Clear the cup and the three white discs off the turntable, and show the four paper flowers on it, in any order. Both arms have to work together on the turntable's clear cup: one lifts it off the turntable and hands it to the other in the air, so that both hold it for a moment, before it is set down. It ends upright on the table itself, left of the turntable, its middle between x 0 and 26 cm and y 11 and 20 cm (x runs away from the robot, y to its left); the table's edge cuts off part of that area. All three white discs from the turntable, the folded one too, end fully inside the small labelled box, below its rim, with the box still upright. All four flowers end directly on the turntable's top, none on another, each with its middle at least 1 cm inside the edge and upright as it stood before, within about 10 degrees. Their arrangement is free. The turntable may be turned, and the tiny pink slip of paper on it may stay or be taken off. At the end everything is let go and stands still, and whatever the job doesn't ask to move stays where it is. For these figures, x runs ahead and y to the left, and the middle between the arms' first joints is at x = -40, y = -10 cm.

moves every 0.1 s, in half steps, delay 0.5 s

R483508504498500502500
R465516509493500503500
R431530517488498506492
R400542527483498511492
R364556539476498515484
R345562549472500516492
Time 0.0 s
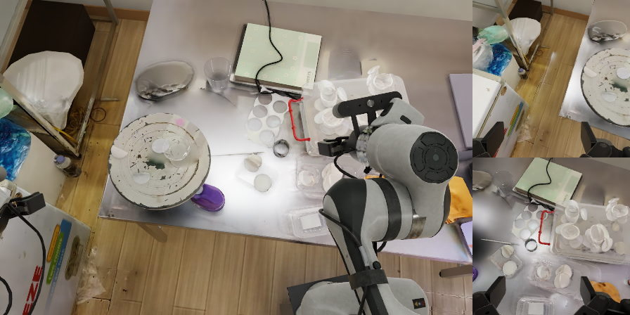C570 R558709338493588547598497520090e569664188 L381706304492587548598499518090e424666158

R333564557469500518484
R328564562467500517492
R326566563465498517484
R326566563465500517492
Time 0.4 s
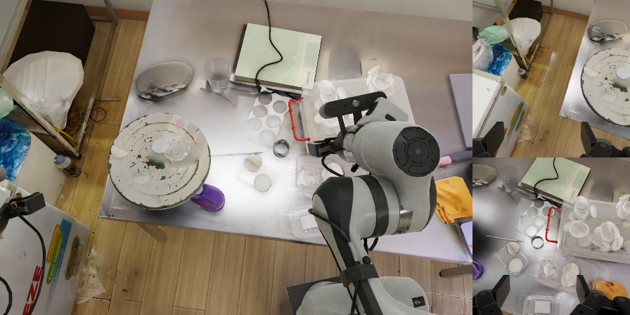C570 R547714339490591541597500522082e570659194 L381706304492587548598499518090e424666158

R324566563465500517484
R322566564467500517492
R322566563467500517485
R322566563467500517492
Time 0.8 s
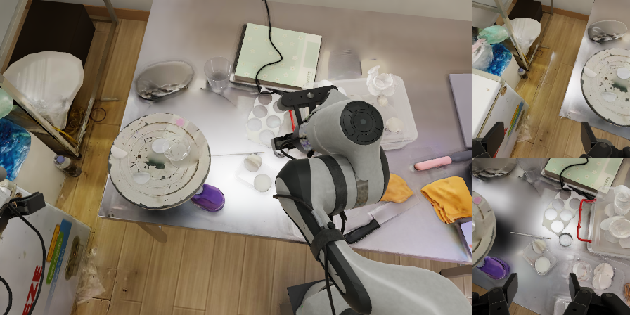C570 R525725344483595528597510524065e569647211 L381706304492587548598499518090e424666158

R325568559467502517484
R327572558467502519491
R350578548474502515490
R372582541481502512500
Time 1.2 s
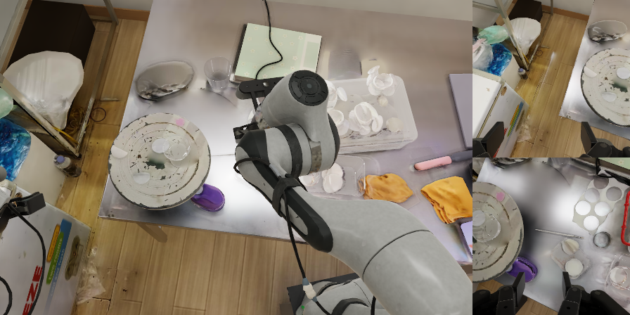C570 R504734349477596514595519523049e564639233 L381706304492587548598499518090e424666158

R406574528488504508500
R429564517494504507500
R453534510497506505500
R468510507499506506500
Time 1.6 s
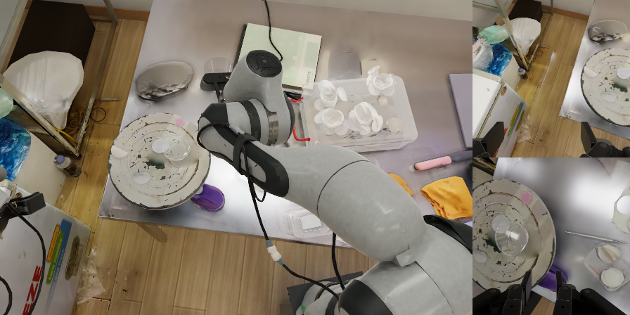C570 R481745355471596499593529521033e555638257 L381706304492587548598499518090e424666158

R478492507499506506500
R480486508499506506500
R482486508499506506500
R482488506499506506500
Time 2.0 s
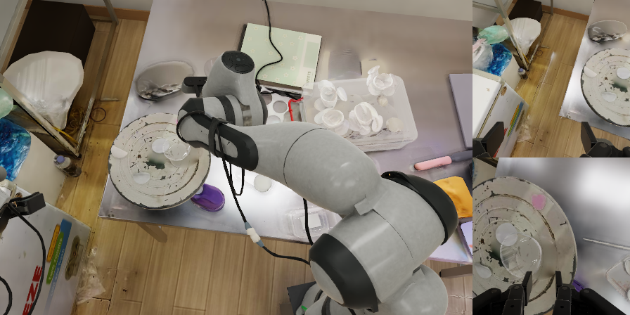C570 R469758358469595493593532521032e547642271 L381706304492587548598499518090e424666158

R483490504499506506500
R485490505499506506500
R485490505499504504500
R485490505499504504500
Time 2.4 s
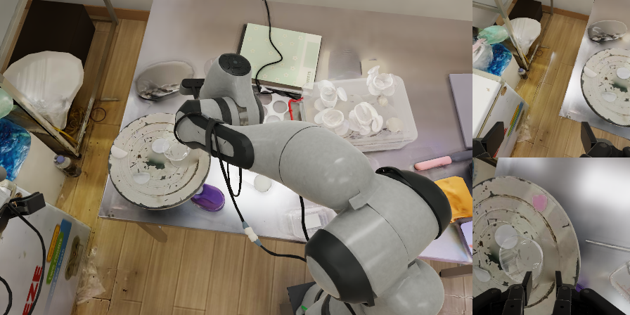C570 R468760359469595493592532521032e546642273 L381706304492587548598499518090e424666158

R485490505499504504500
R485492505499504504500
R485492503499504504500
R485492503499504504500
R485492503499504504500
R485492503499504504500
R485492503499504504500
R485492503499504504500
R489494504
R493496503
R496500501
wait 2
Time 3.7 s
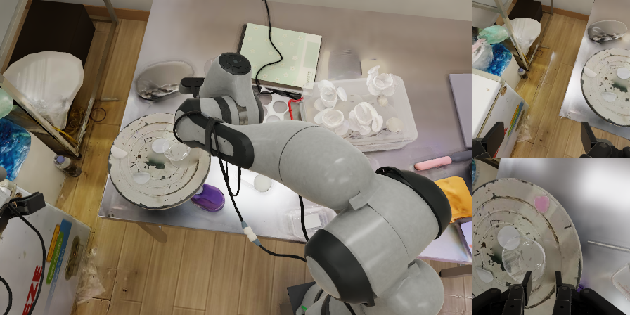C570 R467759359467594493592533519032e546642273 L381706304492587548598499518090e424666158

hold
hold
R495520503
R493538505
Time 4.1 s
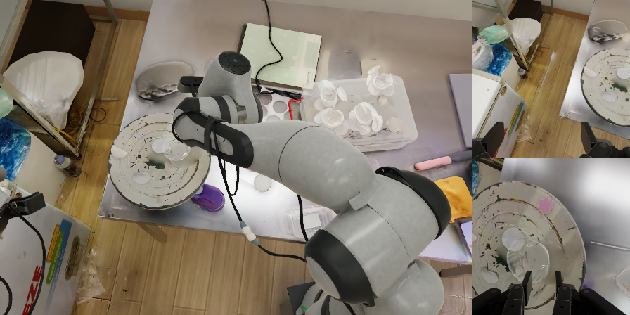C570 R466758359467594494592534519032e546643273 L381706304492587548598499518090e424666158

R487556505
R485564503
R485558501
R487550501
R488538499
R489528502
R492518500
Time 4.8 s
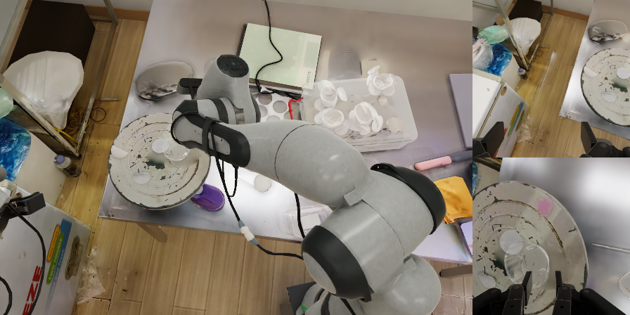C570 R465762360466594494592534518032e545644275 L381706304492587548598499518090e424666158

R493516503
R493516503
R493518503
R493512503
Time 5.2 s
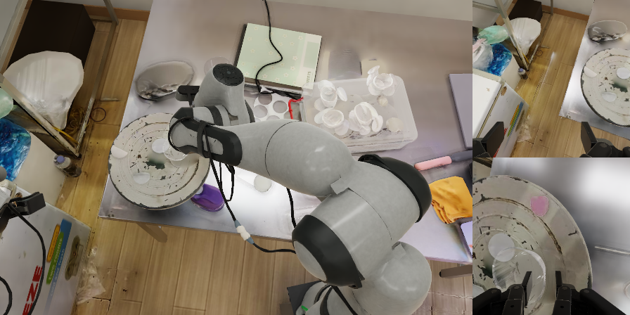C570 R463770359467594494593534517032e542646279 L381706304492587548598499518090e424666158

R496506501
R498500502
R500494502
R502496502502496502469
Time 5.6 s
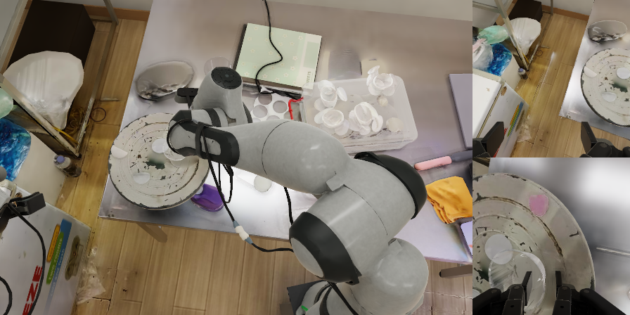C570 R462773359467594494593534517032e541647281 L381706304492587548598499518090e424666158

R502496502500496502469
R502498500500496500470
R504498501500496500487
R504500499
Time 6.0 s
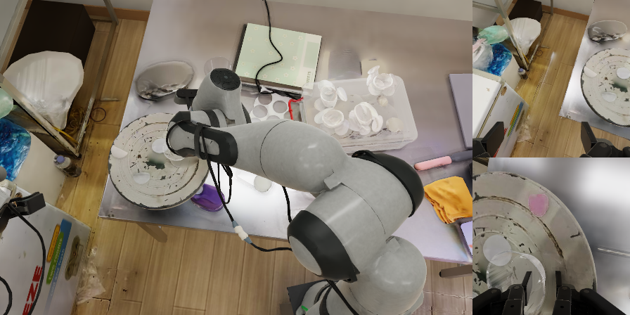C570 R461773359467594494593534517032e541647281 L381706304492587548598499518090e424666158

R504500499
R504500499
R504500499
R504500499
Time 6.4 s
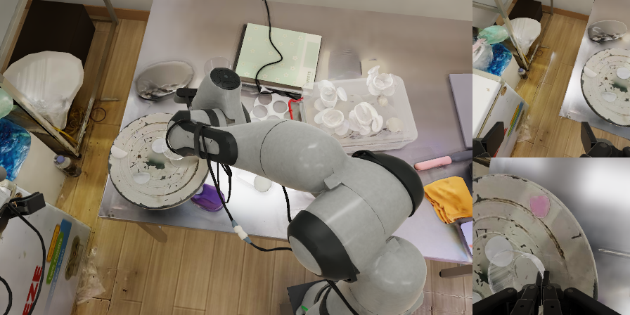C570 R461773359466594494593534516004e541647281 L381706304492587548598499518090e424666158

R504500499
R504500499
R504500499
R504500499
R504500499
R504500501
R504500501
R504500501
hold
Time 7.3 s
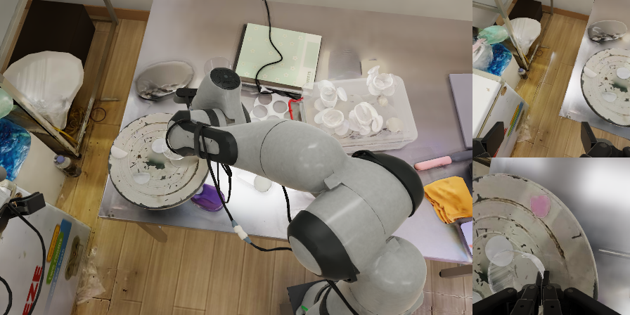C570 R461773359466594494592534517004e541647281 L381706304492587548598499518090e424666158

hold
hold
hold
R502484500 L511512513501500496494
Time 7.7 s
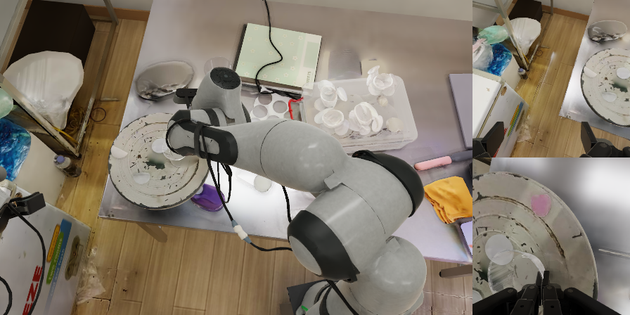C570 R461773359467594493592534518004e541647281 L381706304492587548598499518090e424666158

R502468500 L523522524502500492494
R496440499 L544542549503500486482
R493416496 L566558570505500479488
R474404486 L585574587506500475476
R459404474 L592582594506500473487
R435424463 L593584597505498470475
R418448455503502495497 L593582597505498470486
R408466453503502495497 L591580596505498470474
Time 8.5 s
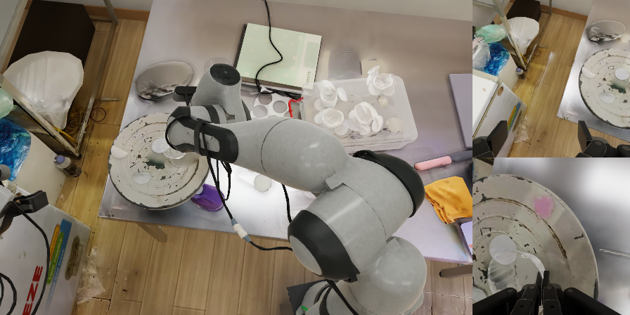C570 R460769360466594492592535519004e541646280 L385710307495587550598495518073e422663160

R410478455503502495497 L589580596505498470486
R423484468503504495497 L581574588504498472479
R437492480503504495497 L571568577503498476491
R458498495503504495497 L561560567502498484492
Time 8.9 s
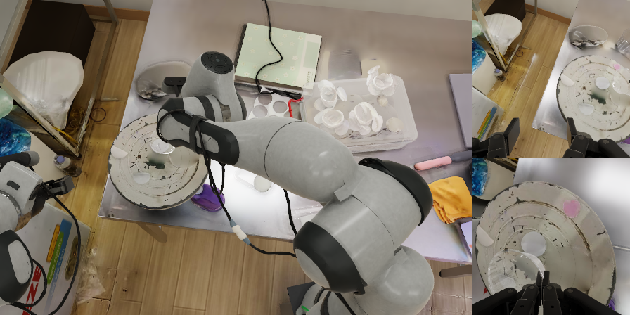C570 R453758358464593492591537519004e542645277 L396721318505585552597484518054e416656167

R477504503503504495497 L554550561500500490500
R488506508503504495497 L547540556
R494506509503504495497 L542534552
R494504507503504495497 L528522539
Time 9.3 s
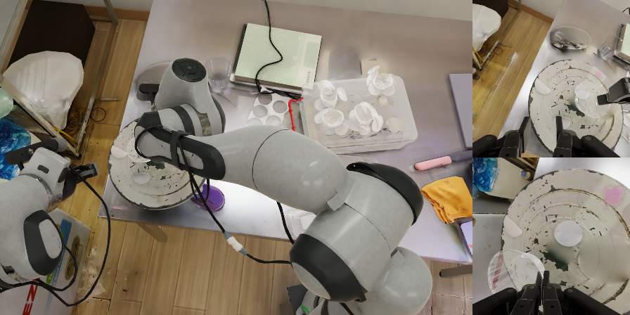C570 R439753349464593491591537519004e539645275 L410734332516582555593469518027e407645185

R494502507503504495497 L516510528
R495502505503504495497 L506500520
R495502505503504495497 L503492515
R497504505503504495497 L502490511
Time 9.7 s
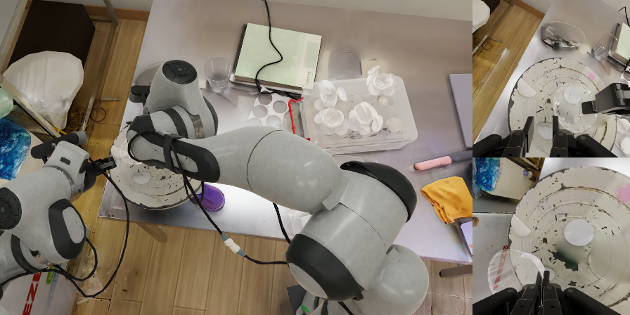C570 R437753349464593491591537519004e538645276 L417742338519582554592466519026e404640198

R497504505503504495497 L504492509
R497504505503504495497 L505492507
R497504505503504495497 L505492507
R497504505503504495497 L505492507
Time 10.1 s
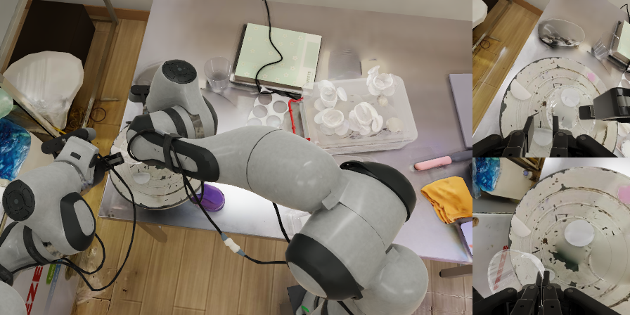C570 R437753349464593491591537519004e538646276 L419744341519582554592466519026e404639204

R495502503503504495497 L505492507
R491502502 L505492507
R492500500 L505494507
R494500501 L505496505
R496500501 L503498505
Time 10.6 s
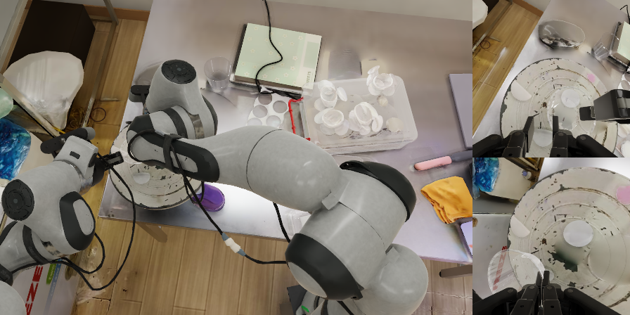C570 R437753349465593492591536519004e538646276 L418744341519582554592466520026e404639204

hold
hold
L502512511
L506524518
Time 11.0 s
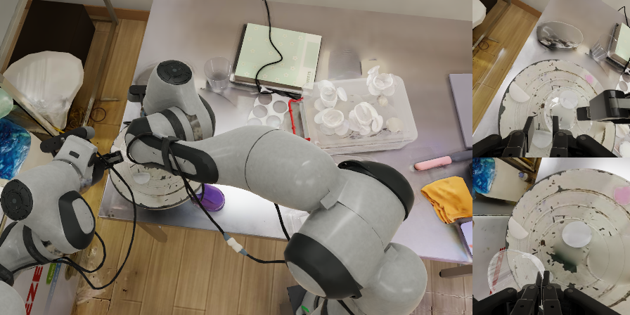C570 R437753350467594493592534518004e538646276 L419743342520581554592465519026e404639204

L508536526
L509544531
L508542530
L506536528
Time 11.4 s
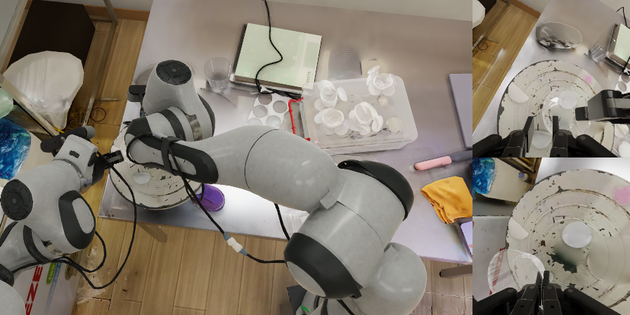C570 R437753350467594493592534518004e537646276 L419743342520581555592465518026e403639204

L505530526
L503522521
L504518517
L503516515
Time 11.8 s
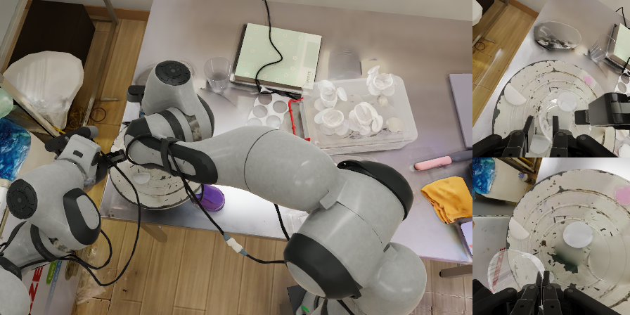C570 R436753350467594493592534518004e537646276 L420747344521581555591464518026e402638210

L503514513
L502508511
L501504506
L499498504
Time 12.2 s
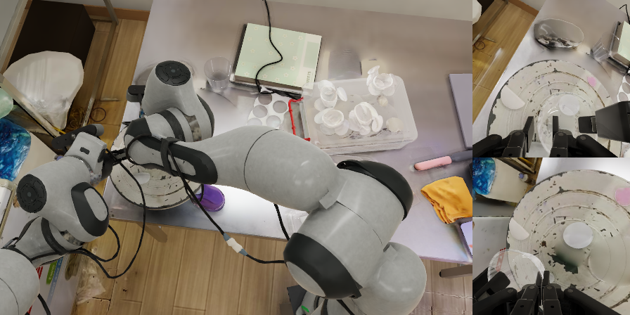C570 R436753350467594493592534518004e537646276 L421751347520581555592465518026e403638217

L498496500
L498496500502500502474
L498496500500500502474
L498496500500500502475
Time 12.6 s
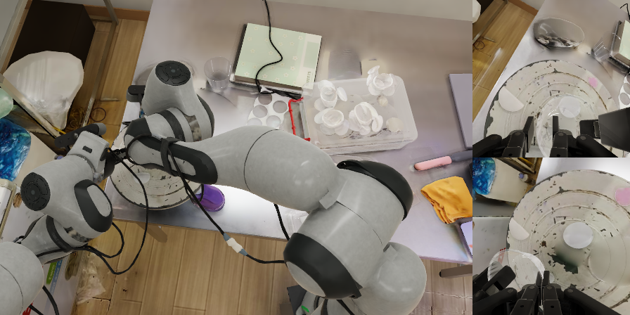C570 R436753350467594493592534518004e537646276 L422753349520581555592465518026e403638220

L498496498500500500491
L502496498500500500494
L502496498500500500494
L502496498500500500494
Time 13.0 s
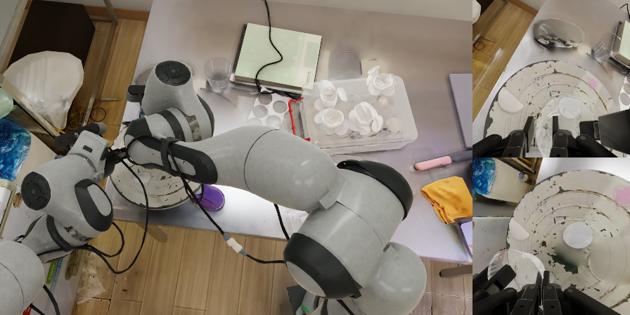C570 R436753350467594494592534518004e537646276 L422753349520581555592465518010e403638221

L502496498
L502496498
L502496498
L502496498
L502496498
L502496498
L502498498
L502498498
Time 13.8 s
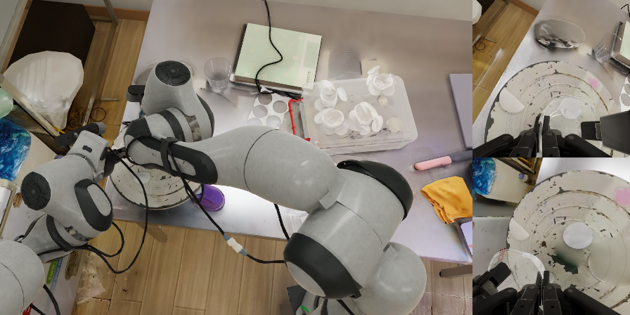C570 R436753350467594494592534518004e537646276 L421753349520581555592465518006e403638221

L502498498
L502498498
L502498498
L502498498
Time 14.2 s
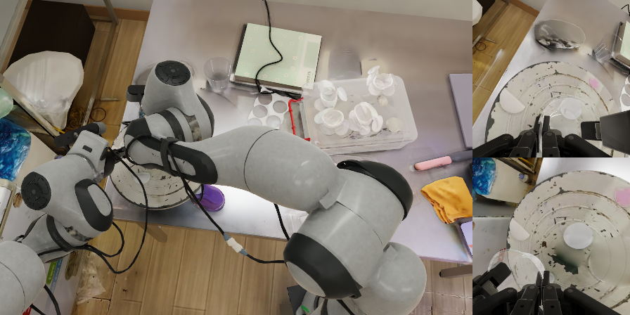C570 R436753350467594494592534518004e537646276 L421753349520581555592465519006e403638220

L502498498
L502498498
L502498498
L502498498
R502502498500500500517 L502498498
R502502498500500500517 L502498498
R502502498500500500517 L502498498
hold
R498496502
R498494502
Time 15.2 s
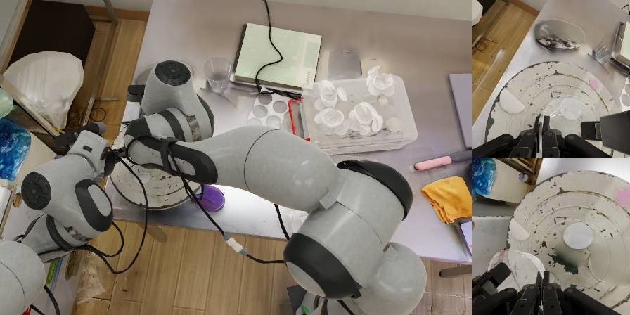C570 R436753350467594494592534518004e537646276 L421753349519581555592465519006e403638220

R498494502 L498502498
R498494502 L498502498
R498494502
R498494502
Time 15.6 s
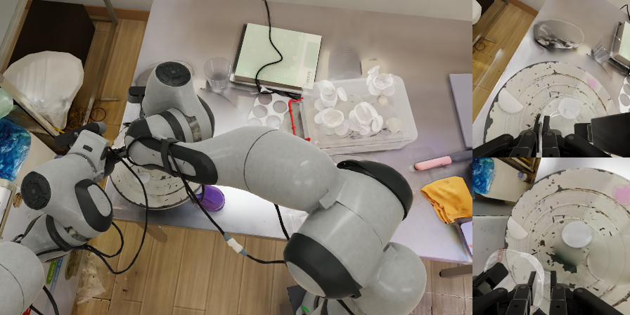C570 R437754350467594493593533518020e537646276 L422752349520581555592465518006e403638220

R498494502
R502486502
R503480503
R512460503
R520442504
R527430506502500492511 L479502491
R536426506502500484511 L458502485
R533466518504500472524 L427502461498512502494
R526508530505500466514 L401502439496526501494
R516552540504500464525 L376498413496538501494
R502582548504500466513 L364494394496546499494
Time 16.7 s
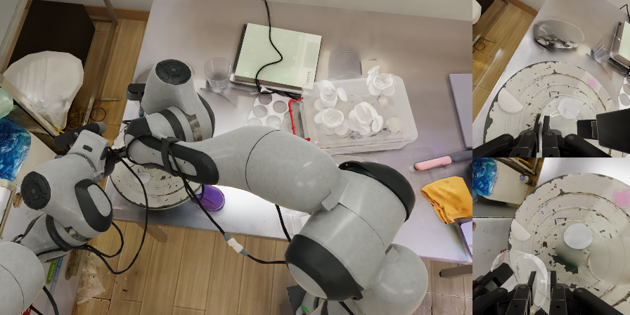C570 R437749351467594494592534518021e538645275 L421753349520581555592465518006e402638219

R494600554502498464525 L373510391497548497494
R490606555504498464514 L387528399499548496494
R489598547502500472514 L423564432500534498494
R489590541502500482500 L451594460502522500494
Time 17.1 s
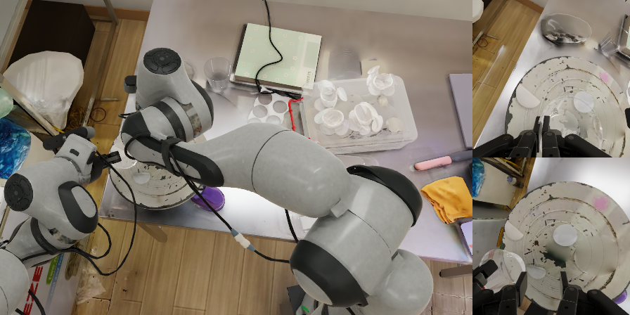C570 R441745352478597497596523519045e538645275 L412755344522583551593466515006e399638216

R495576530501500488500 L482618488501510504494
R499566524502500492500 L496634507501504506494
R500542520 L498640520498502510494e501490677
R498524516 L490638524496500516494e498500682
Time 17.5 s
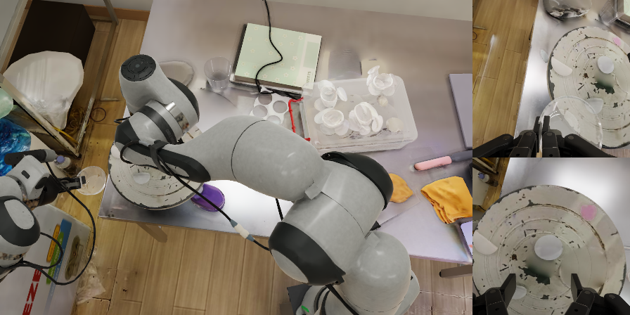C570 R442758358494600500598506519070e532651282 L392758328535584541593464495006e391641203

R499508514 L484622533498500518494
R497502514 L482608545500498520495e440544638
R499500514 L481594547502498517495e418560609
R499502512 L486584542506496512495e403572585
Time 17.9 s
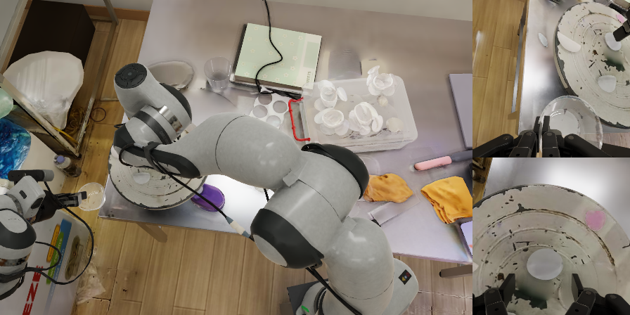C570 R441770360499600499598501519071e526657288 L392773323543581540590459488006e383643210

R501502513 L488556536507496504495
R501502513 L484528533510496500495
R501502513 L472504533510494502495
R501502513 L462492534511494507495
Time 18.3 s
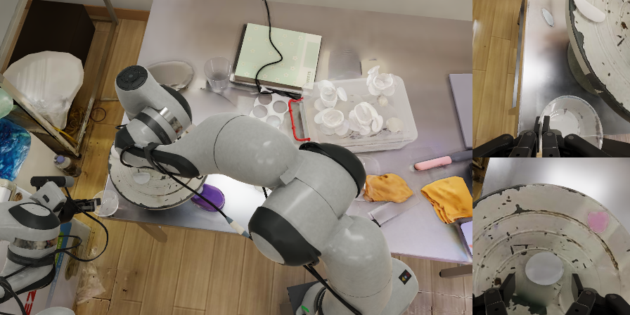C570 R441772360499600499598501519071e525658289 L395791324540584536592462488006e378645230

R500504510 L460488532508494510495
R499504506 L460488530508496510495
R497506503 L461488528508496510495
R500504502 L461488528508496510495
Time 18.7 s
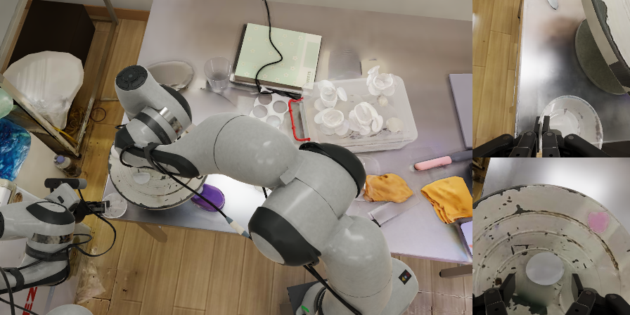C570 R441772361499600499598501519071e525658289 L398801324540585535591461487006e369652239

R500504502 L461488528508496510495
L461488528508496510495
L461488528508496510495
L468490524506496508495
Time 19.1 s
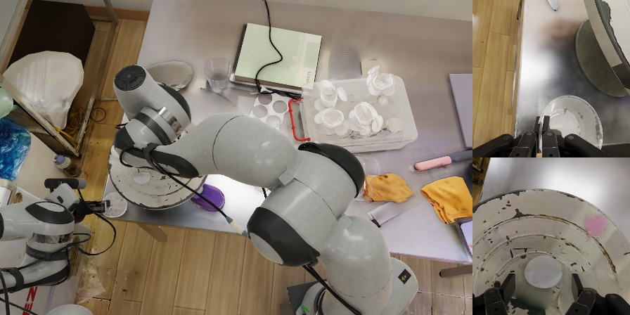C570 R441772362500600501598500519071e525658289 L398801325541584535591461488006e367654239

L480492516505498505495
L490496508
L495498503
hold
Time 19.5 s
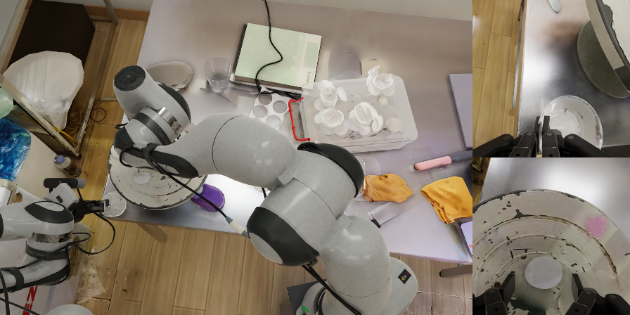C570 R441772362500600501598500519071e525658289 L396801326540584537592462488006e367654239

hold
hold
hold
hold
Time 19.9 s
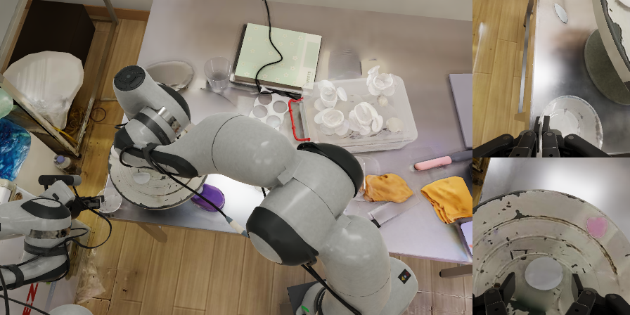C570 R441772362500600501598500519071e525658289 L393800328538584539593464488006e367654239

hold
hold
hold
R500504500 L502504500
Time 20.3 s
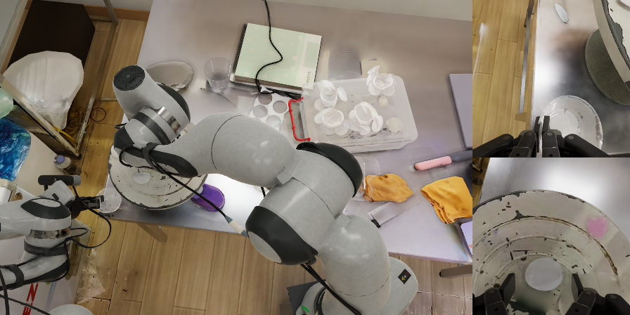C570 R441772362500600501598500519071e524658289 L393800328537584539593465488006e367654239

R500510500 L502510500
R500512500 L502512500
R498518502 L504516499
R498520502 L504520499
R497520503 L504520499
R495520503 L504522501
R495520505 L503524503
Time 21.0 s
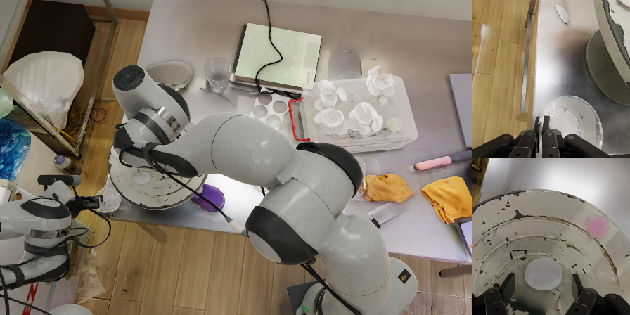C570 R441772362501600500598499519071e524659289 L393800329537584539593465488006e367654239

R493518505 L502520502
R493518505 L502516502
R493518505 L501512504
R493518505 L501508504
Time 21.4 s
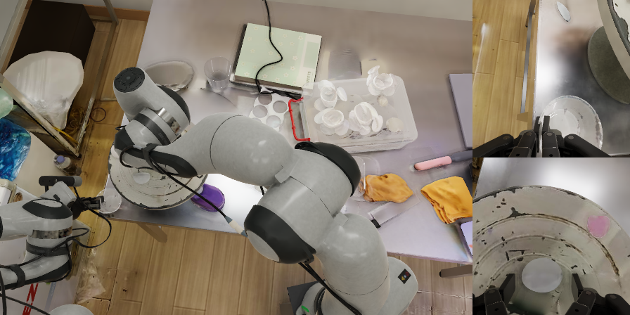C570 R442775362502600499598499519071e524659290 L393801328536585539593466488006e365655240

R495518505 L501508504
R495522505 L502506502
R495526505 L502508502
R497532503 L502508502
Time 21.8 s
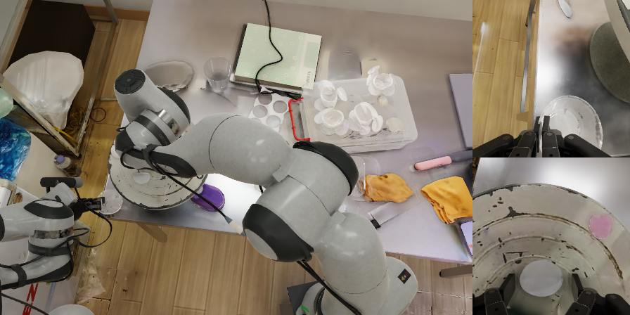C570 R442777362502600499598498519071e523660290 L393803328537584539593465488006e363657240

R500500500500500500500 L500500500
hold
hold
hold
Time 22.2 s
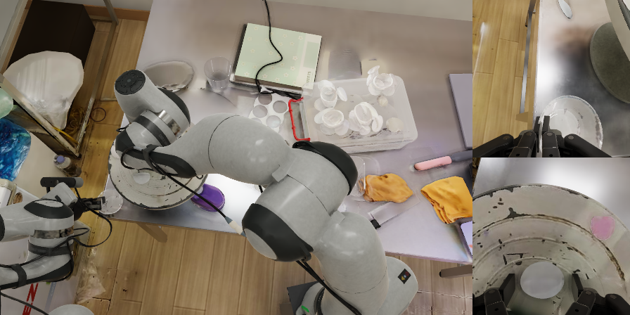C570 R441777362501600500598499519071e523660290 L393803328537584539593465488006e363657241

R498496502500500502495 L500500500500500500519
R497492503502500502495 L500500500500500500519
R497492503502500502460 L500500500500500500519
R500496500500500502460 L500500500500500500508
R500498500500500502460
R505502497500500502460
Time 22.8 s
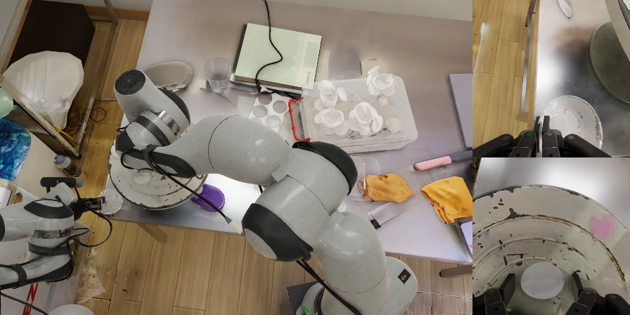C570 R441777362501600500598499519071e523660290 L393803328537584539593465488006e363657241

R505502497500500502460
R503502497500500502460
R503502495
R503502495
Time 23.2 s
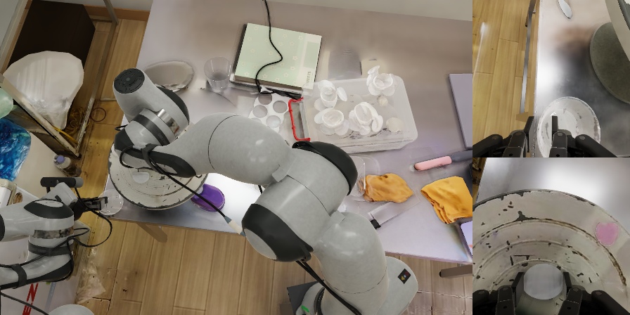C570 R440776363501600500598499519051e523660290 L393803328537584539593465488024e363657241

R503502495
R503502495
R503502495
R503502495
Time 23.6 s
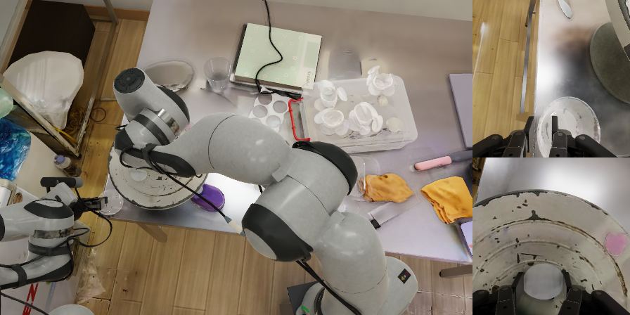C570 R440776363501600501598499519051e523660290 L393803328537584539593465488024e363657241

R503502497
R503502497
R503502497
R503502497
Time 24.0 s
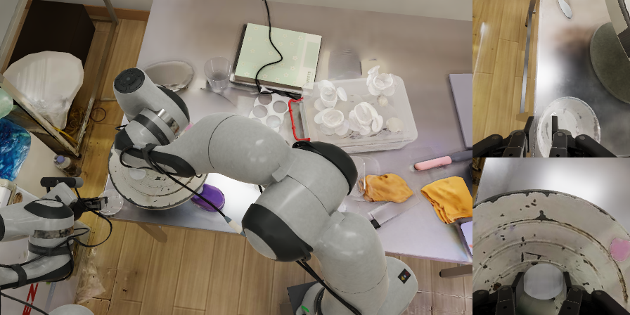C570 R440776363501600500598499519051e523660290 L393803328537584539593465488024e363657241

R503502497
R503502497
R503484497 L494486492
R503468495 L489472485
R505440495498500502490 L479450475
R505412495496500501490 L470432460
R545406475492502498490 L458416450487494501500
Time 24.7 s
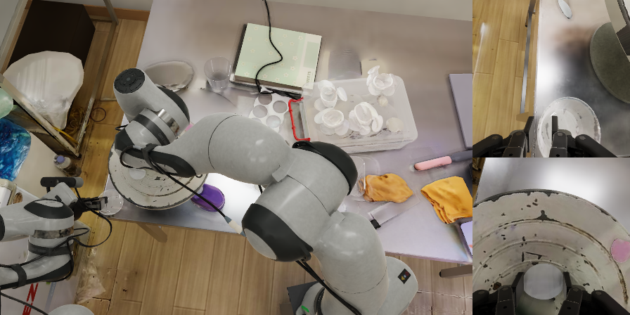C570 R440776363501600501598499519051e523660290 L393803328537584539593465488024e363657240

R578408456488502499490 L450410442476486505500
R615438434485502501490 L445410436466480507500
R646470416485500501490 L446418430455474508500e653436422
R663492403485500501490 L446420430452472506500e606464409
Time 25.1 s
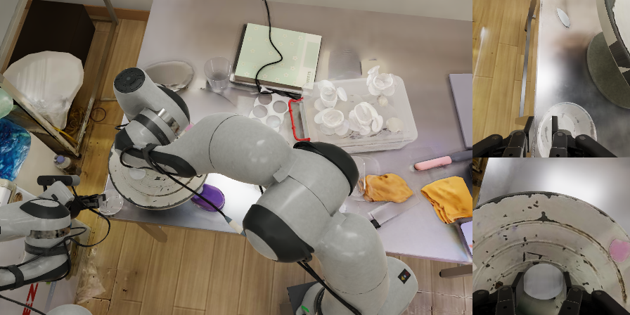C570 R440774363500600501598500519051e524659290 L392798330538582542592464488024e365655237

R666502400487500503490 L443408436455468500500e571480395
R662502401489500504490 L445406445462468498500e546490396
R659500404490500506490 L451410452470472497500e536496405
R658498408492500506490 L473434463481480494500
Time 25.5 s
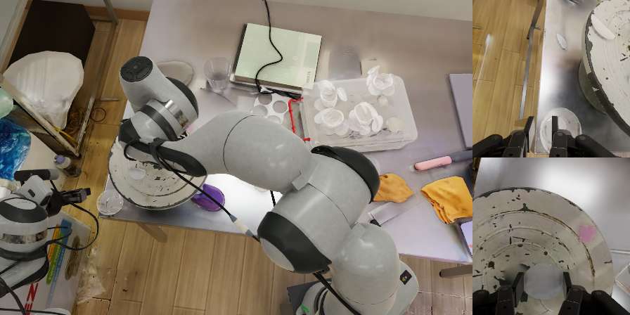C570 R451764360502600498599498517051e530653284 L386782329536583543593463493024e381643225

R655496412492500506490 L500470471490490492500
R653496413492500506490 L518504473492498492500
R650496415492502506490 L524522475489500493500
R648496416494502507490 L526526475489502493500
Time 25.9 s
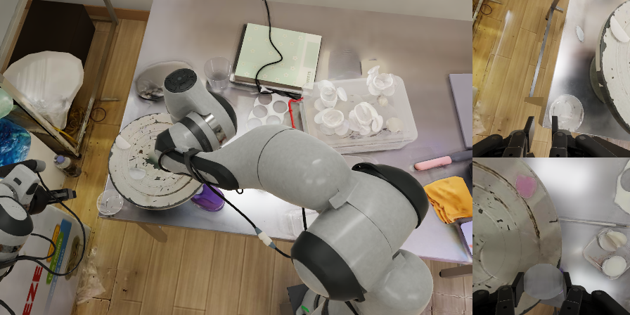C570 R478767346504599491599497516051e543643272 L377769323527591530594468513024e393639216

R646498418494502507490 L524526475489502493500
R646498418494500509490 L524526475489502493500
R645496420496500507490 L522524474489502493500
R647498422496500507490 L522524474489502493500
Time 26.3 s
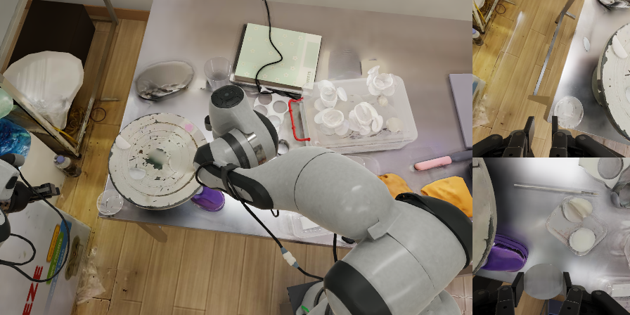C570 R500770336505599486599497515051e552639261 L373762323526591532593467517024e395640208

R650500425497500503490 L522524476489502493500
R636516434498498502490 L522524476489502493500
R617530442498498502490 L522524476489502493500
R583552461 L522524476489502493500
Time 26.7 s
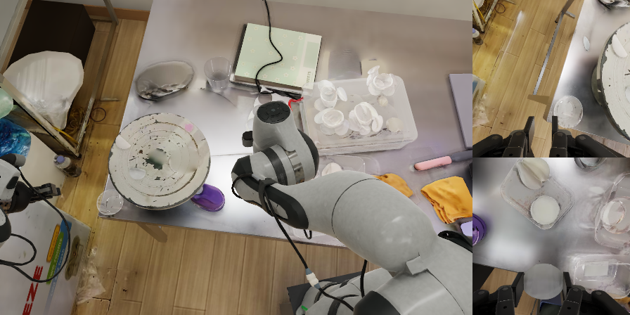C570 R523773324505598481599498513051e561637248 L374763322526591532593467517024e395640208

R558570480 L522524476489502493500
R534572495502494500490 L519522480491500494500
R521570505500494500490 L511516486493500496500
R514548511497494497490 L504512493
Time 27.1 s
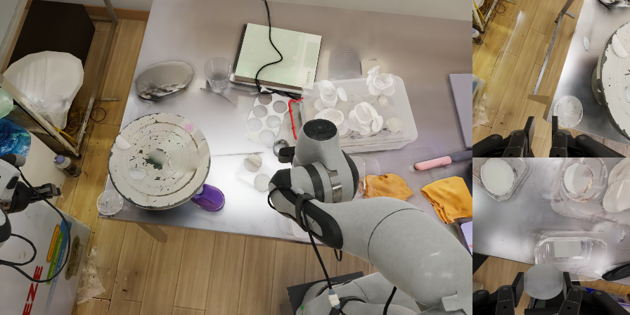C570 R545777313503597477599500511051e567638237 L374763322526591532593467517024e395640208

R513528517497494497490 L500508498
R510512519496494499490 L498506500
R509500525 L498506500
R508494526 L498506500
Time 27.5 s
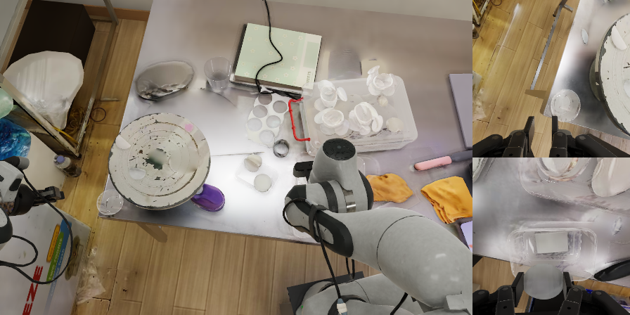C570 R552787307501598479599501511051e567638237 L376765320529591528592465518024e395640208

R506494526 L498506500
R507494524 L498506500
R507494524 L498506500
R507494524 L498504502
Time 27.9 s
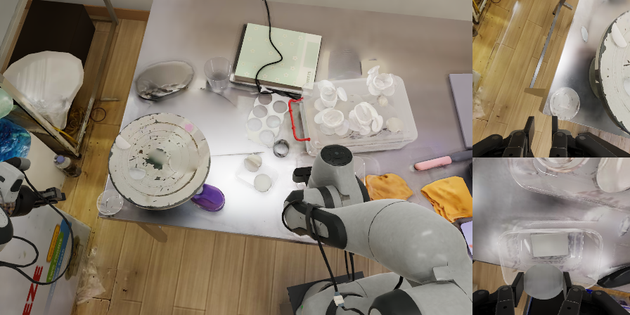C570 R553792305502597477599501511051e566637243 L377765319529591528592465518024e395640208

R507494524 L498502502
R507494524 L497500503
R507494524 L499498504
R508496520 L499498504
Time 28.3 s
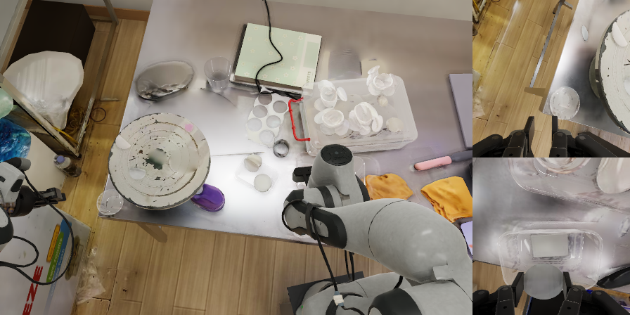C570 R553792306502597477599501511051e566637244 L377765319530592527592465518024e395639209

R508498512 L499498504
R505500503 L499498504
R504500499 L499498504
R505500497 L499498504
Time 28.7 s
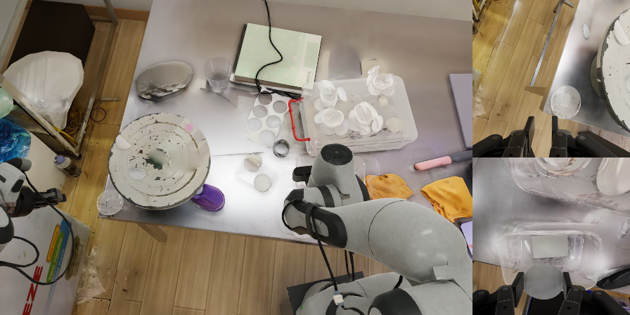C570 R553791307502597478599501512051e566637244 L377766319529592527592465518024e395639209

R505498497 L499498504
R503498497 L499498504
R503498497
R503498497
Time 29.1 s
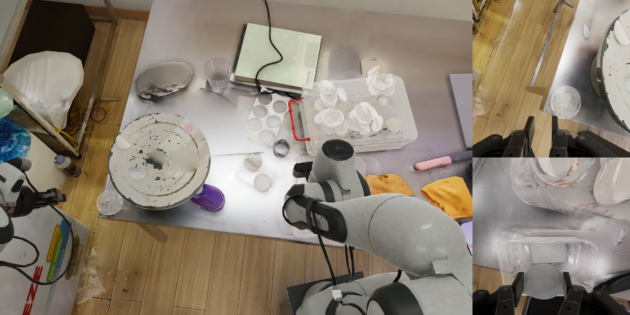C570 R554791309502598478599501513051e565637246 L377766319529592527592465519024e395639209

R503498497
R503498497
R502498498
hold
hold
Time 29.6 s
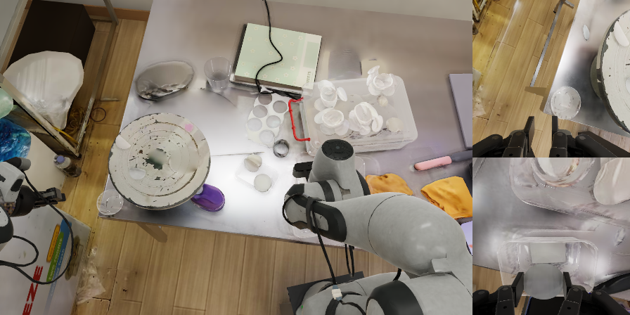C570 R554791309502597478599501513051e565637246 L376765319529592527592465519024e395639209

hold
hold
R502516498
R502530498
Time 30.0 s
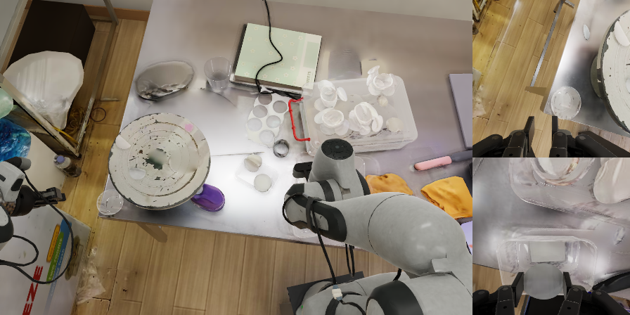C570 R554791309502597477599501513051e565637246 L377766319529592527592465518024e395639209

R502548500
R500562502
R500568502
R498568500
R494548501
R491528502
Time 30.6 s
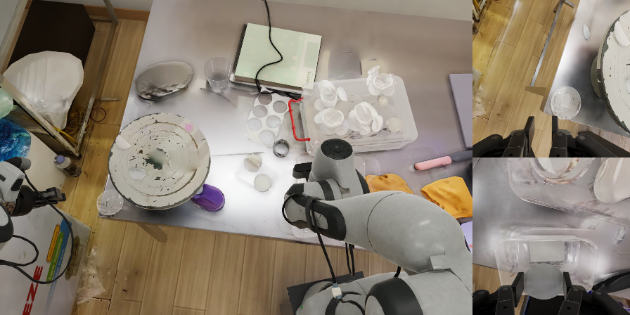C570 R554792308503597476599501513051e565637248 L376766319529592527592465519024e395639209

R488512506503504503514
R486502507505504503510
R485498505505504503510
R485498503505504503505
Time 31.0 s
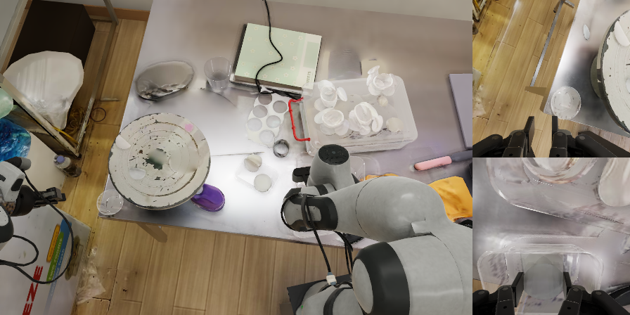C570 R555801308504597476599500514051e562638259 L377766319529592527592465519024e395639209

R485498503505504503500
R485498503505504503500
R485498503505504503500
R485498503505504503500
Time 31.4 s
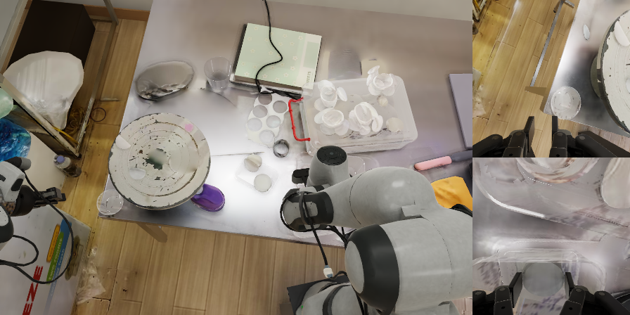C570 R556803308505597475599499515062e561639264 L377766319529592527592465519024e395639209

R485498501503504503500
R488500497
R493500494
R495500495
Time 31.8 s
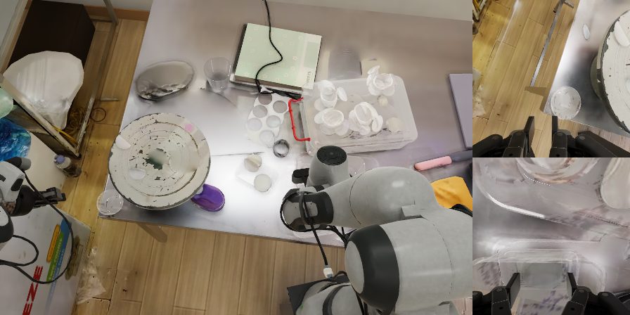C570 R556803309505597476599499515061e561639264 L377766319529592527592465519024e395639209

R497490493
R497480493
R497460493
R497440493
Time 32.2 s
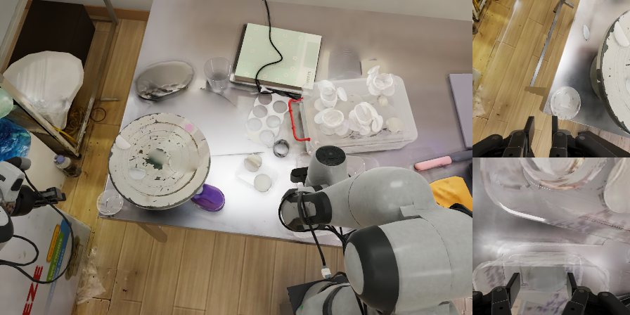C570 R555803309504597477599499514061e560639264 L377766319529592527592465519024e395639209

R479406501502500502500
R460378512503496503500
R424362526507490504500
R394356536512486503500
R368364540512482503500
R357374542510482502500
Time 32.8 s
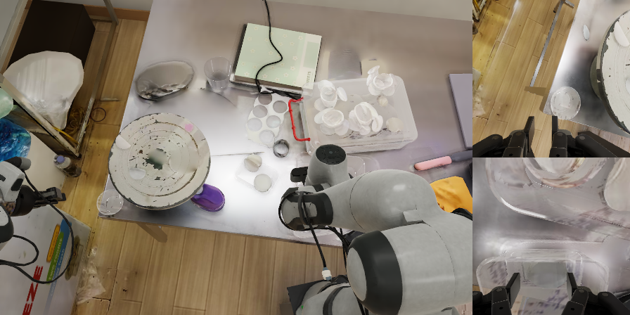C570 R554801309503597476599500514061e561638260 L377766319529592527592465519024e395639209

R350396546508482502500
R347414552505482503500
R342438557503482503495
R337460562502482500495
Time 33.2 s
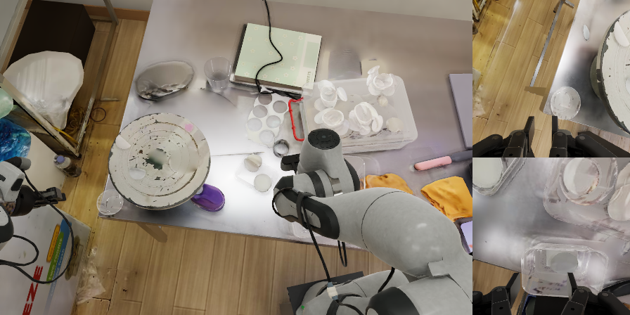C570 R544784314503598479598502521061e565637245 L377766319529592527592465519024e395639209

R331482567500482498494
R327498568498482498500
R322504571496482499500
R321506575498482500500
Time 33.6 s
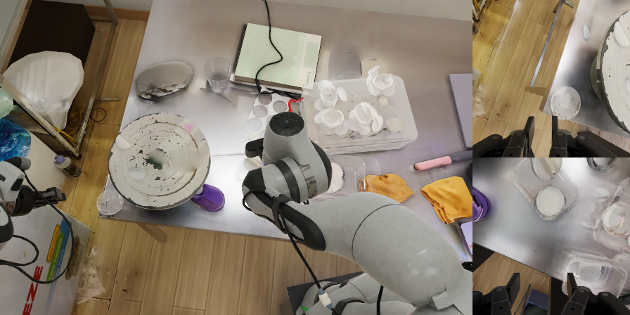C570 R521768322502599486595502533061e565638241 L377766319529592527592465519024e395639209

R320504579500482500500
R322500579502482500500
R326498580502482498500
R330496583505482495500
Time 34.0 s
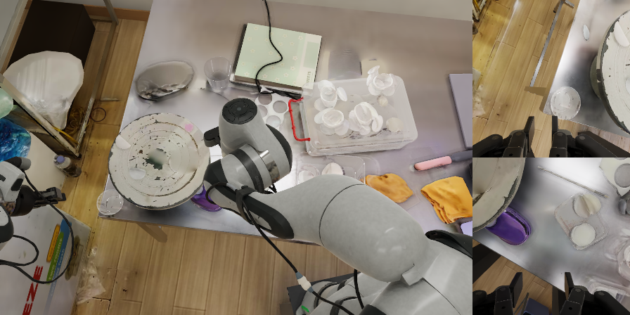C570 R497762330502600491590502544055e557638251 L377766319529592527592465519024e395639209

R332494583505480495500
R329494585507480495500
R329494587507480495495
R328496589507482495495
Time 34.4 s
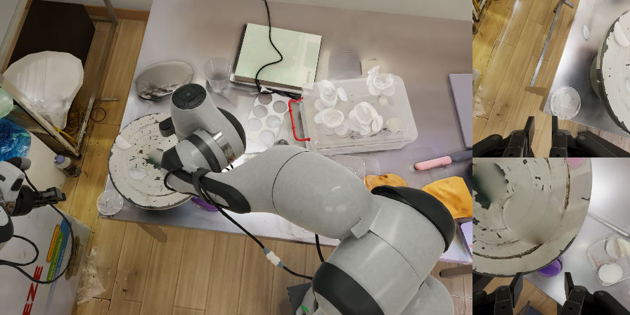C570 R467762340499600493584505555055e543642268 L377766319530592527592465519024e395639209

R337500586507482495495
R346506584507484497500
R377528575507488497500
R404546564505490497500
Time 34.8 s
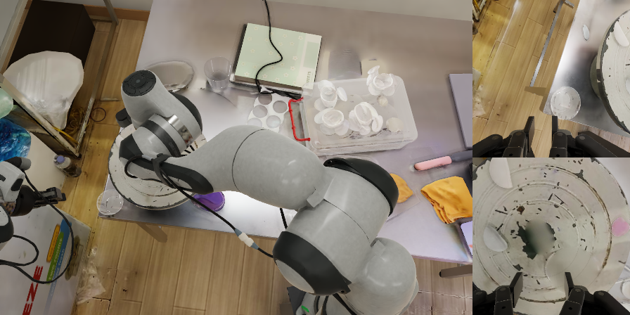C570 R445761348499600495577504563055e532650279 L377766319530592527592465519024e395639209

R443558551503494497500
R472562541503496495500
R493540533
R502516527
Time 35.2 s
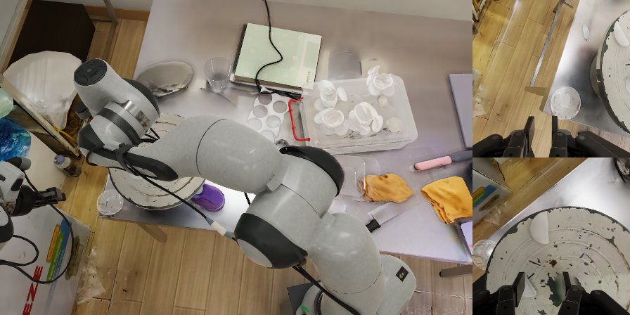C570 R421761357498600498571502571050e518664289 L377766319530592527592465519024e395639209

R503494523
R505486524
R505486522
R508488520
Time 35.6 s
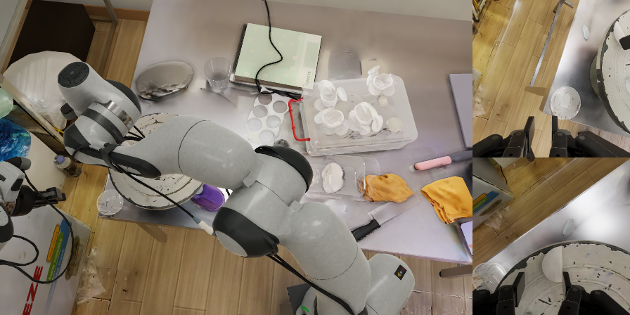C570 R411771361499600498569502573050e509676295 L377766319530592527592465519024e395639209

R510490519
R510492519
R509494514
R508494512
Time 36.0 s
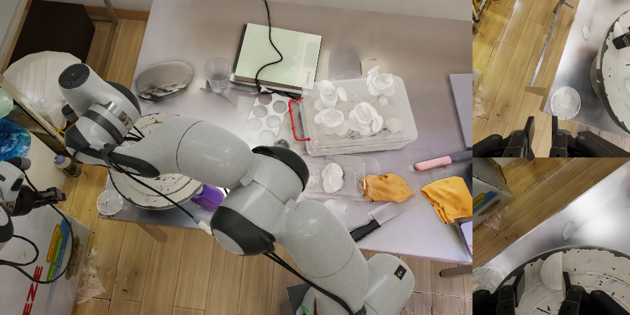C570 R411772362498600498569502573050e508679295 L377766319529592527592465519024e395639209

R508496512
R508496512
R508496512
R508496512
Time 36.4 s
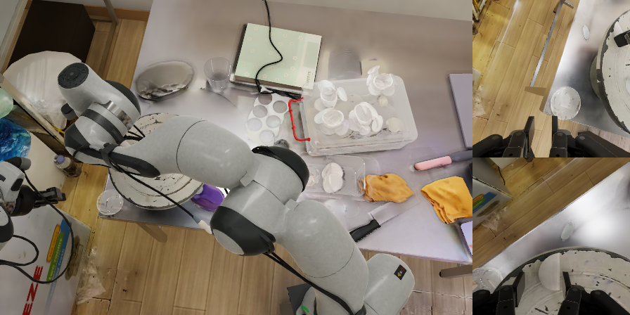C570 R411772363499600500568501573050e508679295 L377766319529592527592465519024e395639209

R508496512
R506498510
R503500507
R501502504
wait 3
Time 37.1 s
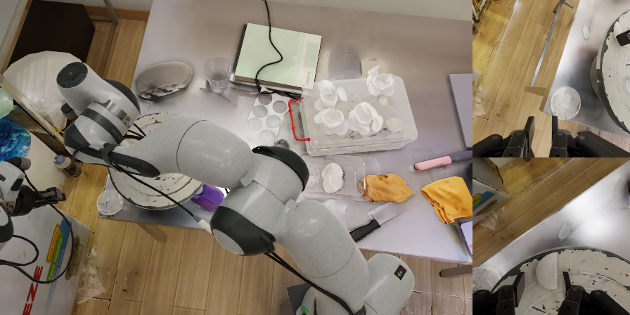C570 R412771363500600500568500573050e508679295 L377766319529592527592465519024e395639209

R500508502498496502500
R500512500498490502500
R498514500500488502500
R496516499500490502500
R494518499500494502500
R492516498
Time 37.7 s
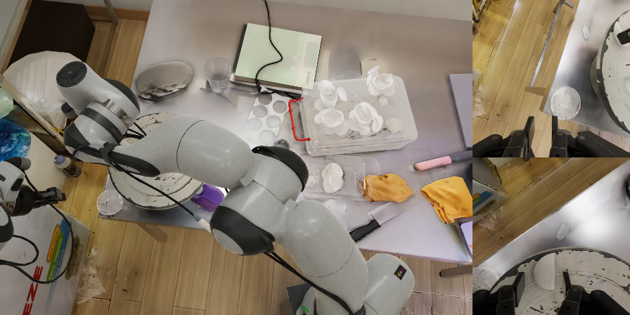C570 R412771364501600501568499573049e508680296 L377766319529592527592465519024e395639209

R492516498
R492518500
R489514502
R491514502
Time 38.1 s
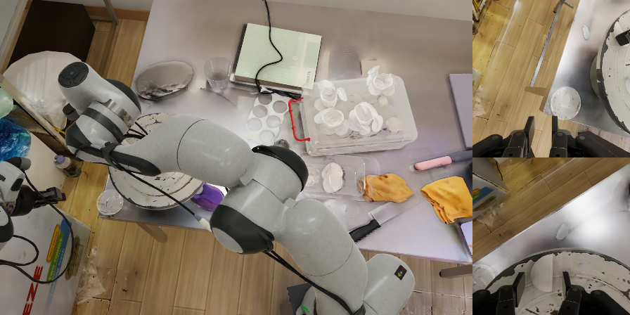C570 R412773364501600500565499576049e508680296 L377766319529592527592465519024e395639209

R491514502
R492516500
R492518500
R492524500
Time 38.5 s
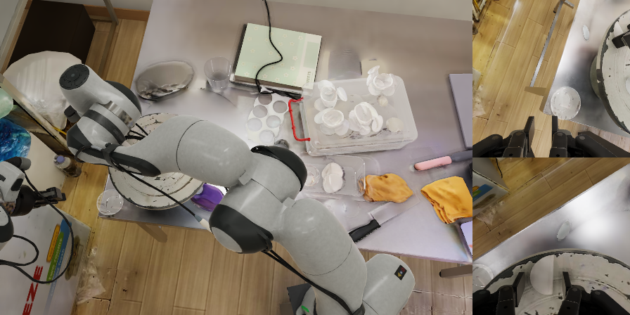C570 R413775364502600499564499577049e507681297 L377766319529592527592465519024e395639209

R492528500
R500500500500500500500
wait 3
R497498497500500502494
R493496496501500504494
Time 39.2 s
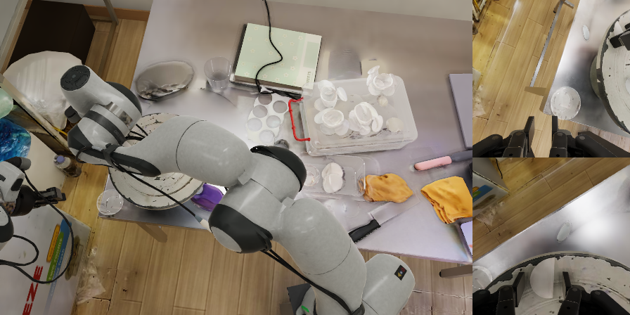C570 R412776364502600500564499577050e507682297 L377766319529592527592465519024e395639209

R493496496501500504460
R493498496499500504460
R495498497499500504460
R498502498500500502473
R498502498500500502473
R497502497500500502473
R497502497
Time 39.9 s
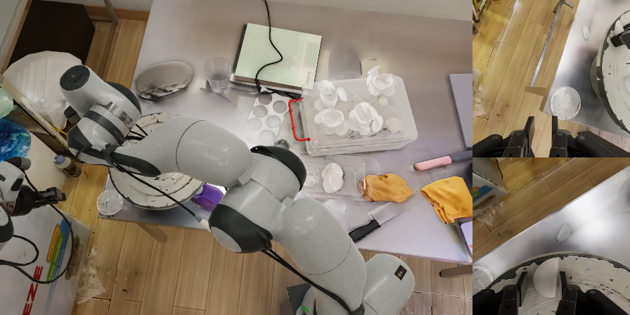C570 R412776364501600500564499577035e507682297 L377766319529592527592465519024e395639209

R497502497
R497502497
R497502497
R497502497
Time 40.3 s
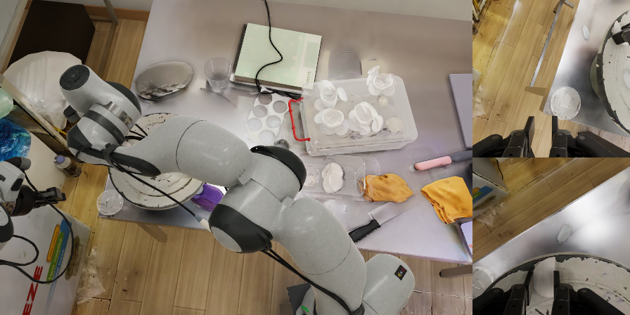C570 R412776364501600500564499577028e507682297 L377766319529592527592465519024e395639209

R497502497
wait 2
R500484500
R500468500
R502440498500504500490
R505412497498508500490
R548406478495516497490
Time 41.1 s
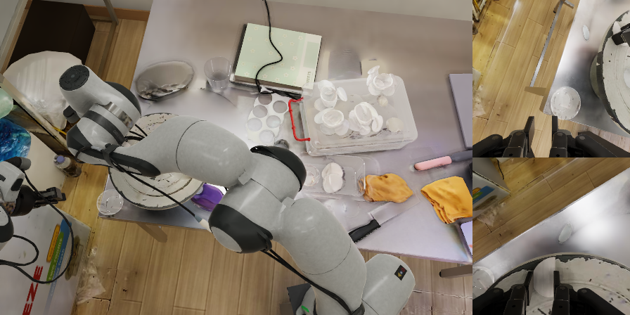C570 R411776364501600500564500577028e507682297 L377766319529592527592465519024e395639209

R589408459491524494490
R635438438489528493490
R670468417487530493490
R692490404487530495490
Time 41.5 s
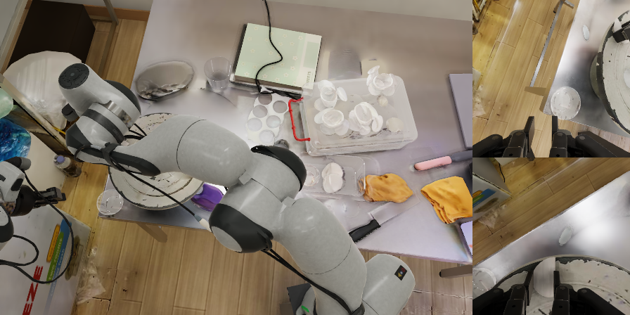C570 R410773365499600500564500577028e508681297 L377766319529592527592465519024e395639209

R701502398489530495490
R704506394490532498490
R702504396490532498490
R699502399492532498490
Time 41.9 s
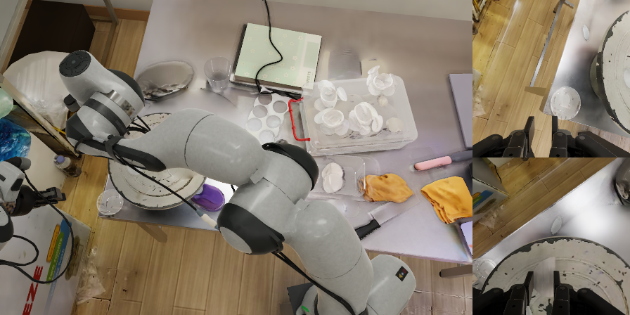C570 R419763364501600499570500572028e513672294 L377766319529592527592465519024e395639209

R696500403492532498490
R693498406494534499490
R691498408494534501490
R687498409494534501490
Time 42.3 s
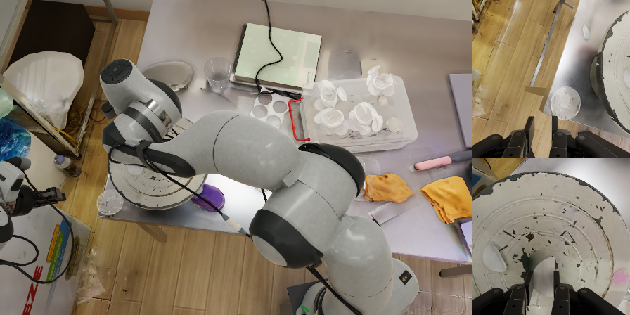C570 R443765355504600494577501564028e527656286 L377766319529592527592465519024e395639209

R684498410493532503490
R680500411493532503490
R678500411495530505490
R674500412495530505490
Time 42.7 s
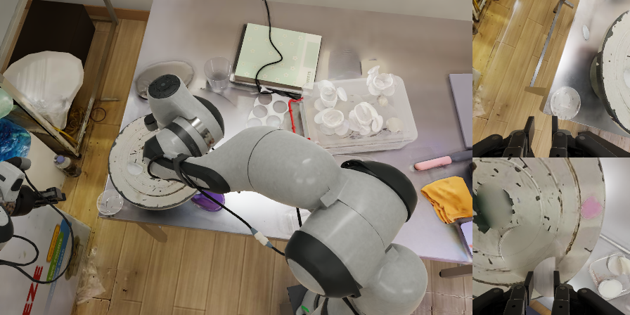C570 R472768343506599489585500553028e541644273 L377766319530592527592465519024e395639209

R672500411495528505490
R668500411496528507490
R666502410496528507490
R666504410497528505490
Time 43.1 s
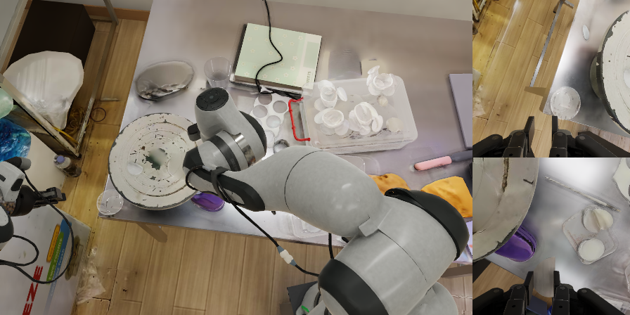C570 R498770333508598485591499541028e551639261 L377766319530592527592465519024e395639209

R665508412497528505490
R647524420497524503490
R627540426498522502490
R589562440500514502490
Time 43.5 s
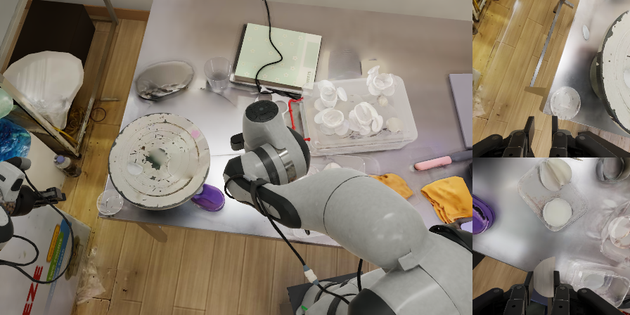C570 R520772325508598481595498531028e559637250 L377766319530592527592465519024e395639209

R561582456502508502490
R531584470
R517580477
R510558484
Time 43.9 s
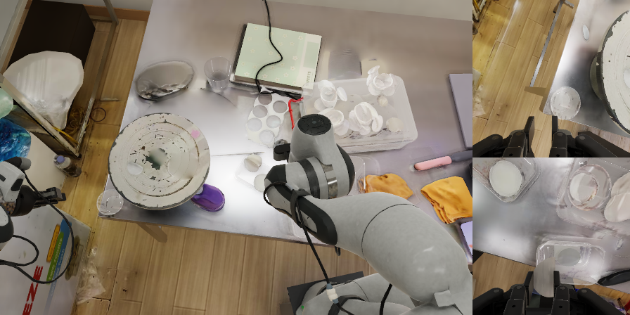C570 R544775315505597477598499518028e565638238 L377766319530592527592465519024e395639209

R508536490
R508520492
R507508495
R507502497
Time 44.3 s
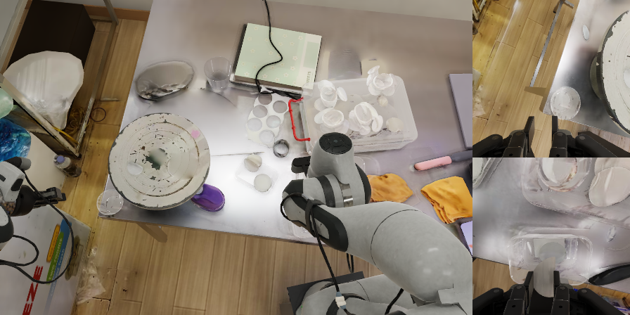C570 R553785310504598479599499514028e565638238 L377766319530592527592465519024e395639209

R507500497
R507500497
R507500497
R507500497
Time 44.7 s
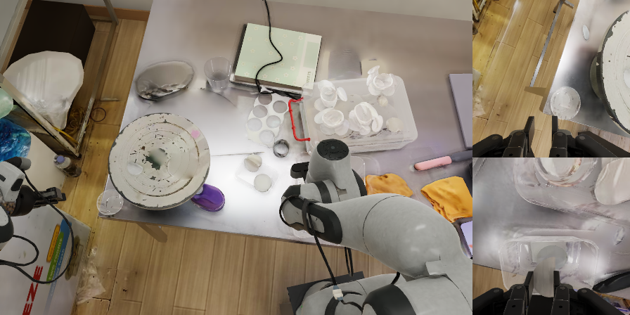C570 R553791309504597478599499514028e564637245 L377766319530592527592465519024e395639209

R507500497
R505500497
R503500497
hold
R497500495
R497500495
R497500495
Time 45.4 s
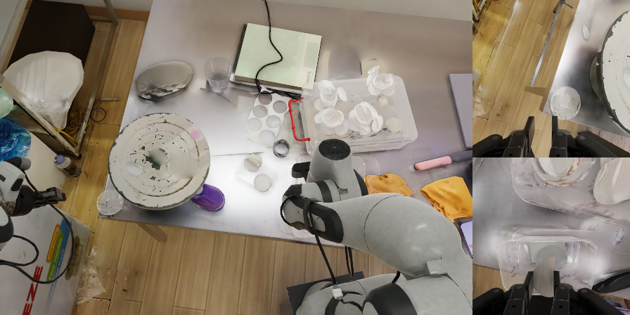C570 R554791309503597478599500514028e564637245 L377766319530592527592465519024e395639209

hold
hold
hold
hold
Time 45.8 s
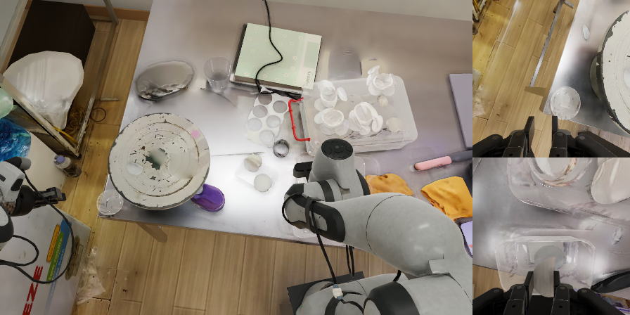C570 R554791309503597477599500513028e564637246 L377766319530592527592465519024e395639209

hold
hold
hold
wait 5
R500512502
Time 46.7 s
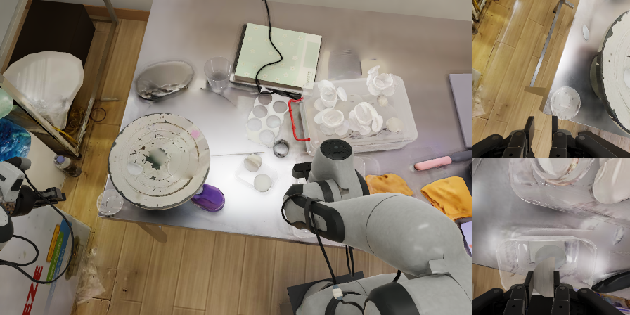C570 R554791309503597477599500514028e564637246 L377766319530592527592465519024e395639209

R500526502
R500544502
R499562504
R500568502
R500570502
R499552504
R498536508
R497520512500502502514
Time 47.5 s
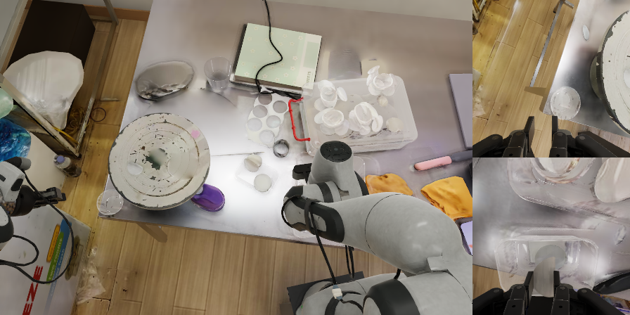C570 R554793308503597478599500514028e564637248 L377766319530592527592465519024e395639209

R496510516502502502510
R494506517502502502510
R495506515
R495508515
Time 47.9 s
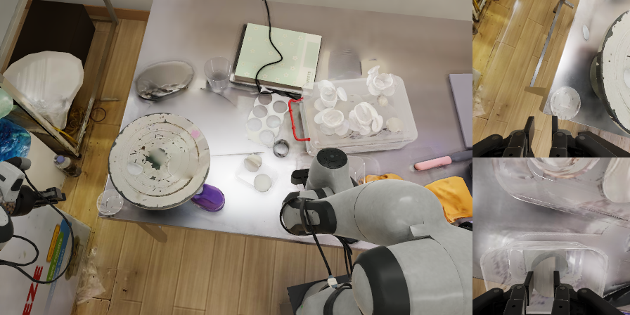C570 R555801306504597477599499514028e562638258 L377766319530592527592465519024e395639209

R495508513
R495508513
R495508513
R495508513
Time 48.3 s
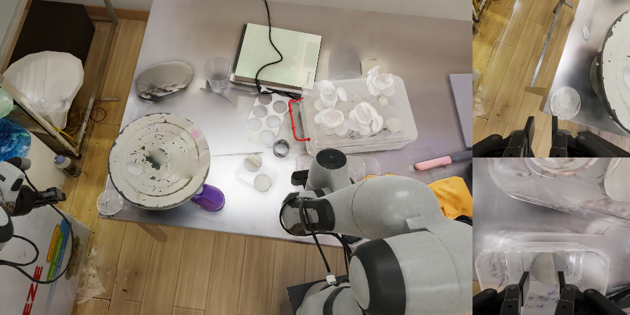C570 R555802307504597477599499514038e561638260 L377766319530592527592465519024e395639209

R495508513
R495508511
R496508509
R495496505
R497484503
R496462501
R497444497
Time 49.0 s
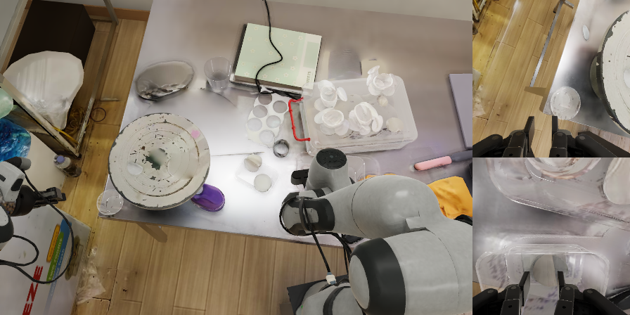C570 R555802308504597478599499514037e561638260 L377766319530592527592465519024e395639209

R480410500500496502500
R462380504503490503500
R426358512507480506500
R396348518511470507500
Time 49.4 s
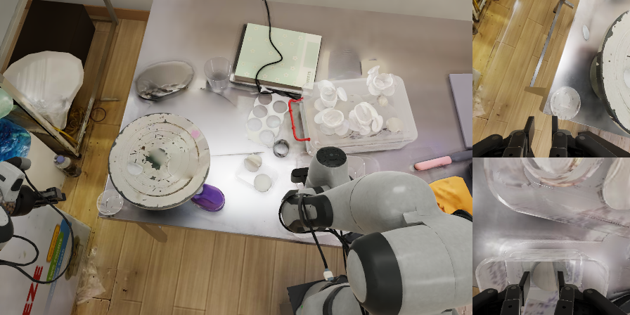C570 R554802309504597477599499513037e561638261 L377766319530592527592465519024e395639209

R370356520513464507500
R360368522513462507500
R353392524511462507505
R350412528509462506505
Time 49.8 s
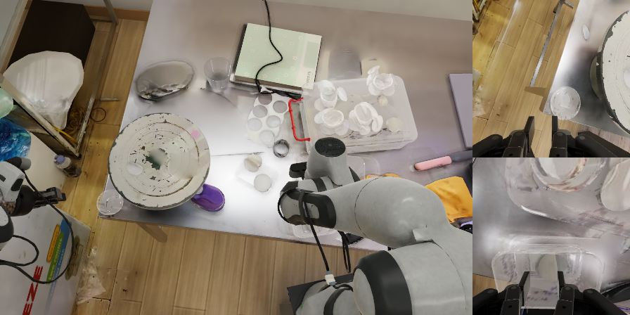C570 R552794311504597475599500516037e563637254 L377766319530592527592465519024e395639209

R345436533505460505506
R340456536503460505500
R335474541502460502500
R330488544500462502500
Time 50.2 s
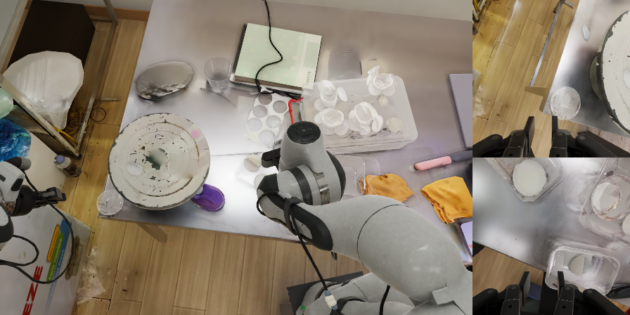C570 R529773316504598483593503536037e566638240 L377766319530592527592465519024e395639209

R327494549500462502500
R324496553502462502500
R323494557503460503500
R325492559505460503500
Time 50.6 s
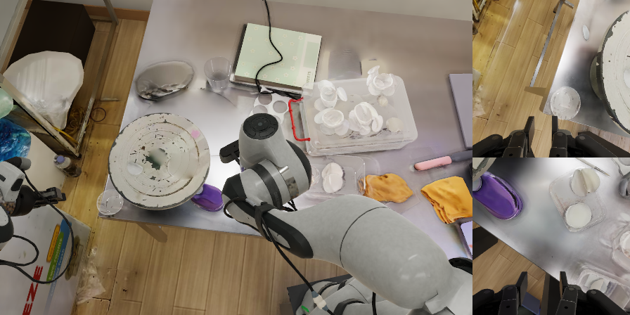C570 R508764321503599489585503552043e563638242 L377766319530592527592465519024e395639209

R328488562508460502505
R331486567510458500505
R331484567510458500506
R332482565508458500500
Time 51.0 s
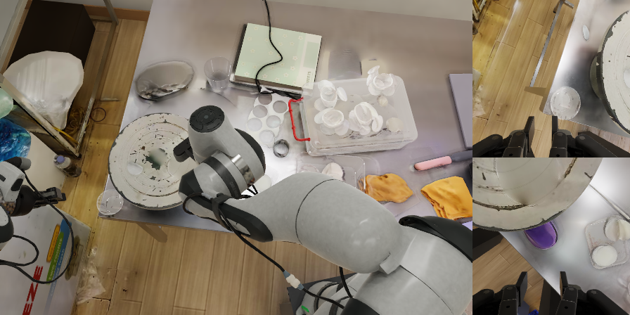C570 R482763326503600491574504568043e552638255 L377766319530592527592465519024e395639209

R342484563509460498500
R353488561509462498500
R385510554509470498500
R412528546507478497500
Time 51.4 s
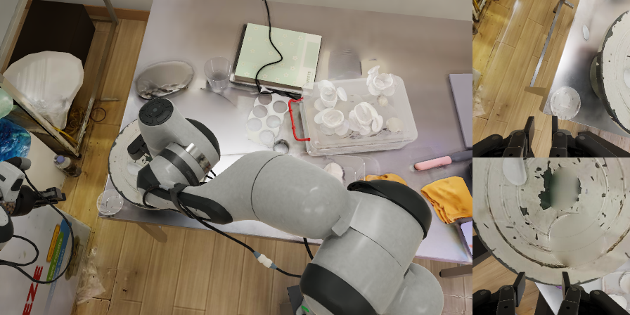C570 R455763332500600494559505581048e540643269 L377766319530592527592465519024e395639209

R451540536505486495500
R477542528505492495500
R492520525505496495500
R499498522507496497500
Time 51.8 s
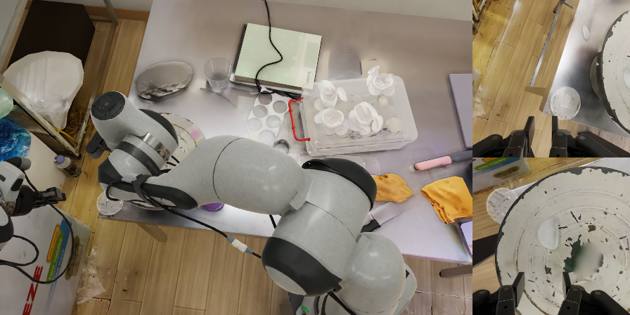C570 R431763338498600497542503591050e527652279 L377766319530592527592465519024e395639209

R501478523508496500500
R502474519508498500500
R504474519509498498500
R504476517509498498500
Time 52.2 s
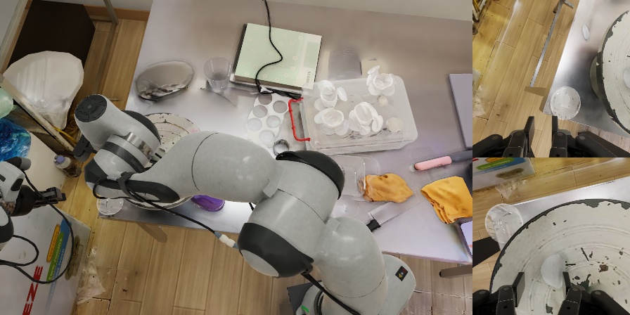C570 R423774341499600496536504593050e519660286 L377766319530592527592465519024e395639209

R504476517509498498500
R504476517509498498500
R504476517509498498500
R504476517509498498500
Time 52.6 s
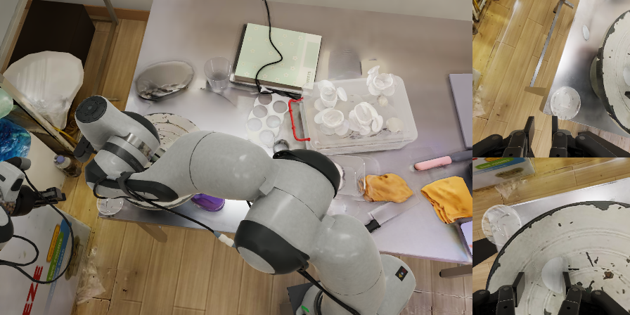C570 R422774341499600496536504593050e518661287 L377766319530592527592465519024e395639209

R503476513506498499500
R505480507
R506486501
R509488498
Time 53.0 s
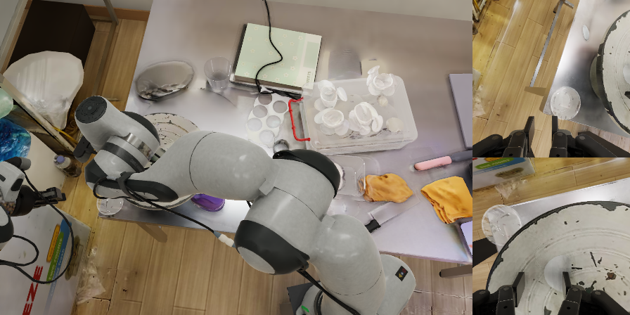C570 R422774342499600497536503593050e518661287 L377766319530592527592465519024e395639209

R511490498
R511490498
R509490498
R509490498
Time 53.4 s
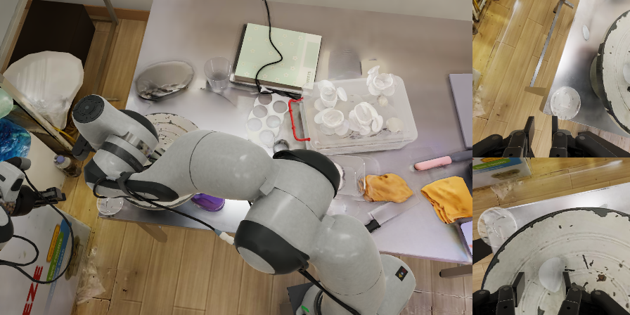C570 R421772344499600500534500594050e518661287 L377766319530592527592465519024e395639209

R509490498
R509490498
R509490498
R509490496
R511492496
R511494496
R511496496
R512498494
R512498494
R511502498
R510508502
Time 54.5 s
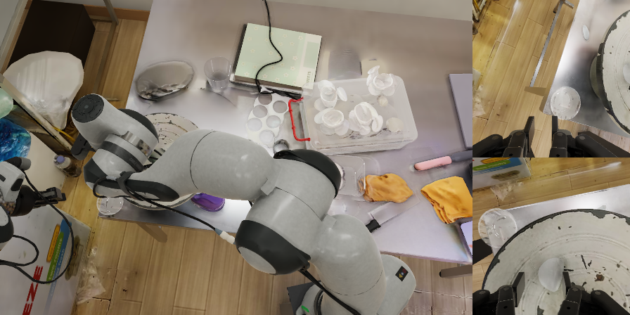C570 R421771344499600500534500594050e518661287 L377766319530592527592465519024e395639209

R509510506498498498500
R509516506
R507522506
R503524503
R504530501
R502534500
R500534500
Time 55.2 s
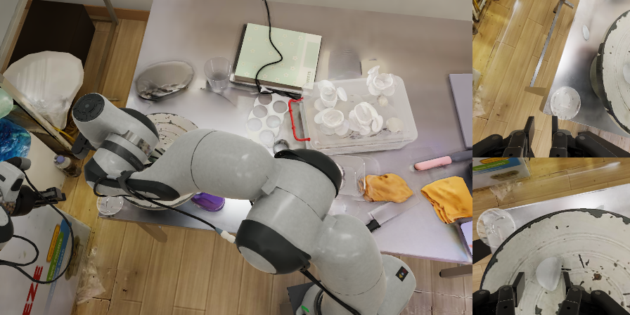C570 R422771345499600501534500594050e519661287 L377766319530592527592465519024e395639209

R500534502
R497532503
R497532503
R495532505
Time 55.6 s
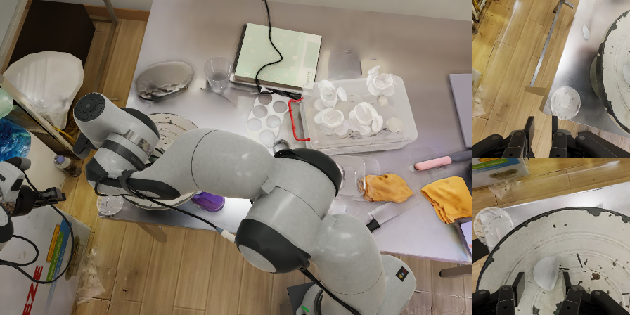C570 R422772345500600501534500594050e518661287 L377766319530592527592465519024e395639209

R497534505
R497534503
R497534503
R497536503
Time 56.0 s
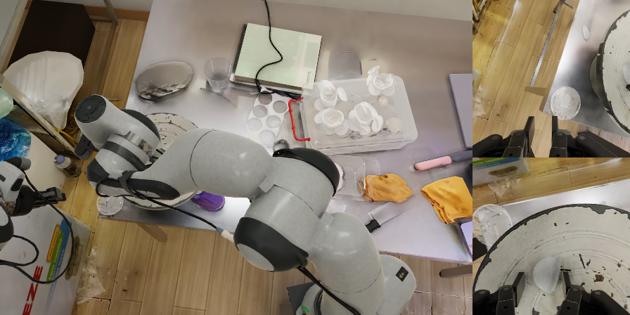C570 R423775345501600500534500594050e518662288 L377766319530592527592465519024e395639209

R500500500
hold
hold
hold
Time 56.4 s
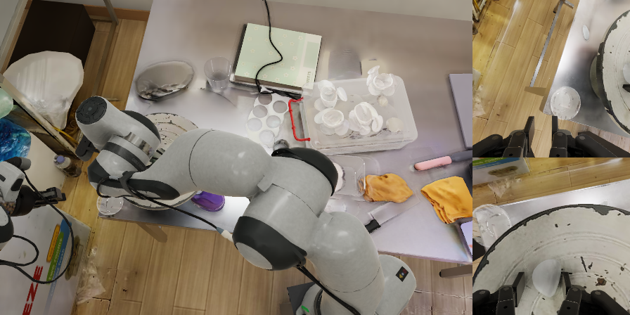C570 R423776345500600500533500594050e517663288 L377766319530592527592465519024e395639209

R498498502
R493496505
R493496505500498500460
R493498503500498500460
R496502501498498500460
R498504500498498500468
R498504500498498500468
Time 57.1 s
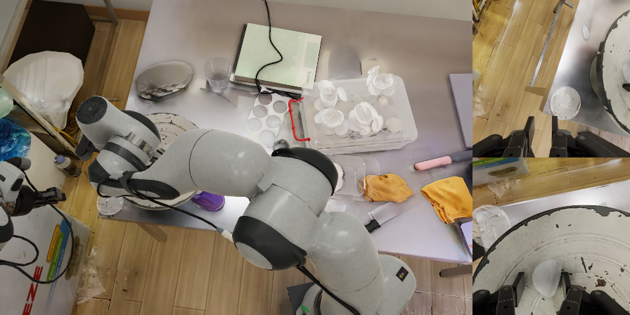C570 R422776346500600500533500594050e517663288 L377766319530592527592465519024e395639209

R498504500498498500468
R498504500
R498504500
R498504500
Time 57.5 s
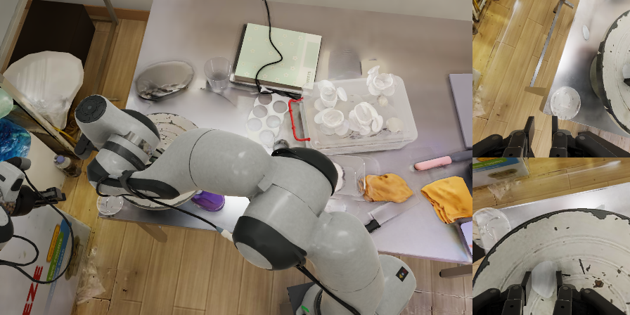C570 R422775346499600501534500594033e517663288 L377766319530592527592465519024e395639209

R498504500
R498504500
R498504500
R496504501
R496504501
R496504501
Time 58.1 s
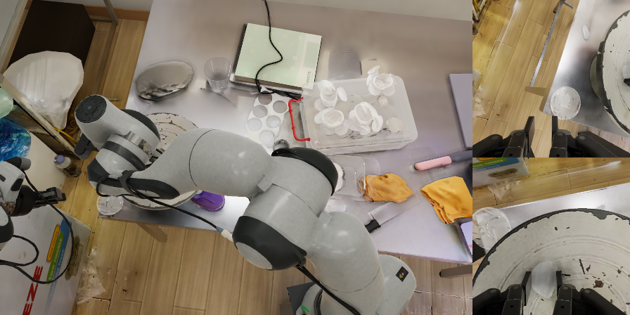C570 R422775346500600501533500594033e517663288 L377766319530592527592465519024e395639209

R496504499
R496504499
R496504499
R498504500
R498504500
R498504500
R498504500
R498504500
R498504500
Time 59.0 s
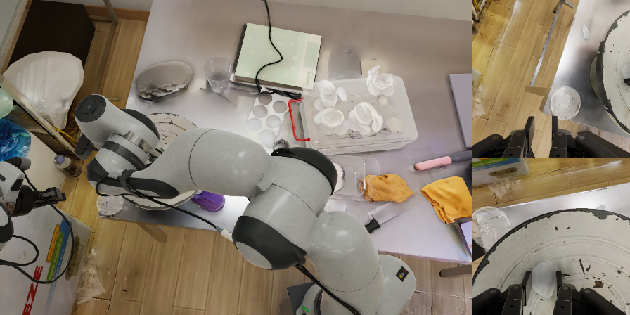C570 R422775346500600500533500595033e517663288 L377766319530592527592465519024e395639209

R498504498
R498504498
R498504498
R498504498
R498504498
R498504498
R501504496
R501504496
R501504496
R501504496
R501504496
R501486496
R501470496
R501442496498508498490
R501414496497514497490
R540404486497526497490
R582404473497538497490
R632432460497542495490
R671458448497544493490
R698482442497544493490
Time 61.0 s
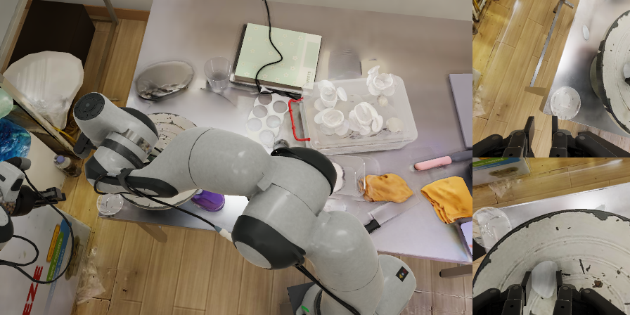C570 R422774346501600499533501594033e518663288 L377766319530592527592465519024e395639209

R705494437499546494490
R705498437501546494490
R701498434501546496490
R697498436501544496490
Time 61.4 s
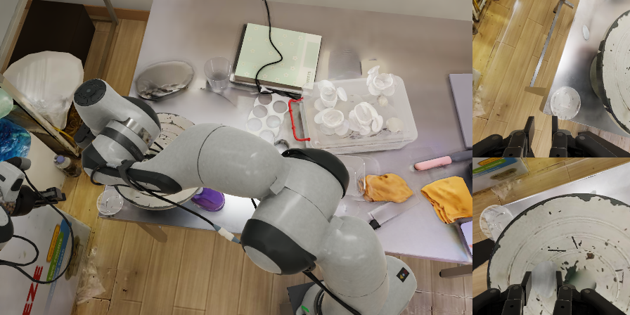C570 R428765345502600495546504589033e522658285 L377766319530592527592465519024e395639209

R695496435503544497490
R695498437503544497490
R691498436502546498490
R688498438502546498490
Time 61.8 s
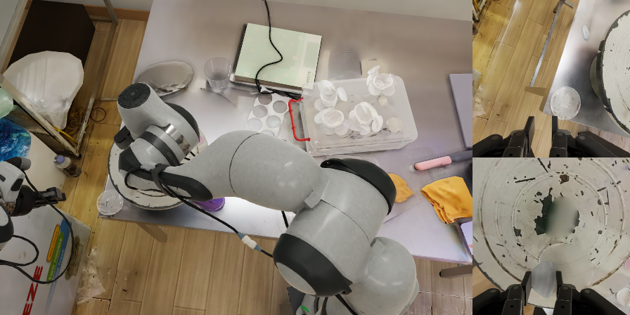C570 R457766337506599489564505577033e536646275 L377766319530592527592465519024e395639209

R686500437504546499490
R684500437505544497490
R682502436504544499490
R678504436504544499490
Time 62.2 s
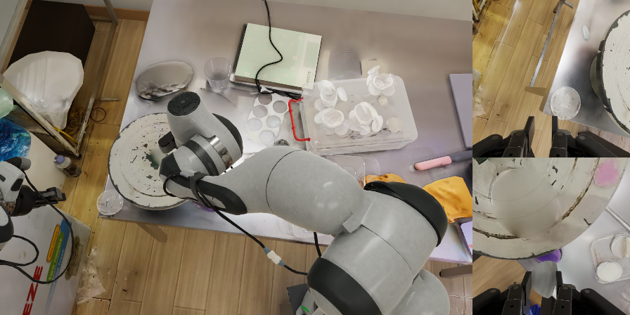C570 R480768331507599485576505565033e546641265 L377766319530592527592465519024e395639209

R678504436505544497490
R678508436505544497490
R678512436503544495490
R661528442504538493490
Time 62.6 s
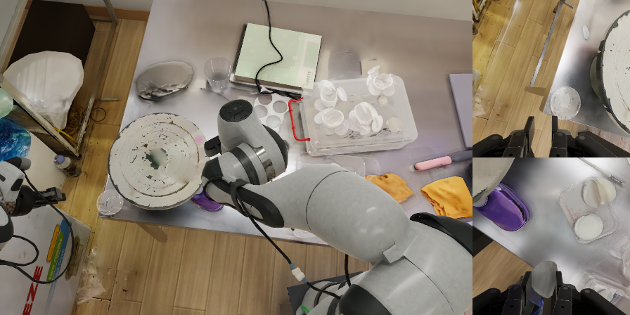C570 R507770324507598480587504549033e556638253 L377766319530592527592465519024e395639209

R641544448504532493490
R602566457506520493490
R573586469508510494490
R544586479507504495490
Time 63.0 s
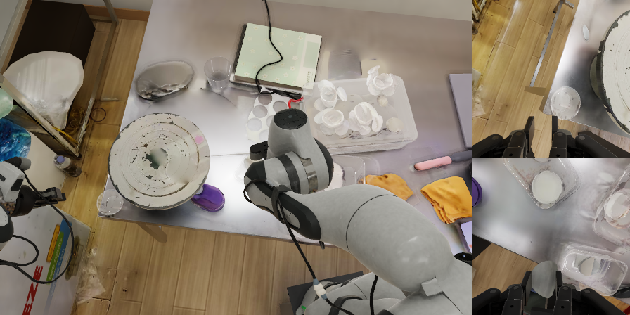C570 R531773317503597476595504530033e564637242 L377766319530592527592465519024e395639209

R528584486503500495490
R521560490
R518538494
R515520497
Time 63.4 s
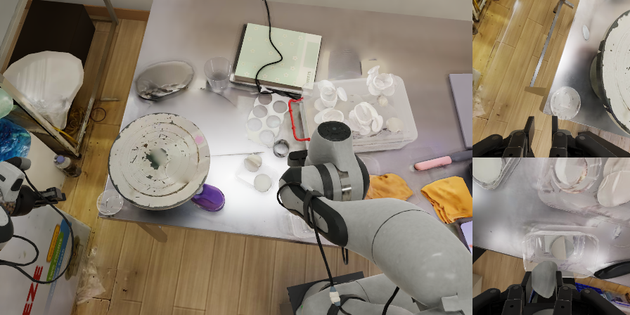C570 R550779311501597475599503514033e566638237 L377766319530592527592465519024e395639209

R514506501
R514500503505496497490
R514500503505496497490
R514500501505498497490
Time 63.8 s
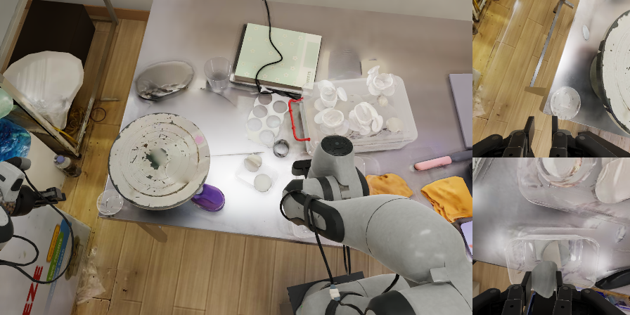C570 R552790309501597476599502512033e564637244 L377766319530592527592465519024e395639209

R514500501
R514500501
R514500501
R514500501
R513500499
R509500498
R503500495
R501500494
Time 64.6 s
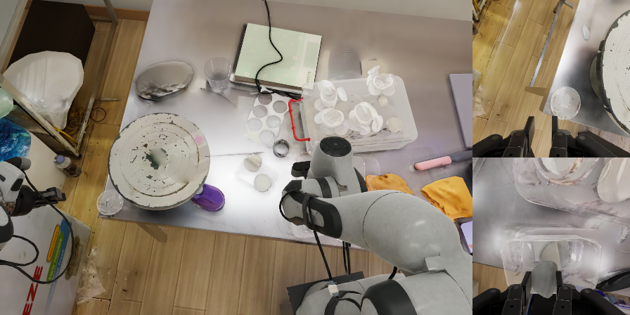C570 R553791309502597475599502512033e564637247 L377766319530592527592465519024e395639209

R501500494
R501500494
R501500494
R502500492
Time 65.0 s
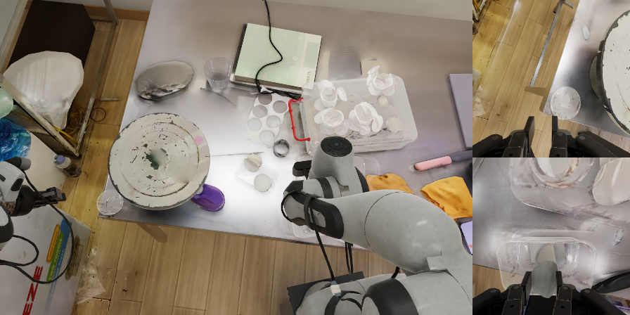C570 R554791309503597476599501513033e564637247 L377766319530592527592465519024e395639209

R501500494
R501498494
R500498498
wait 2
R500496498
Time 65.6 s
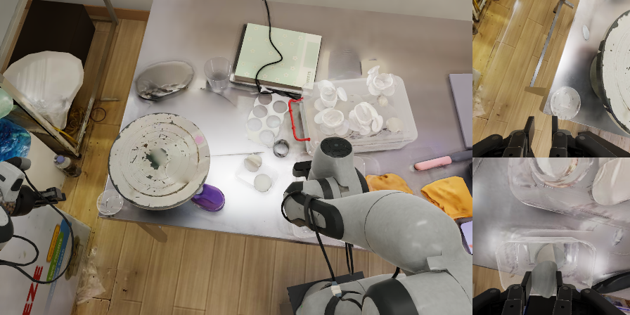C570 R554791309503597476599500513033e564637247 L377766319530592527592465519024e395639209

R500508498
R501522496
R501538496
R501552496
R501560496
R500562498
R498548498494500499490
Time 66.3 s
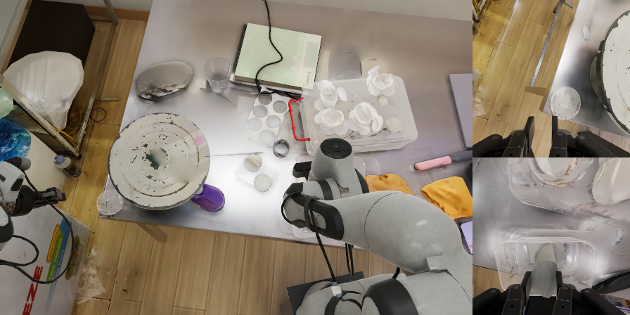C570 R554792309503597478599500513033e564637248 L377766319530592527592465519024e395639209

R498534500494500501490
R495520503494500501514
R494510507496500501510
R494506509498500502510
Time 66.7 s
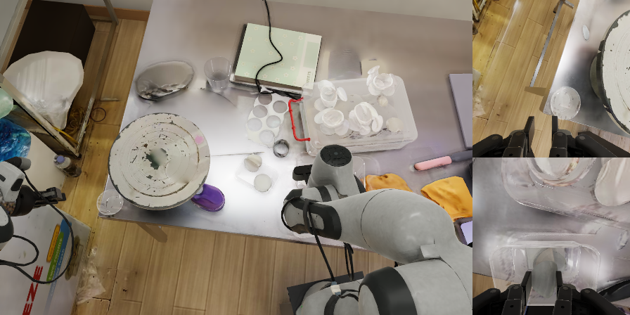C570 R554796309503598480599500513033e563637251 L377766319530592527592465519024e395639209

R494506509498500502505
R494506507
R494506507
R494506507
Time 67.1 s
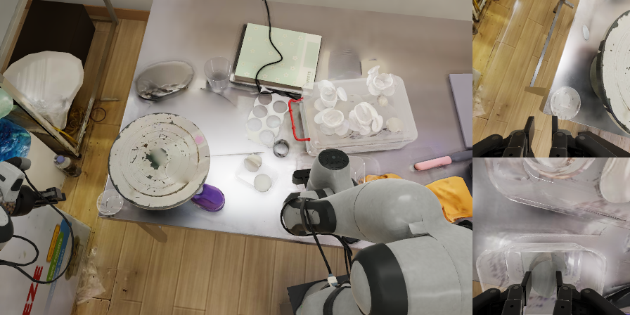C570 R555801307503598478599499513035e562638258 L377766319529592527592465519024e395639209

R494506507
R494506507
R494506507
R493506505
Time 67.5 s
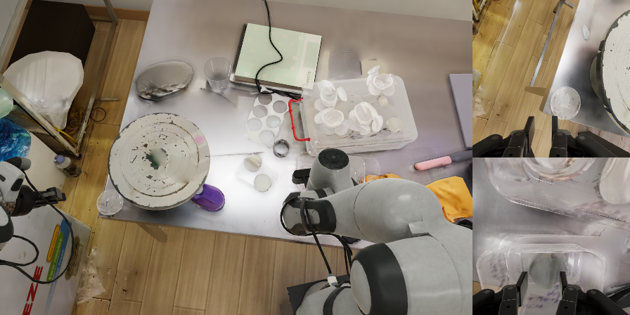C570 R555801308503598479599499513043e562638258 L377766319530592527592465519024e395639209

R493506503
R494496499
R495484497
R495464497
R495446495
R495410503500506502500
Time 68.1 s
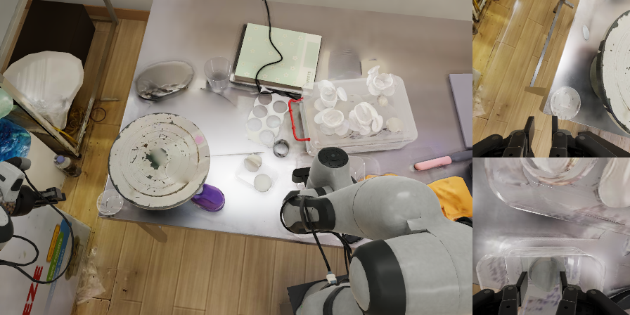C570 R555801309504598478599499513043e561638259 L377766319529592527592465519024e395639209

R497380512504510501500
R502346529510530500507
R509326543515546497507
R517322563519558496511
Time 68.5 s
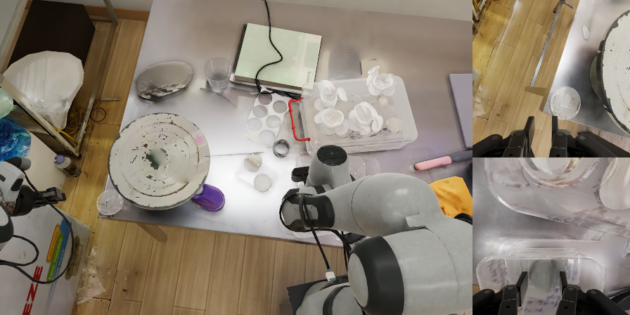C570 R555801309504597477599499513043e561638259 L377766319529592527592465519024e395639209

R520328576519564496505
R525358598517570496510
R528386615515572495506
R529424636512572494511
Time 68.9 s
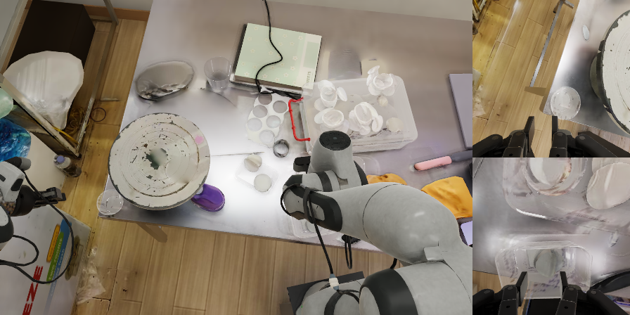C570 R554787313503597476600499507046e564637247 L377766319529592527592465519024e395639209

R530452648508570494505
R529478662505568495510
R530494675505568495505
R530504677505566495509
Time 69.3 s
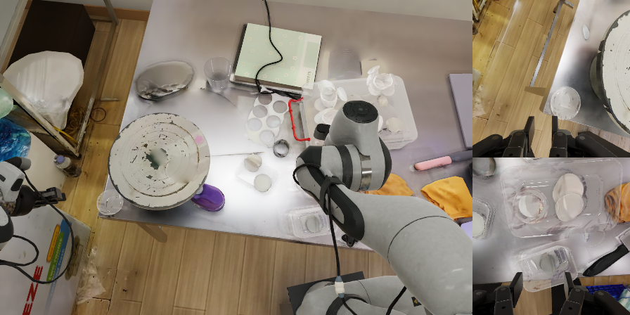C570 R559762330499599488596498471060e566639234 L377766319529592527592465519024e395639209

R528506674505564497505
R522512650505556497507
R516518629506548499500
R507530588504532501500
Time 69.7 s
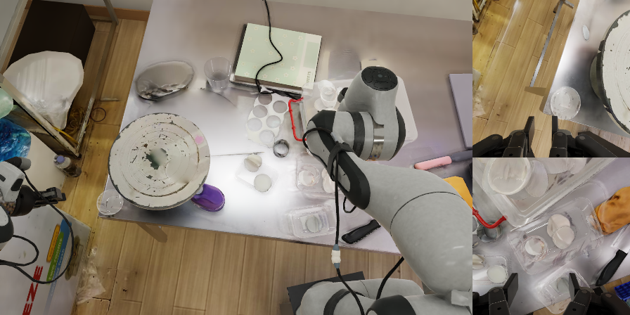C570 R564755348498600495583498444068e564638242 L377766319529592527592465519024e395639209

R500540555502520502500
R496526528502512502500
R493510513502508502500
R490492506503506503500
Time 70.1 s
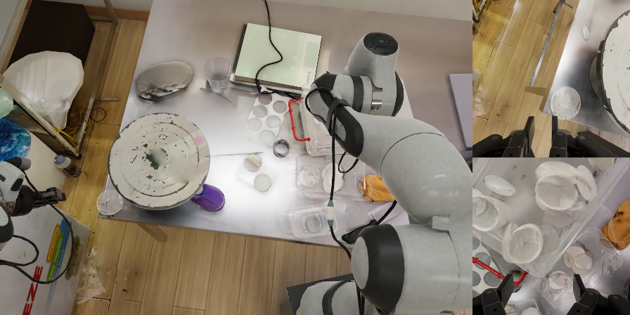C570 R569757374501600499561498421077e563639265 L377766319529592527592465519024e395639209

R491482504503506503500
R491480504503506503500
R491482502502506502500
R491482502502504502500
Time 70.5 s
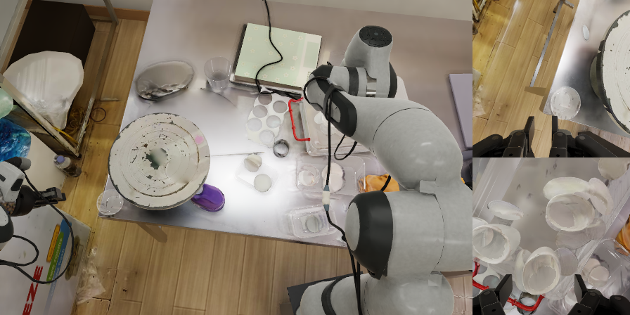C570 R571765380502600499556498417077e563641274 L377766319529592527592465519024e395639209

R492482500
R492484500
R492484500
R492484500
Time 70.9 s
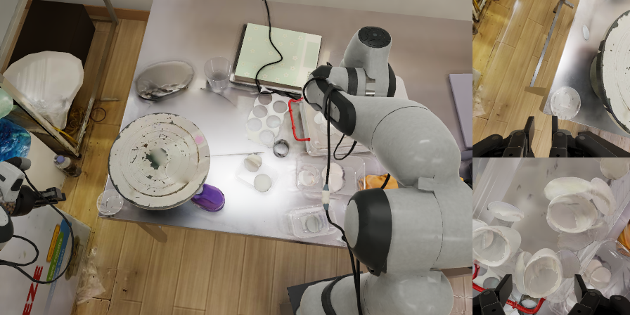C570 R570764381502600499555498417077e563642275 L377766319529592527592465519024e395639209

R492484500
R492484500
R494484499
R495486495
R497490493
R498492491
R498492489
R498492489
R498492489
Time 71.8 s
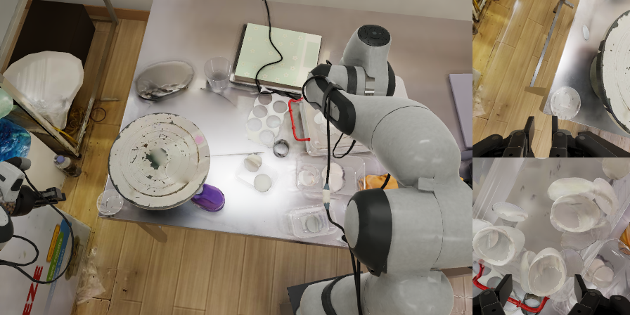C570 R570764382501600500555499416077e563642275 L377766319529592527592465519024e395639209

R498492489
R498492489
R498492491
R497494493
R499498494
R499502496
R499504496
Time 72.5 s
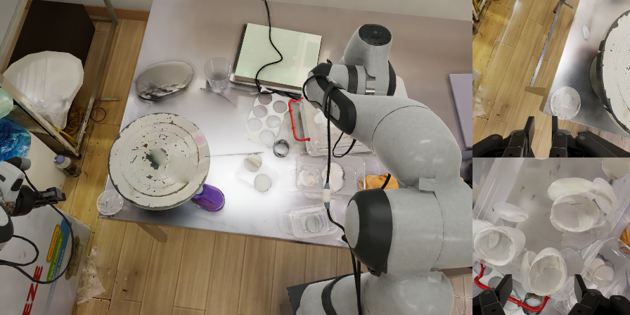C570 R570763382501600500554499416077e563642275 L377766319529592527592465519024e395639209

R499504496
R501524494500492500500
R502544492500484500500
R504562493500484500500
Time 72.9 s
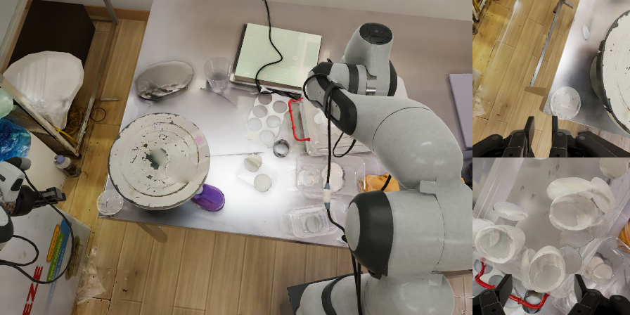C570 R570762381501600500554499416077e563641274 L377766319529592527592465519024e395639209

R504578499502486500500
R505576505502490500500
R504570509502492500500
R504550511502492500500
R503532513502492500500
R502518511504494501500
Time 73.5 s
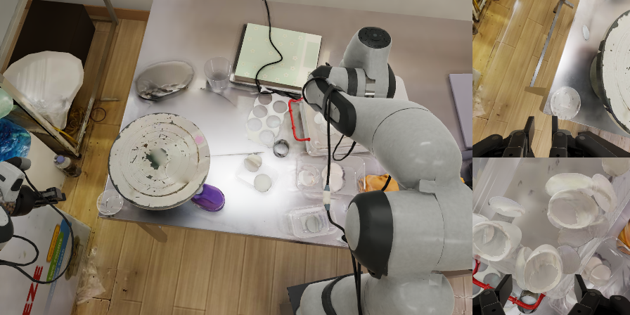C570 R569766379501600499557499418077e563642275 L377766319529592527592465519024e395639209

R502510511504494501500
R502510511504494501460
R502512511504494501460
R502510511504494501460
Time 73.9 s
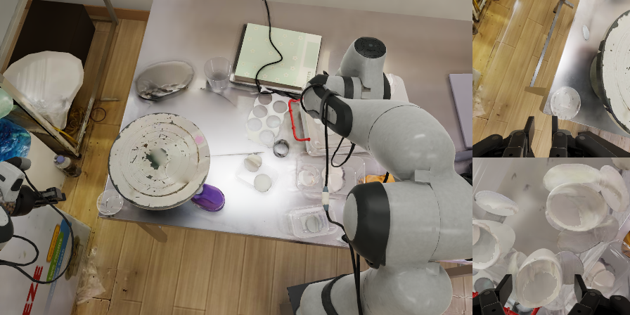C570 R570772379501600498558498419077e563643278 L377766319529592527592465519024e395639209

R502512511504494501460
R502512509502494500460
R502512509502494500460
R502512509502494500460
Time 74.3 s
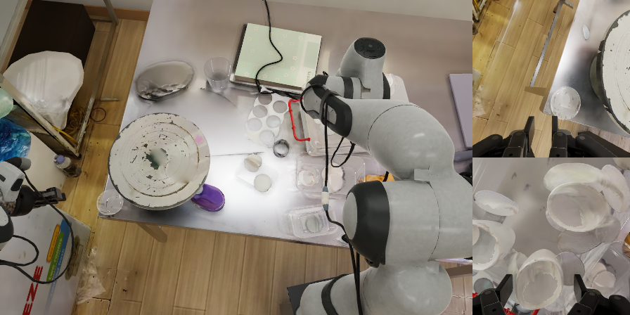C570 R570772379501600499558498419059e563643278 L377766319529592527592465519024e395639209

R502512509502494500490
R502512509502494500490
R502512509502494500490
R502512509
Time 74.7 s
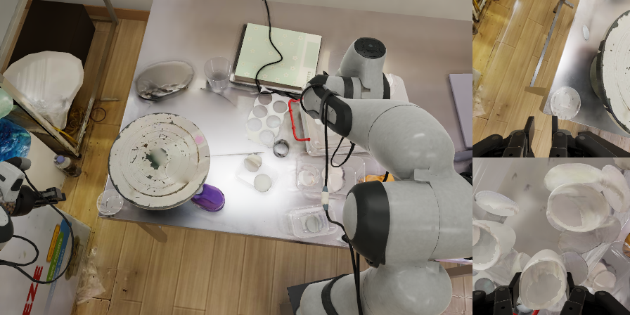C570 R570772379501600499558499419056e563643278 L377766319529592527592465519024e395639209

R503494507
R503476507
R503438505
R501402504
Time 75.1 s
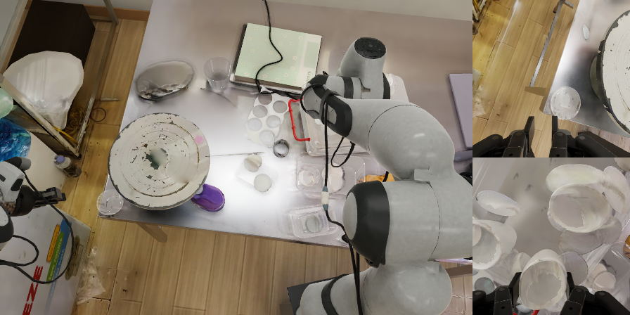C570 R570772380501600499559499419056e563643278 L377766319529592527592465519024e395639209

R473372494
R444356485
R393386474
R354422467
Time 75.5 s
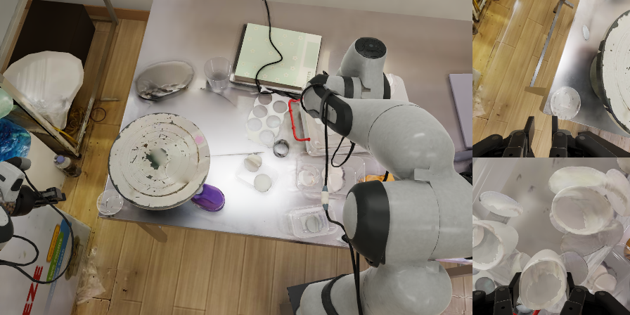C570 R570772380500600500560500420056e563643278 L377766319529592527592465519024e395639209

R328460463
R320486462
R324496461
R331496460498506498490
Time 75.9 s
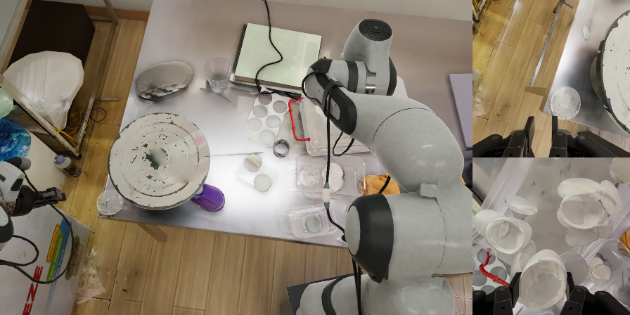C570 R564754381500600500562501421056e561641272 L377766319529592527592465519024e395639209

R336496463498506498490
R335494469498506498490
R333494477498506498490
R329496484498506498490
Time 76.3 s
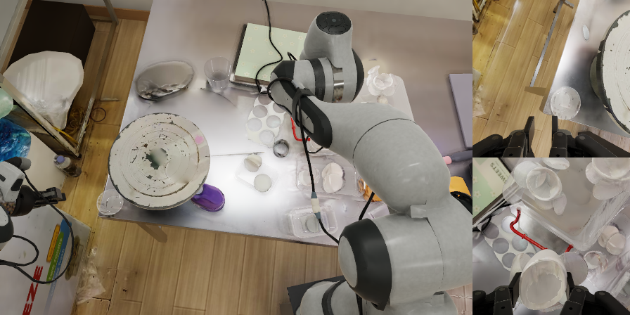C570 R540749378500600501562501422056e558639267 L377766319529592527592465519024e395639209

R328498488497506497490
R330502491497504497490
R330502492497504495490
R331502495497504493490
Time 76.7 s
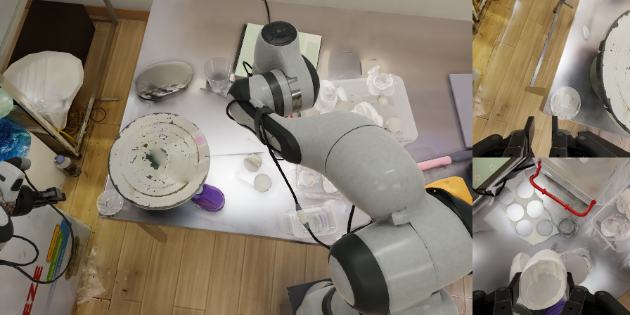C570 R513749372499600501562501422056e554640267 L377766319529592527592465519024e395639209

R333502497500504492490
R332502499500504490490
R332504501502504490490
R329504503502504490490
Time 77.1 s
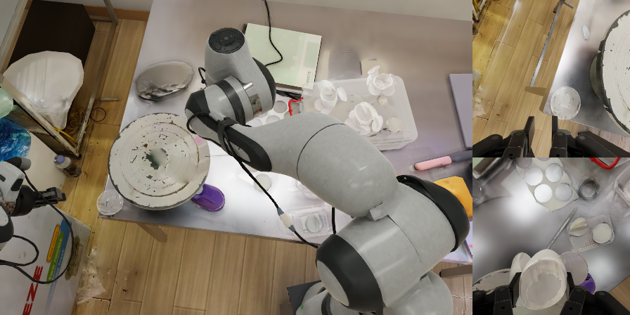C570 R486748367497600501562502422056e549641271 L377766319529592527592465519024e395639209

R329506505502504490490
R328508507502506490490
R344522510504506491490
R360536514504506491490
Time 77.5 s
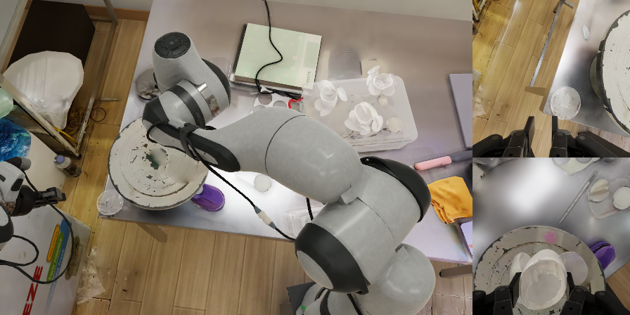C570 R456747362496600499562501422056e539647280 L377766319529592527592465519024e395639209

R403566519507506489490
R439588523507506489490
R473588527508506490490
R492576527508504492490
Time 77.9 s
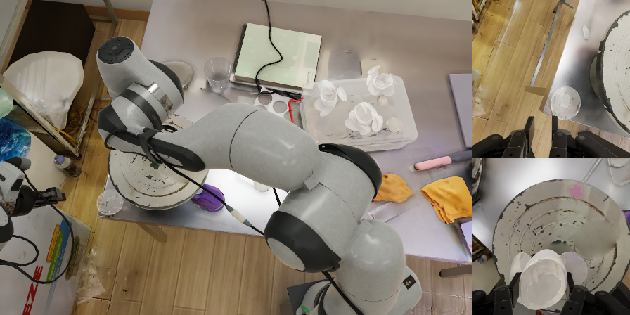C570 R434747359496600498562500422056e529655287 L377766319529592527592465519024e395639209

R498554526510504492490
R501536523512504492490
R501528521512504492490
R500528518512504492490
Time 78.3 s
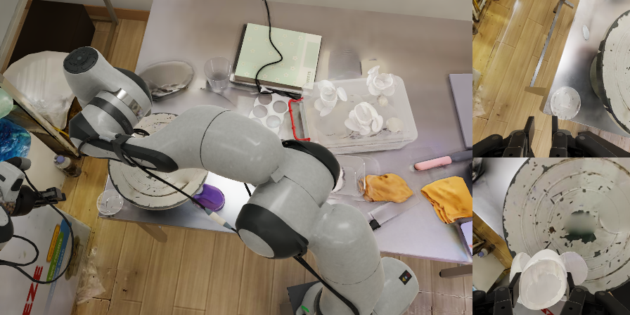C570 R418758357497600495562498422056e518666293 L377766319529592527592465519024e395639209

R502524517512504492490
R502520517512504492490
R502514517512502492490
R503512515512502492490
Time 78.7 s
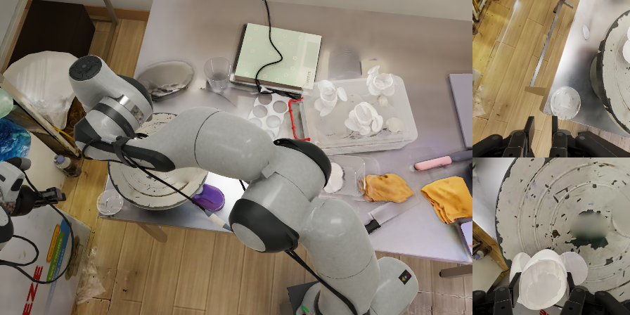C570 R418764358497600495562497421056e516669295 L377766319529592527592465519024e395639209

R503512515512502492490
R503512515512502492490
R503512515512502492490
R505512515512502492490
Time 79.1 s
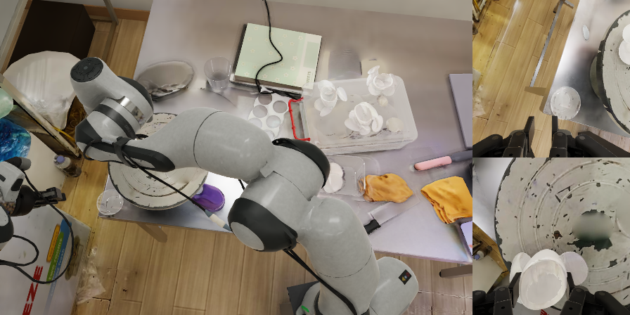C570 R417766359497600495561497421056e516670296 L377766319529592527592465519024e395639209

R503510513510504494490
R502510509507502495490
R502508509505502497490
R503508507
R503508507
R503508507
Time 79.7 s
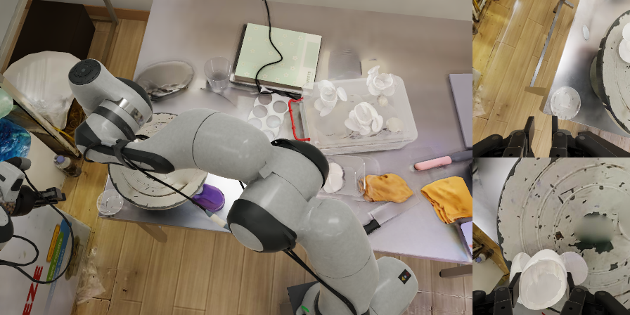C570 R418767360499600498561499421056e516670295 L377766319529592527592465519024e395639209

R503508507505502497522
R503508507505502497522
R501508506503502497522
R501508504502500498515
R501504504
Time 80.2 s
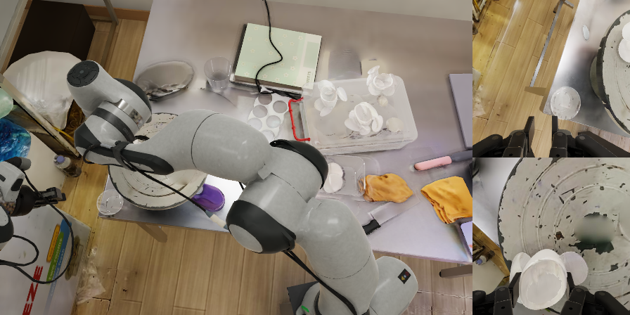C570 R418767360499600498561499421056e515670295 L377766319529592527592465519024e395639209

R501498504
R503496505
R503496503
R503496503
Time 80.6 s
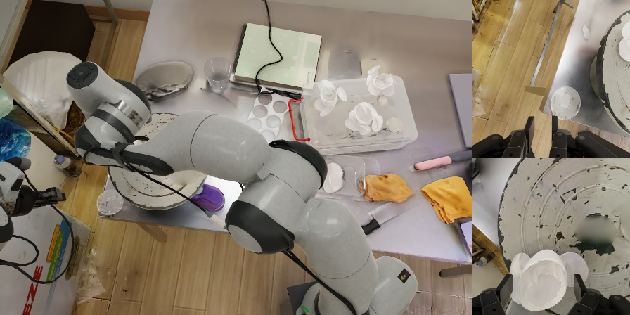C570 R418768360500600499561499420078e515671295 L377766319529592527592465519024e395639209

R503496503
R503496503
R503496503
R502482502
R502470502
R502438500500498498500
R504408499500494498500
R546394506498484498500
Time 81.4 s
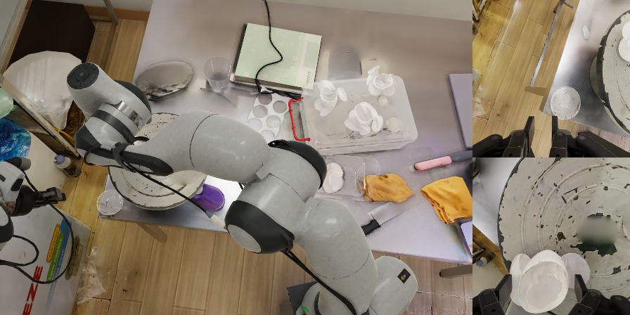C570 R418768360500600499561500421078e515671295 L377766319529592527592465519024e395639209

R585392513498474498500
R636424524497468497500
R674458529494466499500
R696486521492466498500
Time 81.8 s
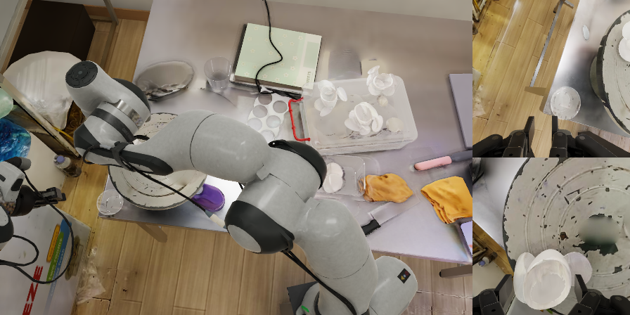C570 R417764361500600501561501421078e516670295 L377766319529592527592465519024e395639209

R700500514491466502500
R693502506493466505500
R688500503493468505500
R686498503495468505500
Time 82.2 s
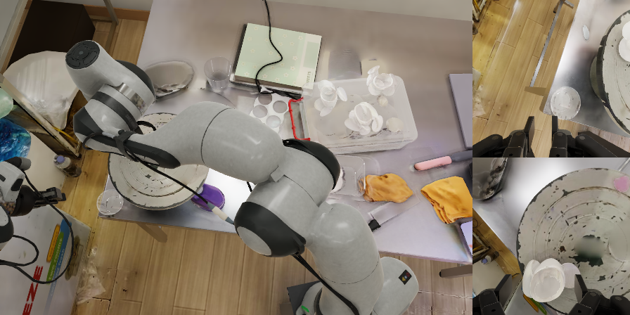C570 R426752367501600503569502428078e521664293 L377766319529592527592465519024e395639209

R683496506495468505500
R680496510495468505500
R676496511494468507500
R674496512494468507500
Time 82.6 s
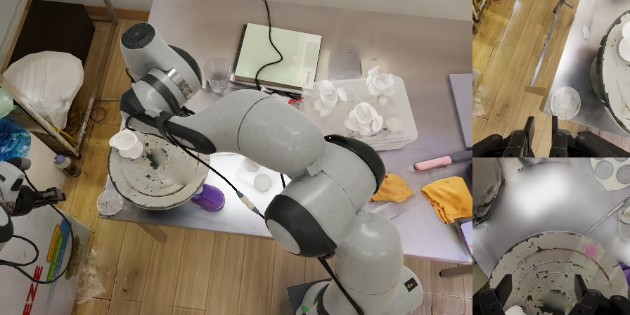C570 R454752376503600502580499440078e534655290 L377766319529592527592465519024e395639209

R669498513496468507500
R669498515496468509500
R665498514496468509500
R664496516496468509500
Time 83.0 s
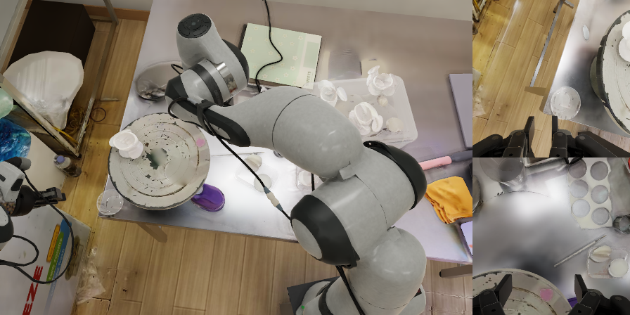C570 R486753383504600502590497456078e545648285 L377766319529592527592465519024e395639209

R662496520498470510500
R659496521498470510500
R657496523498468510500
R651498524498468510500
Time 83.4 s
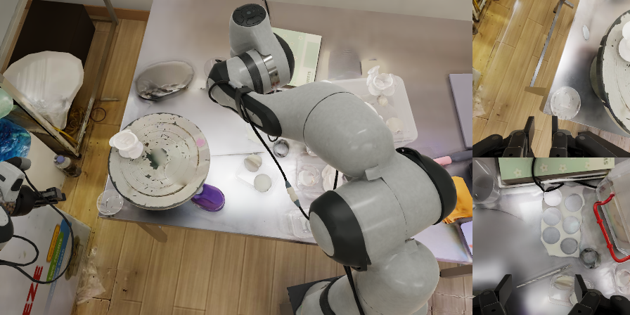C570 R514754389504600501596496471078e552646283 L377766319529592527592465519024e395639209

R643502528498468510500
R616512530498474510500
R591524533500476510500
R551542530499484512500
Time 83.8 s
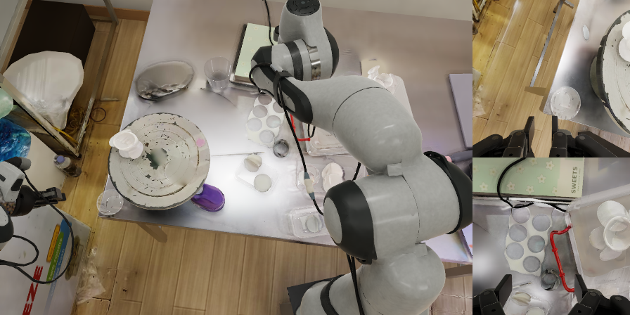C570 R539755395504600501599496484078e557645284 L377766319529592527592465519024e395639209

R521556523497490512500
R500546516497494512500
R489528514498496510500
R485510513500498510500
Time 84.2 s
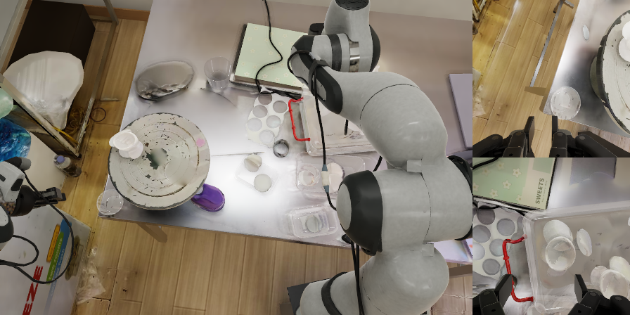C570 R563755398505600500600495498078e562646285 L377766319529592527592465519024e395639209

R485498511500498510500
R486494509500498510500
R486496507500498510500
R487498505500498510500
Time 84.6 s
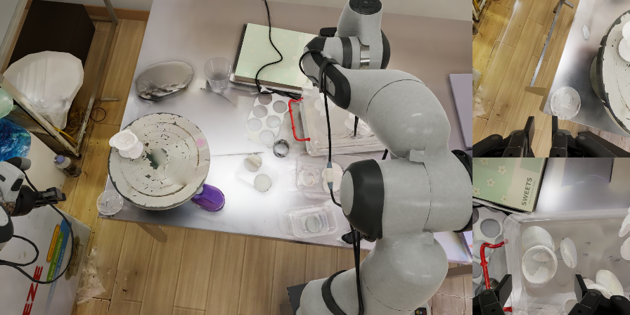C570 R570762400504600500600496503078e564648289 L377766319529592527592465519024e395639209

R487498505500498510500
R487498505500498510500
R487498505500498510500
R487498505500498510500
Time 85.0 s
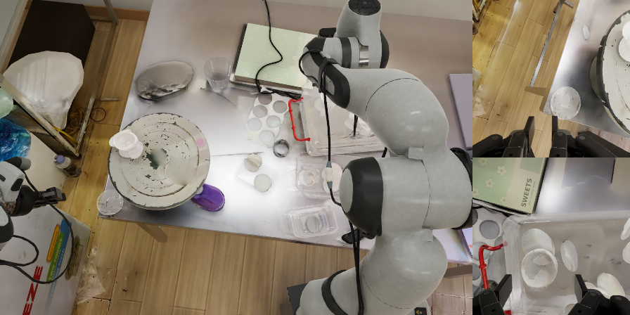C570 R570763400504600500600496503078e564648290 L377766319529592527592465519024e395639209

R489500504500498508500
R495500503
hold
hold
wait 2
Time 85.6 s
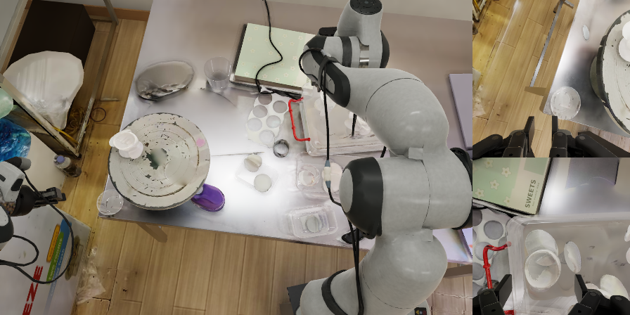C570 R569762401502600500600498504078e564648290 L377766319529592527592465519024e395639209

R500522502
R500542502
R499560504
R499572504
R500566500
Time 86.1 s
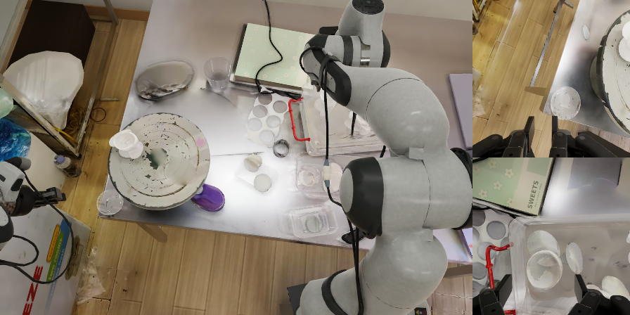C570 R568762401500600501600500504078e564649290 L377766319529592527592465519024e395639209

R499554496
R499530494
R500510492
R500496492
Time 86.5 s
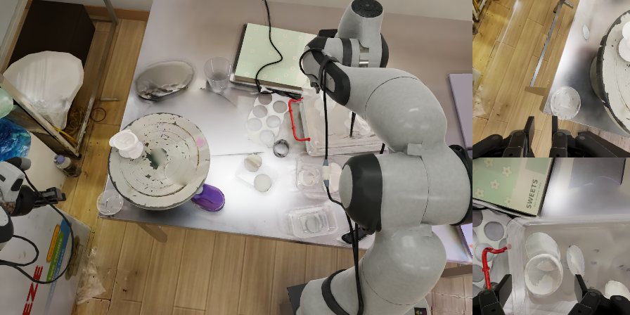C570 R568768402500600500600500504078e564650293 L377766319529592527592465519024e395639209

R500490492
R500490492500500500460
R500490492500500500460
R498490491500500500460
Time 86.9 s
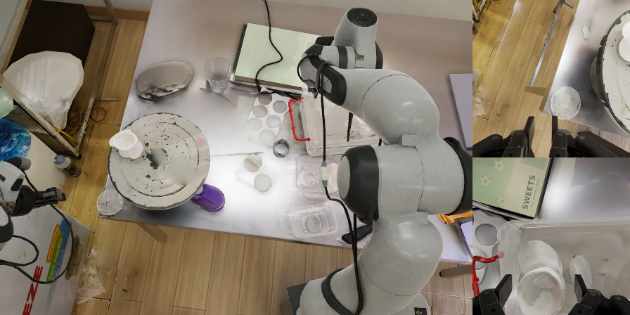C570 R568775402500600499600500504078e564653296 L377766319529592527592465519024e395639209

R498490491500500500460
R497496485500500500460
R497496485500500500460
R497496485500500500460
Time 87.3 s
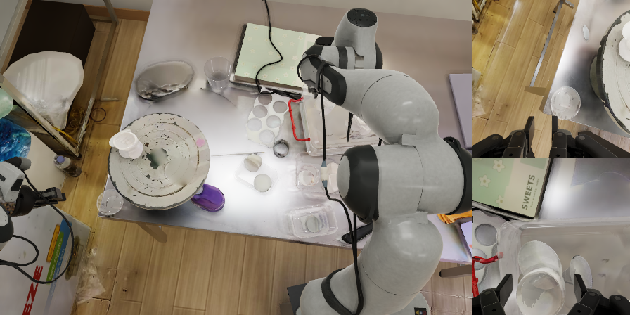C570 R569775402500600500600500504068e565653296 L377766319529592527592465519024e395639209

R497496485
R497496485
R497496485
R497494487
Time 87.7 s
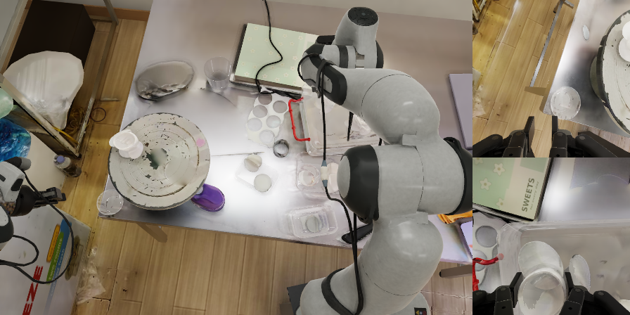C570 R569774403500600500600500504054e565653296 L377766319529592527592465519024e395639209

R496474489
R498456491
R497422493
R498394491
R470372479
R443362469
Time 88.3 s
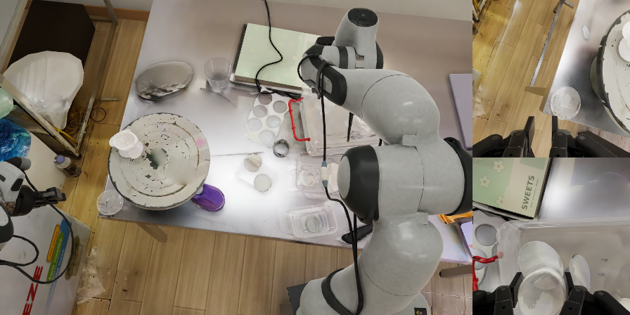C570 R569775402500600500600500504054e565652296 L377766319529592527592465519024e395639209

R399394449
R364430431
R345468416
R339492404497504497490
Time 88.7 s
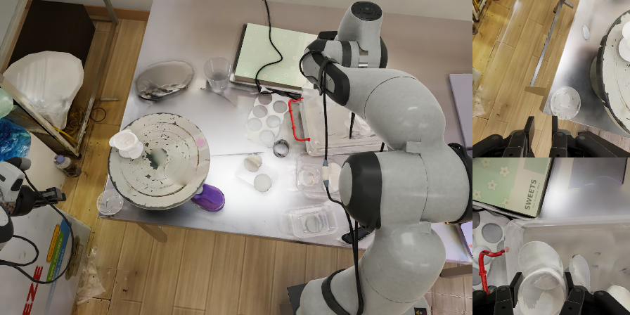C570 R569766401500600501600500504054e564650291 L377766319529592527592465519024e395639209

R344500401497504497490
R349496407498506498490
R352492411502506498490
R351490415505506497490
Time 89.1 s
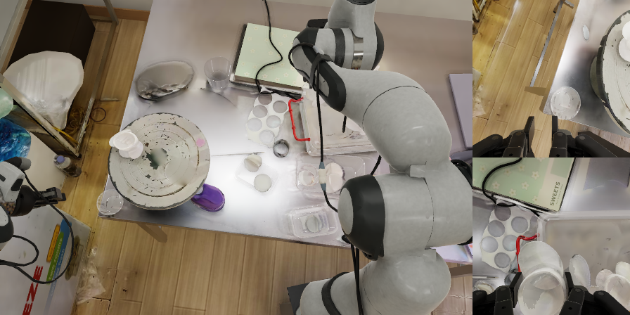C570 R554750396499600501600501506054e561644281 L377766319529592527592465519024e395639209

R350490417505506497490
R350490417504506499490
R350490419502506498490
R350490421502506498490
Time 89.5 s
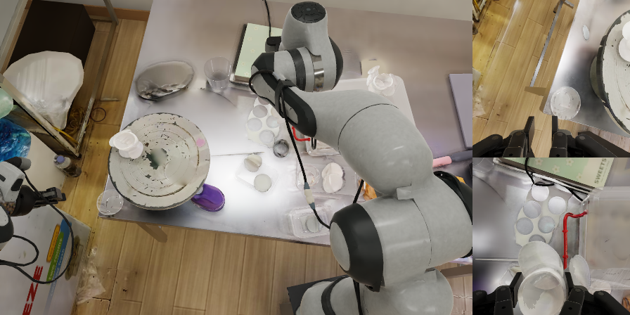C570 R529750382499600498600501507054e556641273 L377766319529592527592465519024e395639209

R349490423502506498490
R347490423502506500490
R346490427502506500490
R341488432504506501490
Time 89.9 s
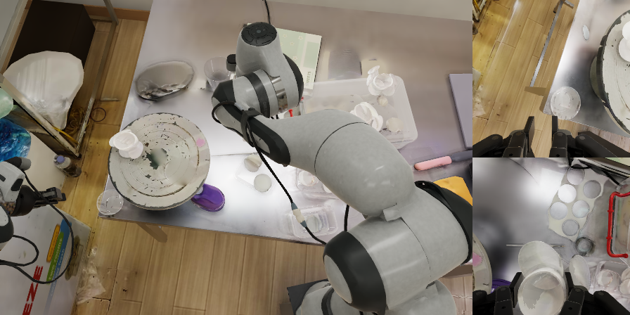C570 R505750369500600499600500507054e552640268 L377766319529592527592465519024e395639209

R336490437502506500490
R331494442502506500490
R330502445
R333506450501504496490
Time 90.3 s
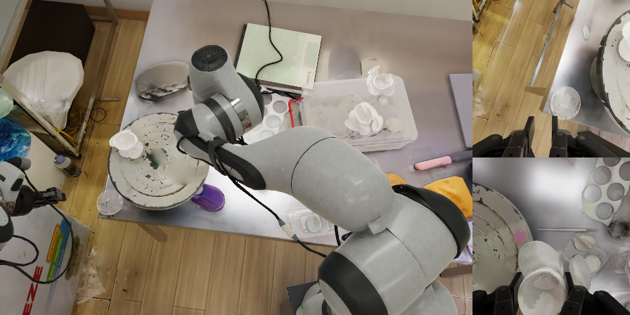C570 R482749355500600499600500507054e549640265 L377766319529592527592465519024e395639209

R349522460501504494490
R363534469501504494490
R402564488501504494490
R433586506501504494490
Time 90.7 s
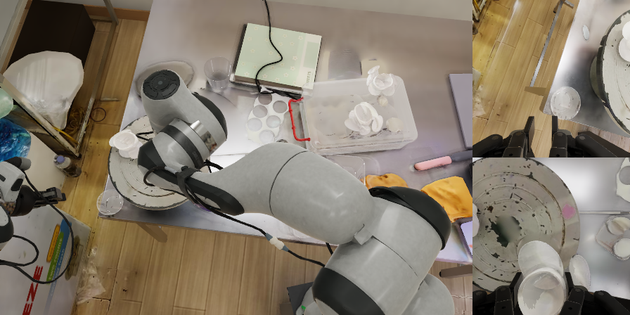C570 R455747339497600500600503506054e544641266 L377766319529592527592465519024e395639209

R461586520503504495490
R473578527505506495490
R481558529507504495490
R484542527507504497490
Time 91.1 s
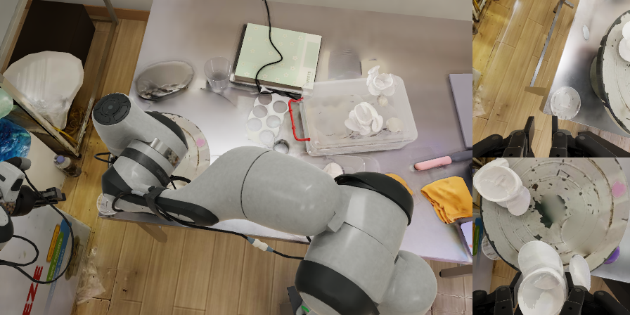C570 R438749329497600499600503506054e538644271 L377766319529592527592465519024e395639209

R484534525509504498490
R487532524509504498490
R487524522509504496490
R489520520509504496490
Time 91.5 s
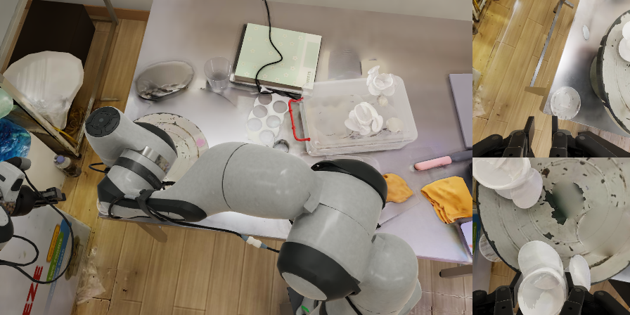C570 R433761328499600497600501506054e532648277 L377766319529592527592465519024e395639209

R489514520509504496490
R489510520509504498490
R489510520509502498490
R491510521509502498490
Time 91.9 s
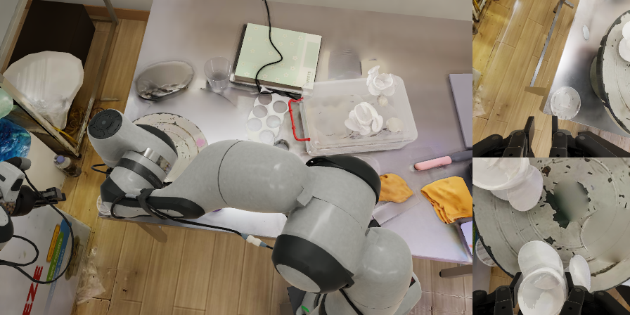C570 R432765328499600496600502505054e531650280 L377766319529592527592465519024e395639209

R491510521509502496490
R491510521509502496490
R491510521509502496490
R491510521507504497490
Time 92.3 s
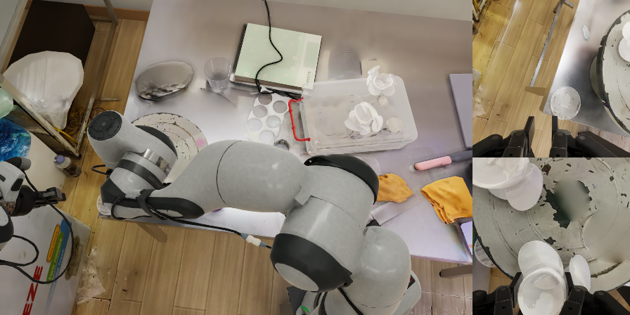C570 R432766328499600497600501505054e530650280 L377766319529592527592465519024e395639209

R491510521507504497490
R490508518507502497490
R490508516507502497490
R490506516507502497490
R490506516507502497490
R490506516
R490506516
R490506516
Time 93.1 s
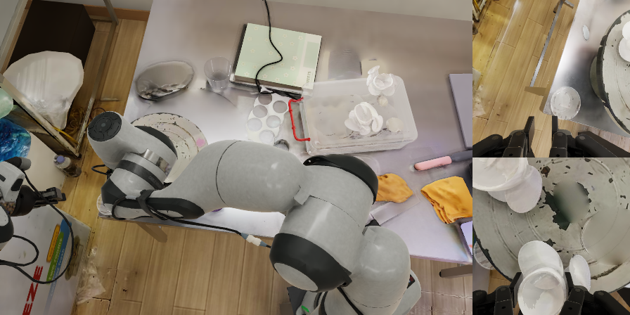C570 R432767329499600498600501505054e530650280 L377766319529592527592465519024e395639209

R490506516
R489504514
R490502510
R492502506
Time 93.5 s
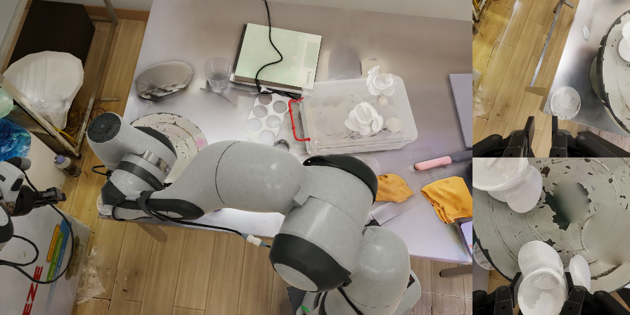C570 R432767329500600498600500505054e530651280 L377766319529592527592465519024e395639209

R497500505
hold
hold
hold
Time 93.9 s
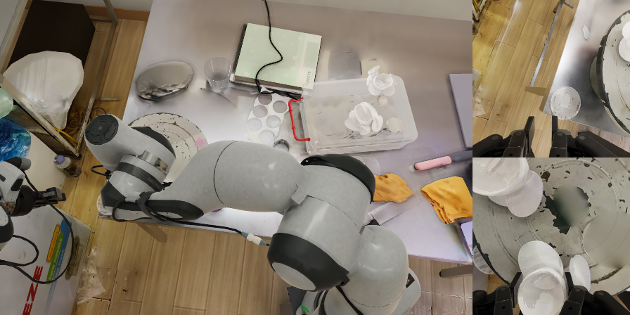C570 R432767330500600500600500504054e529651281 L377766319529592527592465519024e395639209

hold
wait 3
R502500498498500500523
R502500498498500500523
R502500498498500500523
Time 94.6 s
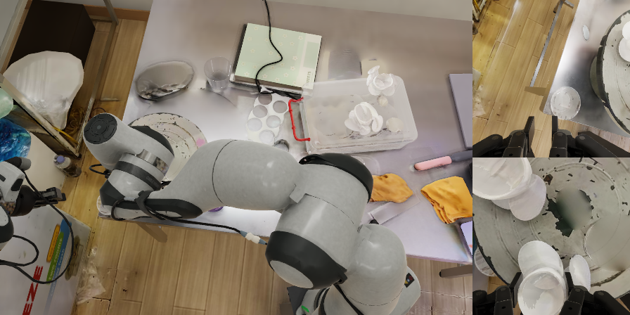C570 R431767331500600501600500504054e529652281 L377766319529592527592465519024e395639209

R502500498498500500516
hold
hold
hold
hold
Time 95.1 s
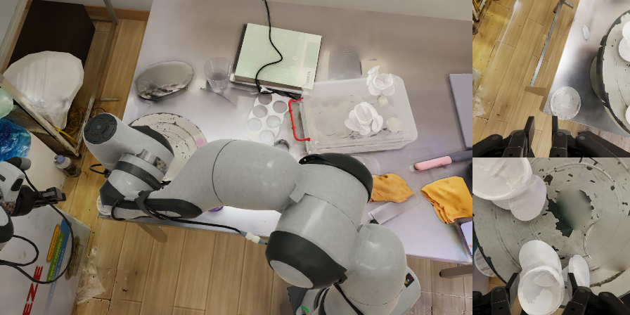C570 R431768331500600501600500504075e529652281 L377766319529592527592465519024e395639209

hold
hold
hold
hold
R498486498
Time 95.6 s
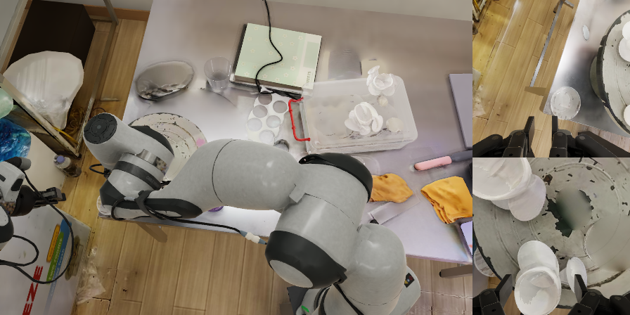C570 R431768331500600501600500504077e529652281 L377766319529592527592465519024e395639209

R498472498
R498440498
R499412496
R540400505500496502500
R581396512500494502500
R634424526500492502500
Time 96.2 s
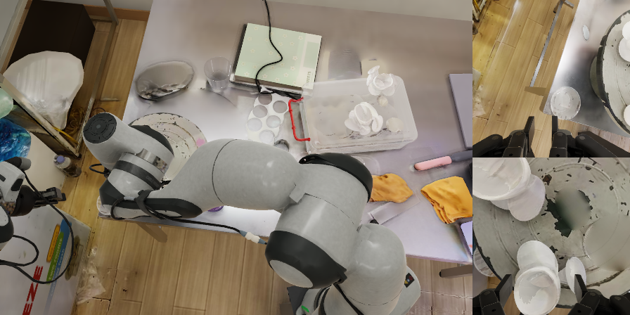C570 R431767331501600500600499504077e529652281 L377766319529592527592465519024e395639209

R671454534500494502500
R695484538502494502500
R703500535
R699504534503494503500
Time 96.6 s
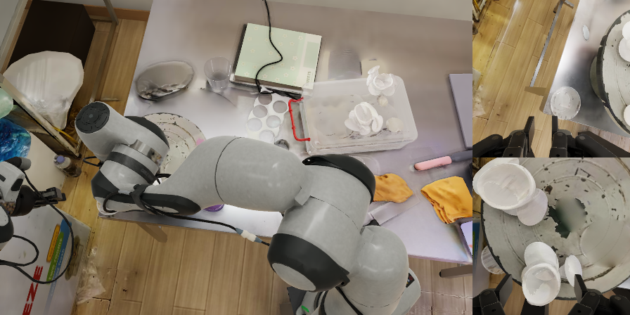C570 R431758334501600500600499504077e531650279 L377766319529592527592465519024e395639209

R694502531503494505500
R690500532505494505500
R685498533505496505500
R683498533505496505500
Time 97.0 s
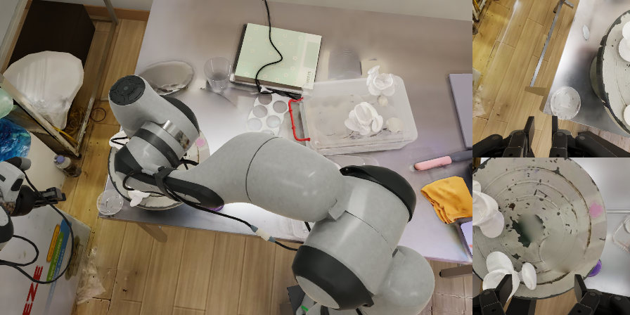C570 R452751342502600499600498507077e540644273 L377766319529592527592465519024e395639209

R681498532505494505500
R679500534505494507500
R675500535505494507500
R673500535505496507500
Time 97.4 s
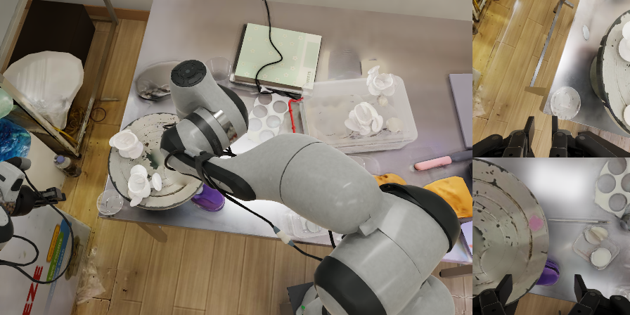C570 R480752351503600498599498510077e548640265 L377766319529592527592465519024e395639209

R670500536505496507500
R670500536507494506500
R670500538507494506500
R669502540507492504500
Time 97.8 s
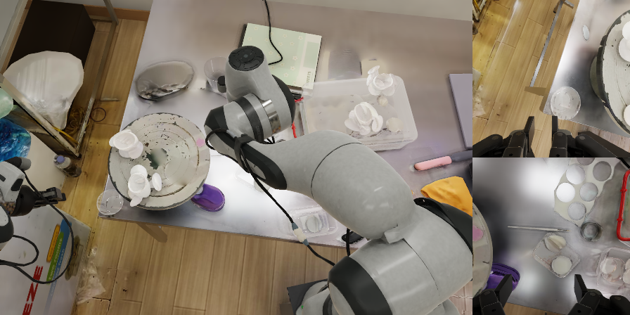C570 R508753359503600498599497513077e554638261 L377766319529592527592465519024e395639209

R669504542506492501500
R670506548504492501500
R670508557504492499500
R668512564502492498500
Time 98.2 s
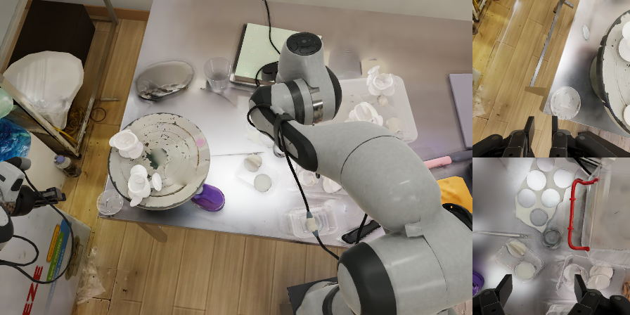C570 R538753368501600498599500514077e558638261 L377766319529592527592465519024e395639209

R663516567502492498500
R640528560502492498500
R617536553500494498500
R575548539
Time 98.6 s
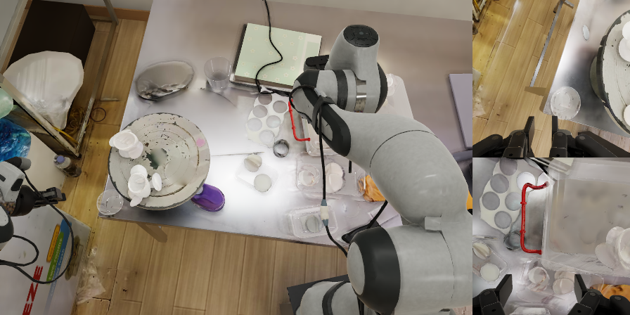C570 R561753372499600499599501516077e562639263 L377766319529592527592465519024e395639209

R544556530
R518544520
R505526513
R502508511506496501500
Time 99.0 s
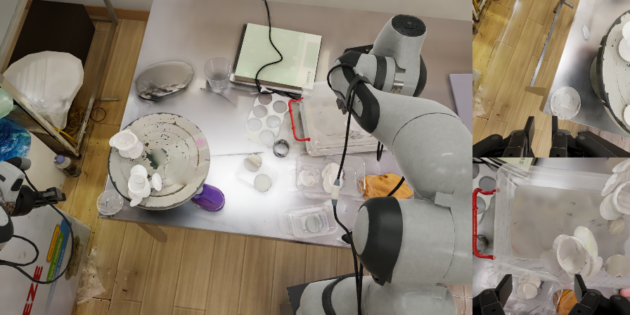C570 R587755381500600499598500519077e565641272 L377766319529592527592465519024e395639209

R500498508506498501500
R500494508506498501500
R501496506506498501500
R499496504505498503500
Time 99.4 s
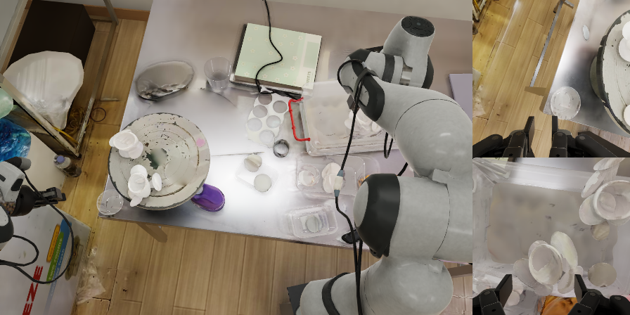C570 R592762383501600498598500519077e567643279 L377766319529592527592465519024e395639209

R499498504
R499498504
R499498504
R499498504
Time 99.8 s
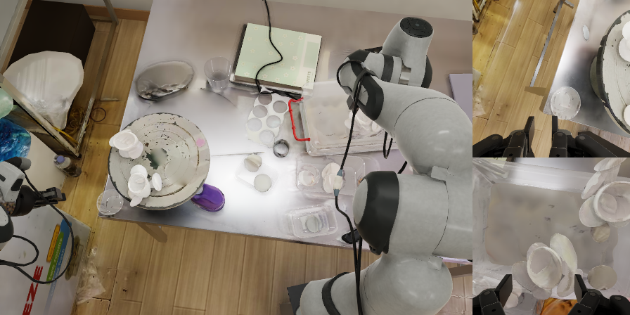C570 R593763384501600498598499520077e567644280 L377766319529592527592465519024e395639209

R499498504
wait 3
R499500496
R497500493
R497500493
R497500493
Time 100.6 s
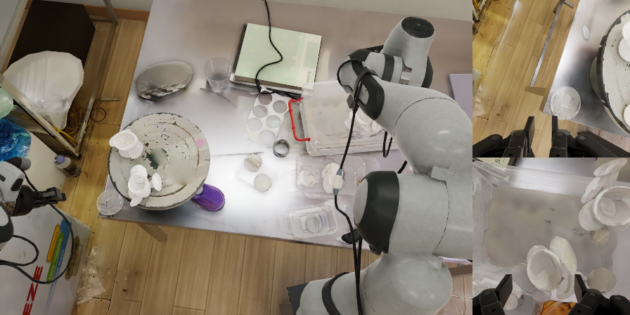C570 R593762385500600500598500521077e567644280 L377766319529592527592465519024e395639209

R497500495
R497500495
R497498495
R497498495
R497498495
R497498495
R497518497
R496538501
R496556501
R497568503
R499566506
R498558508
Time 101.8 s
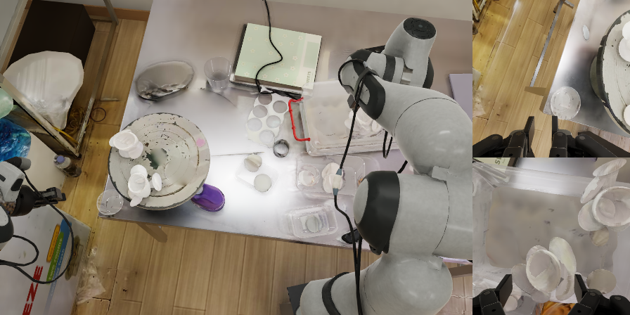C570 R593763385500600500598500521077e567644280 L377766319529592527592465519024e395639209

R498538510
R498520510
R496506509
R496500509
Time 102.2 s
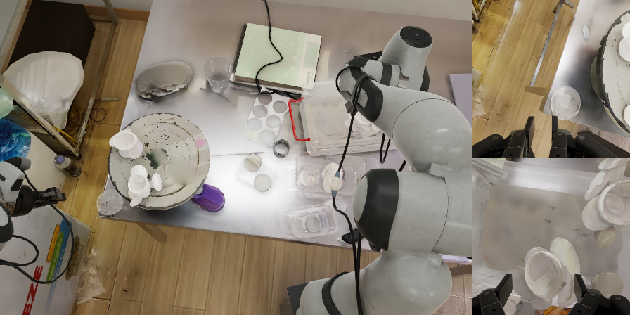C570 R592769384499600501598500520077e567644281 L377766319529592527592465519024e395639209

R496498509500500500460
R496498509500500500460
R496498509500500500460
R496500509498500500460
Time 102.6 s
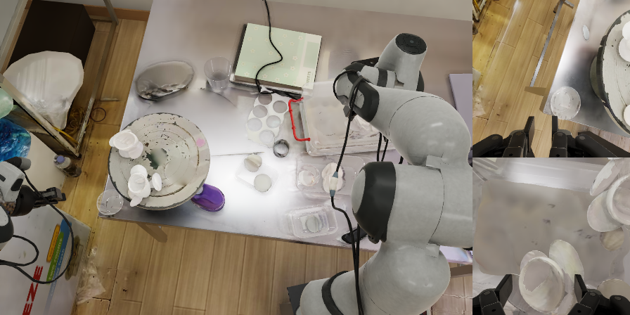C570 R593774384500600500598500520077e567646284 L377766319529592527592465519024e395639209

R495502505498500500460
R495502505498500500460
R495502505498500500460
R495502505
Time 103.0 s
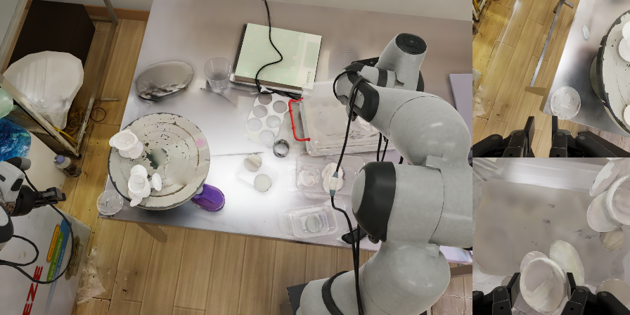C570 R593773384500600501598500520051e567646284 L377766319529592527592465519024e395639209

R495502505
R495502505
R497502505
R499484504
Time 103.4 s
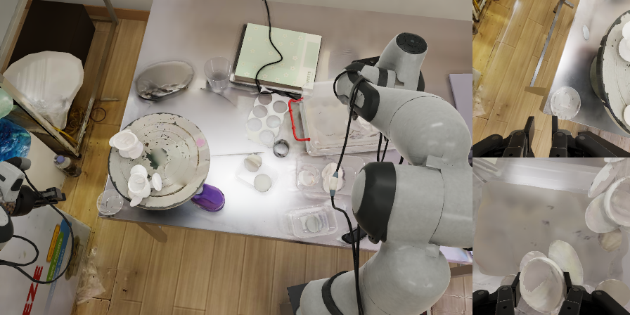C570 R593773384500600501598500520051e567646284 L377766319529592527592465519024e395639209

R501466504
R503428503
R502396500
R471370493
R440358486
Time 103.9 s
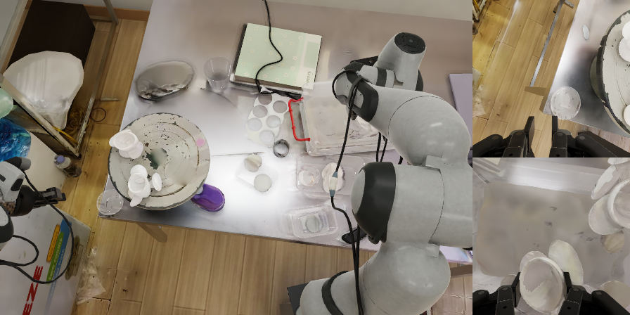C570 R592773385500600501598500521051e567646284 L377766319529592527592465519024e395639209

R390388479
R354426473
R337464470499502494490
R333488467498502491490
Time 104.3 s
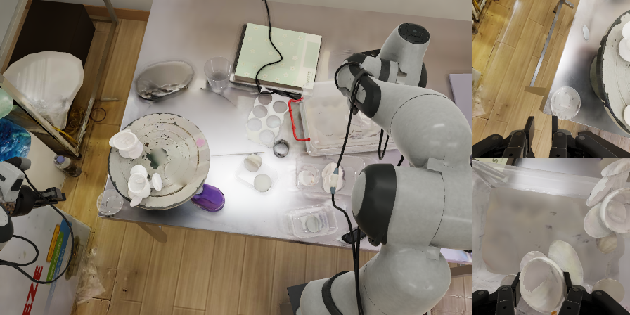C570 R591764387498600500598502521051e566644281 L377766319529592527592465519024e395639209

R338498464498502491490
R346498463498502491490
R352492467500502490490
R353490469502502490490
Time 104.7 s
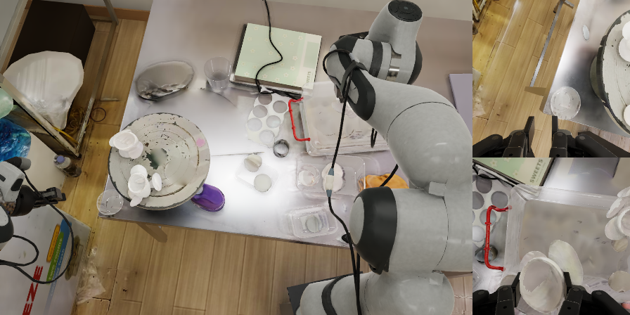C570 R574750387496600501598503521051e564641274 L377766319529592527592465519024e395639209

R352488473502502490490
R351488479502502490490
R351486487502502490490
R350490493502502490490
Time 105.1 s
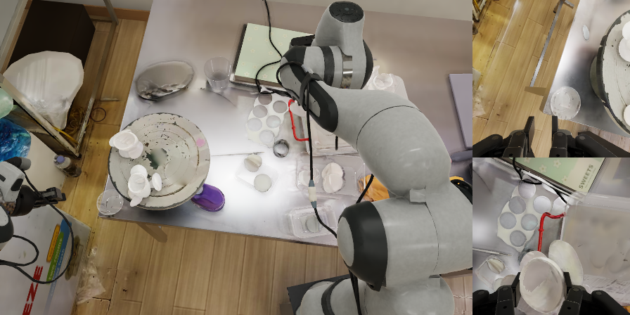C570 R544750384496600499598504521051e559641272 L377766319529592527592465519024e395639209

R348496501502502490490
R345500506502502490490
R342504510500504490490
R340504511500504490490
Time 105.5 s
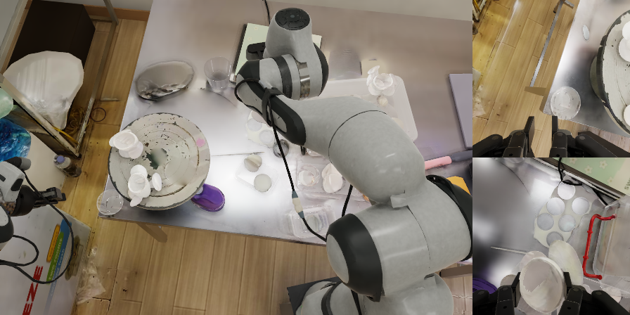C570 R518749379496600499598504521051e554641272 L377766319529592527592465519024e395639209

R339504513502502492490
R337504515502502492490
R355518517502502492490
R368530520502504490490
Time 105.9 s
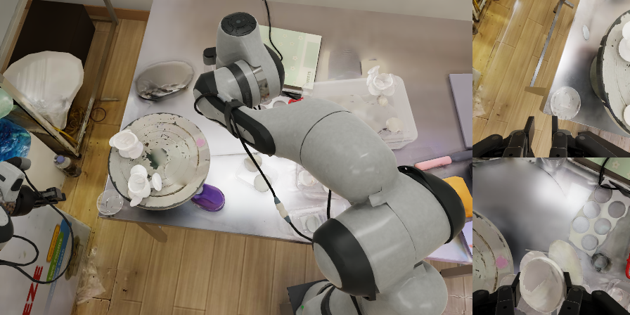C570 R488747375496600500598504521051e548643276 L377766319529592527592465519024e395639209

R410560525504504491490
R445584527504504491490
R479584528504504493490
R497574530506504493490
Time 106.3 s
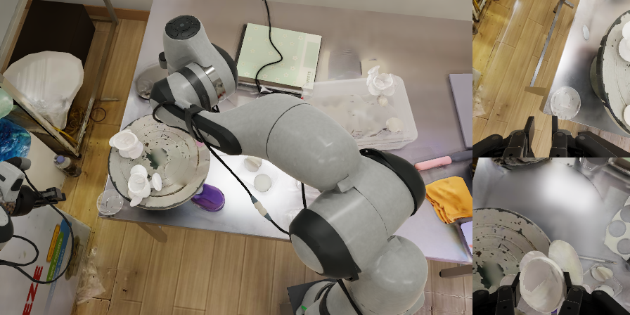C570 R462748372496600498598504522051e539649284 L377766319529592527592465519024e395639209

R506552530507502495490
R508536526510502494490
R509526525510502494490
R511526523510502494490
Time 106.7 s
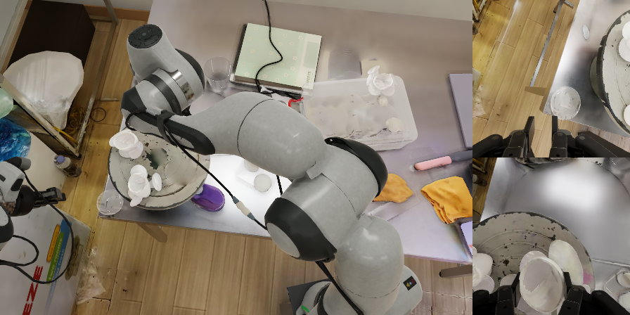C570 R449756371498600497598503521051e532655290 L377766319529592527592465519024e395639209

R509520523509502496490
R512514521509502496490
R512510519510502494490
R514506518510502494490
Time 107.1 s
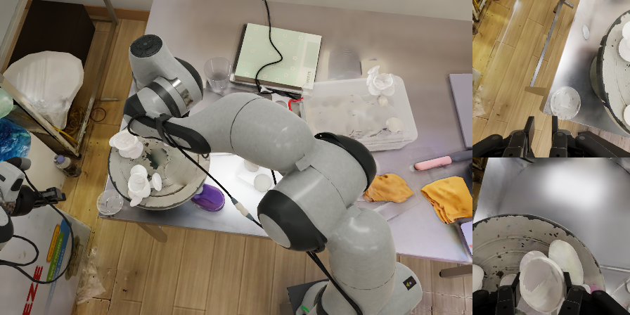C570 R448765372498600496598503521051e530659294 L377766319529592527592465519024e395639209

R514504518510502494490
R513504517510502494490
R513504517510502494490
R513504517510502494490
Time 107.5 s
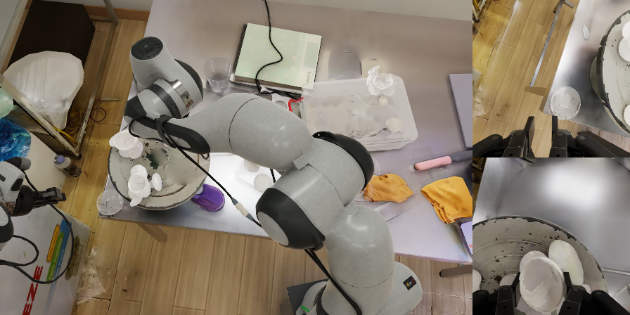C570 R448767373498600496598503521051e529660294 L377766319529592527592465519024e395639209

R513504517510502494490
R513504517510502494490
R511504513507502495490
R508504508
R505504503
R504502501
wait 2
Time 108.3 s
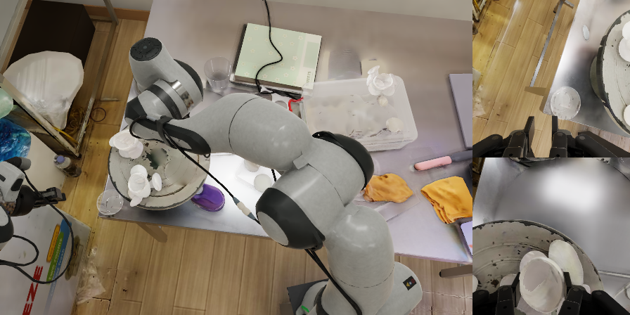C570 R449767374499600499598501521051e529660295 L377766319529592527592465519024e395639209

R502502500500500498526
R502502500500500498526
R502502500500500498526
R502500500500500500520
R502500500500500500506
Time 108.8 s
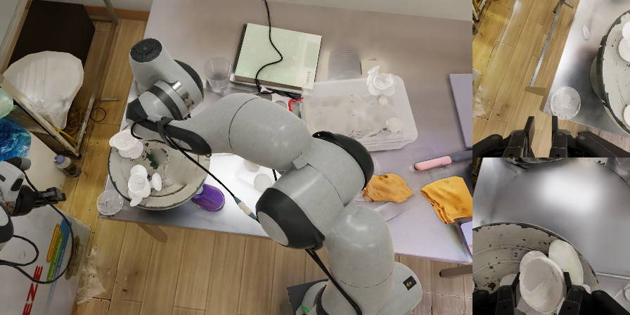C570 R449767375500600500598500520051e529660295 L377766319529592527592465519024e395639209

hold
hold
hold
hold
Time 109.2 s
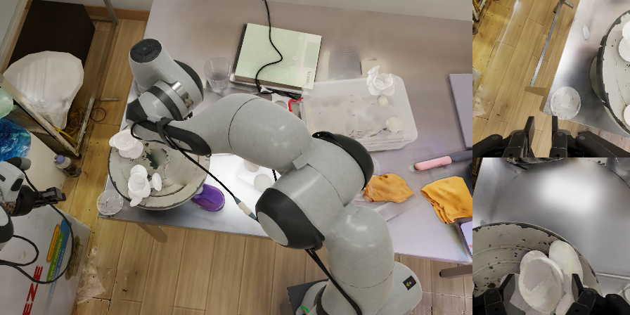C570 R449767375500600500598500520074e529660294 L377766319529592527592465519024e395639209

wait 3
R500488498
R500474498
R500444500500504500500
R500414498500508500500
R538394504500520500500
R574388508498530500500
R622416515496536499500
R656450517494538501500
R677480513493540503500
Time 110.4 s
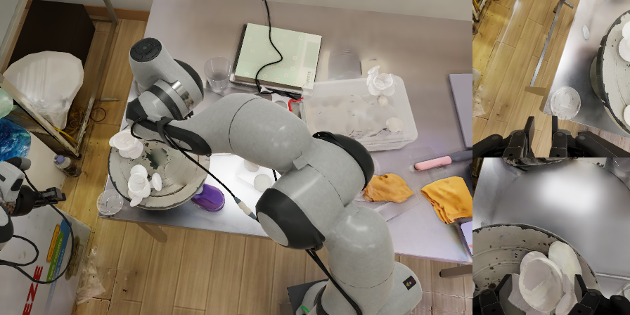C570 R449765376500600501598500519078e530658293 L377766319529592527592465519024e395639209

R683498508493540505500
R677500507494540507500
R670498508494540507500
R664494508496538509500
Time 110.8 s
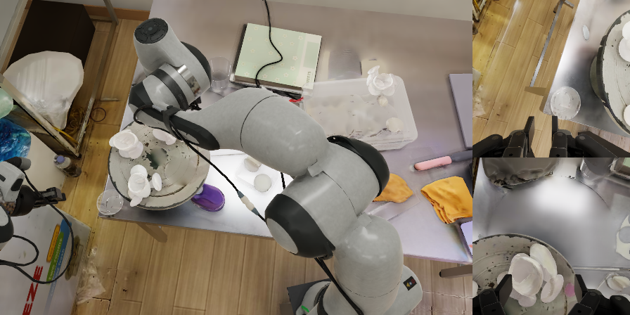C570 R459752381502600504600498507078e534654290 L377766319529592527592465519024e395639209

R662494510498538510500
R659494511498538510500
R659494513498538510500
R657494515498538510500
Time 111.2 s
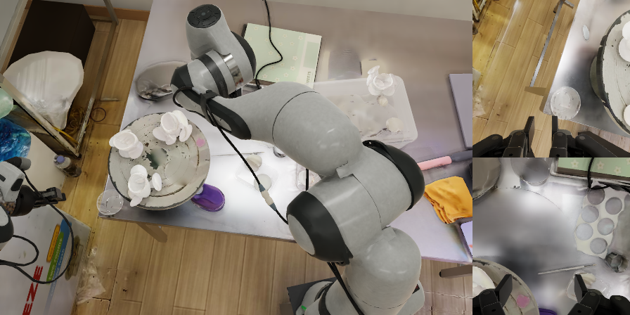C570 R491753388504600502599496485078e544649286 L377766319529592527592465519024e395639209

R654494518498538510500
R651494520500536510500
R651494522500536508500
R650496525500536508500
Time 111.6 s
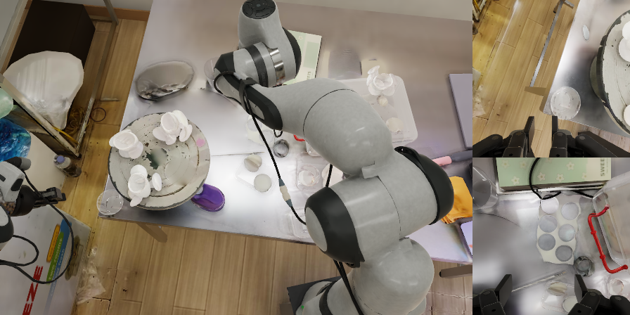C570 R519754393504600501594496466078e550646284 L377766319529592527592465519024e395639209

R649498529500536510500
R648500535500536510500
R650502546500536510500
R650506554500536510500
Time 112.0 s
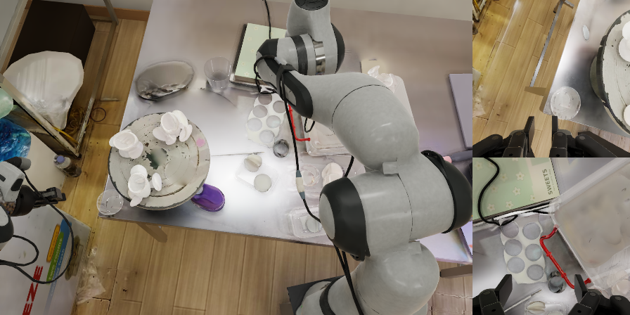C570 R543754397504600500587496450078e555646285 L377766319529592527592465519024e395639209

R651508558500534510500
R647512558498534510500
R641512556498534510500
R618520551498528510500
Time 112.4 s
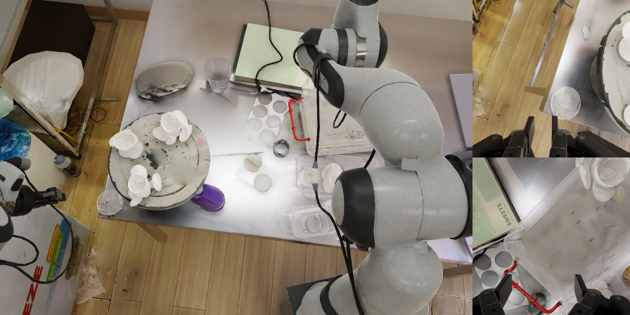C570 R569753399504600500576497435078e561646286 L377766319529592527592465519024e395639209

R596528548498524508500
R555542539498514508500
R524552530498508510500
R501538525498504510500
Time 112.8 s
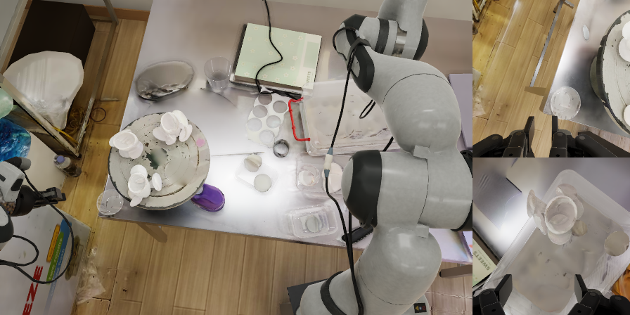C570 R595754405504600501562498421078e566650292 L377766319529592527592465519024e395639209

R491522523500502508500
R491504523502502509500
R489496520502502509500
R490494518502502509500
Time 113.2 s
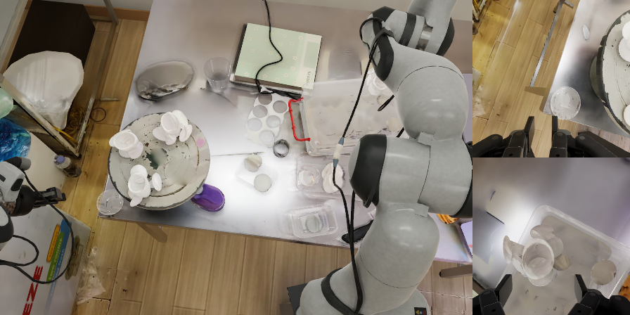C570 R612759409504600500552498415078e570656299 L377766319529592527592465519024e395639209

R488496516502502509500
R489498514502502509500
R489500514502502509500
R489500514502502509500
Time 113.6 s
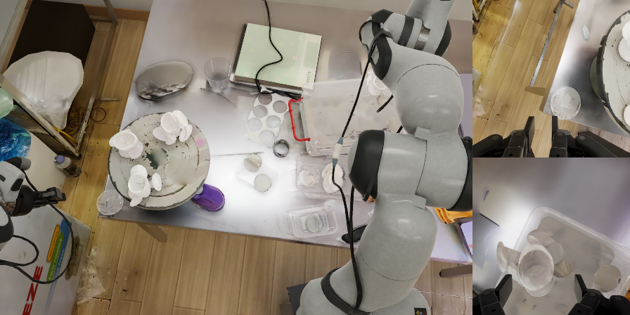C570 R612763409504600499552497415078e571658302 L377766319529592527592465519024e395639209

R489500514502502509500
R489500514502502509500
R489500514502502509500
R493500513501500506500
R496500509
R499500504
hold
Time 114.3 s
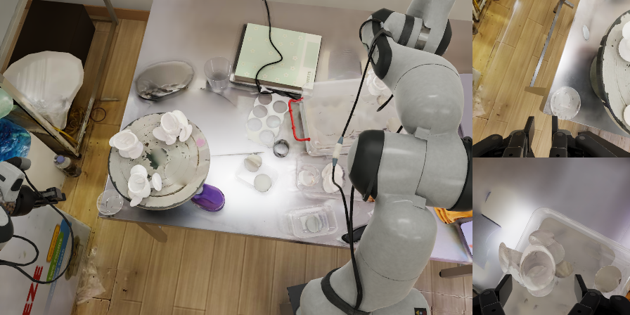C570 R612763410504600499552497414078e571658303 L377766319529592527592465519024e395639209

hold
hold
hold
hold
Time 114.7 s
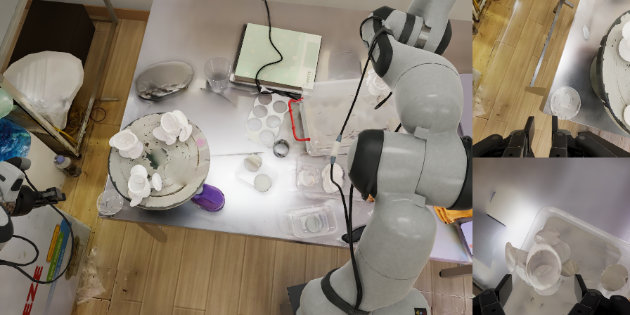C570 R611763412502600501550500414078e571659303 L377766319529592527592465519024e395639209

hold
hold
hold
hold
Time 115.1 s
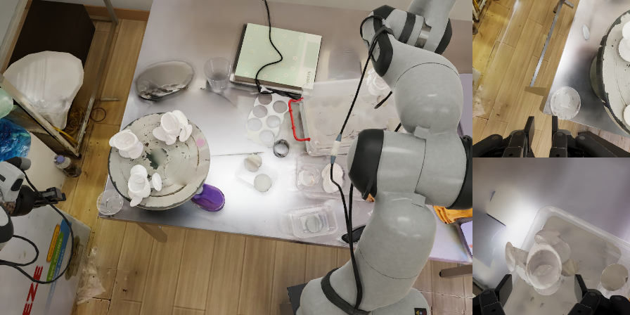C570 R611762412501600500551499414078e571659303 L377766319529592527592465519024e395639209

hold
hold
hold
hold
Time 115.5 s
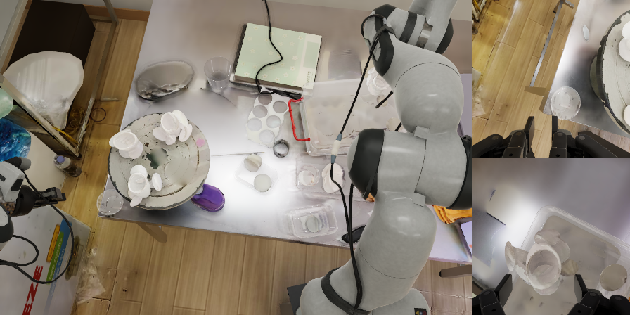C570 R611763412501600500552499414078e571660304 L377766319529592527592465519024e395639209

hold
R502520502
R503540507
R505558507500502500500
R506570510
R506564510
R504554509
R503530507
R501510506
R501496506
R501490504
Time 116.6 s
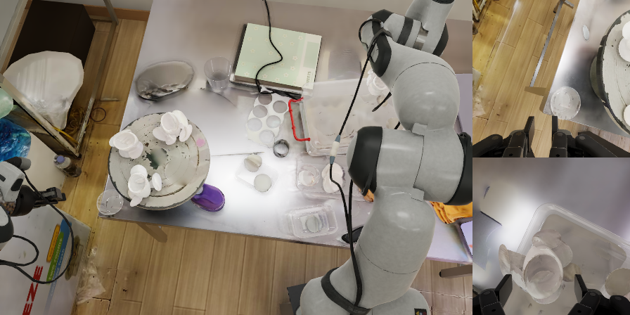C570 R611770412500600498551498414078e572662306 L377766319529592527592465519024e395639209

R501492504504500499460
R502494502504500499460
R500494500504500499460
R500496498502500500460
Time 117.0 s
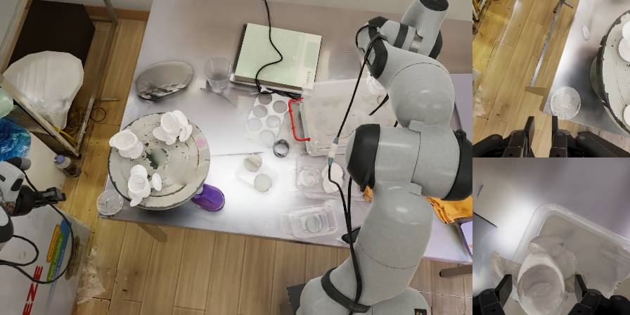C570 R611775412500600498551498414078e572664308 L377766319529592527592465519024e395639209

R500498498502500500460
R498498498502500500460
R498498498502500498460
hold
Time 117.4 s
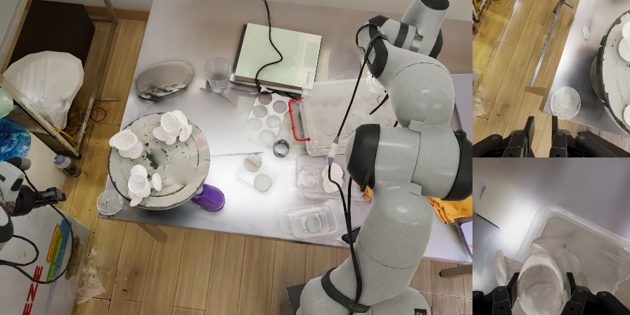C570 R612774413500600499551499414056e572664308 L377766319529592527592465519024e395639209

hold
hold
hold
R498480498
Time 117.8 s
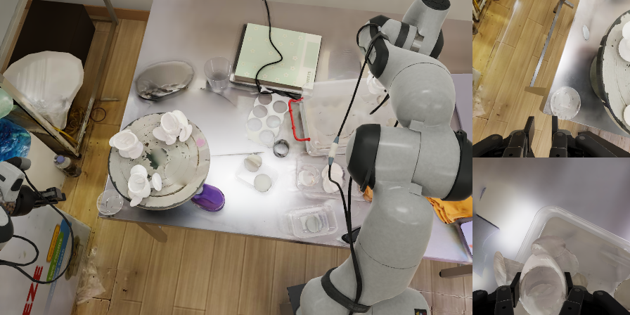C570 R612774413500600499550499414053e572664308 L377766319529592527592465519024e395639209

R498462498
R497426495
R497394493
R472370477
R449358464
R407390440
R374428421495502495490
R352468401494502492490
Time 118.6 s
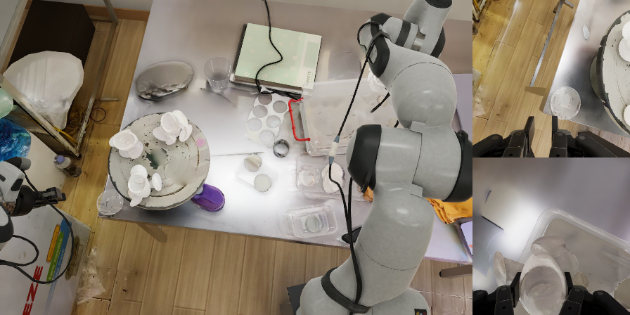C570 R612770414500600501550501414053e572663307 L377766319529592527592465519024e395639209

R343492389494502492490
R345498387495502493490
R351496389498502491490
R356494392500502492490
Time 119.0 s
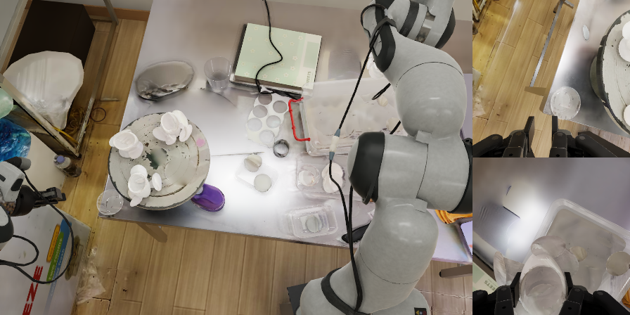C570 R601751412497600503551504414053e569655298 L377766319529592527592465519024e395639209

R360492395502502492490
R359492397502504492490
R361492397502504490490
R362492401502502490490
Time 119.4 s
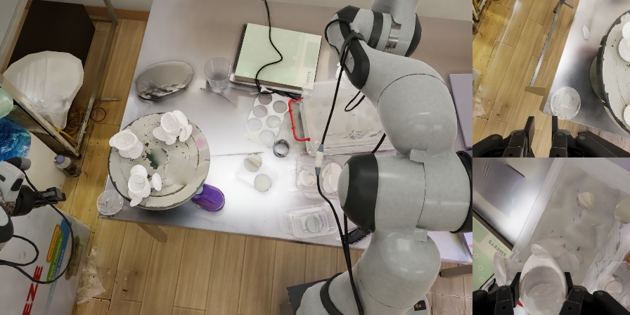C570 R577750402497600499552501414053e563648288 L377766319529592527592465519024e395639209

R364492404504502491490
R365492408504502491490
R367492409504502491490
R368492411504502491490
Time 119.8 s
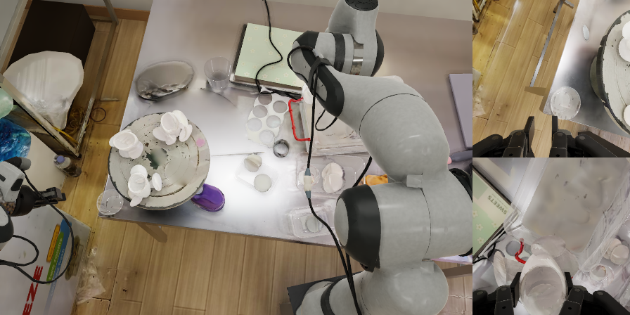C570 R552750390496600498552501414053e559642277 L377766319529592527592465519024e395639209

R367492415506504491490
R369492417506504491490
R368492419506504491490
R368494421506502493490
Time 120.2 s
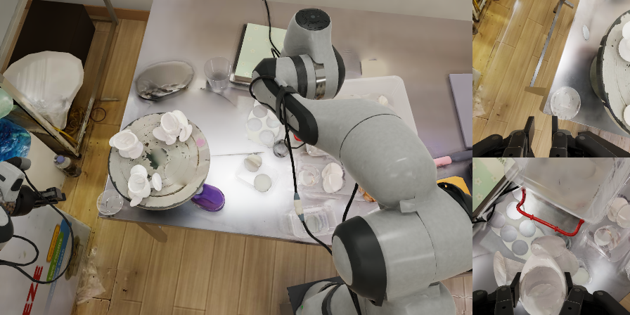C570 R527749377496600498552500415053e556640269 L377766319529592527592465519024e395639209

R368494423506502493490
R369494427506504493490
R365496433506504493490
R376512448506504493490
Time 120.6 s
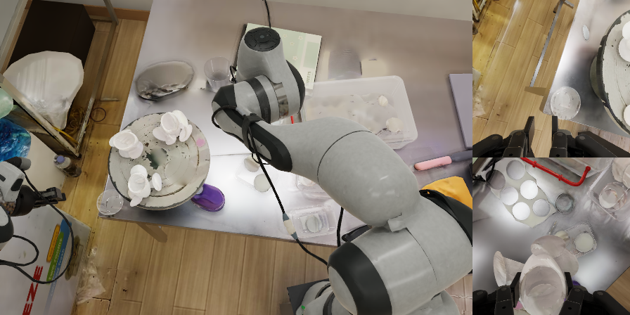C570 R500748363497600497552499414053e553639264 L377766319529592527592465519024e395639209

R390530461506502493490
R425564485504502493490
R454590502504504493490
R480592516504504493490
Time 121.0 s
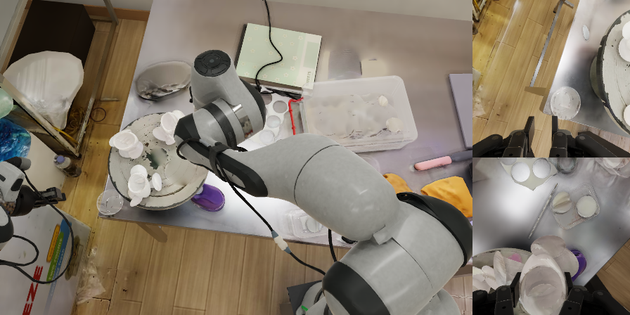C570 R480748351498600498552499415053e550639263 L377766319529592527592465519024e395639209

R496582520503504495490
R502562517505502495490
R505544513505502495490
R510534510508502494490
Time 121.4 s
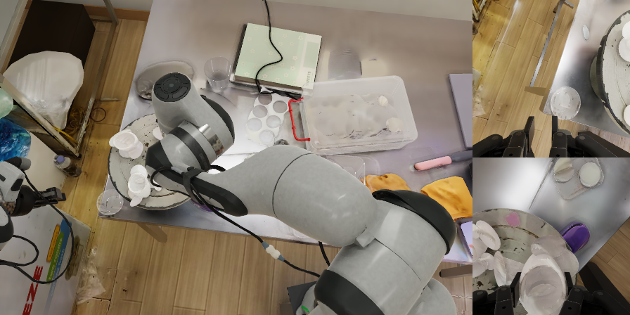C570 R464751341498600498552500415053e546640264 L377766319529592527592465519024e395639209

R512530511508502494490
R512524509508502494490
R510518508506502493490
R510512508506502493490
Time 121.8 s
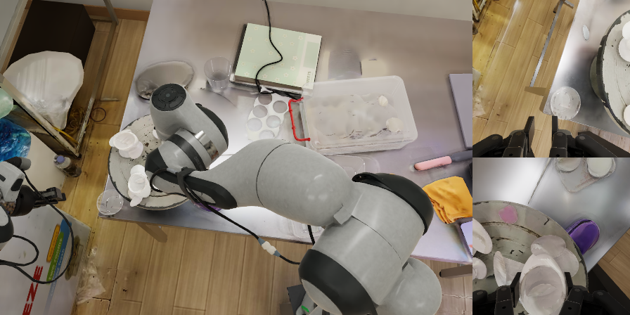C570 R461763342498600497552499414053e542643271 L377766319529592527592465519024e395639209

R510510508505502495490
R508508510507502495490
R508508510507502495490
R510508508506502493490
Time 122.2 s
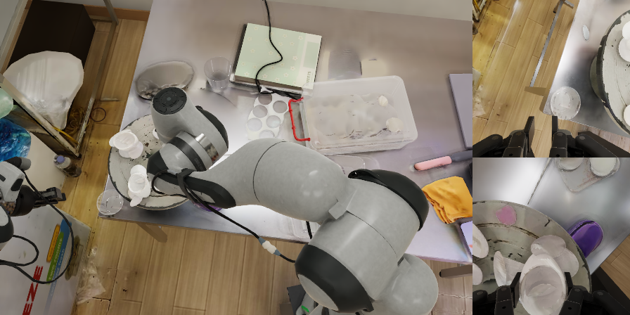C570 R461766343498600497552499414053e541643272 L377766319530592527592465519024e395639209

R511510507506502493490
R511510507506502493490
R511510507506502493490
R511510507506502493490
R511510507506502493490
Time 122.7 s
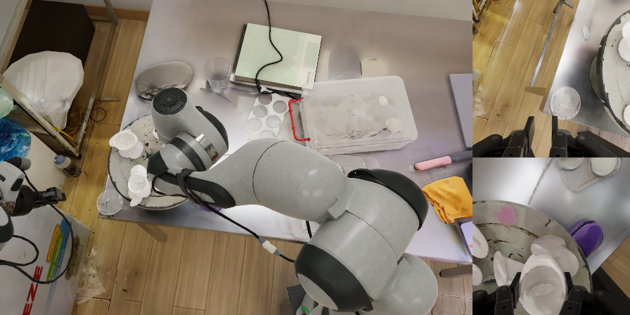C570 R461766343498600497552499414053e541643272 L377766319530592527592465519024e395639209

R509508506505502495490
R503506503
hold
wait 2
R501500504
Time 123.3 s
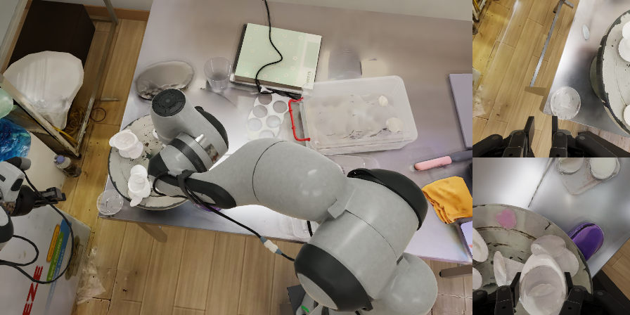C570 R462767343500600499551499414053e541644272 L377766319530592527592465519024e395639209

hold
hold
hold
hold
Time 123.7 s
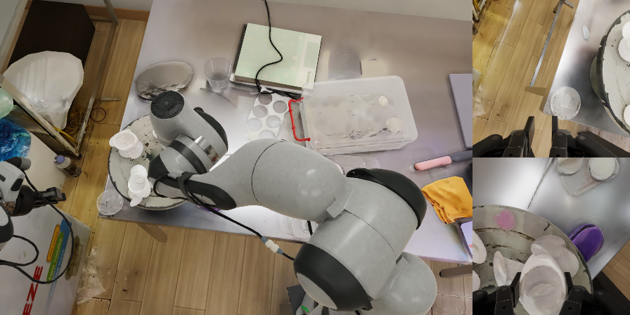C570 R462767343500600500551500414053e540644272 L377766319530592527592465519024e395639209

hold
R500500498500500500524
R502500500500500500524
R502500500500500500524
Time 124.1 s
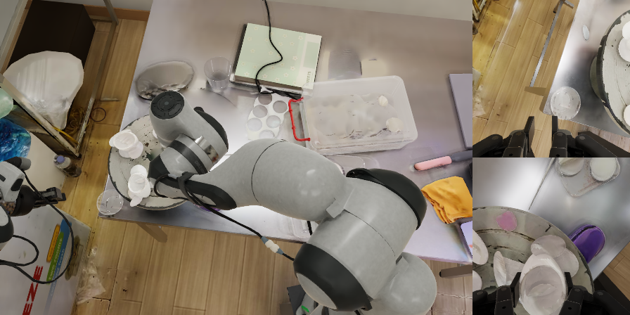C570 R462767344500600500551500414053e540644272 L377766319530592527592465519024e395639209

R500498500500500500517
hold
hold
hold
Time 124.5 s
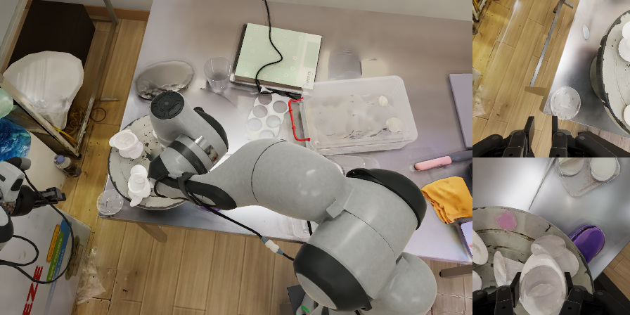C570 R462767344500600500551500414060e540644272 L377766319530592527592465519024e395639209

hold
hold
hold
hold
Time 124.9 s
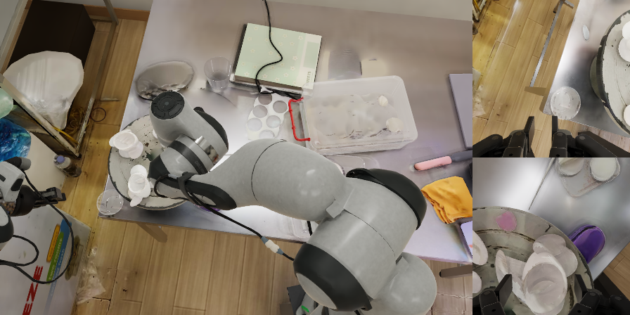C570 R463767344500600500551500414077e540644272 L377766319530592527592465519024e395639209

hold
R500488500
R500476500
R500452500
R502430498
R520402494
R537382490
R581390485
R619408480
R647432476493498503500
R663452467493498505500
R652466462492498506500
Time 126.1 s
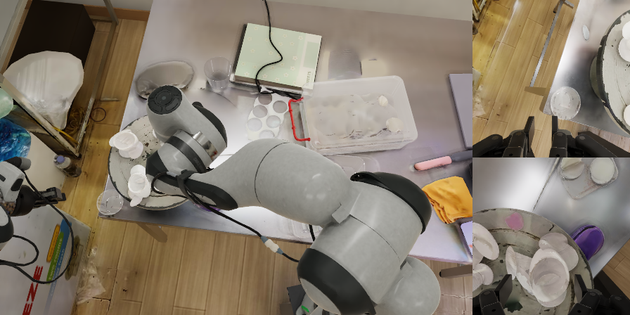C570 R463760345501600502550501414077e542642270 L377766319530592527592465519024e395639209

R632470458494496507500
R601476459494496507500
R576478462494496507500
R542484466494496509500
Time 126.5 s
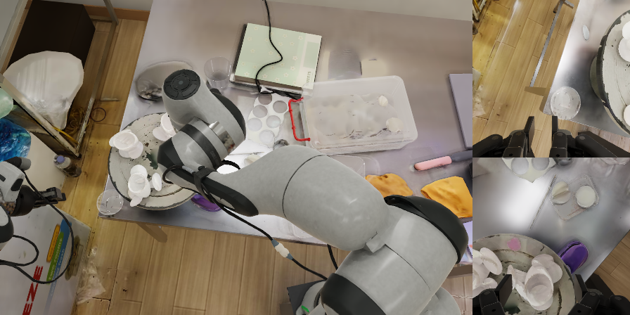C570 R481747347504600503550501413077e551639258 L377766319530592527592465519024e395639209

R521488470494496509500
R506492475494496509500
R501494476492498506500
R499494477492498506500
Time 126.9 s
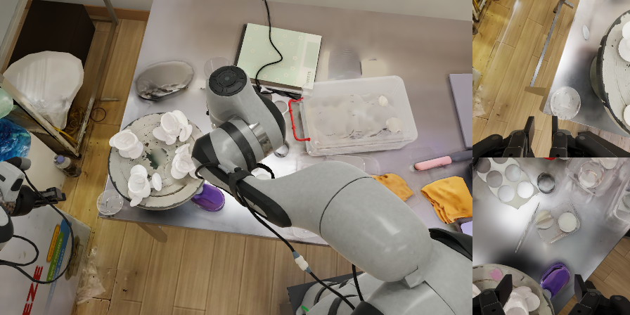C570 R499744345504600503550500413077e558637248 L377766319530592527592465519024e395639209

R499494479494498507500
R499492479494498507500
R499492479494498507500
R499492479494498507500
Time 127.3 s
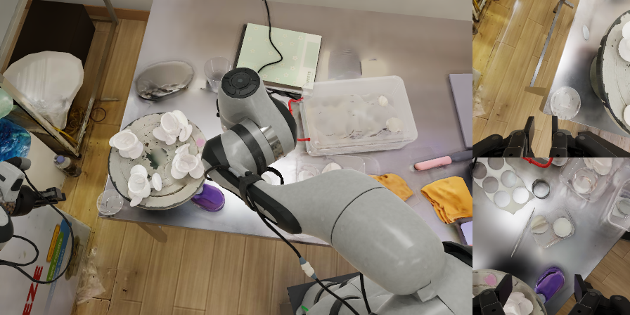C570 R501743344504600503550501413077e560637245 L377766319530592527592465519024e395639209

R499492479494498507500
R499492479494498507500
R500492482494496507500
R503494486497498505500
R502496492
R501498494
R499500496
R499500496
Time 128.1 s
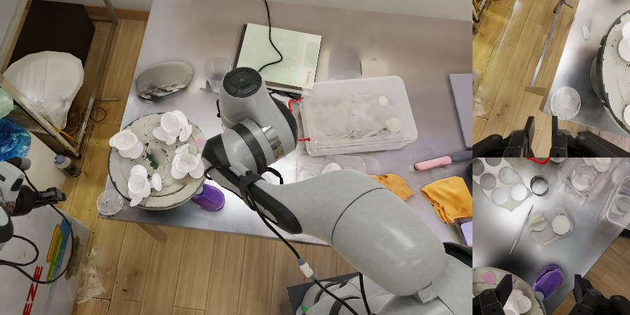C570 R501743342501600501550500413077e560637245 L377766319530592527592465519024e395639209

R498500498
hold
hold
hold
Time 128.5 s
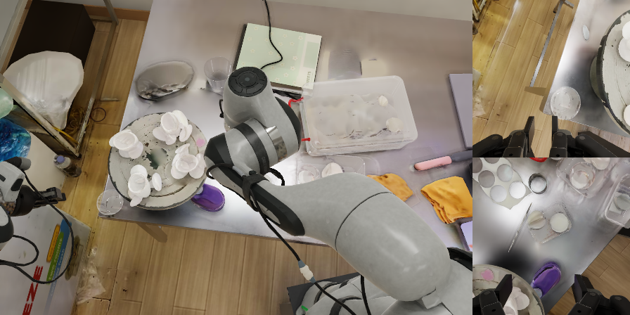C570 R502742342500600500550500414077e561637243 L377766319530592527592465519024e395639209

hold
hold
hold
hold
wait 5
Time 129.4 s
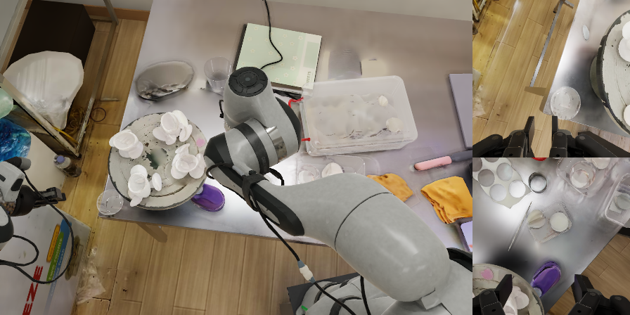C570 R501742341500600500550500414077e561637243 L377766319530592527592465519024e395639209

hold
hold
hold
hold
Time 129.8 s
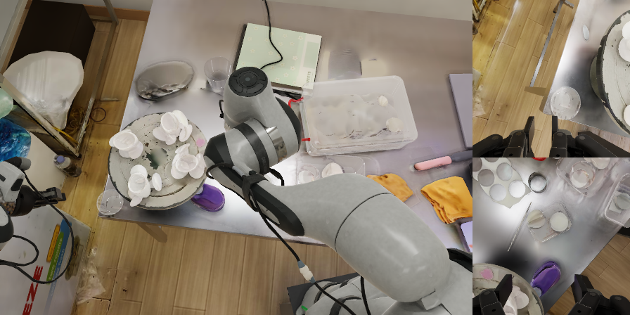C570 R501742341500600500551500414077e561637243 L377766319530592527592465519024e395639209

done
